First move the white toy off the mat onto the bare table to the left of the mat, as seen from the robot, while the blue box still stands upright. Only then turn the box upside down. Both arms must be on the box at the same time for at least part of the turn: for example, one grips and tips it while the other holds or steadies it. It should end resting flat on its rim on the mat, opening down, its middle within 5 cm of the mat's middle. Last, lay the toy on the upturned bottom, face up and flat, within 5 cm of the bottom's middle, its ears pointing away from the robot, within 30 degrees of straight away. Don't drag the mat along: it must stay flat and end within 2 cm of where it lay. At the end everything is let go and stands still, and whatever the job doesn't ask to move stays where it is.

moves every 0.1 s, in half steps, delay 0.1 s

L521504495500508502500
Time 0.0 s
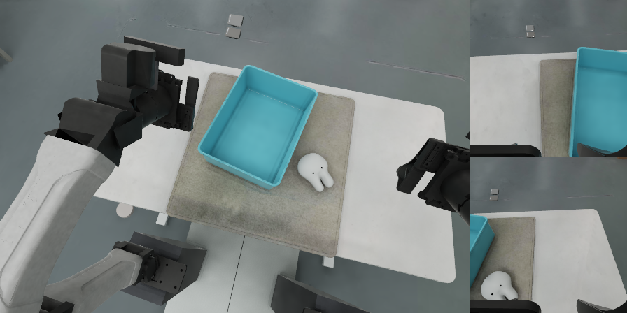C569 R590615286521565573596501471073 L468620324519569570596501472074

L543508489501516504500
L562512484502530510500
L570518483501540514500
L568524483502546518500
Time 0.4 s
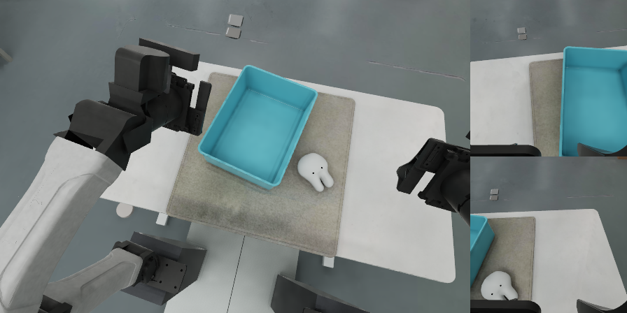C569 R590615286521565573596501471073 L475619322525568569593503463074

L568528485500548520500
L570532485500552520500
L572532484500554520500
L574528484500554518500
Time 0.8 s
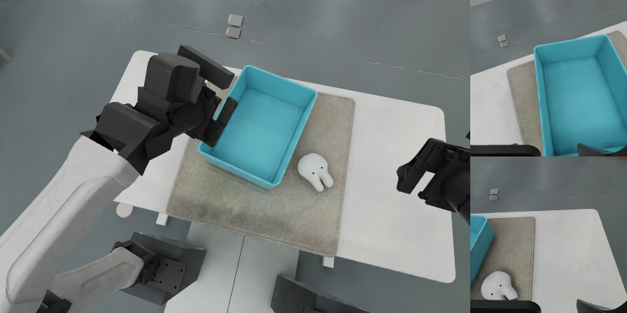C569 R590615286521565573596501471073 L487622318536570561579512440074

L577522485502556518500
L579520485502556518500
L578520483502556518500
L576522481502556518500
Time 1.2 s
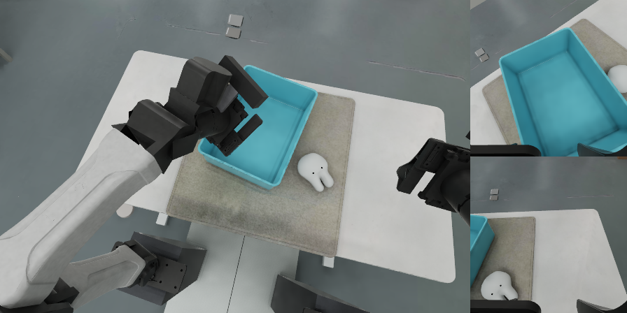C569 R590615286521565573596501471073 L497624316545572553562518423074

L573526478500556518500
L570530474500556520500
L570532473499558523500
L569534471497558523500
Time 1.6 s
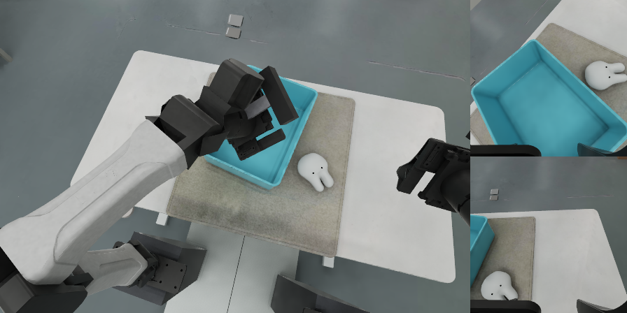C569 R590615286521565573596501471073 L511626314553574541534525410074

L567534469497558523500
L565534468497556523500
L562536466497558523500
L562536466497558525500
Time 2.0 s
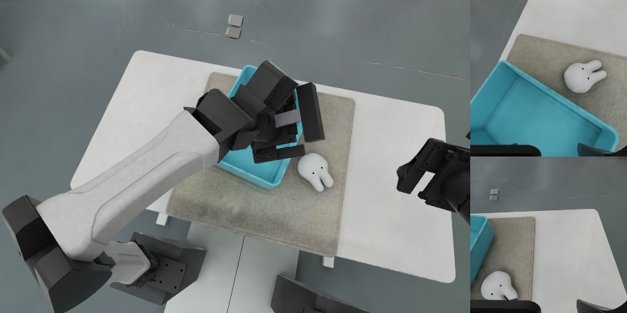C569 R590615286521565573596501471073 L522627312556578529510528405074

L562538466497558525500
L560540464497558525500
L559542463495558526500
L555544463496558528500
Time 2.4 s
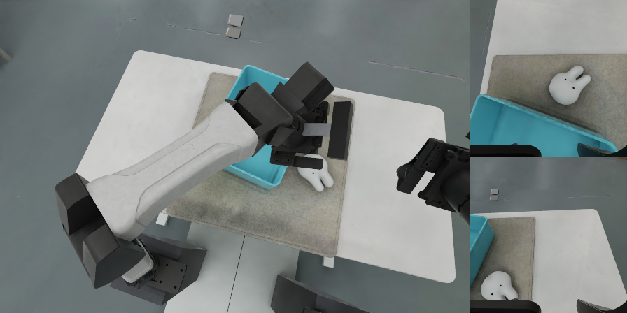C569 R590615286521565573596501471073 L535629309555582514478530407074

L555544463496558528500
L551552460496558528500
L546558459496558528500
L541568460494558530500
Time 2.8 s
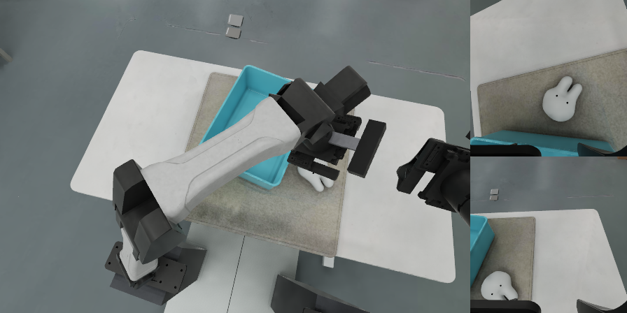C569 R590615286521565573596501471073 L547632306550587502452530417074

L537574461494558530500
L517562468493542524500
L503564469493540524500
L498560472494536522500
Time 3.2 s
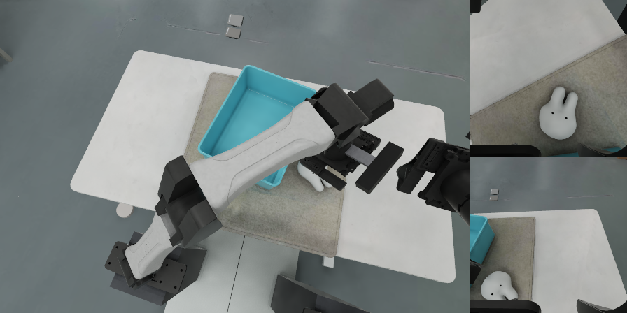C569 R590615286521565573596501471073 L554638304543590493434526429074

L506558478496536519500
L504556479494528518500
L499554478493524516500
L495550479493518514500
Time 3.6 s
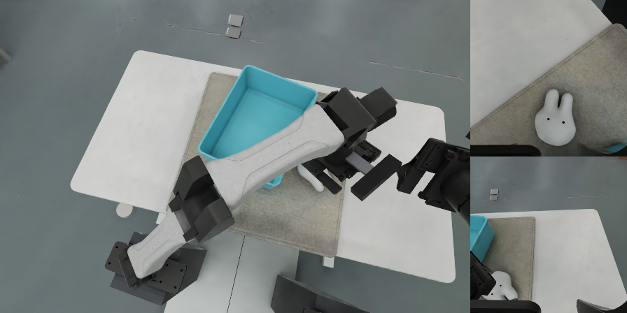C569 R590615286521565573596501471073 L555643303536593488423522440074

L496546480494514511500
L496550482492514512500
L498554482492512512500
L496560482493512514500
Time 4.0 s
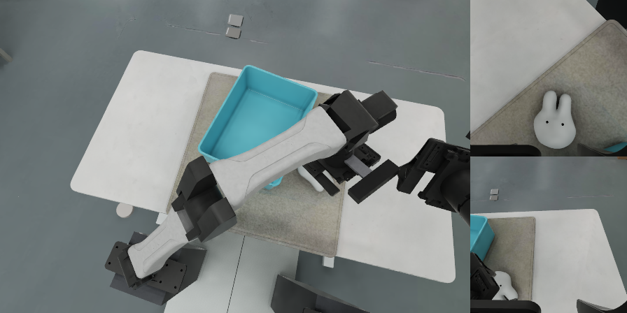C569 R590615286521565573596501471073 L556645302535593487420522445074

L496558482492510512500
L496550482492510512500
L497546484492508510500
L497540486494506510500
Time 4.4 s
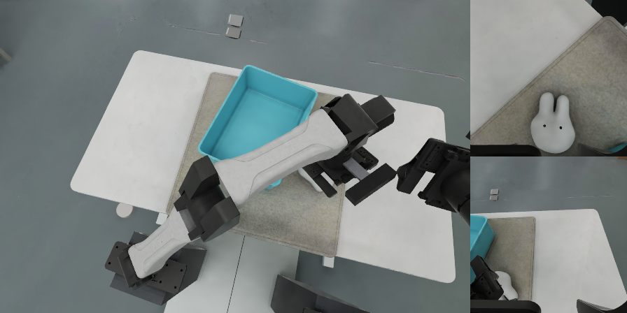C569 R590615286521565573596501471073 L556647302533594486418521447074

L497536486493504508500
L495534487493504508500
L495534487493504508500
L495532487493504508500
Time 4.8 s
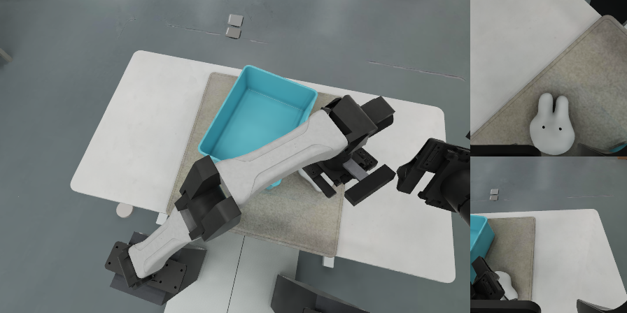C569 R590615286521565573596501471073 L556648301532594485417519447074

L498526490495502507500
L499516494
L497504497
L496494499
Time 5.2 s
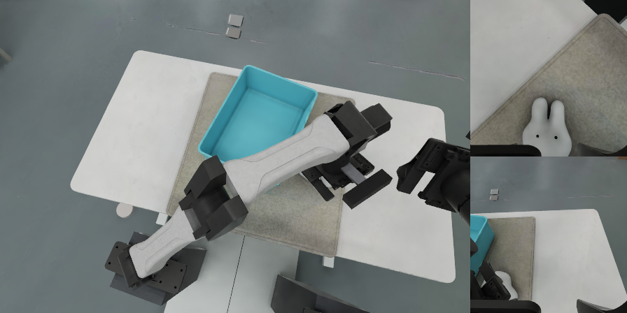C569 R590615286521565573596501471073 L556653300529594483416516448074

L496490501
L498492500
L498492500
L500490502
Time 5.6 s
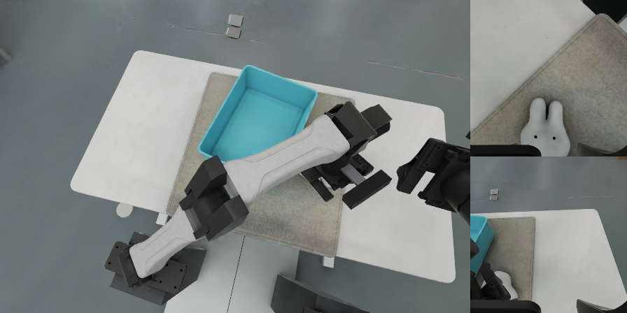C569 R590615286521565573596501471073 L555653300528594482416515448074

L500490502
L502490502
L503490503
L503490503
L503492503
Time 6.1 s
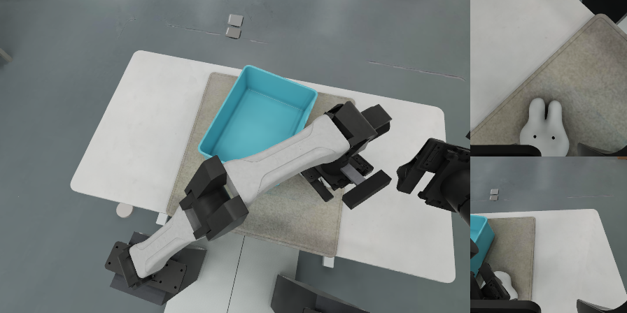C569 R590615286521565573596501471073 L555653300528594482416515448074

L500496502
hold
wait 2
L507522496
L517546492
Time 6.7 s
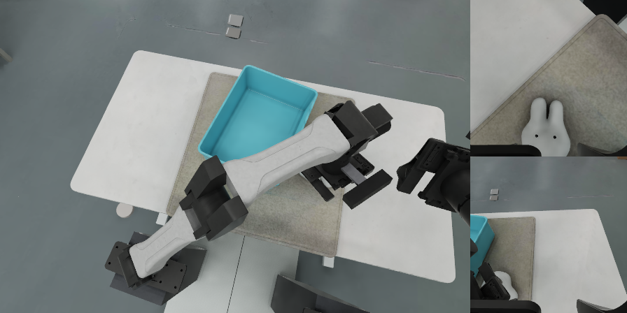C569 R590615286521565573596501471073 L556652300528594483416515448074

L526572486
L535582482502498498500
L538572486
L535564492
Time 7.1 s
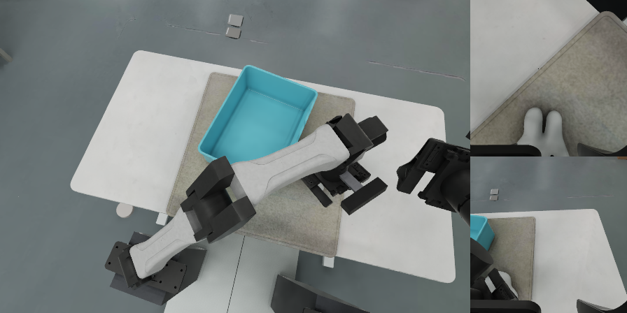C569 R590615286521565573596501471073 L557661297527594482416514448074

L529560500
L517556502
L506554501
L500548498499498506500
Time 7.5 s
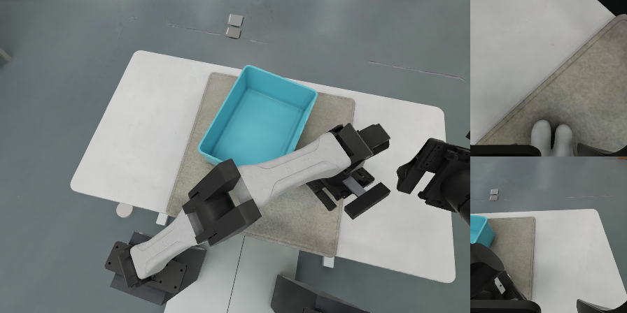C569 R590615286521565573596501471073 L562664297531593483417519448074

L499542496499498506500
L497540497499500506495
L497536497499500506495
L495534497499500506495
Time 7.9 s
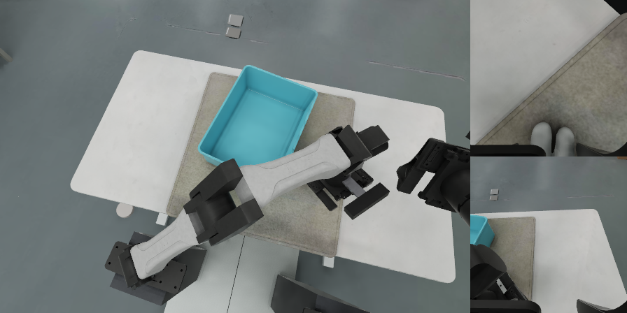C569 R590615286521565573596501471073 L562665297531593483417518447068

L496526499499500506495
L496514501498500502495
L500500502500500500495
L500498502500500500495
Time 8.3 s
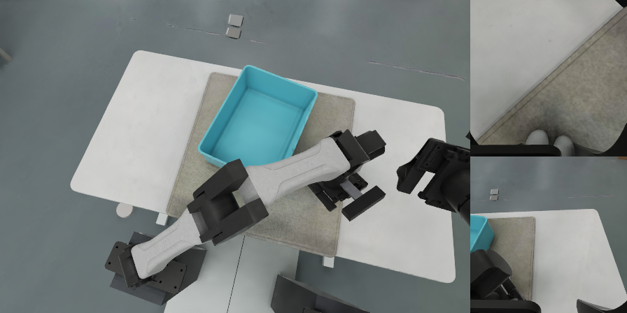C569 R590615286521565573596501471073 L562670296529594483417516447060

L498498500500500500495
L502496502500500498495
L500496502500500500495
L500496502500500500495
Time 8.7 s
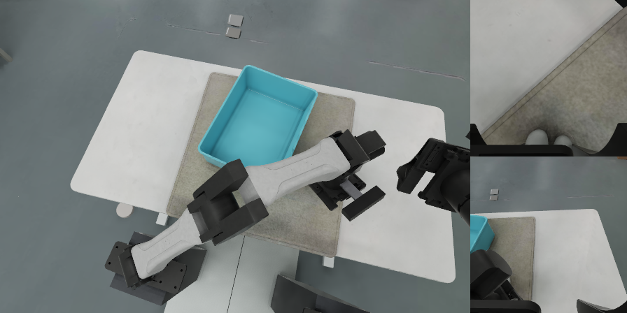C569 R590615286521565573596501471073 L561670296529594483417515447050

L502496502500500498495
L502496502500500498495
L502496502500500498495
L502496500500500498495
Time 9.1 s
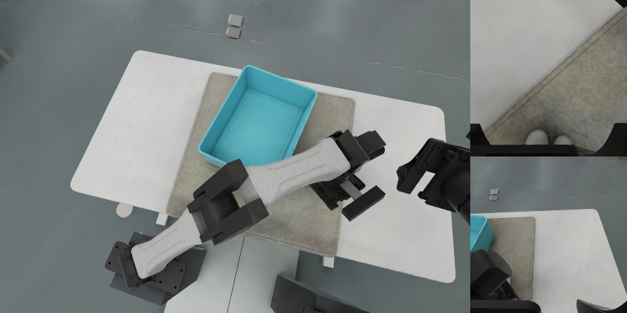C569 R590615286521565573596501471073 L561670296528594483417515447048

L502496500500500498495
L502478500500500500508
L502460500
L500430500
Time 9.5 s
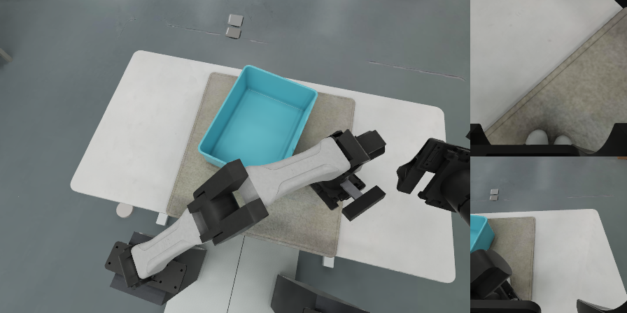C569 R590615286521565573596501471073 L562669296529594483417516447048

L493412497
L486438493
L479474490495500507500
L472508486494500511500
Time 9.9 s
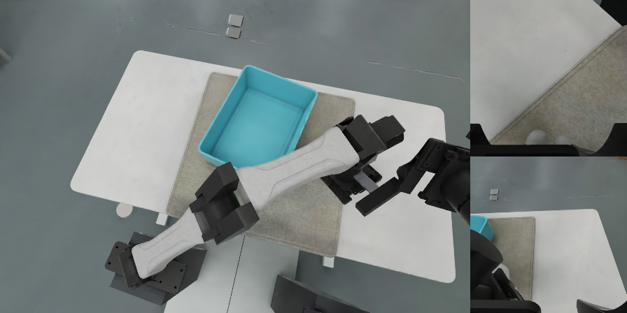C569 R590615286521565573596501471073 L565655298534593485418522447048

L475516487494500511500
L481512490496500509500
L486504493497500507500
L489504494
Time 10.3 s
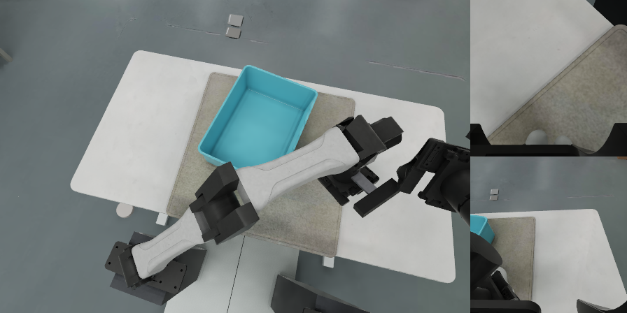C569 R590615286521565573596501471073 L562657297530594484417517447048

L493502497
hold
hold
hold
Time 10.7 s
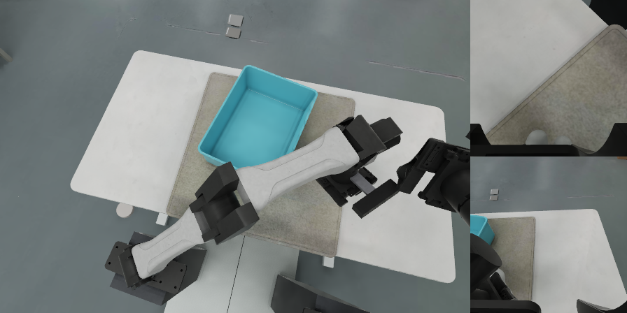C569 R590615286521565573596501471073 L561657296529594483417516447048

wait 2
L483484508500498500500
L465468516500494500500
L445450520500488500500
L434420527503480495500
L435394532506476490500
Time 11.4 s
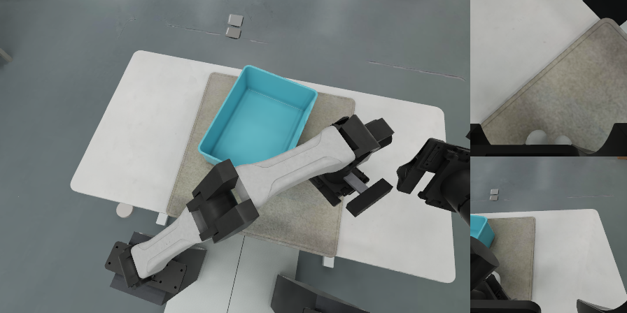C569 R590615286521565573596501471073 L554658297524595481418509443048

L456402524508480488500
L452414525506480490500
L438432524505478495500
L422436527503474497500
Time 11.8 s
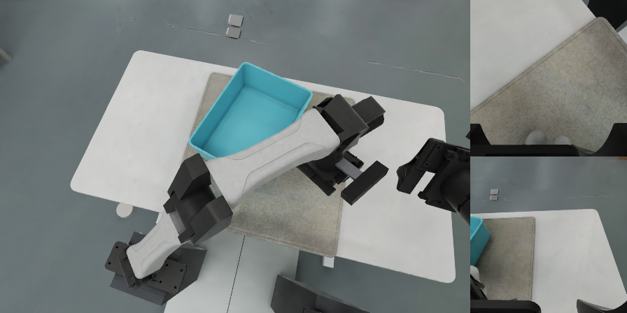C569 R590615286521565573596501471073 L549647300530594485423514437048

L436442526503476497500
L435446531505476495500
L429458530505476495500
L416464528505474497500
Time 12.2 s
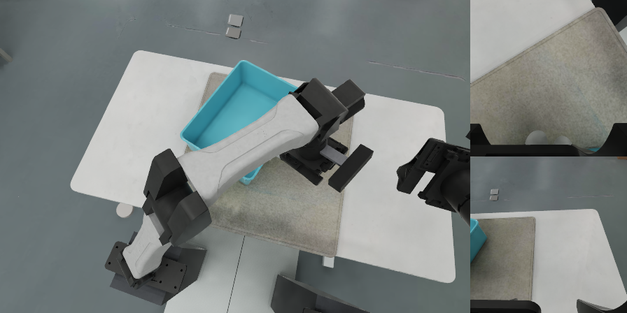C569 R590615286521565573596501471073 L536643304529595488432512428048

L440462527507478494500
L448466534510478490500
L444476535510478490500
L428488534508476492500
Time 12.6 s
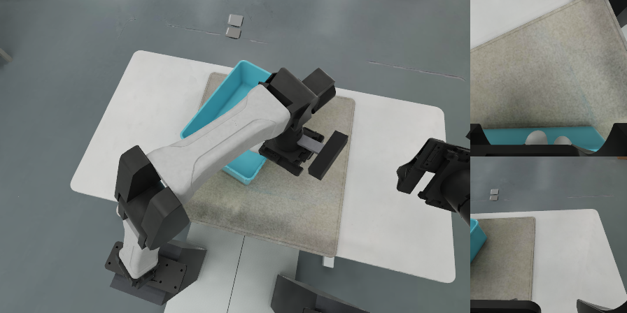C569 R590615286521565573596501471073 L526642308529595490439511421048

L448484532510480492500
L449482538512480489500
L449482540514480489500
L435488539512476489500
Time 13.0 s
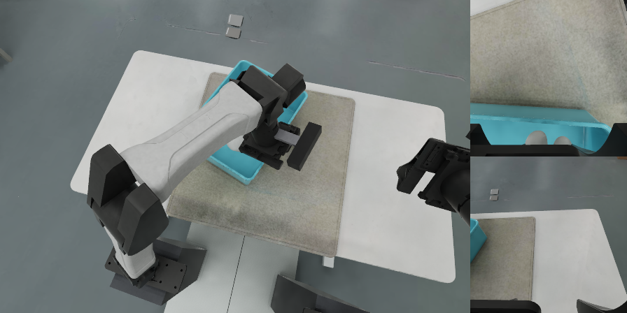C569 R590615286521565573596501471073 L514644311529595493448510415048

L448484534510480492500
L447484538512480491500
L447486538512480491500
L432492537512478491500
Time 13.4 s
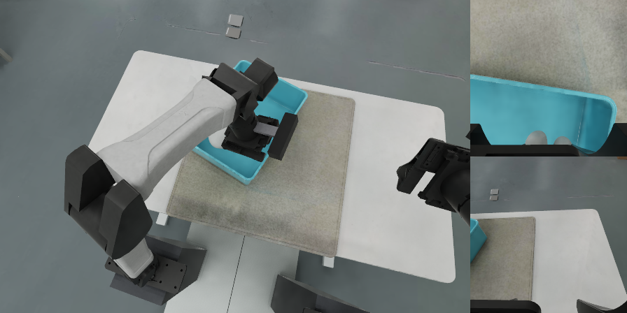C569 R590615286521565573596501471073 L503646316530595497459510409048

L446486532511482494500
L446486536513482493500
L445488539513482493500
L430492538513480493500
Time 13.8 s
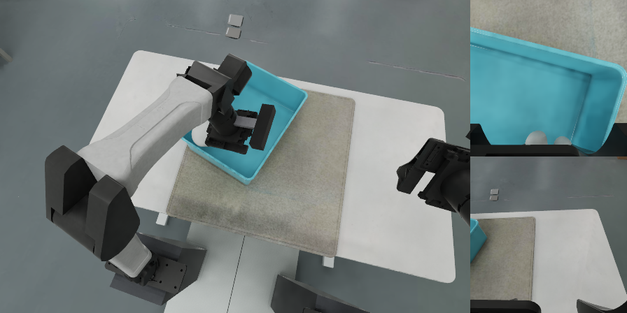C569 R590615286521565573596501471073 L493648320530595501469510406048

L444488533511484494500
L441490531511482495500
L439492532511482495500
L426496535509480496500
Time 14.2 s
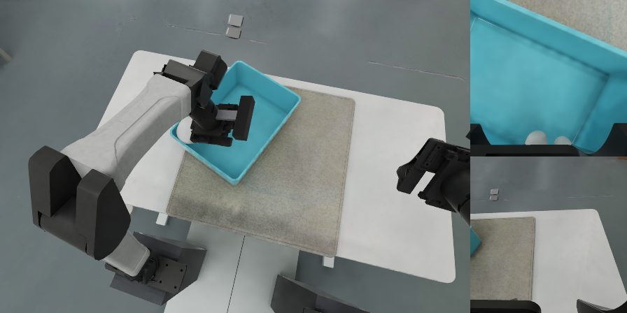C569 R590615286521565573596501471073 L483650324531595505479512403048

L439492530509484496500
L435492531510482498500
L437496530510484498500
L426500535510480498500
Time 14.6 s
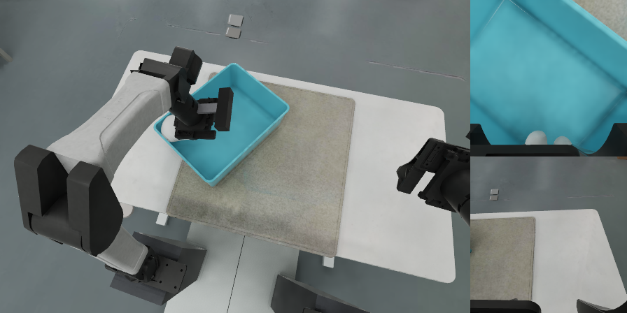C569 R590615286521565573596501471073 L471652328530595509491512401048

L437496530510484498500
L433502531508484500500
L435506532508484500500
L424514537506480501500
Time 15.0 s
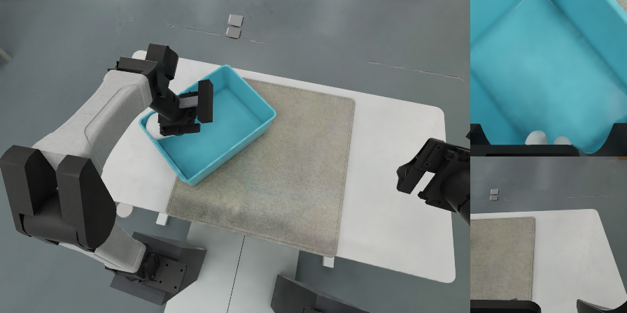C569 R590615286521565573596501471073 L461652332530594513501514401048

L437514532506484501500
L439530532504484501500
L446538532506484501500
L438552534506480501500
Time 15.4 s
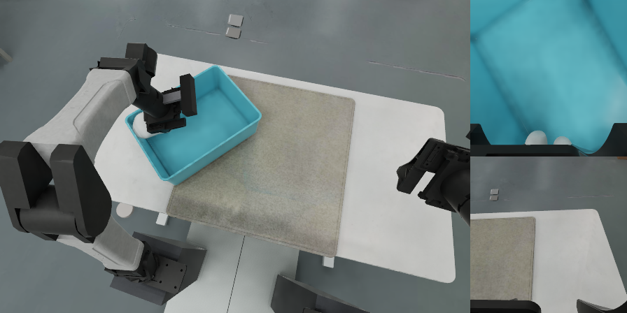C569 R590615286521565573596501471073 L450656335528594517512514402048

L451542527504484501500
L462550525506488501500
L476554524507492503500
L484556520507494503500
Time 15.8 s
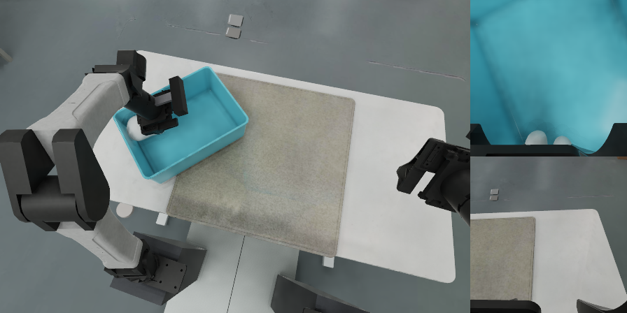C569 R590615286521565573596501471073 L444663337527595518519513403048

L490552519507496503500
L490530519509496502500
L490512519509498502500
L490506519509498502527
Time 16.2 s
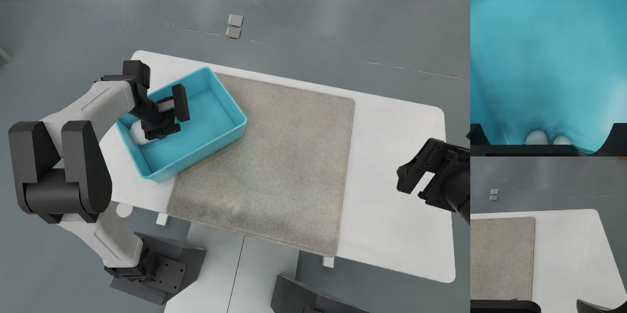C569 R590615286521565573596501471073 L444670337527595517519512403048

L490506519509498502527
L490508512507498503517
L494512501
L494512499
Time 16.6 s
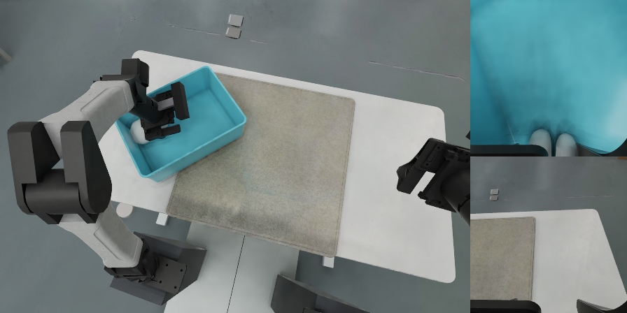C569 R590615286521565573596501471073 L443670339527594521519516403069

L494512499
L491488496
L486464491
L492436483500496500500
L497408476500492498500
L506382480506490499500
R505500505500492500460 L527376484509486496495
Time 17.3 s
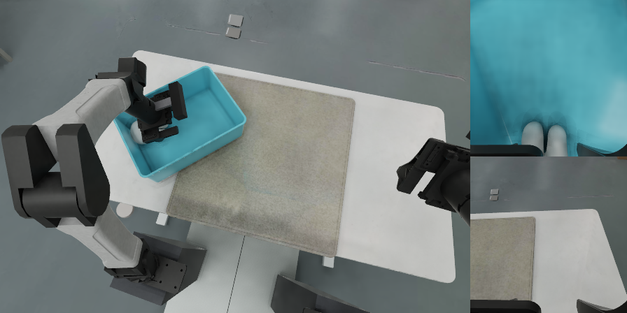C569 R590615286521565573596501471073 L442665336527595518521512403073

R512502510502484500460 L544386478509480494495
R518502515502478500460 L559402471504478491495
R514502515502480500462 L546430476503482493495
R508500519502476500484 L549436479503480493495
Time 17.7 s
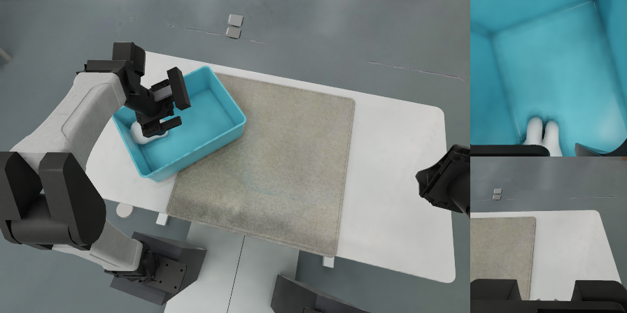C569 R592616286517565574597502476001 L450651333528593523529514405061

R509496521504470499500 L557438479505476493495
R513494524506466499500 L571430478507474492495
R511496520506472499500 L559436487508480492495
R507498521506470499500 L557434488510476492495
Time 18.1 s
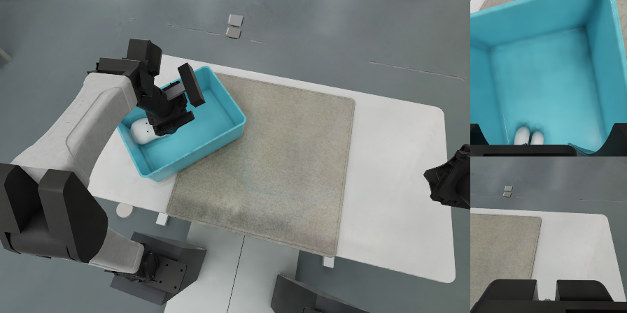C569 R595616288508564576599503487000 L460646329528593524536512408056

R507496521506468499500 L559436487508474492495
R515494523506466499500 L570432483508470490496
R510496518504472499500 L559436487510478492500
R505500515504470499500 L558436485510476490500
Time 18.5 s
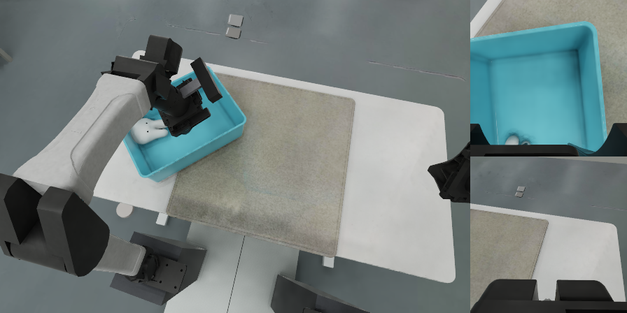C569 R597616290500562578600502498000 L468643327528592526544512411042

R503502514502468502500 L558436483510474490508
R509504514502466502500 L572432482510470490500
R508506508500472502500 L558440485510478490500
R504508507500470502500 L558444483508476490500
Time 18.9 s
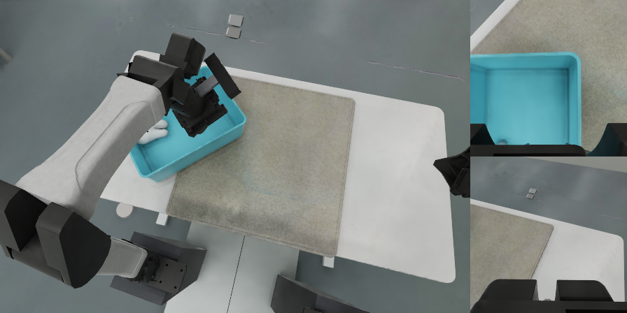C569 R600615293491560579599502510000 L478638324528591530552512416043

R502506508500468502500 L559448481508474488500
R508506510500466502500 L573446480510470488500
R503508505498474502500 L560452483508478490500
R501510504499474504500 L562458484508476488500
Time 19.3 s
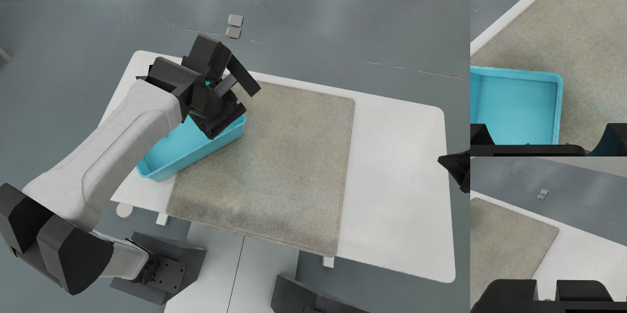C569 R602615295481559578597501523000 L488634321528590533560511421043

R501508504499472504500 L565464488508472488500
R508508508501470504500 L577468485508470488500
R505510505499478504500 L563474490506478489500
R496510499499484504500 L566480492506476489500
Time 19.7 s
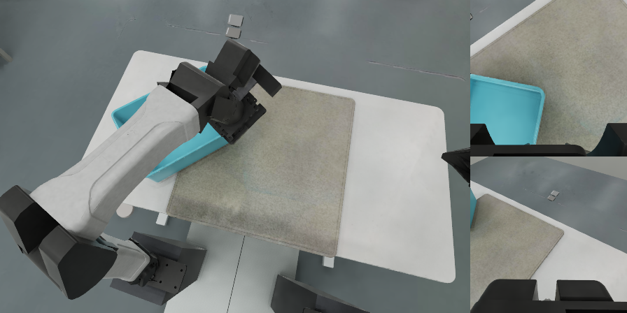C569 R605616297471559576594501535000 L501632316528589537568509427043

R489508494497490505500 L570482493508472488500
R491504496499494504500 L584482492510470488500
R496502499 L572480493508478488500
R496502499 L571480495507476486500
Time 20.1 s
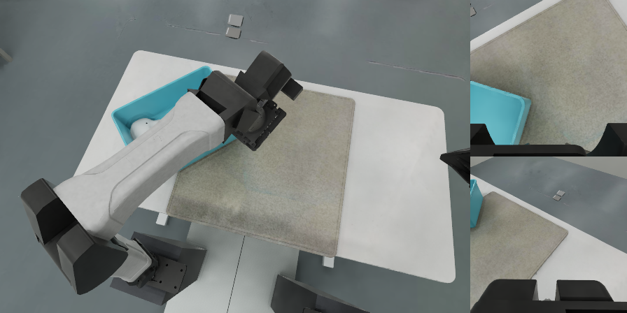C569 R604616296469559575593502538000 L509632313526588540574509433043

L573480496507472484500
R500504500 L585482494509470484500
R502504500 L570482493507478486500
L569490495507478486500
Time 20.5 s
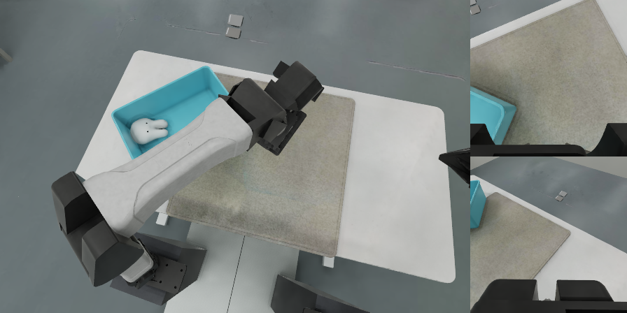C569 R603616296467558574592503539000 L522633310525587543581507441043

L562494503507476486500
L565498506507476486500
L562498505507480486500
L554492503507484486500
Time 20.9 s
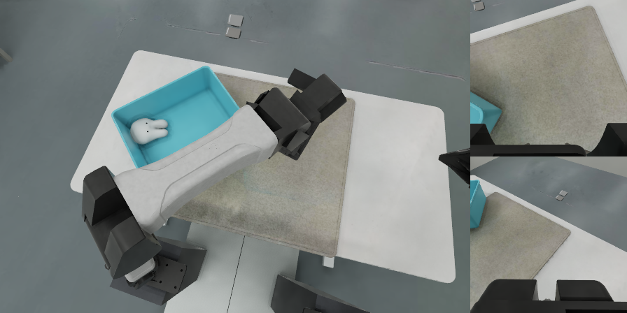C569 R604616296467559574592504539000 L528635310522586546586505449043

L541492510508486488500
L532492516508488488500
L529494518508492490500
L528496514506494490500
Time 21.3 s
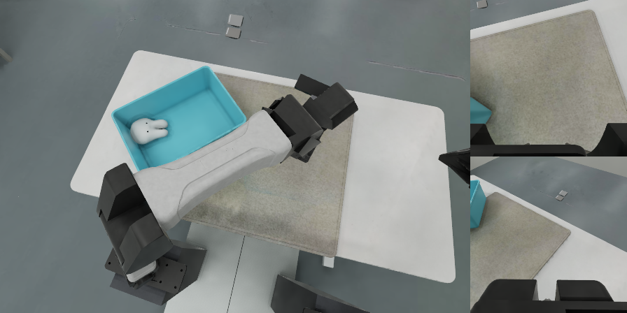C569 R604616296467559574592504539000 L533638310521585548589504454043

L525496513506494490500
L525496513506496490500
L525498513504496491500
L523498509505496493500
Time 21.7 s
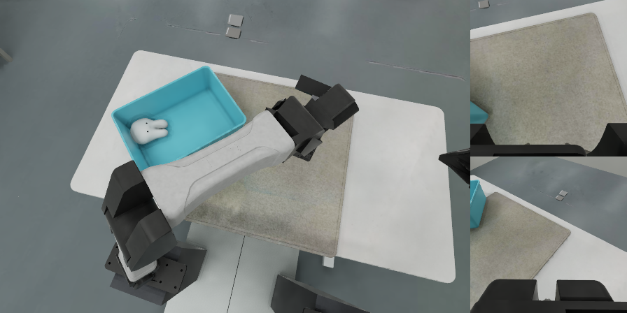C569 R604616296467559574592504539000 L534639311521584549589503455043

L518496506505498493500
L516490507505498493500
L515486505505498493500
L513488503503498495500
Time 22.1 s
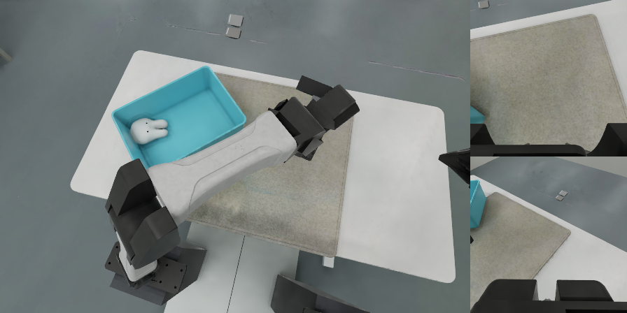C569 R604616296467559574592504539000 L535641312522584549590503456043

L511488502503500495500
L511488502503500495500
L511488502
L509488502
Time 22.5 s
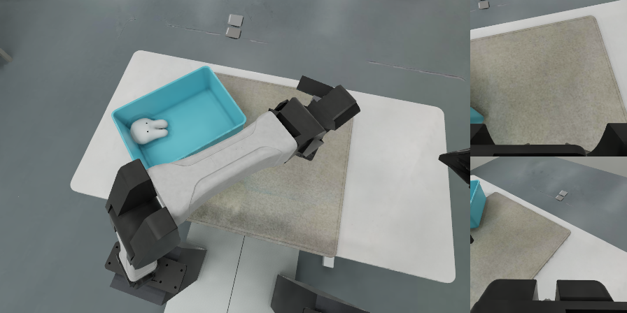C569 R604616296467559574592504539000 L536640312522584550590502456043

L505490503
L502496502
hold
hold
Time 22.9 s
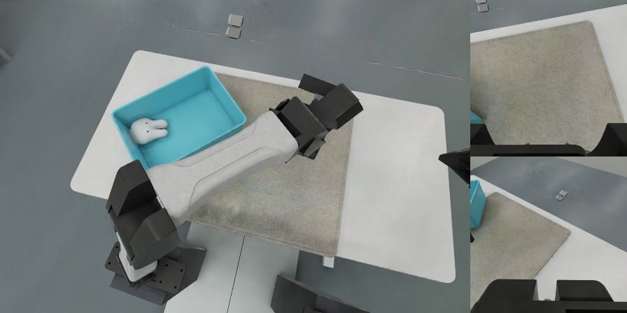C569 R604616296467559574592504539000 L537639312523583551590501456043

hold
L476498503500504502530
L455494508499506504530
L426490510500514510518
L406480510499520513500
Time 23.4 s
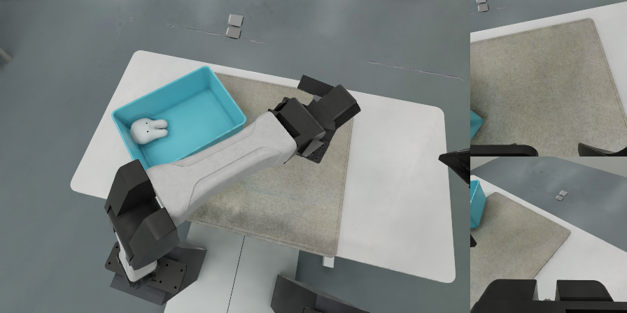C569 R604616296467559574592504539000 L533641313522584550589504455075

L402470509501524514500
L403468507501530514500
L404476500498532517500
L401484497496534519500
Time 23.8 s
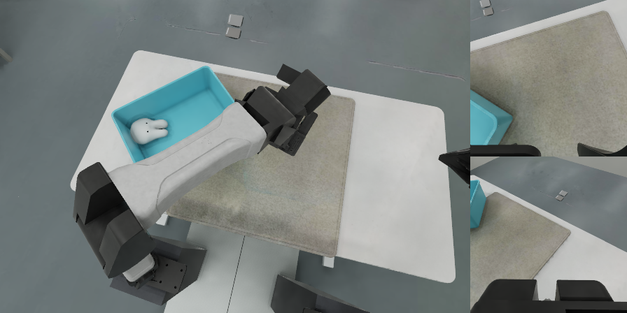C569 R604616296467559574592504539000 L520636317521584550585510448074

L399488495494534522500
L396490492493534522500
L398490492493534522500
L395492490493534522500
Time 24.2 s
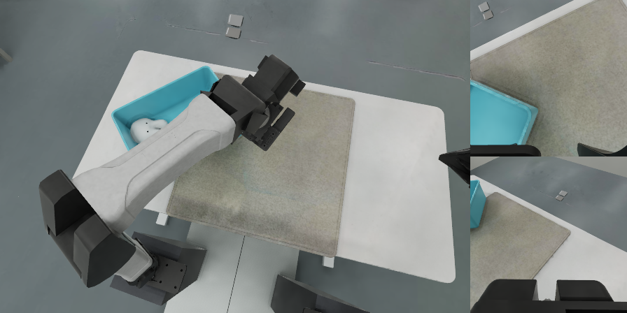C569 R604616296467558574592503539000 L505634320519586547577517438074

L395496490493536522500
L397496488493536522500
L397498490493536522500
L399500489494536522500
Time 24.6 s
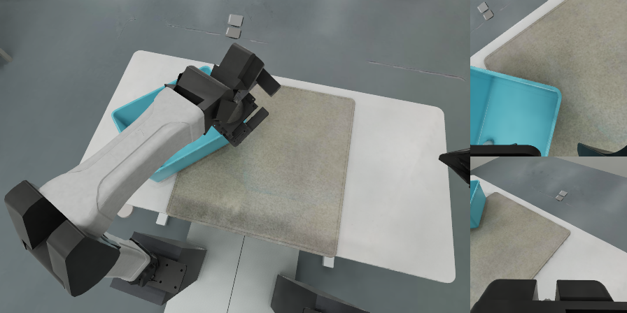C569 R604616296467558574592503539000 L490633322516588544567523430074

L401502489494536522500
L401504489494536520500
L404506490492536520500
L406506492494536520500
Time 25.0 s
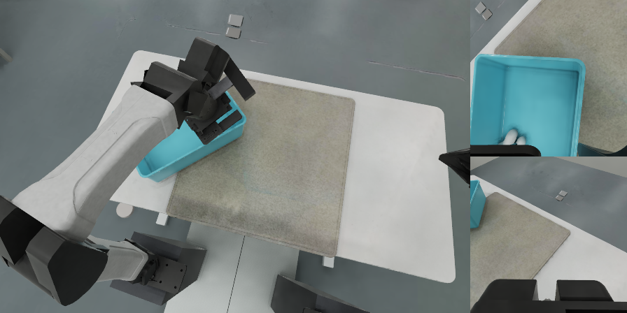C569 R604616296467558574592503539000 L475633324512590542556529422074

L408508491494538520500
L408510489494538520500
L410510491494538518500
L414510492494536518500
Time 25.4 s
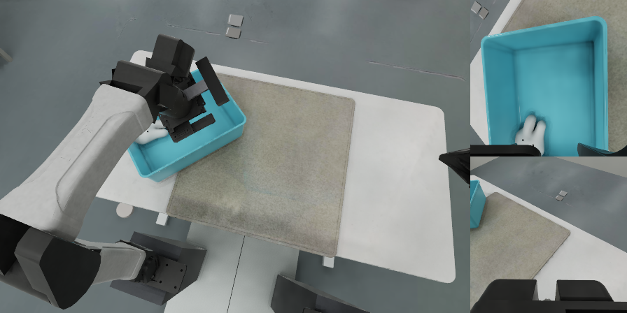C569 R604616296467558574592503539000 L461634326509591540544532416074

L424508490493534516500
L436508489495532513500
L450506486494528511500
L462506484496524509500
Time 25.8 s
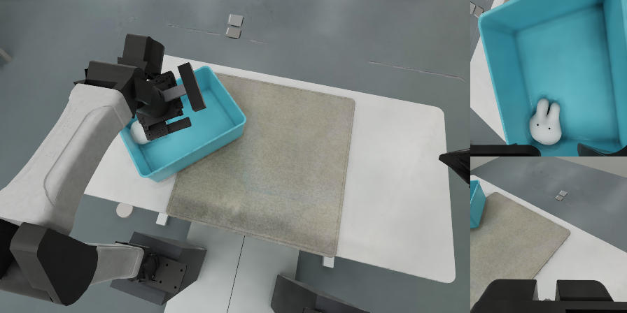C569 R604616296467558574592503539000 L449635328505593538531534411074

L470504484495520505500
L474504483497516503500
L476502485496512501500
L480504484496510501500
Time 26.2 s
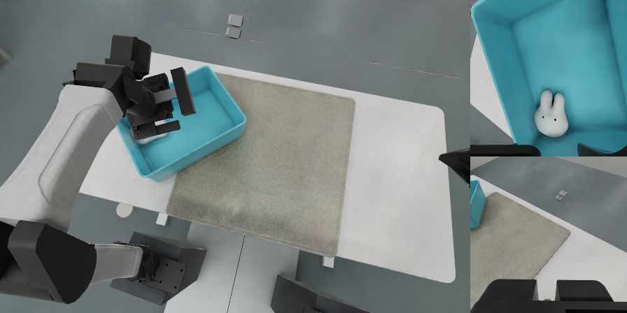C569 R604616296467558574592503539000 L443636329504593537524535409074

L484504483496510499500
L484506483496510499500
L484506483496508499500
L490506482496508499500
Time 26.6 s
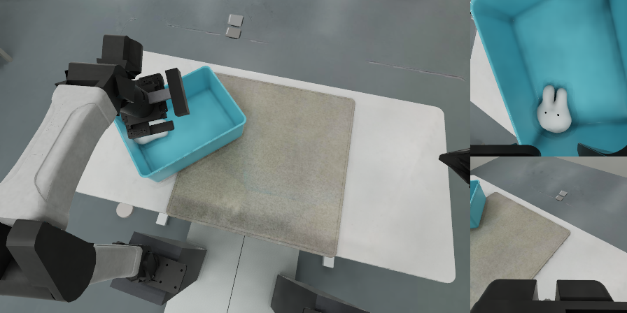C569 R604616296467558574592503539000 L440636329504593537522535409074

L496506482496506499500
L500506482496506499500
L502506481495504497500
L502506481495504497500
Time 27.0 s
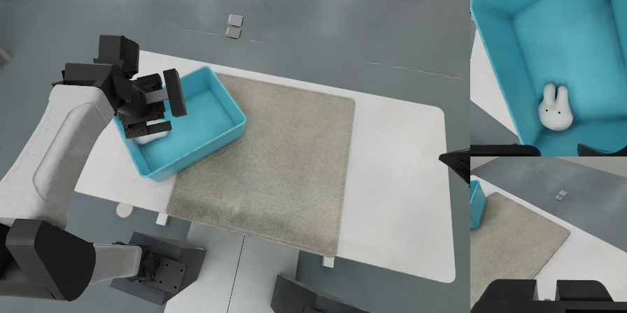C569 R604616296467558574592503539000 L439636329504593537520535409074

L502506479495504497500
L500504482
L499500486
L501498494
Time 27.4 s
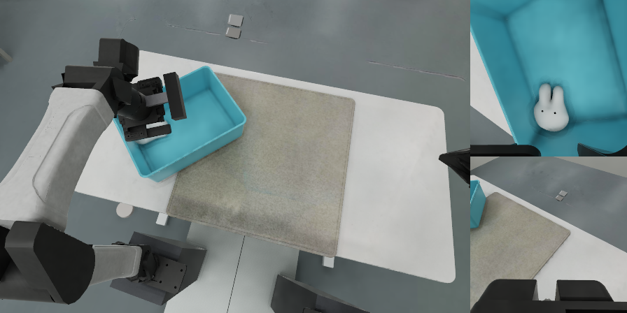C569 R604616296467558574592503539000 L440637327506594535519533408074

hold
hold
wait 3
L498518511498500498495
L496538521493498495495
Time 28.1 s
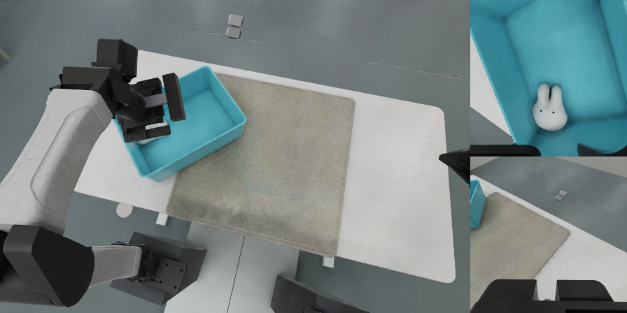C569 R604616296467558574592503539000 L440637327506594535519533407071

L499564533488498492500
L502586545484498491500
L506588548486500491500
L511584549492500492500
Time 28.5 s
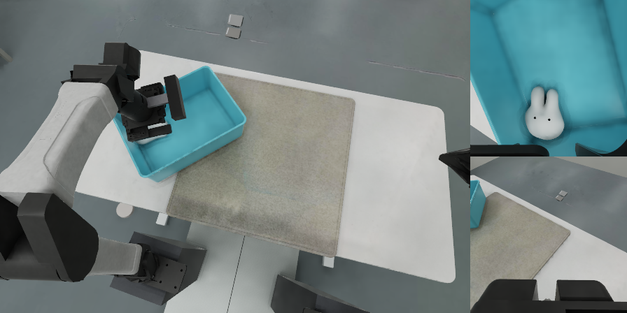C569 R604616296467558574592503539000 L439648329509597524521522405069

L513580548498500492500
L514578546500500492500
L515582542501498494500
L515582540
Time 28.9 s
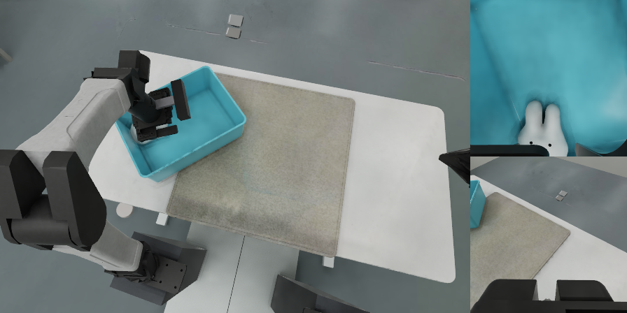C569 R604616296467558574592503539000 L441658333512597521521518404069

L512570536506498499500
L509558533506498499500
L508536529508498498500
L508522527506498499500
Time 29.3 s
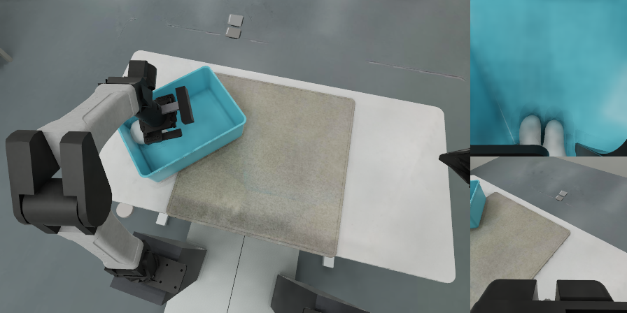C569 R604616296467558574592503539000 L441667335513597521522518404069

L508514519
L507514515
L507514513502498500495
L509514512502498500495
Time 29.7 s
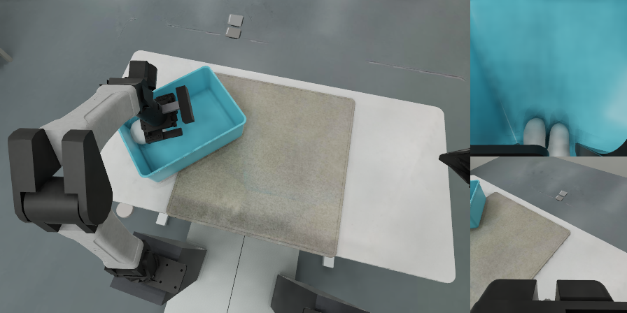C569 R604616296467558574592503539000 L441668337513597523522519404068

L506512511502498500495
L503508505500500500495
L501502504500500500495
L498500502500500500495
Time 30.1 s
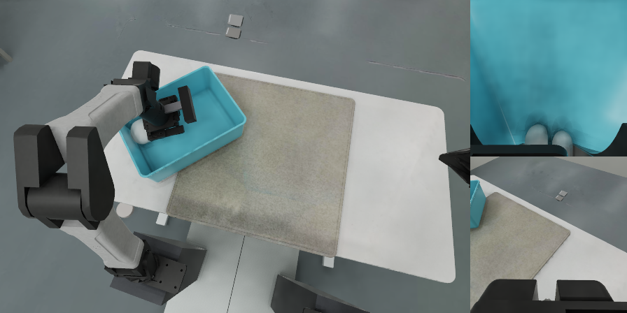C569 R604616296467558574592503539000 L442670338513596523523520405055

L500500502500500500495
L500500500500500500495
L502482500500500500495
L503464497500500500495
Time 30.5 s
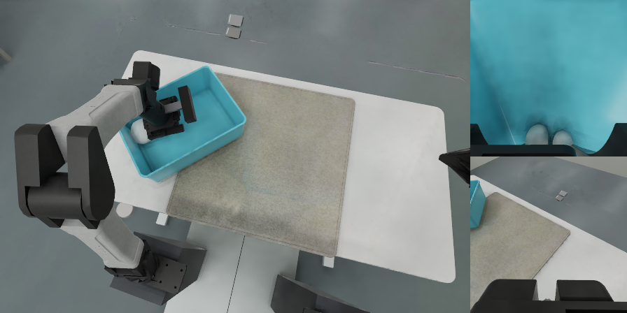C569 R604616296467558574592503539000 L442670338513596523523520405050

L507432496500500500495
L513404493500500500495
L512372491502500500495
L511350485502500500508
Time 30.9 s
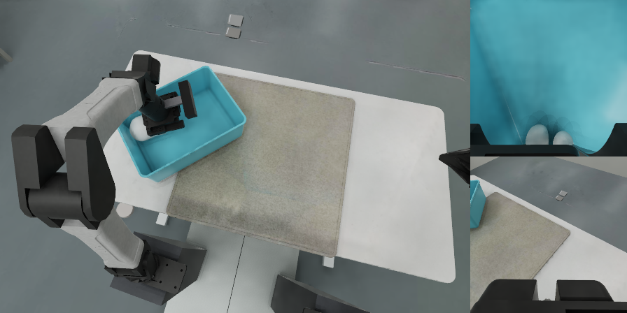C569 R604616296467558574592503539000 L443664339513597522523519404048

L504342481
L500350473
L495378466
L490404461492500502500
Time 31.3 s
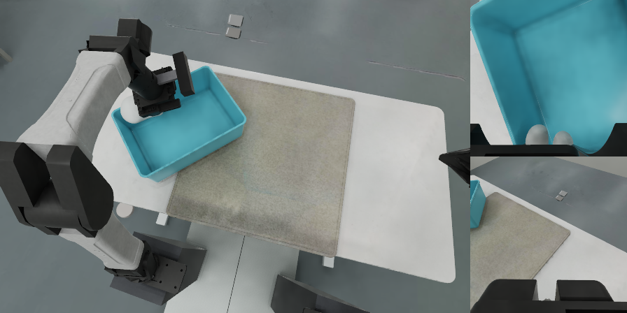C569 R604616296467558574592503539000 L445642342513596526523523405048

L490440461492500502500
L491466467492500502500
L494482471494500501500
L493482479
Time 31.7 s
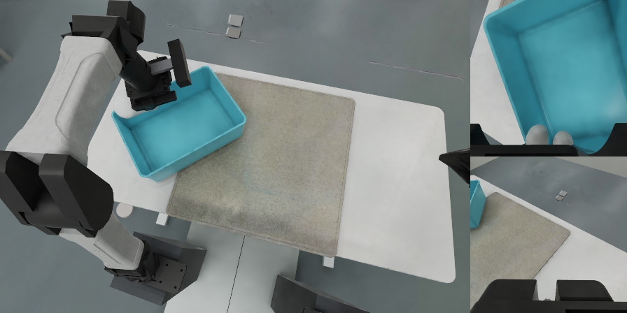C569 R604616296467558574592503539000 L445635340513596524523520405048

L495482487
L495480489
L496480491
L497480495
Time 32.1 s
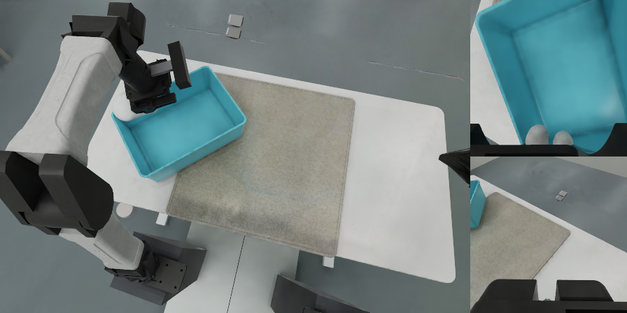C569 R604616296467558574592503539000 L444635338513597521523518404048

L498482498
L496488501
L497496503
hold
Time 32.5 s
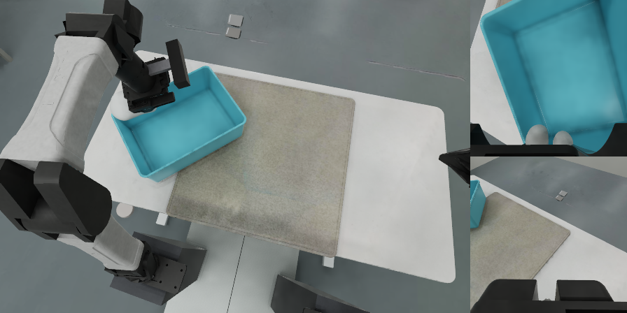C569 R604616296467558574592503539000 L444632337513596523522520405048

L498502502
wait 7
L485504495498490500500
L471504488498478500500
L461504482498464500500
L458506476500452500500
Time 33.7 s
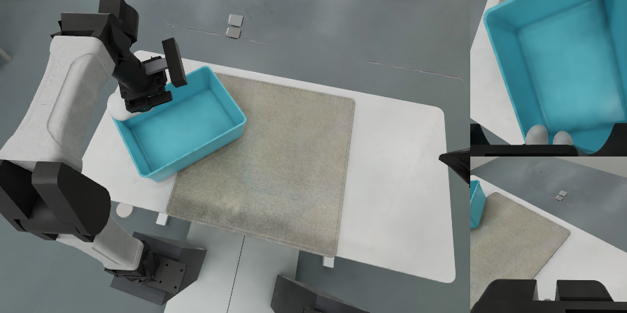C569 R604616296467558574592503539000 L442632337512596524527520406048

L459506472500446500500
L459504472500444500500
L458502476502442500500
L458502476502440500500
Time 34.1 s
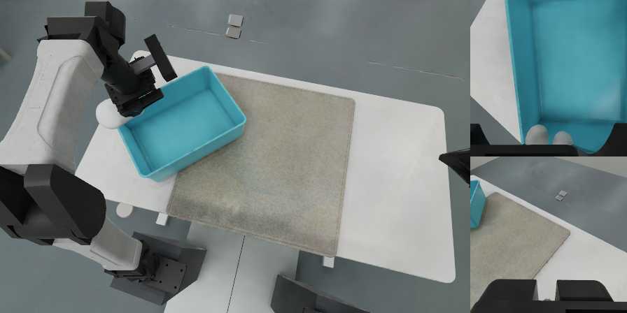C569 R604616296467558574592503539000 L435632334506597525548519415048

L460504474502440500500
L460504474502440500500
L459504472502440500500
L459504472502440500500
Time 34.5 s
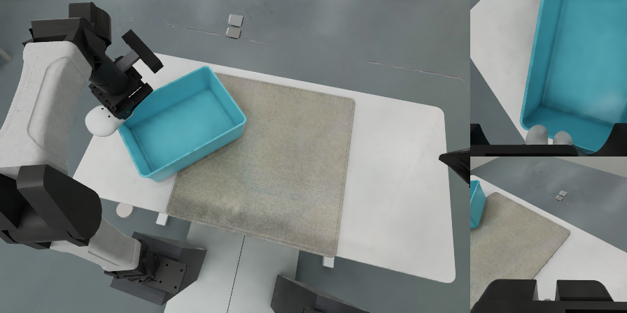C569 R604616296467558574592503539000 L428632331499597526570519431048

L459504472502440500500
L462504474502440502500
L462504474500440502500
L463506471500440502500
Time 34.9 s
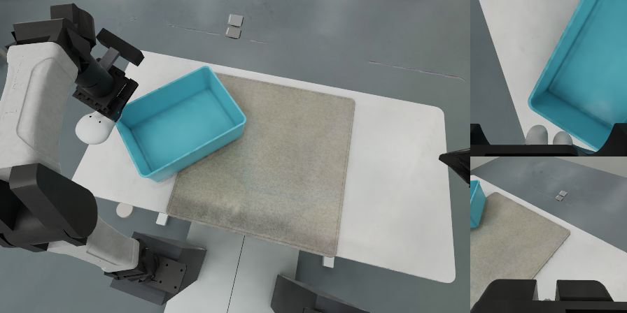C569 R604616296467558574592503539000 L422632328491597524586520454048

L461506472500440500500
L461506472500440500500
L461506472500440500500
L463506471498440498500
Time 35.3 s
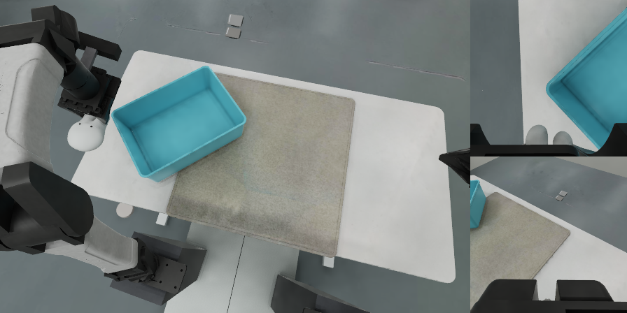C569 R604616296467558574592503539000 L415632324484596522596521480048

L463508473498442498500
L463508473496442499500
L463514473496442499500
L465516473493442497500
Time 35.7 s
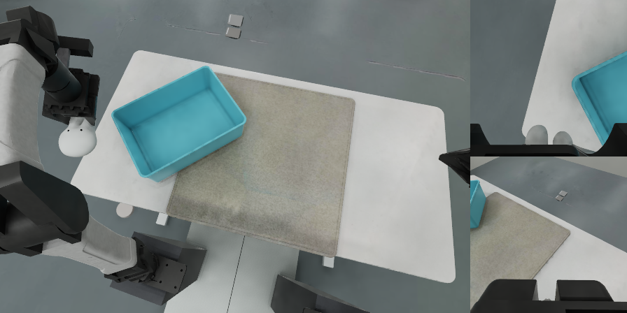C569 R604616296467558574592503539000 L408631321478596519597521508048

L465518473493440497500
L466516475493440497500
L466522475495440497500
L468526474495442497500
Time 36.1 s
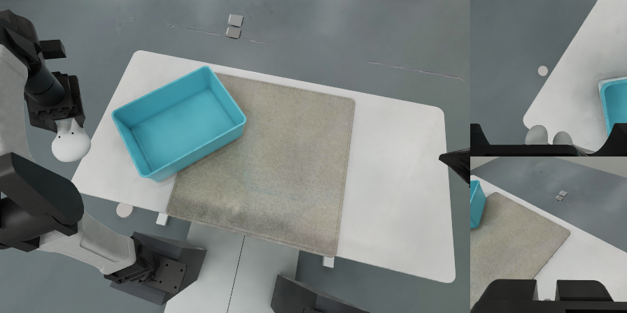C569 R604616296467558574592503539000 L402632318474596511592521535048

L472534475495442497500
L475540481494442499500
L482546485496442499500
L489550488496446499500
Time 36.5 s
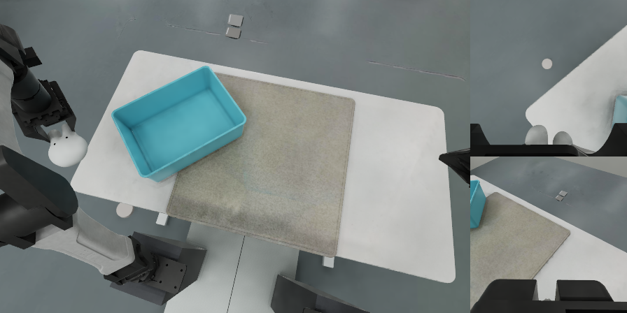C569 R604616296467558574592503539000 L396635314472596503577521561048

L496544491495456497500
L501546494495470497500
L503546497495480497500
L503546497493486497500
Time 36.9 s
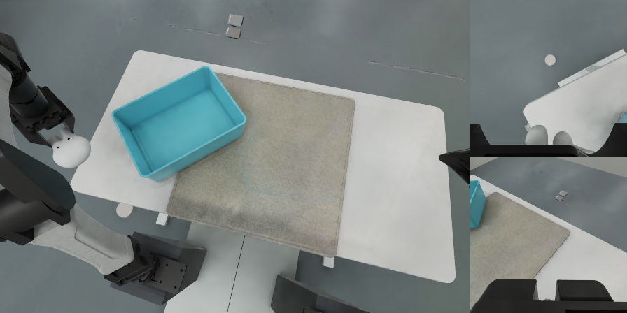C569 R604616296467558574592503539000 L395639313472596498566520573048

L502544498496488499500
L500544498496490499500
L500544498496490499500
L500536498496492499500
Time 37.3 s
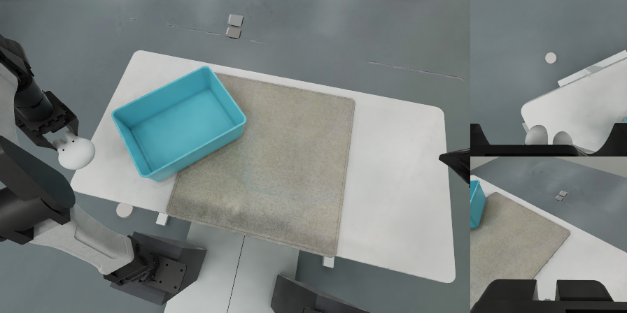C569 R604616296467558574592503539000 L395642313473596497563520575048

L498530500496492499500
L500528498496494499500
L501528496496496499500
L501526496496496499500
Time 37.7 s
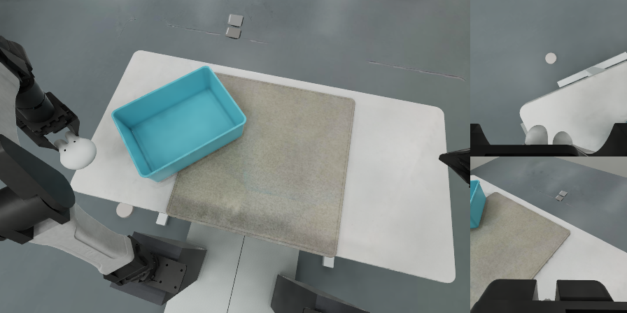C569 R604616296467558574592503539000 L395643314472596497562520576048

L501524496495496497500
L502518498
L500514498
L502508498
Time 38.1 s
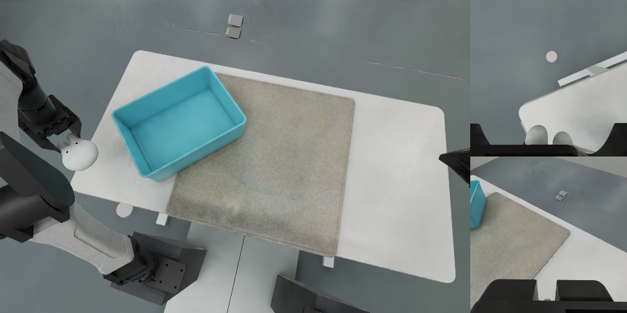C569 R604616296467558574592503539000 L395646313473596495561521576048

hold
hold
hold
L505522497500498500500
L508546492500496500500
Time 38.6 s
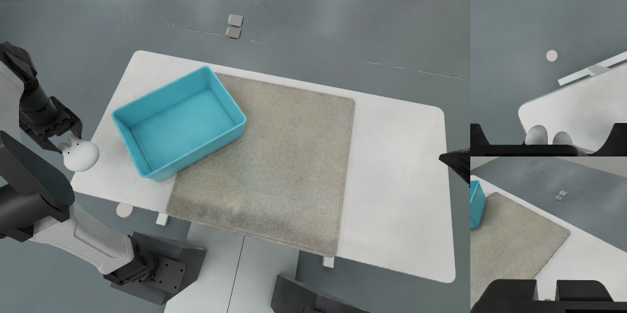C569 R604616296467558574592503539000 L395646313473596495561521577048

L512570487500492500500
L510576492503490503500
L505572503508490507500
L499564513510492508500
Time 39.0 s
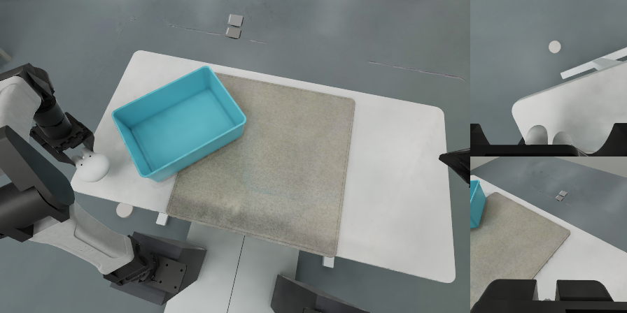C569 R604616296467558574592503539000 L398659308476596488558524578048

L494558520512494508500
L492550520511498506500
L494546518509500504500
L495528515507500503500
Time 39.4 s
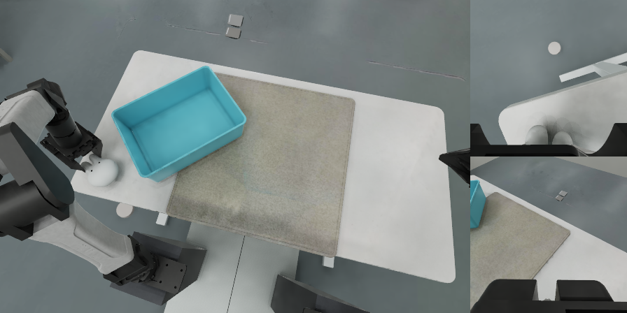C569 R604616296467558574592503539000 L398669308475596490555523580048

L495512515505500503500
L497502515505500503522
L497500513505500503522
L498500511504500501514
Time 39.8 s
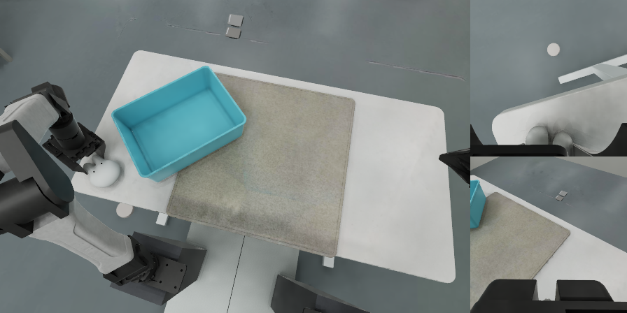C569 R604616296467558574592503539000 L397671308474596490555524580063

L500504518506502499500
L502504518508502498500
L502504518508502498500
L506480519508502498500
L511454520506502499500
L518412519506502499500
L526374515506504501500
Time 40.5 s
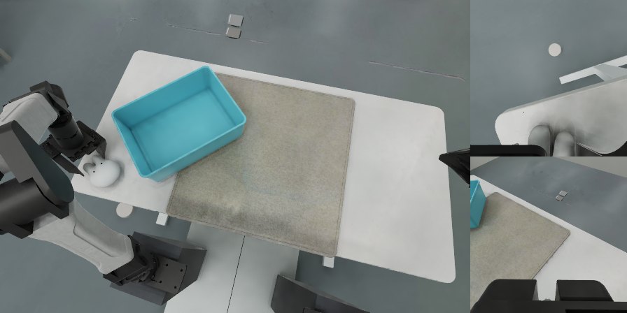C569 R604616296467558574592503539000 L397668310473596491555523581070

L533372501507518496495
L538378488507534494495
L540398479507546492495
L542410478506554490495
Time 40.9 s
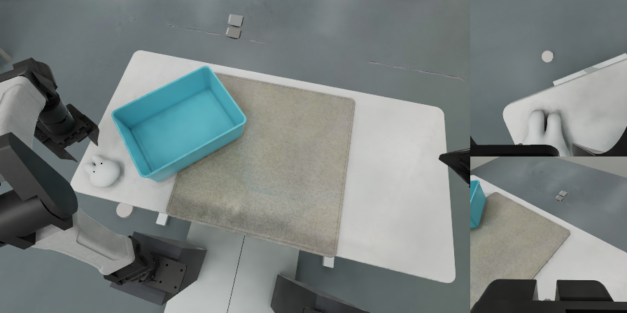C569 R604616296467558574592503539000 L400654313473596499561518577063

L543418482506556490495
L544420486508556492495
L546424488511558494495
L552426487511558494495
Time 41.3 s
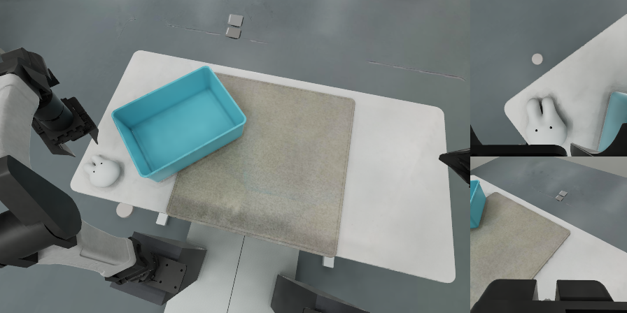C569 R604616296467558574592503539000 L406644312478597510580511559046

L560432485511560494496
L566438482510560492495
L571448480510562492500
L575458476510560492500
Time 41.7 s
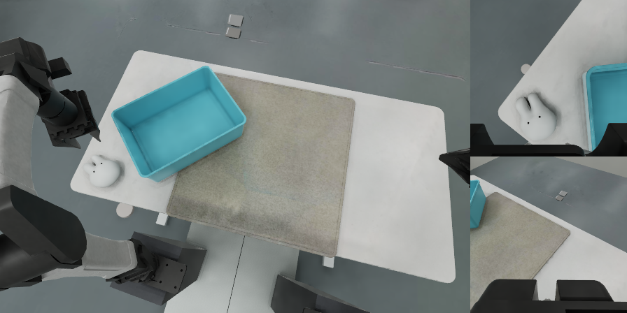C569 R604616296467558574592503539000 L414636312485596523593506536050

L578470473510560492495
L580476470508560492500
L578480475508560492500
L577482477511560494500
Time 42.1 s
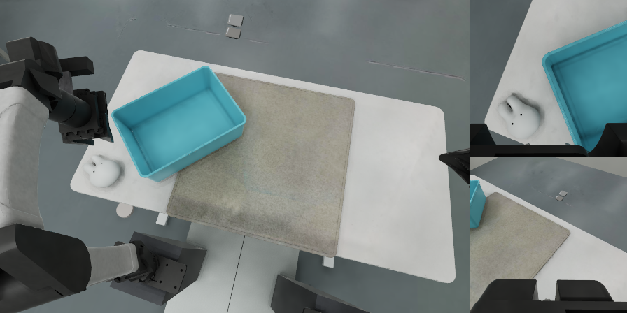C569 R604616296467558574592503539000 L425633311497595531600501508044

L577486477513560493500
L575488480513558493500
L574486482515558493500
L573486486517558492500
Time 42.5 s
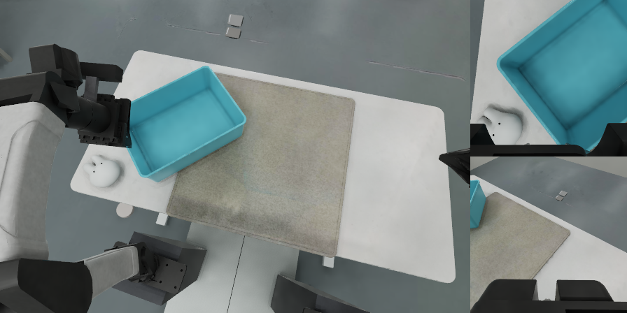C569 R604616296467558574592503539000 L436633309510593534598497480044

L572486484517558492500
L572486484517558494500
L573488486517558494500
L573492486517558494500
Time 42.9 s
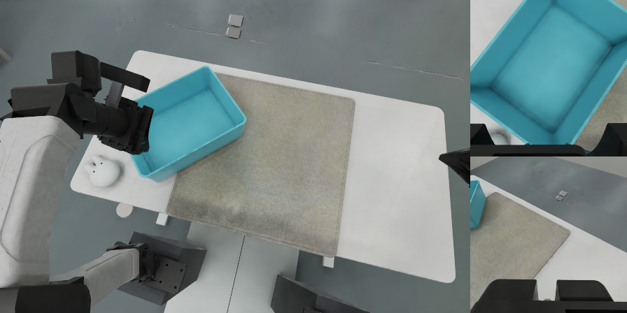C569 R604616296467558574592503539000 L446632308522591536590496457044

L571498487517558492500
L569500487517558492500
L547496490515542495500
L541498493515538495500
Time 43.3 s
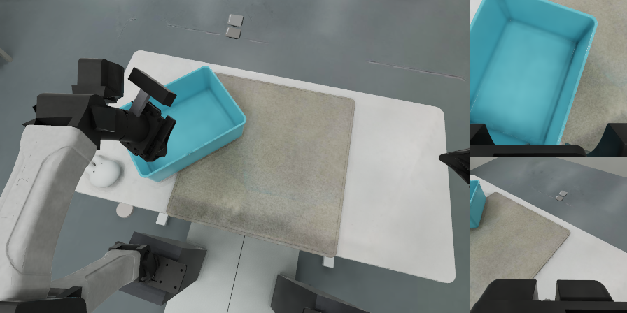C569 R604616296467558574592503539000 L457634307536587533573495432044

L536502494515536495500
L538504494513536495500
L529500494511528495500
L521500495510522498500
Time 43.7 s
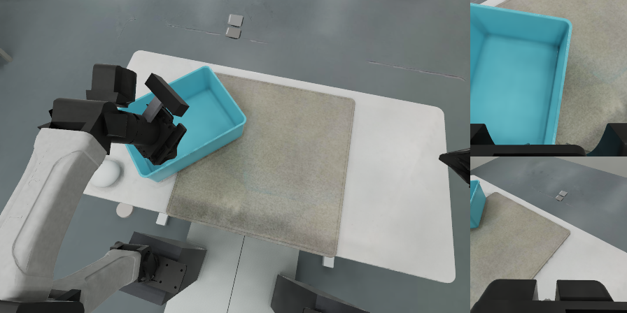C569 R604616296467558574592503539000 L462636307542585531563497422044

L518504496510518498500
L517506494508518498500
L515508495506516499500
L516504497506516499500
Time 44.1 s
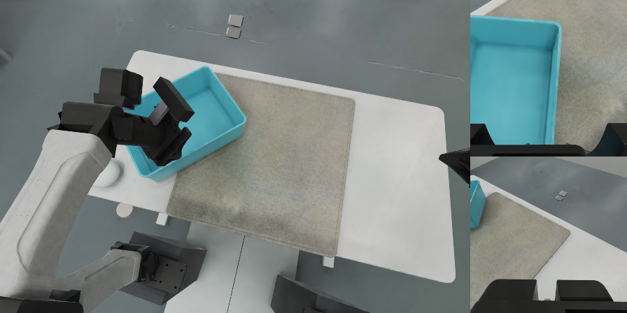C569 R604616296467558574592503539000 L464638307545584530558498419044

L514508497506514499500
L513508495503512497500
L509506494502510500500
L507500492502508500500
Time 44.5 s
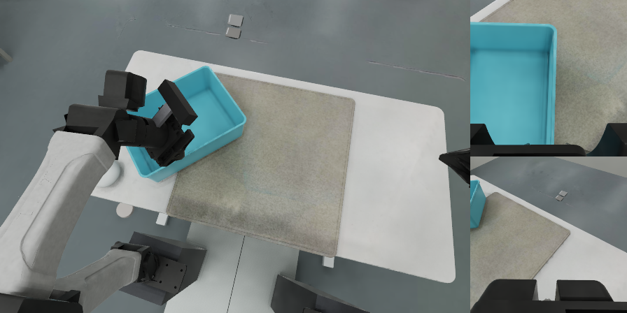C569 R604616296467558574592503539000 L465639308547583530555500416044

L505498493502506500500
L504498491500506500500
L504500489
L502500489
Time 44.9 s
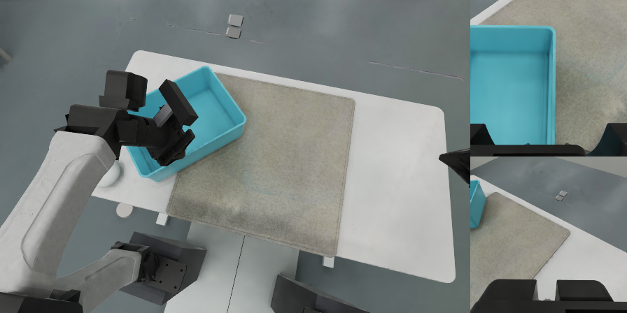C569 R604616296467558574592503539000 L466639308547583530554500416044

L502500489
L500498492
L500498492
L498498492
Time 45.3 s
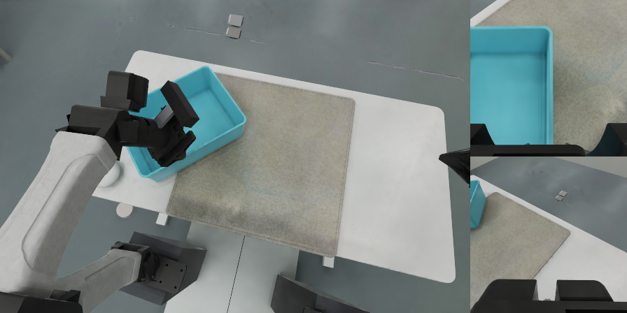C569 R604616296467558574592503539000 L466640308548583529552500415044

L499496494
L499496496
hold
hold
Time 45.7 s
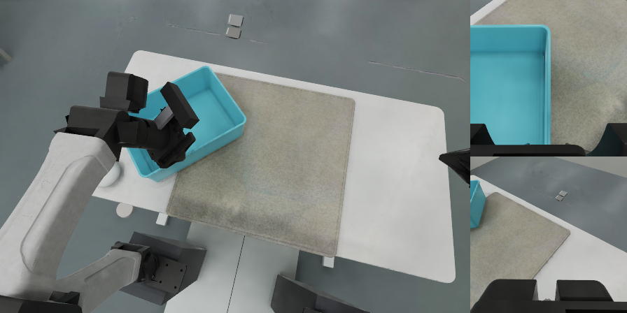C569 R604616296467558574592503539000 L466639307548583529552500414044

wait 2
L512520510
L524538517
L537562527502498500478
L540574541502496500478
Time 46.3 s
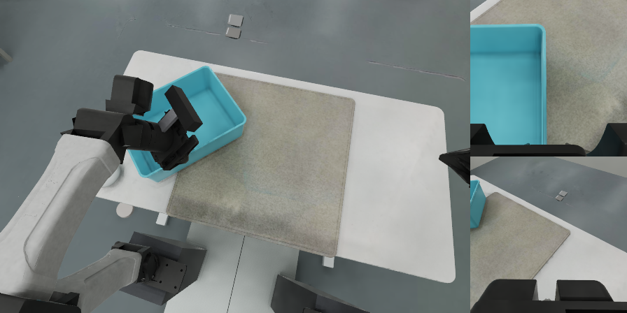C569 R604616296467558574592503539000 L469643306549583526549498413035

L535572550504494501488
L500500500500500500509
L500500500500500500500
L486492485
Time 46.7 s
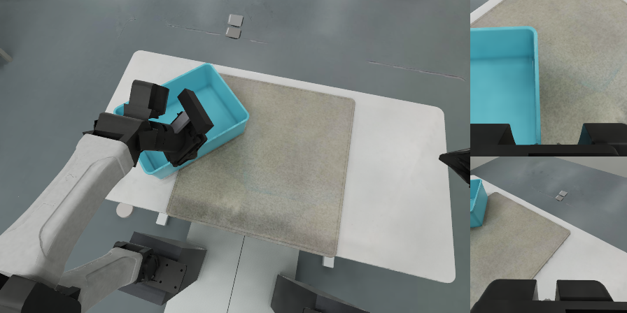C569 R604616296467558574592503539000 L473646308551581528548499413023

L489494486
L490496490
L493496495
L494496499
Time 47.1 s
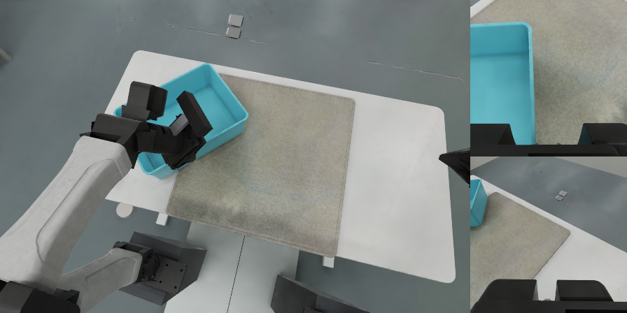C569 R604616296467558574592503539000 L472646306551582526548498412023

L495494503
L497494507
L500494508
L502494508
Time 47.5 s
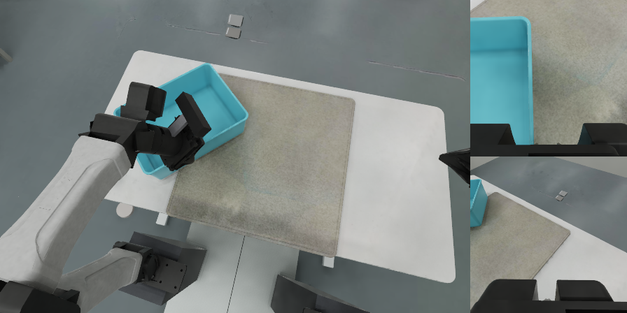C569 R604616296467558574592503539000 L472646306550583525548497413023

L502494508
L501498506
L501500504
hold
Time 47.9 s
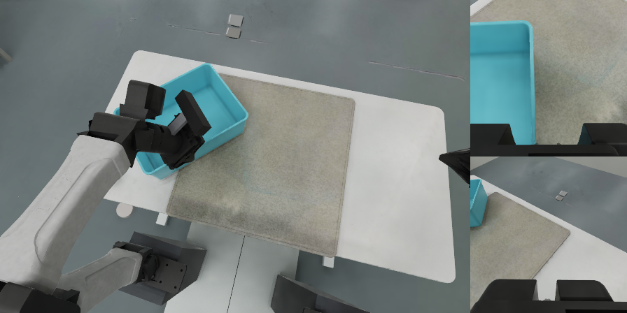C569 R604616296467558574592503539000 L472645306551582526548498412023

hold
L502486500
L502470498
L494468511500498500533
L486474519500496502533
L487500525497494503521
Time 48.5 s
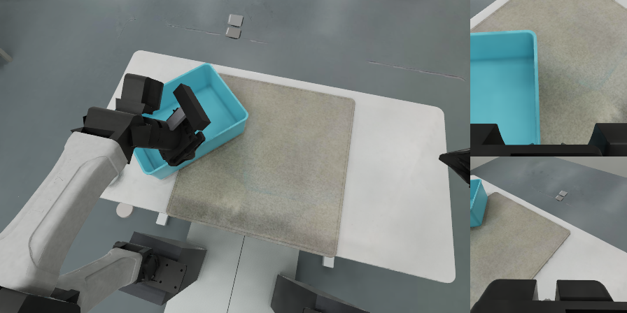C569 R604616296467558574592503539000 L472640308551581529549500413044

L491524524495494503500
L504542520495496503500
L512546520499494504500
L521552520501492504500
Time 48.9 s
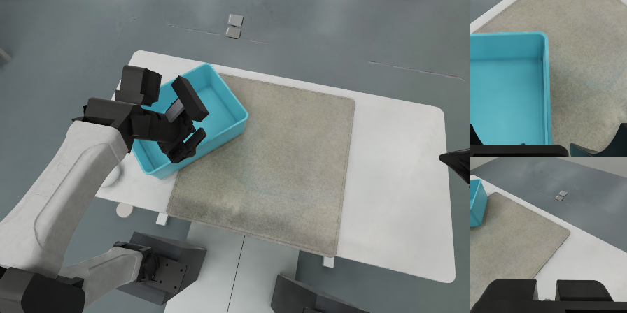C569 R604616296467558574592503539000 L471641312550582529551500414055

L522558518499492504500
L515548513499492504500
L511542514501492504500
L511538514500494502500
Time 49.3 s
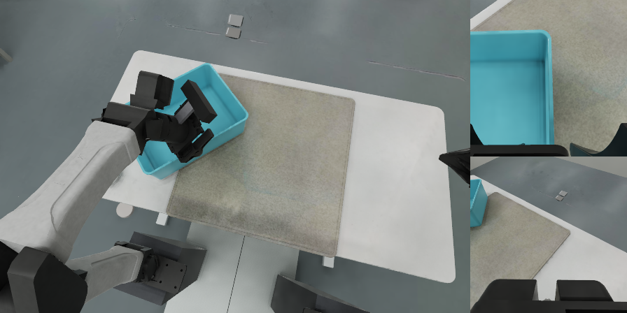C569 R604616296467558574592503539000 L474648315549582531552501415055

L515540511
L510538506497496503500
L509534502497496505482
L506532501497496505482
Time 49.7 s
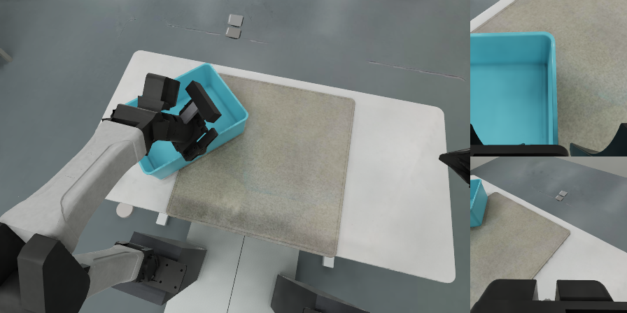C569 R604616296467558574592503539000 L476650317549581532553501415044

L508534500497496503493
L506538499495496503509
L506538499495496503500
L505532497497496503500
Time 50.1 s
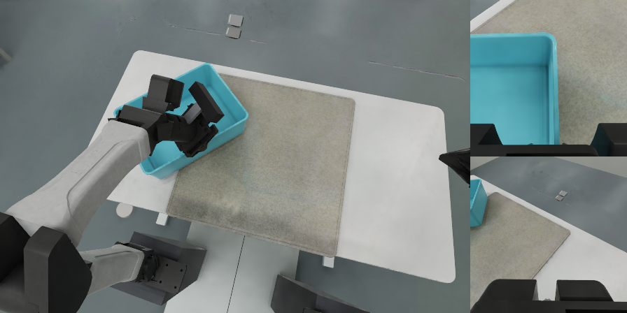C569 R604616296467558574592503539000 L478653318549581532553501415036

L503528495497498505463
L501524494497496505463
L499522494497498505476
L497522495495496503495
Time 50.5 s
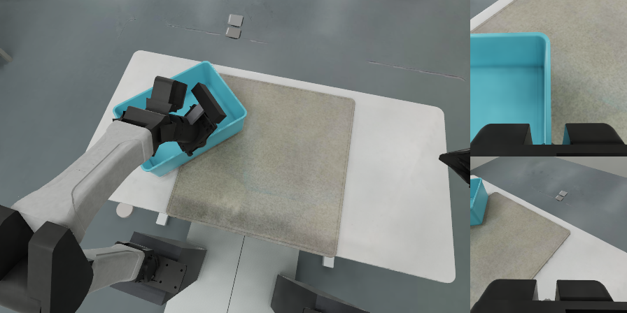C569 R604616296467558574592503539000 L478653319549581533553503415005

L498522490493498504495
L497520488492498502495
L497520488492498502495
L497520488492498502495
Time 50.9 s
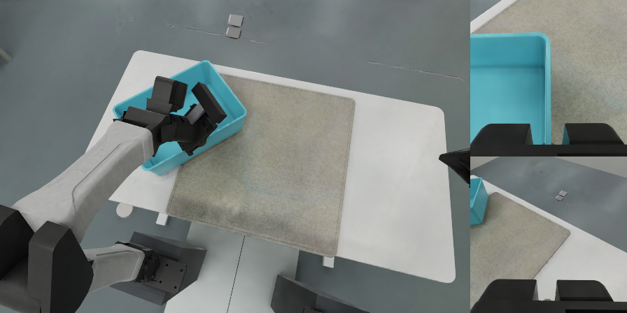C569 R604616296467558574592503539000 L478654319548581534553503415005

L497520488492498502495
L497518488493498504495
L495518487493498504495
L495518487493500504495
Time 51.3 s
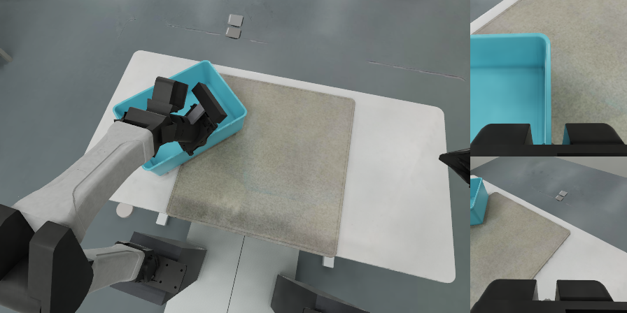C569 R604616296467558574592503539000 L479654319548581534554504416005

L495518487492500502495
L495518487492500502495
L495518487492500502495
L495516487492500502495
L495516487492500502495
L495516487492500502495
L495516487492500502495
L492516492492500502523
L491516498492498502523
L491516504492498502521
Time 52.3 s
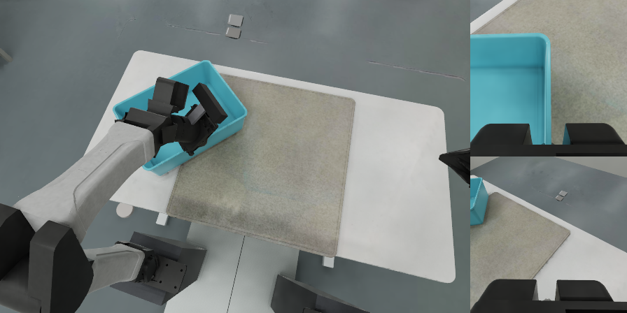C569 R604616296467558574592503539000 L479656319548582532554502416027

L494498510
L497482513
L499476513
L499476513506502499500
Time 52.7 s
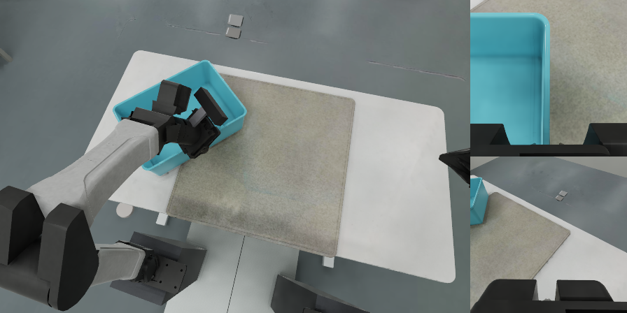C569 R604616296467558574592503539000 L478659318547584529554499416028

L499476513506502499500
L501476512506502499500
L501476512506502499500
L503478512506502499500
L501486506
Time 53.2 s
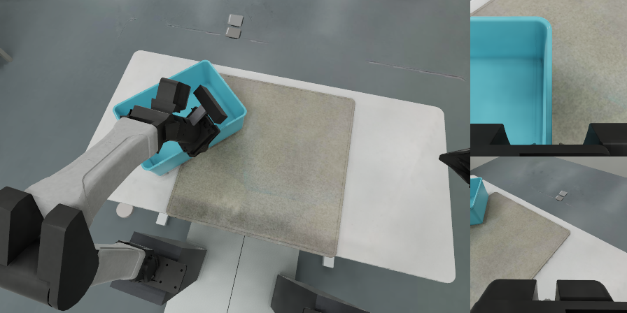C569 R604616296467558574592503539000 L478657319547583530554500416028

L500490502
L500494500
L500494500
L502494502
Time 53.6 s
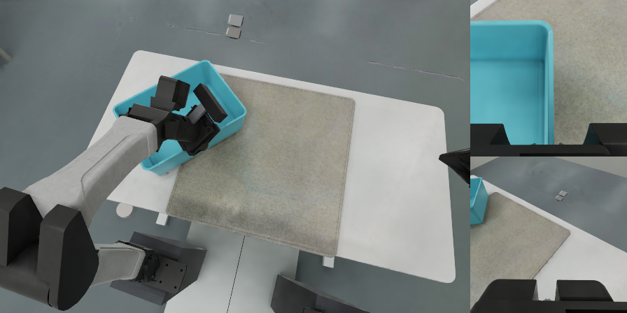C569 R604616296467558574592503539000 L478657319547583530554500416028

L502494502
L502494502
L502494502
hold
hold
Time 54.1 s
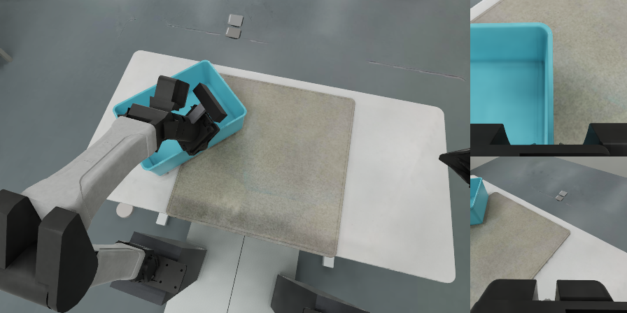C569 R604616296467558574592503539000 L478656320547583531554501416028

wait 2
L498502500500500500494
L496506501500498500494
L498506500500498500477
L498504500500498500481
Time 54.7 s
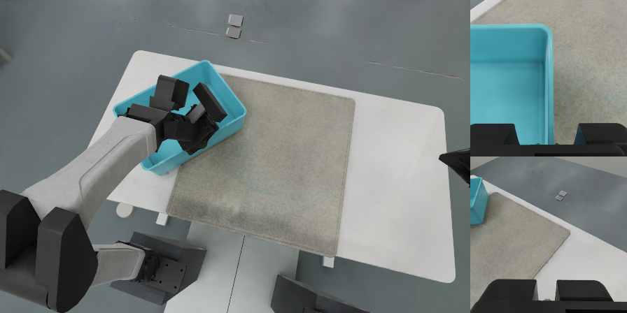C569 R604616296467558574592503539000 L478656320547583531554501416015

L498504500500498500489
L498508498500498498494
L498508498500500498494
L498508498498500498494
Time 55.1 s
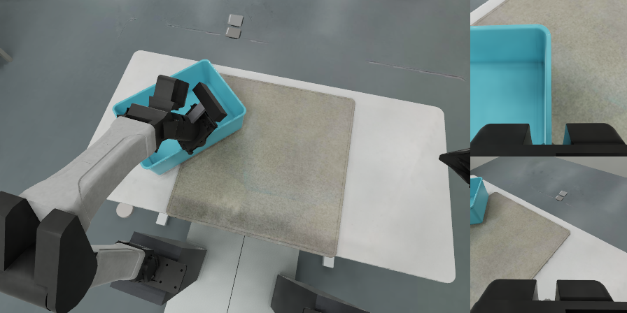C569 R604616296467558574592503539000 L478656320547583532554502416006

L499510496
L501510494
L501510494
L501508494
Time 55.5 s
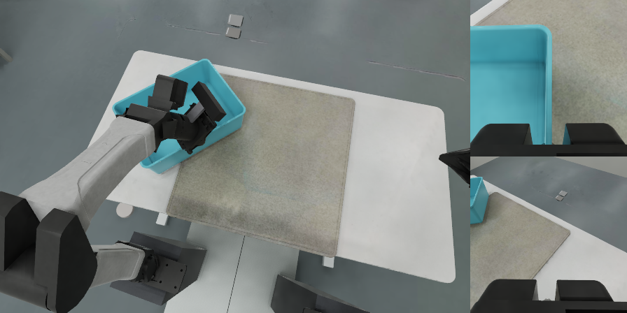C569 R604616296467558574592503539000 L477656320547582532554502416006

L501484494493500497495
L502460491489500494495
L504430491481500490495
L508410488477500487495
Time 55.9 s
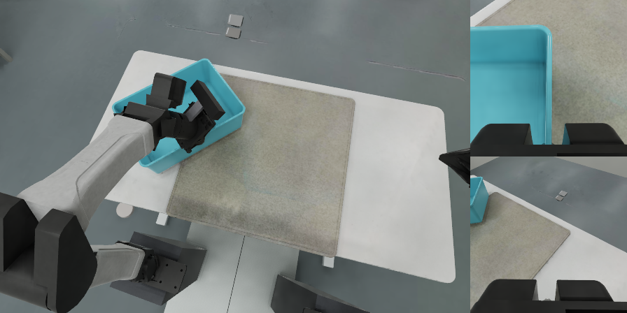C569 R604616296467558574592503539000 L477652321549582531554500416004

L509404484472500486496
L506432482477500491496
L512434481475498489496
L517426484475494489496
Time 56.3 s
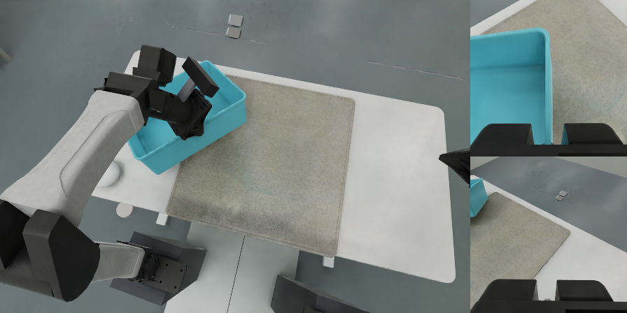C569 R604616296467558574592503539000 L479640319555581521554485417004

L523414495475490487496
L540410495473486481496
L553416490471482480496
L546438488476484483496
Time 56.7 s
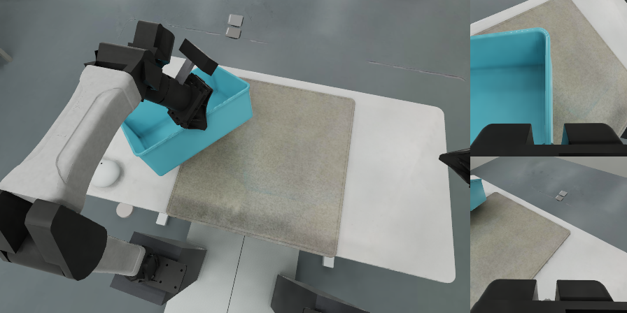C569 R604616296467558574592503539000 L483629320561578514557469424004

L558446485473484481496
L572448484473484479496
L572450493477484480496
L581446495479482478496
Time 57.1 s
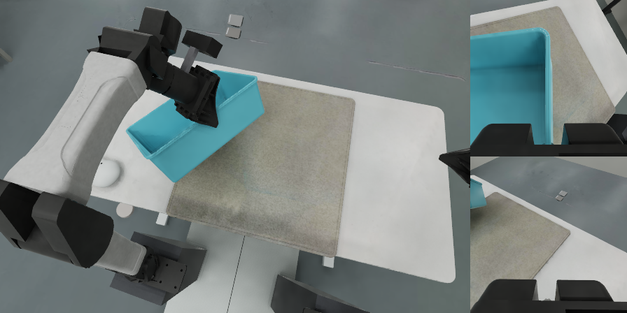C569 R604616296467558574592503539000 L491624317566574509560455434004

L584444498480480474496
L577448506484480475496
L586446508486480472496
L592446509483478469496
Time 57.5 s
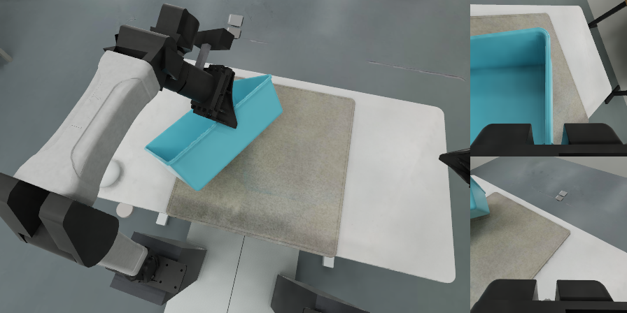C569 R604616296467558574592503539000 L502619314573568505560439448004

L582452509486482472496
L589456505485480468496
L591458505483478467496
L580462503487480470496
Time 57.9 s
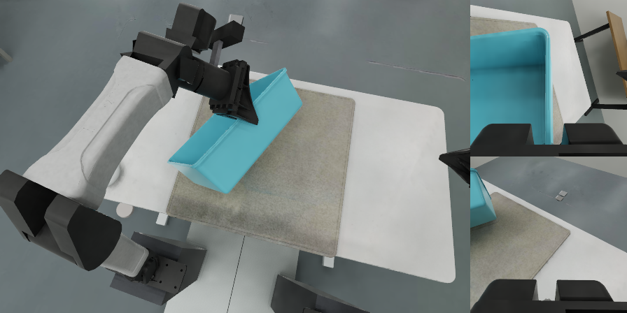C569 R604616296467558574592503539000 L514617314580560506557427461004

L586448502488480464496
L591440505491478461496
L579440503494480464496
L586440502493480460496
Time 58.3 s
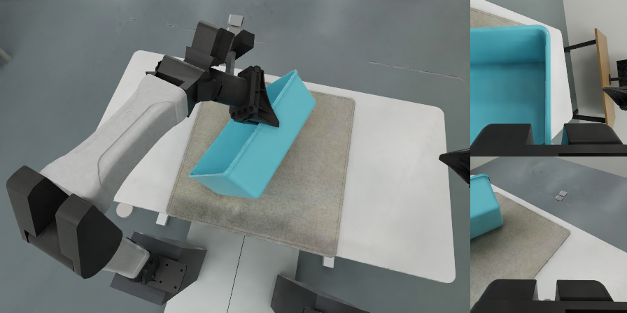C569 R604616296467558574592503539000 L524617314586551507551418473004

L592442500491476459496
L579446503494478462496
R477504507502490502500 L585446504493474459496
R456508514504478501500 L588446508490470455496
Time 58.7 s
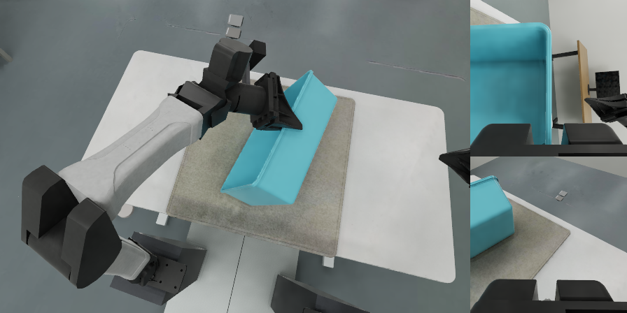C569 R604616296467558574592503539000 L537616311592537511539409484004

R460508513503480503500 L570448511494474462496
R436512518505468505500 L566442512491474459496
R423518521506460507500 L563440517490470455496
R432520517504464507500 L550446522496474462496
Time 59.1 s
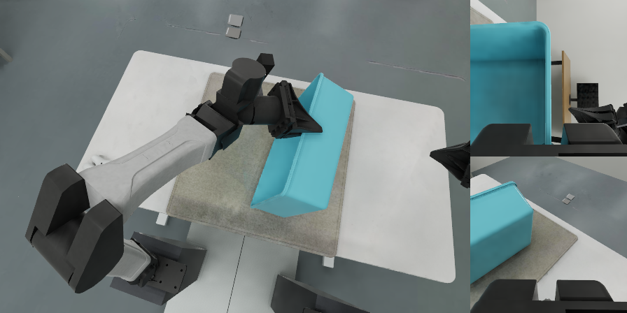C569 R598616298460557572588501548000 L545615310595527517528404493004

R424526519502460510500 L544444521497476456496
R426526518504460509500 L536440523496476452496
R436520516504464509500 L529442522498478455496
R438514516504470507500 L522456518500484461496
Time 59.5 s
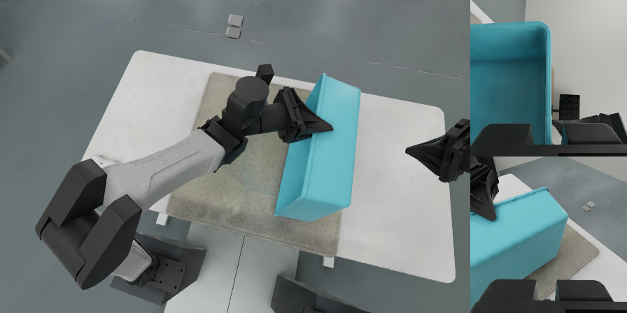C569 R588619301446555564578502563000 L551615310596514525515401501004

R446508516504478507500 L518468515499488467496
R450504515505482505500 L511478512500490471496
R456506516505484505500 L510482510499492476496
R466508514503490505500 L510486508500494482496
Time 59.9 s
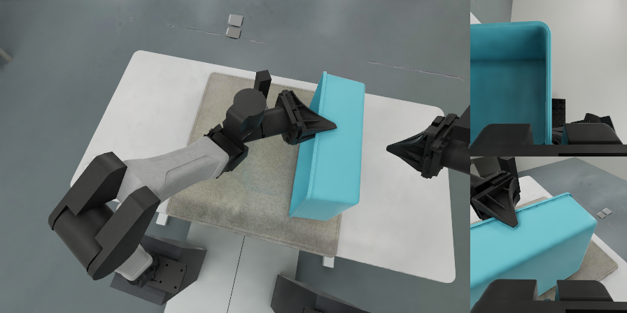C569 R579620303438553558569503572000 L552615311596503528502400502004

R472512512503494503500 L510488508499494486496
R474512512 L510490508497494488496
R474508512 L510494506498494490496
R476500511 L510496506496494493496
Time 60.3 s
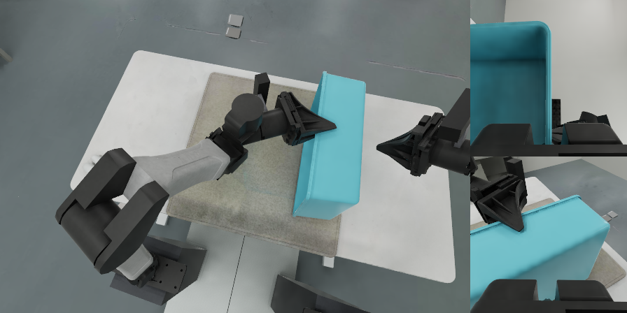C569 R575623304436552556567503574000 L552615311596499528499400501004

R480498511 L510500506496494493496
R483496508 L510500508497494495496
R489492505 L510498508495494495496
R495492503 L510498508495494495496
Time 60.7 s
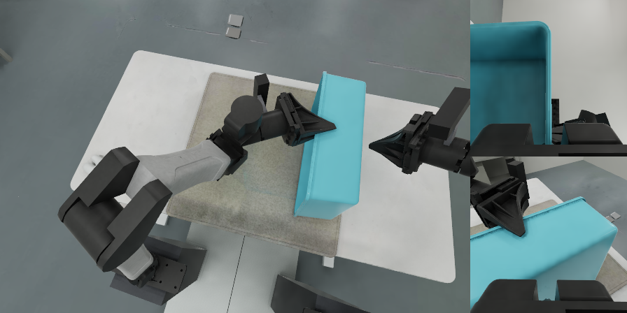C569 R573623305435551556567504574000 L552615311596498528498400500004

R496492501 L510498508495494497496
R496494501 L510498508495494497496
R496494499 L510498508495494497496
R498496498 L508498507495494497496
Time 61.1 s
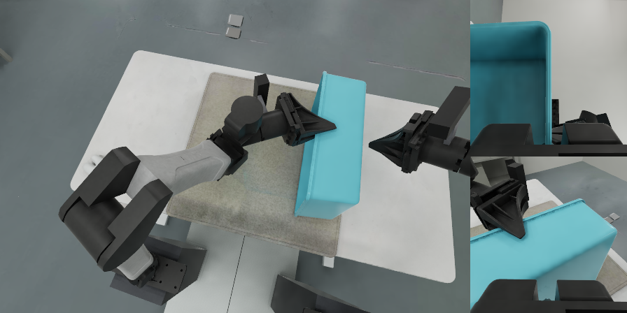C569 R573623305435551557567503574000 L552615311596498529497400501004

L508498507495496497496
L503500505
hold
hold
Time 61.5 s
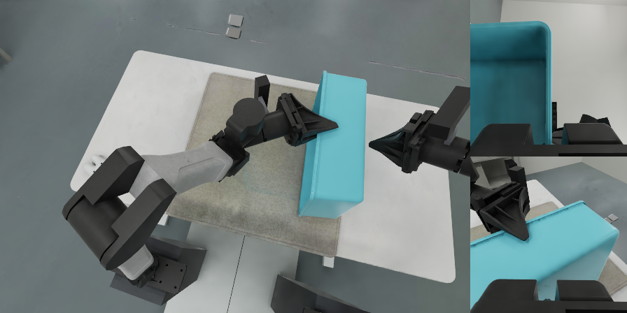C569 R573622305436551557567502574000 L553615312595496531496400502004

hold
hold
R490502510
R480502521 L498500500
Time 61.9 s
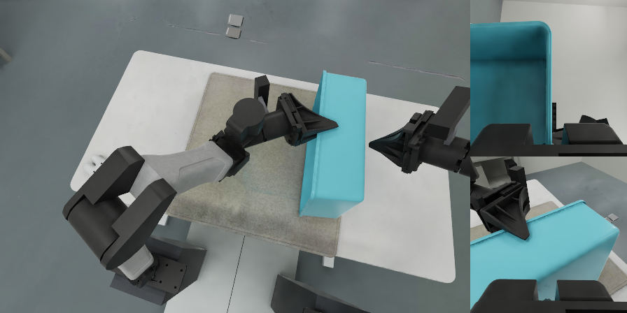C569 R572622305436551557568502574000 L553615312595496531495400502004

R468500521 L490500502499500496496
R465500520 L482500504498500490496
R468498515 L472500504497500486496
R465498508 L467502501499502484496
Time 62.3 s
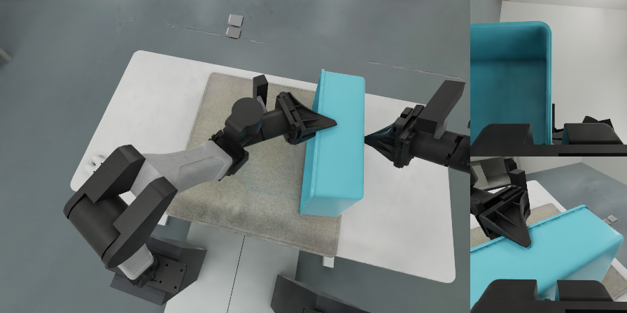C569 R568621309437551558568500574000 L552615314594494532492400503004

R468500503495500505500 L472502496499502486496
R473502500495500505500 L476502495499502488496
R477502499495500505500 L478502493500502490496
R475500499495498503500 L478502493500502490496
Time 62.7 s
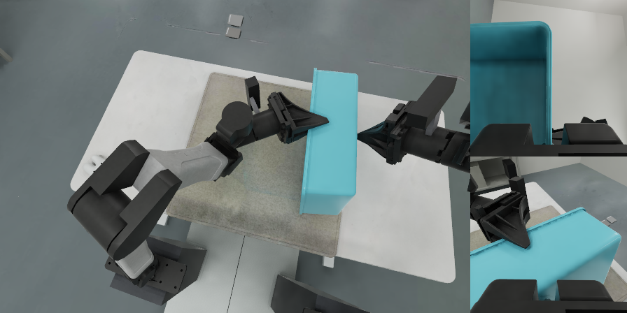C569 R565621310437551558568500573000 L548615315594488533486401504004

R479502498495498503500 L480502494500502492496
R485500497 L484502493498502492496
R493498497 L486500491498502492496
R495498497 L486498491499502494540
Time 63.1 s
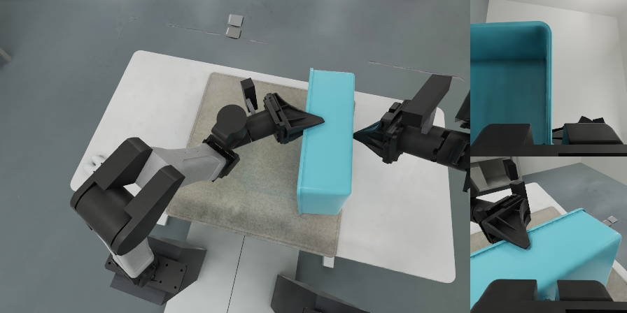C569 R564621310437551558568501573000 L546615315593485532483402505004

R495498497 L488494490499502496540
R495498497 L490496492503502497535
R496498499 L490498492508502500514
R498498498 L492498492510500500500
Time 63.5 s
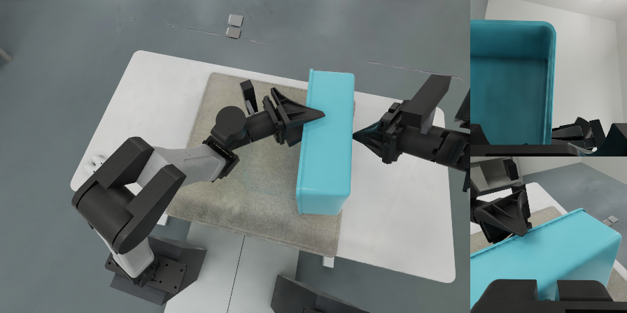C569 R563621309436552558568502573000 L546615315593485532481402510046

L492500492511500502500
L494500491513500501500
R498504502 L492500492511500502500
R498504502 L494498493511500502500
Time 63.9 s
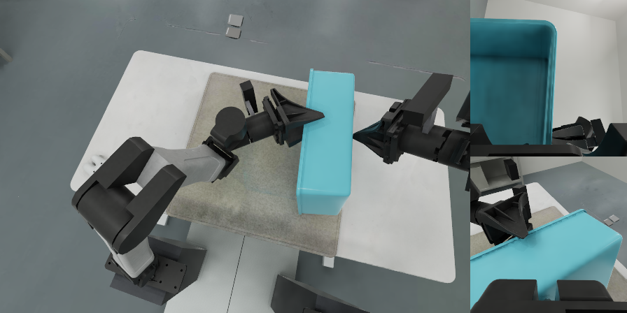C569 R563620309436552557568502573000 L546615314594485532481402509046

R498504502 L495496497508500500500
R498504502 L496490499506498499500
L496490501
L498492500
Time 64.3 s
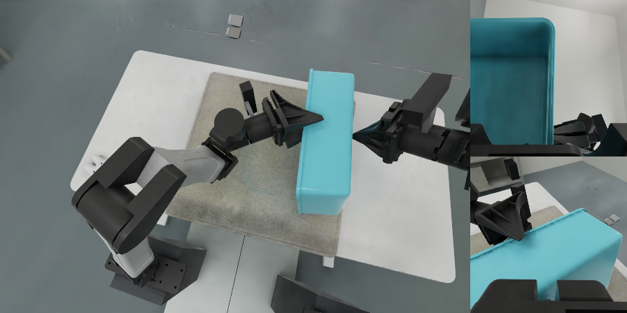C569 R563620309436552557568503574000 L545616313594484531482402506046

L498492500
L498492500
L498492500
L500496500
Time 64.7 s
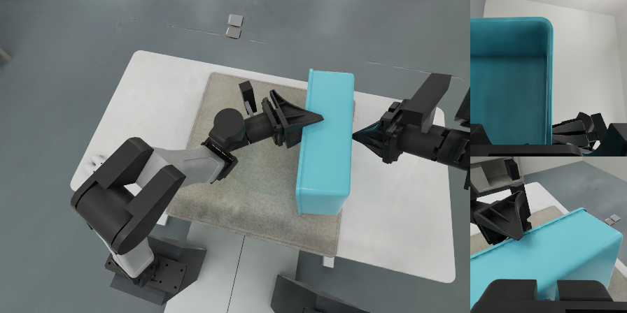C569 R563620309436552557568503574000 L545615313594484531481402505046

hold
hold
hold
L480506504
L461510509
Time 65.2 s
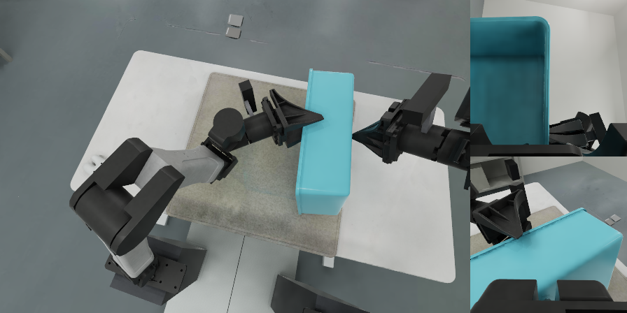C569 R563620309436552557568503574000 L545615313594484531481402505046

L435518512499498504500
L421518513502498508500
L429512505504500507500
L445524500505496515500
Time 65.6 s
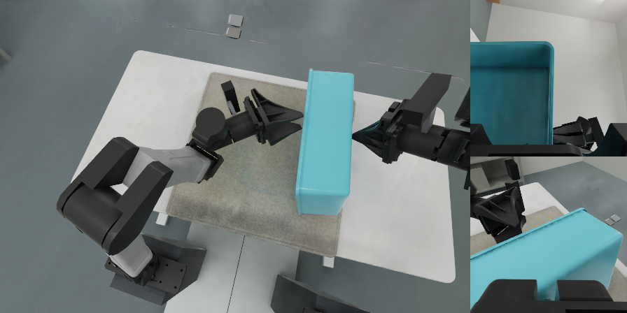C569 R563620309436552557568503574000 L532618318592487536484401506046

L456542495507494523500
L482564494505490532472
L507580494504488536472
L514570499500490529467
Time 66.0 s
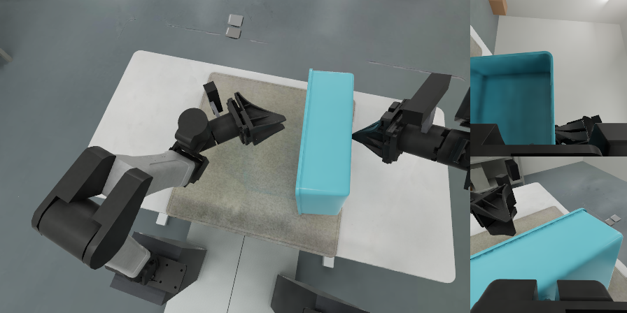C569 R563620309436552557568503574000 L527621317592492539492400500023

L513556501496492519488
L507536503495494513500
L503524505496496509500
L504520501495498507500
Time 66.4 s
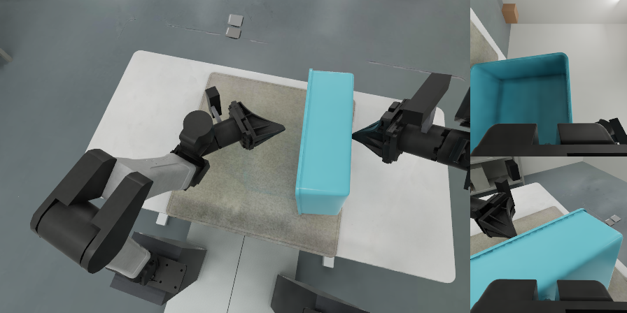C569 R563620309436552557567503574000 L528627317591499543500400499000

L504516499495500505500
R479498507 L504512499
R458496515 L502508500
R435490520 L500506500
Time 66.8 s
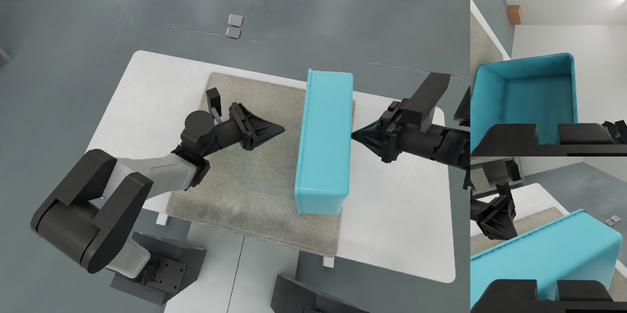C569 R560620310434551556566503575000 L528629317590502543502400501000

R425490520 L496506501
R454492516500508498500 L496504501
R456496516499510496500 L484512503
R454500516499512496500 L473520506
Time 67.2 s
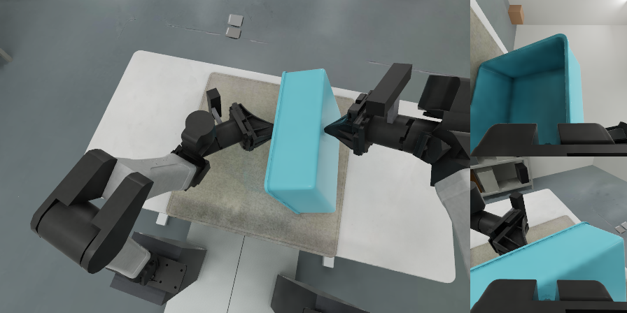C569 R547619313432550553563504578000 L528629317590503543503400501000

R468498513501512496500 L476518503
R452504515501510496500 L460530507
R443510512500510498500 L452538506505504497500
R445512510500508498500 L455536502507506496500
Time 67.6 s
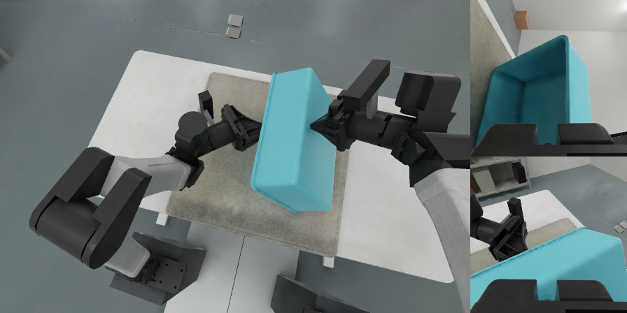C569 R539620315434551555565503576000 L522634319588506546504400504000

R443516510500508498500 L454542498508508498500
R450520513500510498500 L453542498510510500500
R459522517499510496500 L454540498513510501500
R477514515499510496500 L454550496513510514500
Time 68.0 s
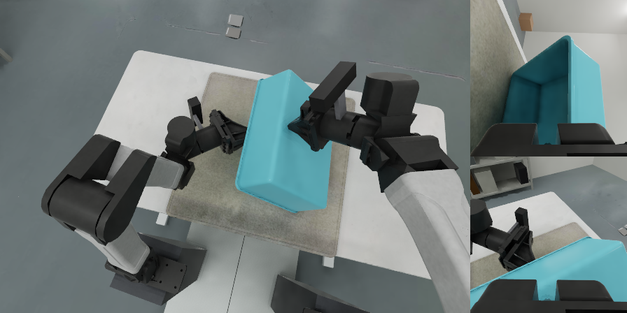C569 R526622316433551554564503577000 L514643321588508546506400506000

R497506515499510496500 L454556498515510523500
R511500514501512496500 L462552496516510525500
R535488509501516496500 L463568498512508534500
R558478504499522496500 L465576497511508541500
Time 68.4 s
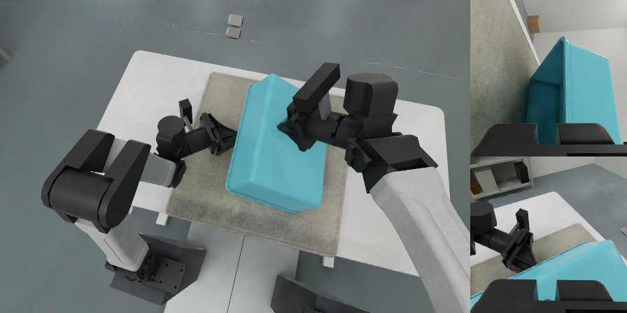C569 R524623316433551554564504576000 L508651322588515546517401501000

R580470493497530495500 L467570499509508543500
R600462480497536495500 L474552502511508541500
R608454470496540493500 L477538509514506538500
R606460459496540493540 L479530515514504536500
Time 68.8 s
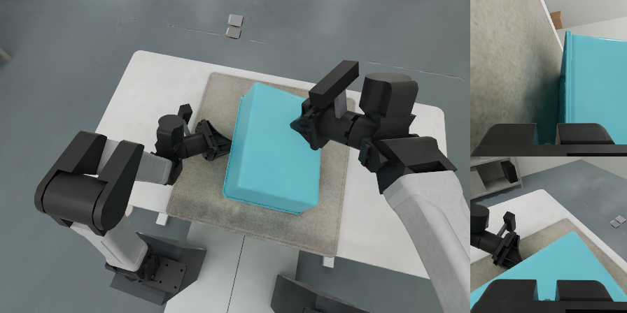C569 R533620316440552560572504569000 L503662320584533543537407498000

R602478449490540494540 L479532515514502536500
R600496443487542495540 L481530516512500536500
R602506441485542495540 L477516517511500524500
R601506439486542493528 L476502520509500514500
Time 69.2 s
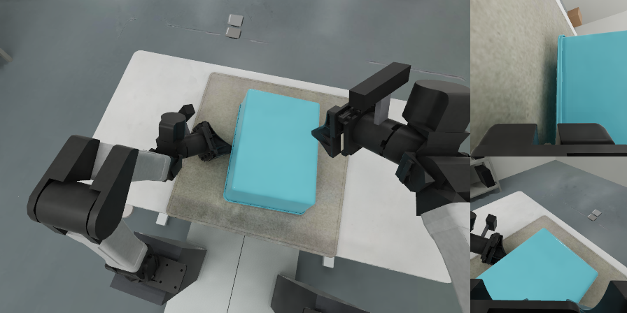C569 R548615310454554570585504553057 L499670320576548544555417495000

R601502437486542493517 L476490520509502504500
R573500451490532494500 L481486518509500502500
R571502452491532496500 L478486519506500501500
R577504448489534496500 L476486520
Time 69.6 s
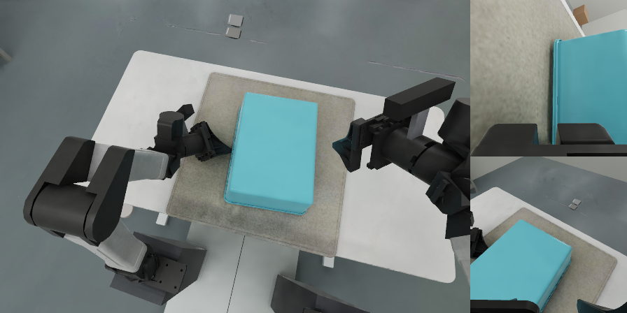C569 R560614305466556575592503539074 L497670320575549544558419493000

R589506440487538495500 L470486521
R573502449489532494500 L477486517
R571502448490530494500 L478486513505502497500
R574506443489532496500 L474486512505504497500
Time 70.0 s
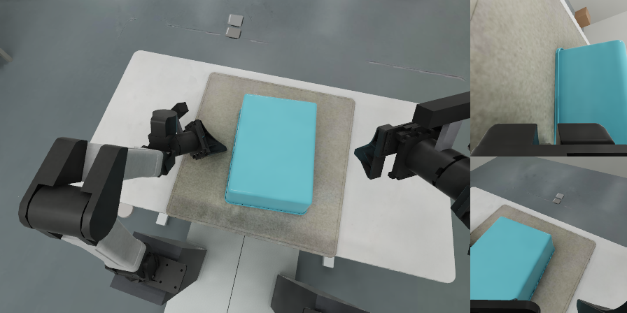C569 R570614300477558578596503527074 L493670322574550545558419493000

R586506436487536497500 L467486515503502495500
R590504435489536496500 L451486519
R581502437489530496500 L439486519503502497500
R549504451491520496500 L446462516505504497500
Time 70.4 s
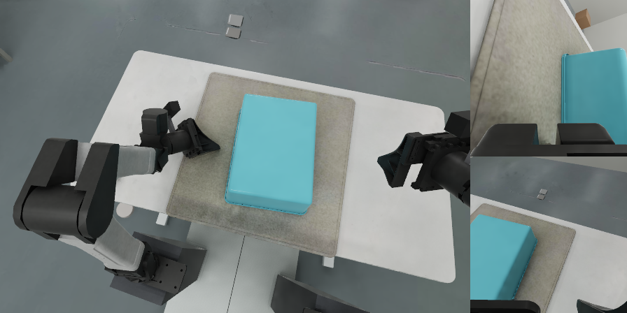C569 R583613293490561579599503510074 L485670324574550546558419494000

R527506463491512496500 L459440509505506497500
R511504473493506495500 L466418501503506497500
R507504478495504497500 L463408498502504500500
R507502478495504497500 L458416495496500501500
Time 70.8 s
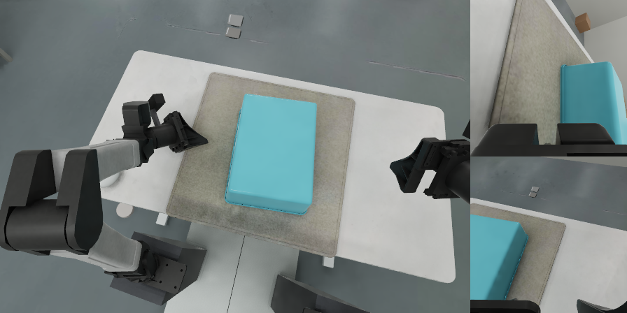C569 R586614291493562578600504506074 L478660326573549547559420492000

R508502480495504495500 L442434488488488511500
R506502482497504497500 L434448478479478517500
R505502487 L450470478481482516500
R505504493 L438480479480476521540
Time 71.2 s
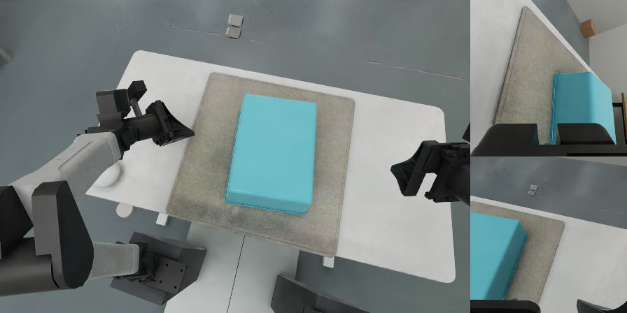C569 R586614289494563577600502506074 L469650325566555551564424500000

R503502497 L426490479477472525540
R504502501 L437494483480476521540
L427492485483472524540
L420494483484470528527
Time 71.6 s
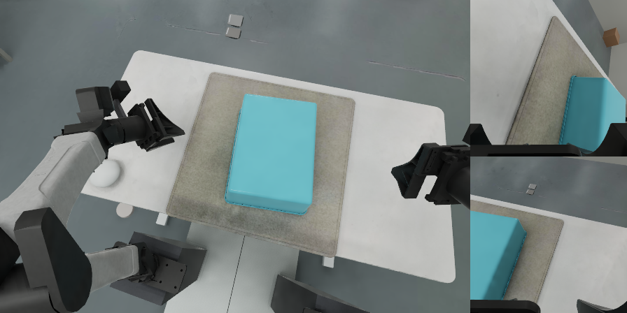C569 R586614288495563577600502505074 L462649322555566552571430514051

L435496485486476521517
L423494486487472525500
L419494485486470528500
L432494490489476523500
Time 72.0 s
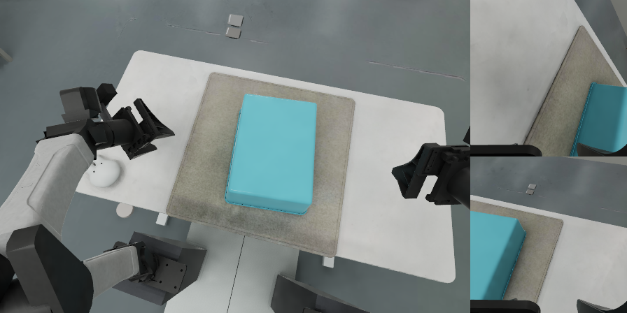C569 R586614288495563577600502505074 L452649318540576552575441528073

L424490488487472525500
L417492485486470530500
L430492489489474525500
L423490486489472527500
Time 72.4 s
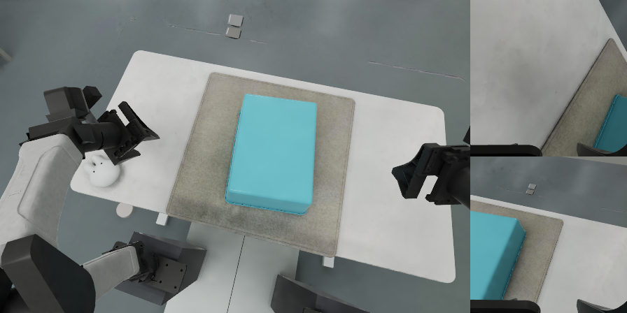C569 R586614288495563577600502505074 L442649315523584550577453543073

L417490483488470527500
L428488489491474523500
L422486488489472527500
L417488485488470529500
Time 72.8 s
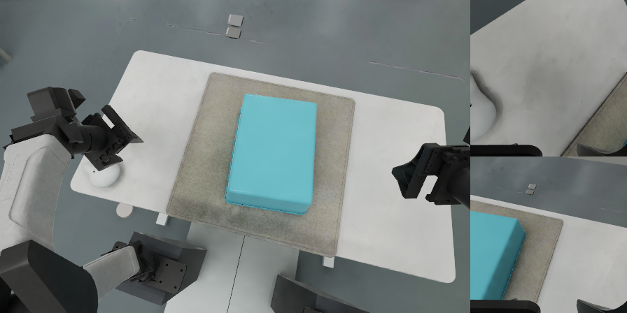C569 R586614288495563577600502505074 L432649312507589545576466555073

L430488489491474523500
L419490487489470525500
L415492486488468527500
L428494491491472523500
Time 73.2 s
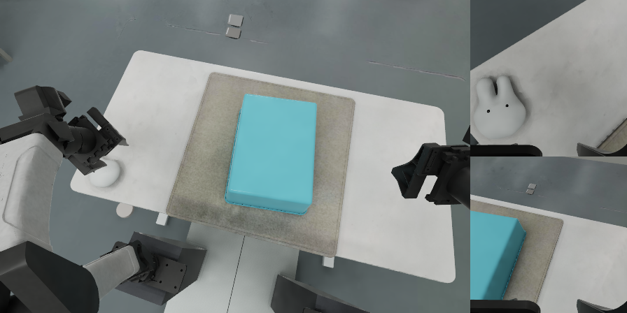C569 R586614288495564577600502505074 L421648308489592538572481566073

L431502493489472523500
L437510493488474519500
L438512495490474519500
L440508497493476516500
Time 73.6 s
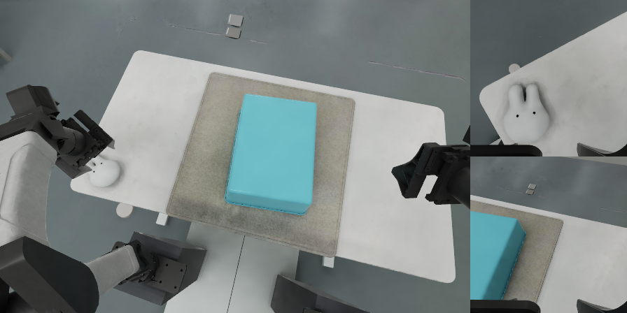C569 R586614289495563577600502505074 L413650306476592530566493575073

L456502503499482513500
L463506510500484510500
L471510517502486508500
L471514519502488508500
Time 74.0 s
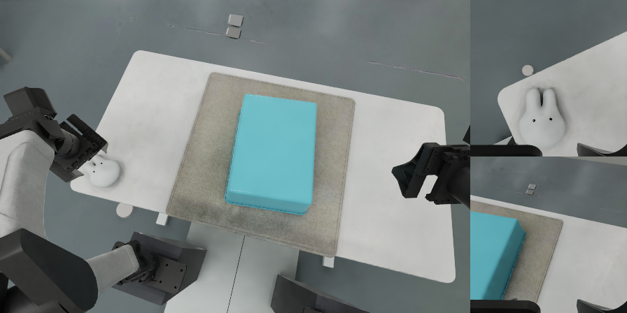C569 R586614289495563577600502505074 L409650304470592525562499578073

L473516518504488507500
L473518518504488507500
L475520516503488505500
L478524513501490504500
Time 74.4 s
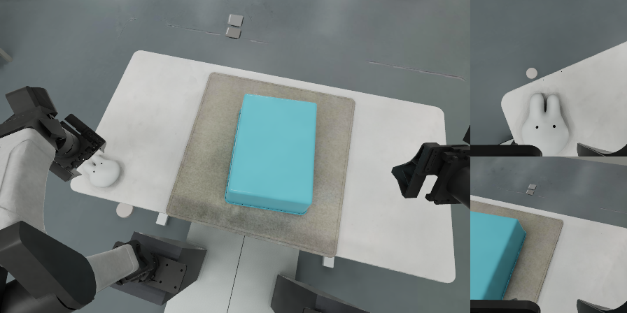C569 R586614289495563577600502505074 L407651305466591524560502580073

L484520510501492504500
L486514509502492502500
L488512511504494501500
L488510511504494501500
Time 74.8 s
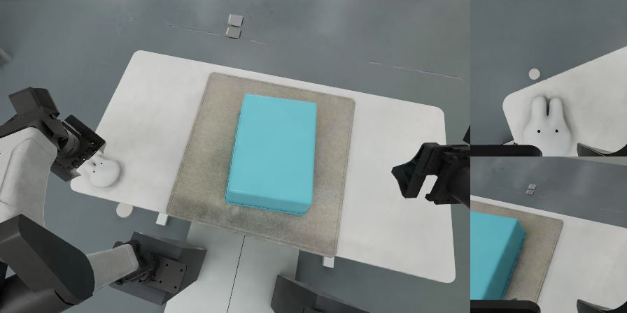C569 R586614289495563577600502505074 L405653305464591522559503581073

L490510510504494501500
L492508508
L495506505
L497504503
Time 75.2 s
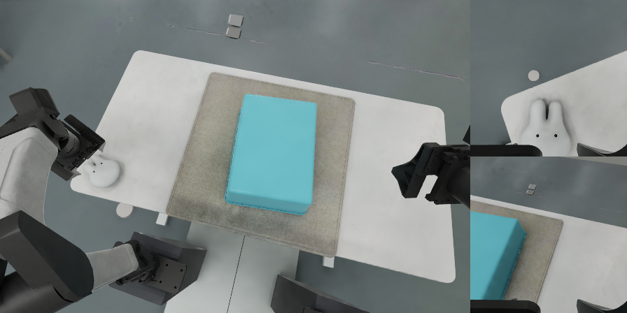C569 R586614289495563577600502505074 L404654306463590523557502582073

hold
hold
hold
hold
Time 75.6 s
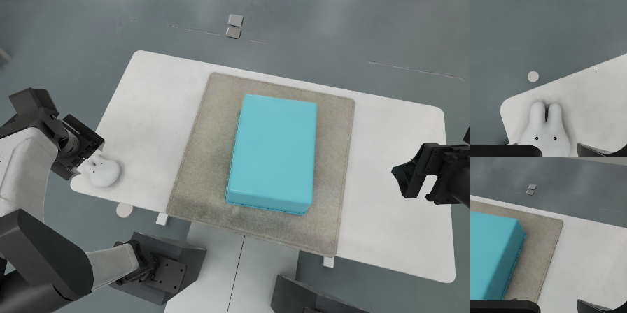C569 R586614289495563577600502505074 L404654306463590523556502583073

L490524502
L481548506
L472572512
L468578521
L471556527504506501500
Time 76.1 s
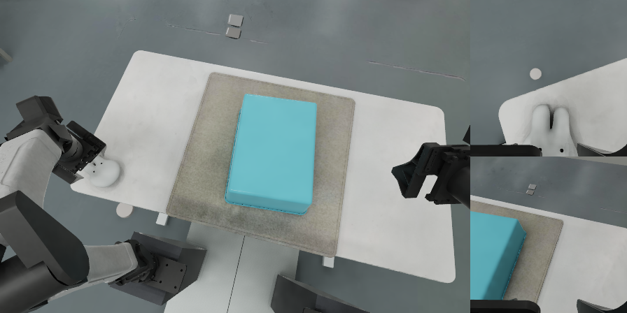C569 R586614289495563577600502505074 L401665305464591518554504584073

L474536532509506504500
L479524533509506504500
L485514526509506502500
L492506518506506501500
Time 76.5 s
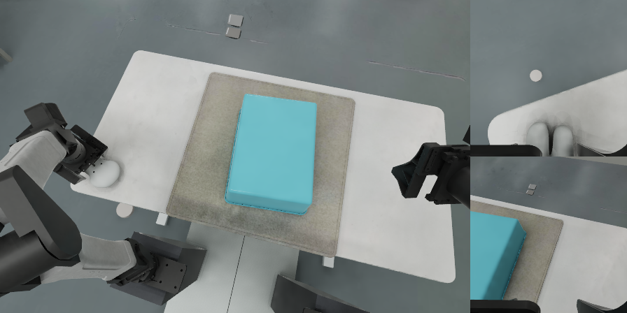C569 R586614289495563577600502505074 L398671308463591520554504584073

L496498511504506501500
L500496510504506499500
L504496507502506500495
L504498507502506498495
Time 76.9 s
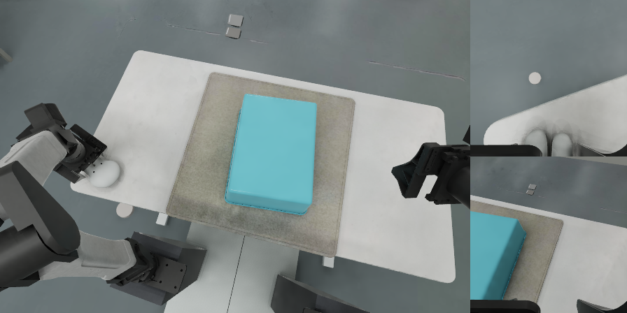C569 R586614289495563577600502505074 L397672309462590521554503584072

L503496505502504500495
L503496505502504500495
L501496504502502500495
L501498504502502500495
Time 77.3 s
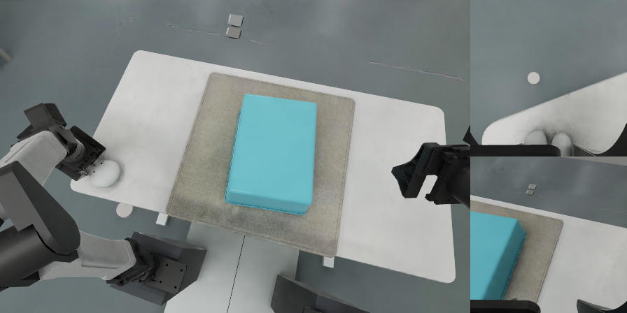C569 R586614289495563577600502505074 L397672309463590522556502583060

L500498502502500500495
L500496502500500500495
L498498500500500502495
L498498500500500502495
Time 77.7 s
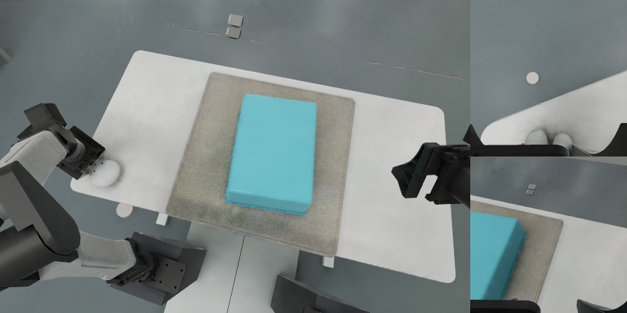C569 R586614289495563577600502505074 L397672309464590523557502582053

L498498500500498500495
L498498500500498500495
L498498500500498500495
L498498500500500500495
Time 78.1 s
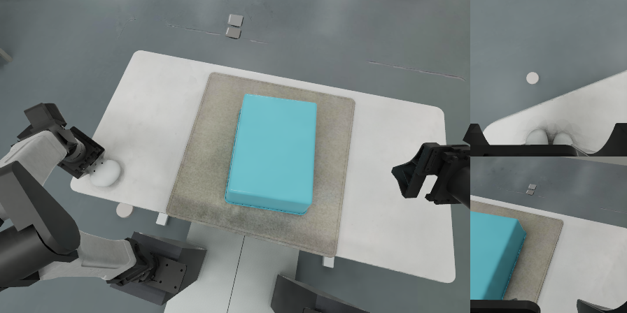C569 R586614289495563577600502505074 L397672309464590523557502582049

L498498500500500500508
hold
L500480500
L500462500
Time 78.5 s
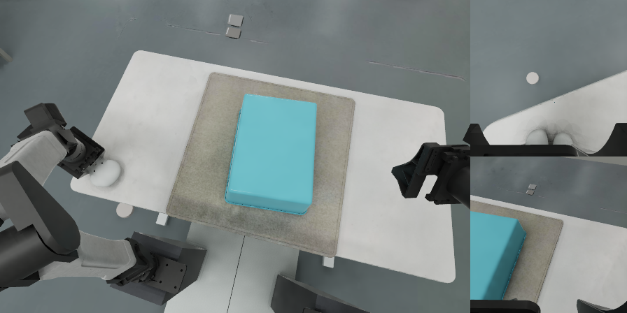C569 R586614289495563577600502505074 L397671309464590523557502582049

L500430500
L500404500
L502422498
L506454490
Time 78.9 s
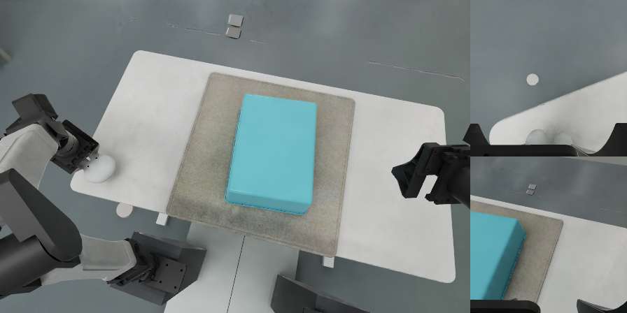C569 R586614289495563577600502505074 L396662311463590524557501582049

L512492481493500497500
L514506479491500496500
L509504484495500497500
L505502487
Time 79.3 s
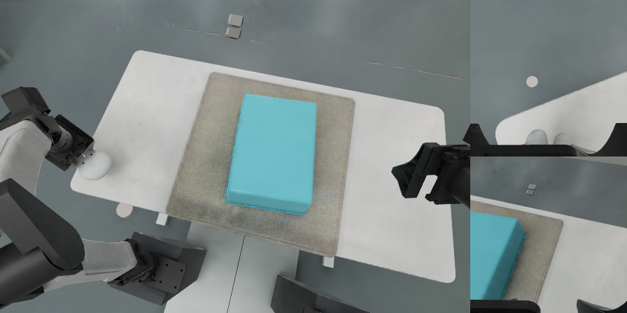C569 R586614289495563577600502505074 L397658311463590524557501582049

L504502491
L505500493
L503500495
hold
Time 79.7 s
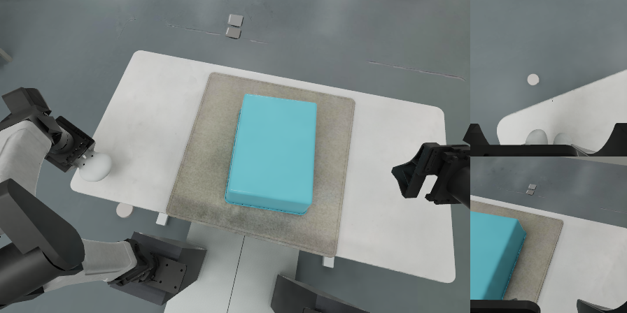C569 R586614289495563577600502505074 L397659310464590523557502582049

hold
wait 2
L521490504500502500500
L544482507500506500500
L567472508500512500500
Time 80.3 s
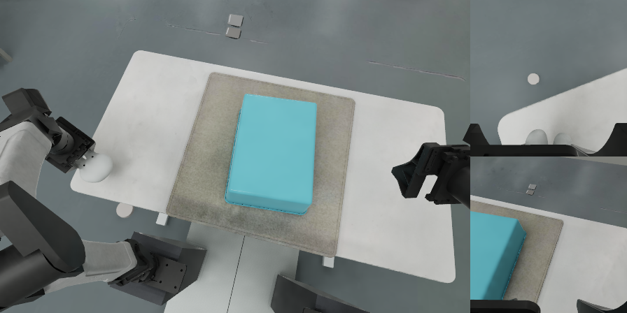C569 R586614289495563577600502505074 L399658310464590523557502582049

L582468509500518500500
L585468506498520500500
L557480500496512499500
L557482498496514499500
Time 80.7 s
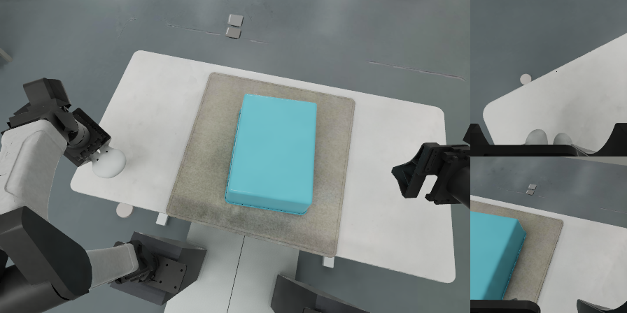C569 R586614289495563577600502505074 L411652312466590529567501574049

L562478501496514499500
L573466505498518500500
L559468510500516500500
L556462512502514502500
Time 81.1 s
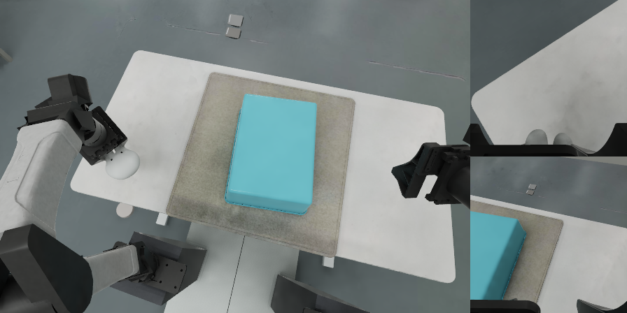C569 R586614289495563577600502505074 L422650312471591530575502566049

L559460516502514502500
L571454517502518502500
L556462514504514501500
L554462513502514502500
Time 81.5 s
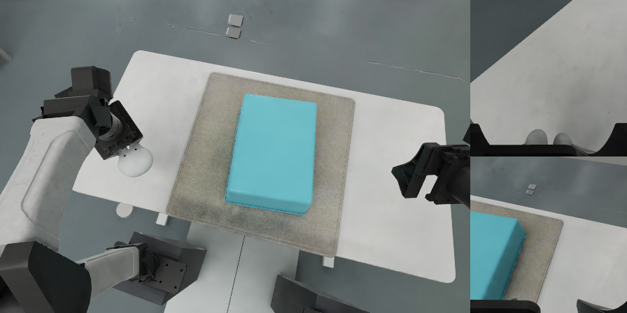C569 R586614289495563577600502505074 L433646313474591533582502557049

L559462510502514502500
L573456515502518502500
L559464516502514502500
L556470514500514502500
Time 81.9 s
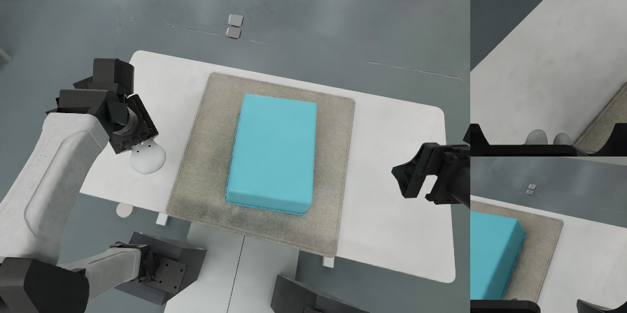C569 R586614289495563577600502505074 L445639314479590538589501546049

L560476514498514502500
L575476514498518502500
L563484515498514500500
L561488515498514500500
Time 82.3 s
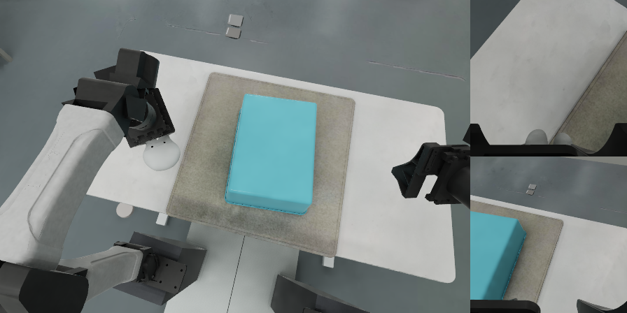C569 R586614289495563577600502505074 L454636315482590540593501537049

L565492515496514501500
L580490519498518502500
L567494516498514500500
L565496517500514502500
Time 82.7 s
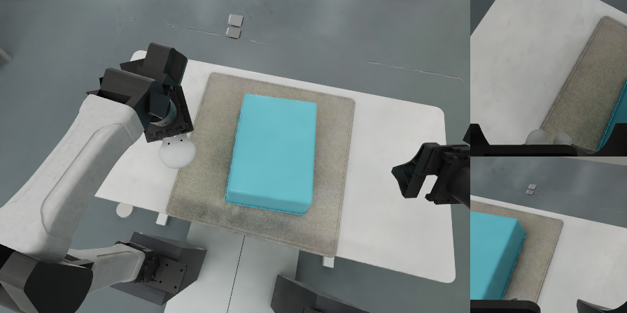C569 R586614289495563577600502505074 L467634316488590542597501525049

L569500518498516502500
L583500523500520502500
L570500520500516500500
L569502518500514500500
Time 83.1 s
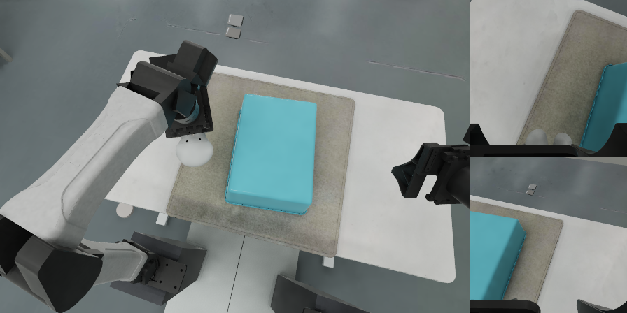C569 R586614289495563577600502505074 L478634317492590542599502514049

L574500521500516500500
L591500523500520500500
L574502519500516500500
L571504515500518500500
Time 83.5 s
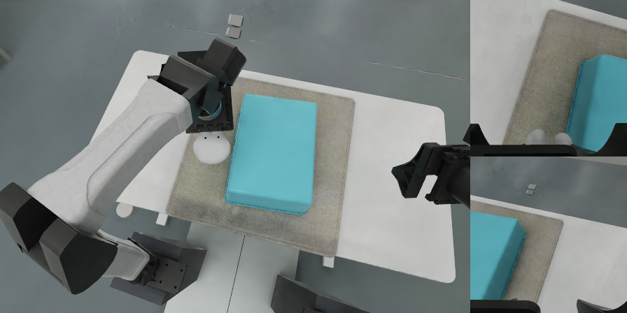C569 R586614289495563577600502505074 L490633319496590543600502504049

L573504517500518500500
L591504521500524500500
L575506516498520500500
L576508512498522500500
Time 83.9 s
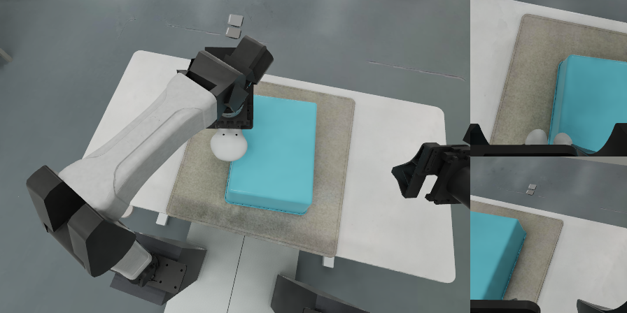C569 R586614289495563577600502505074 L499633321500590544600502497049

L576508510497522503500
L591506515498526502500
L576510510498522500500
L575518504496522501500
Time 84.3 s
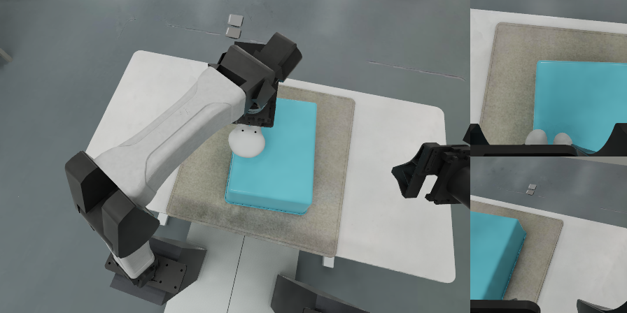C569 R586614289495563577600502505074 L512632323506589545599502484049

L575522506495522503500
L593524515497526503500
L574524509496522501500
L557542500495518503500
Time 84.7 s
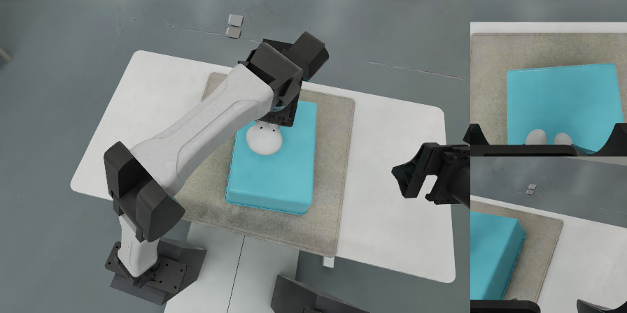C569 R586614289495563577600502505074 L522633324510589544597502476049

L545554500495512503500
L540560506496508501500
L535562511
L530546508
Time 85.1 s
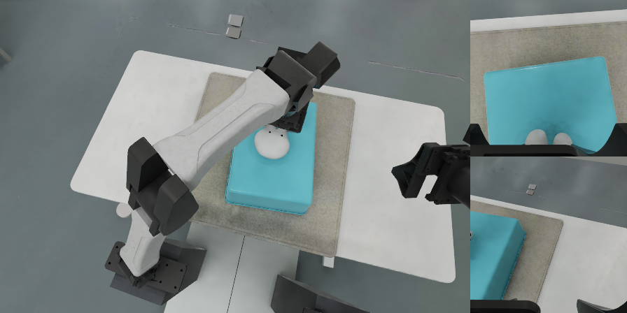C569 R586614289495563577600502505074 L526639324510590541596503471049

L524534507
L522524507502502498525
L520522506502502498525
L517522504500502500516
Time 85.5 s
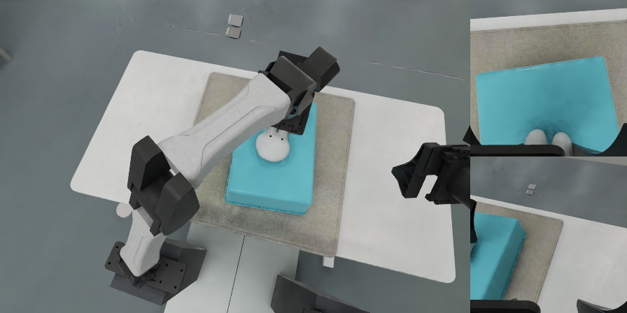C569 R586614289495563577600502505074 L527641324511590542595502470067

L517522502
L515518503
L511516504
L505506505
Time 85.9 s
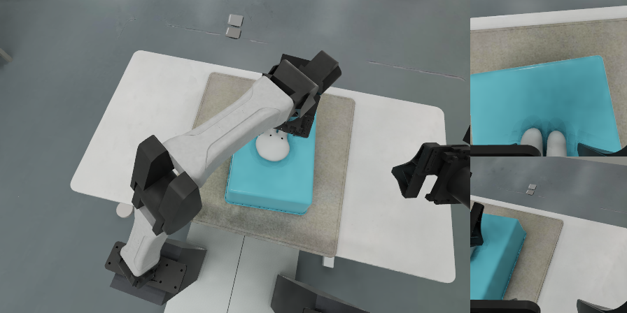C569 R586614289495563577600502505074 L529644324511590541595503469074

L498474492
L494448481
L474414456505504497500
L455388432509508496500
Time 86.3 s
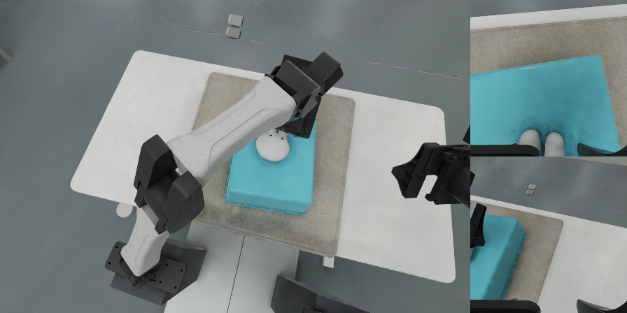C569 R586614289495563577600502505074 L530643324511590541595503469074

L436388422513508493500
L429400429515508493500
L435428447513508495500
L452456466512506497500
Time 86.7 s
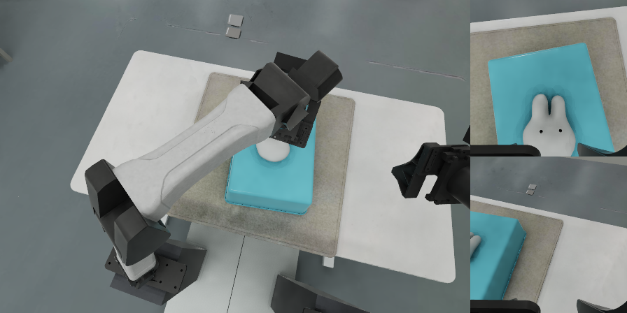C569 R586614289495563577600502505074 L521627311518587545593500464074

L466474477510506500500
L471480480508506500500
L473474481508504498500
L472470484510502498500
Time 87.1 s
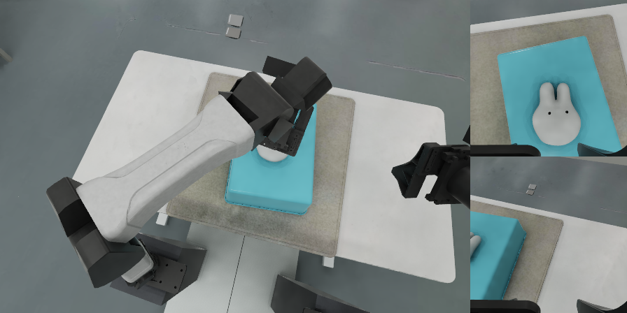C569 R586614289495563577600502505074 L518626308518587546592501461074

L474470485509502496500
L474472485509502496500
L476476485508502498500
L476476485508502498500
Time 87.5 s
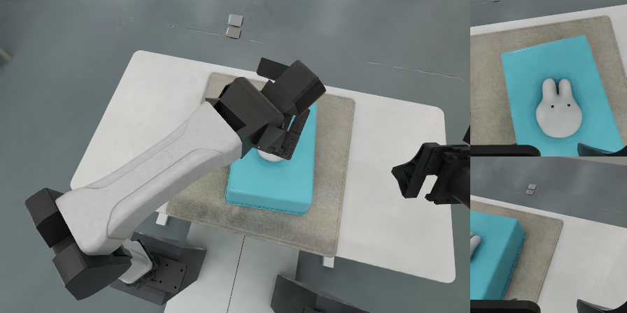C569 R586614289495563577600502505074 L516624306520586548592501461074

L479478488508502498500
L482482492506502499500
L485482495
L487484497
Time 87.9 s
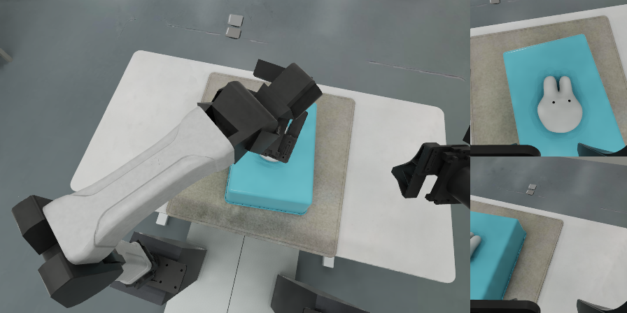C569 R586614289495563577600502505074 L515623305521585549591501459074

L487486497
L487486497
L487486497
L491490498
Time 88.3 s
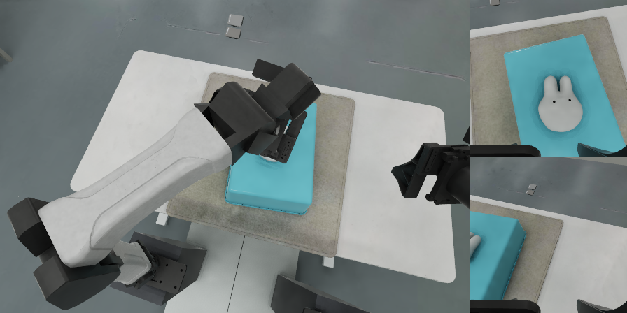C569 R586614289495563577600502505074 L514622305521584549591501459074

L494496499
L496504501
L498506500
hold
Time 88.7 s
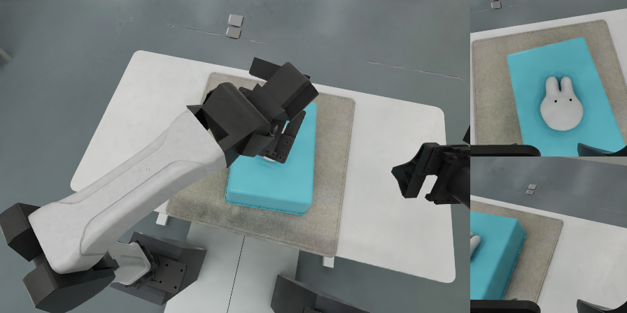C569 R586614289495563577600502505074 L513621305522584550591501459074

hold
hold
hold
hold
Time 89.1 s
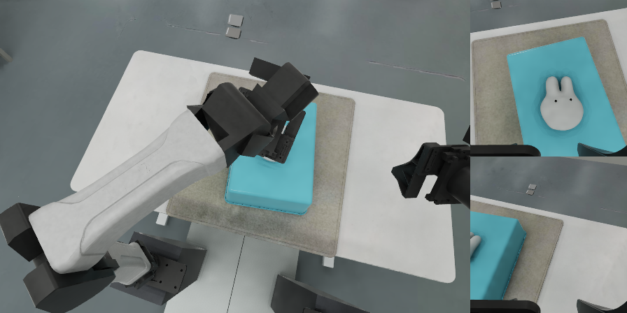C569 R586614289495563577600502505074 L513621305522584550591501459074

hold
hold
hold
hold
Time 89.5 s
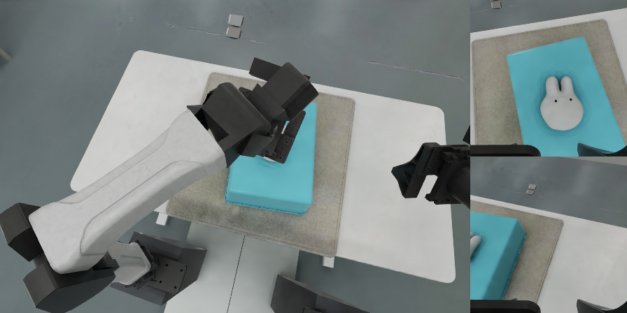C569 R586614289495563577600502505074 L513621305522584550591501459074

hold
hold
hold
hold
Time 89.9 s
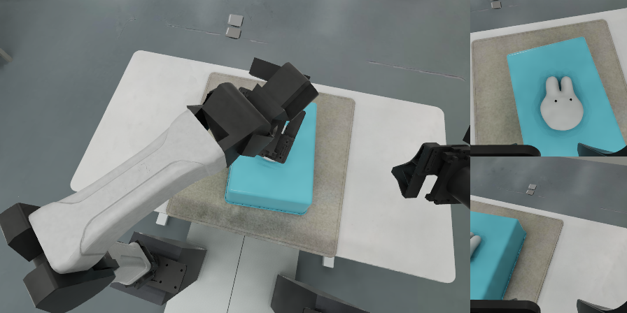C569 R586614289495563577600502505074 L513621305522584550591501459074

done
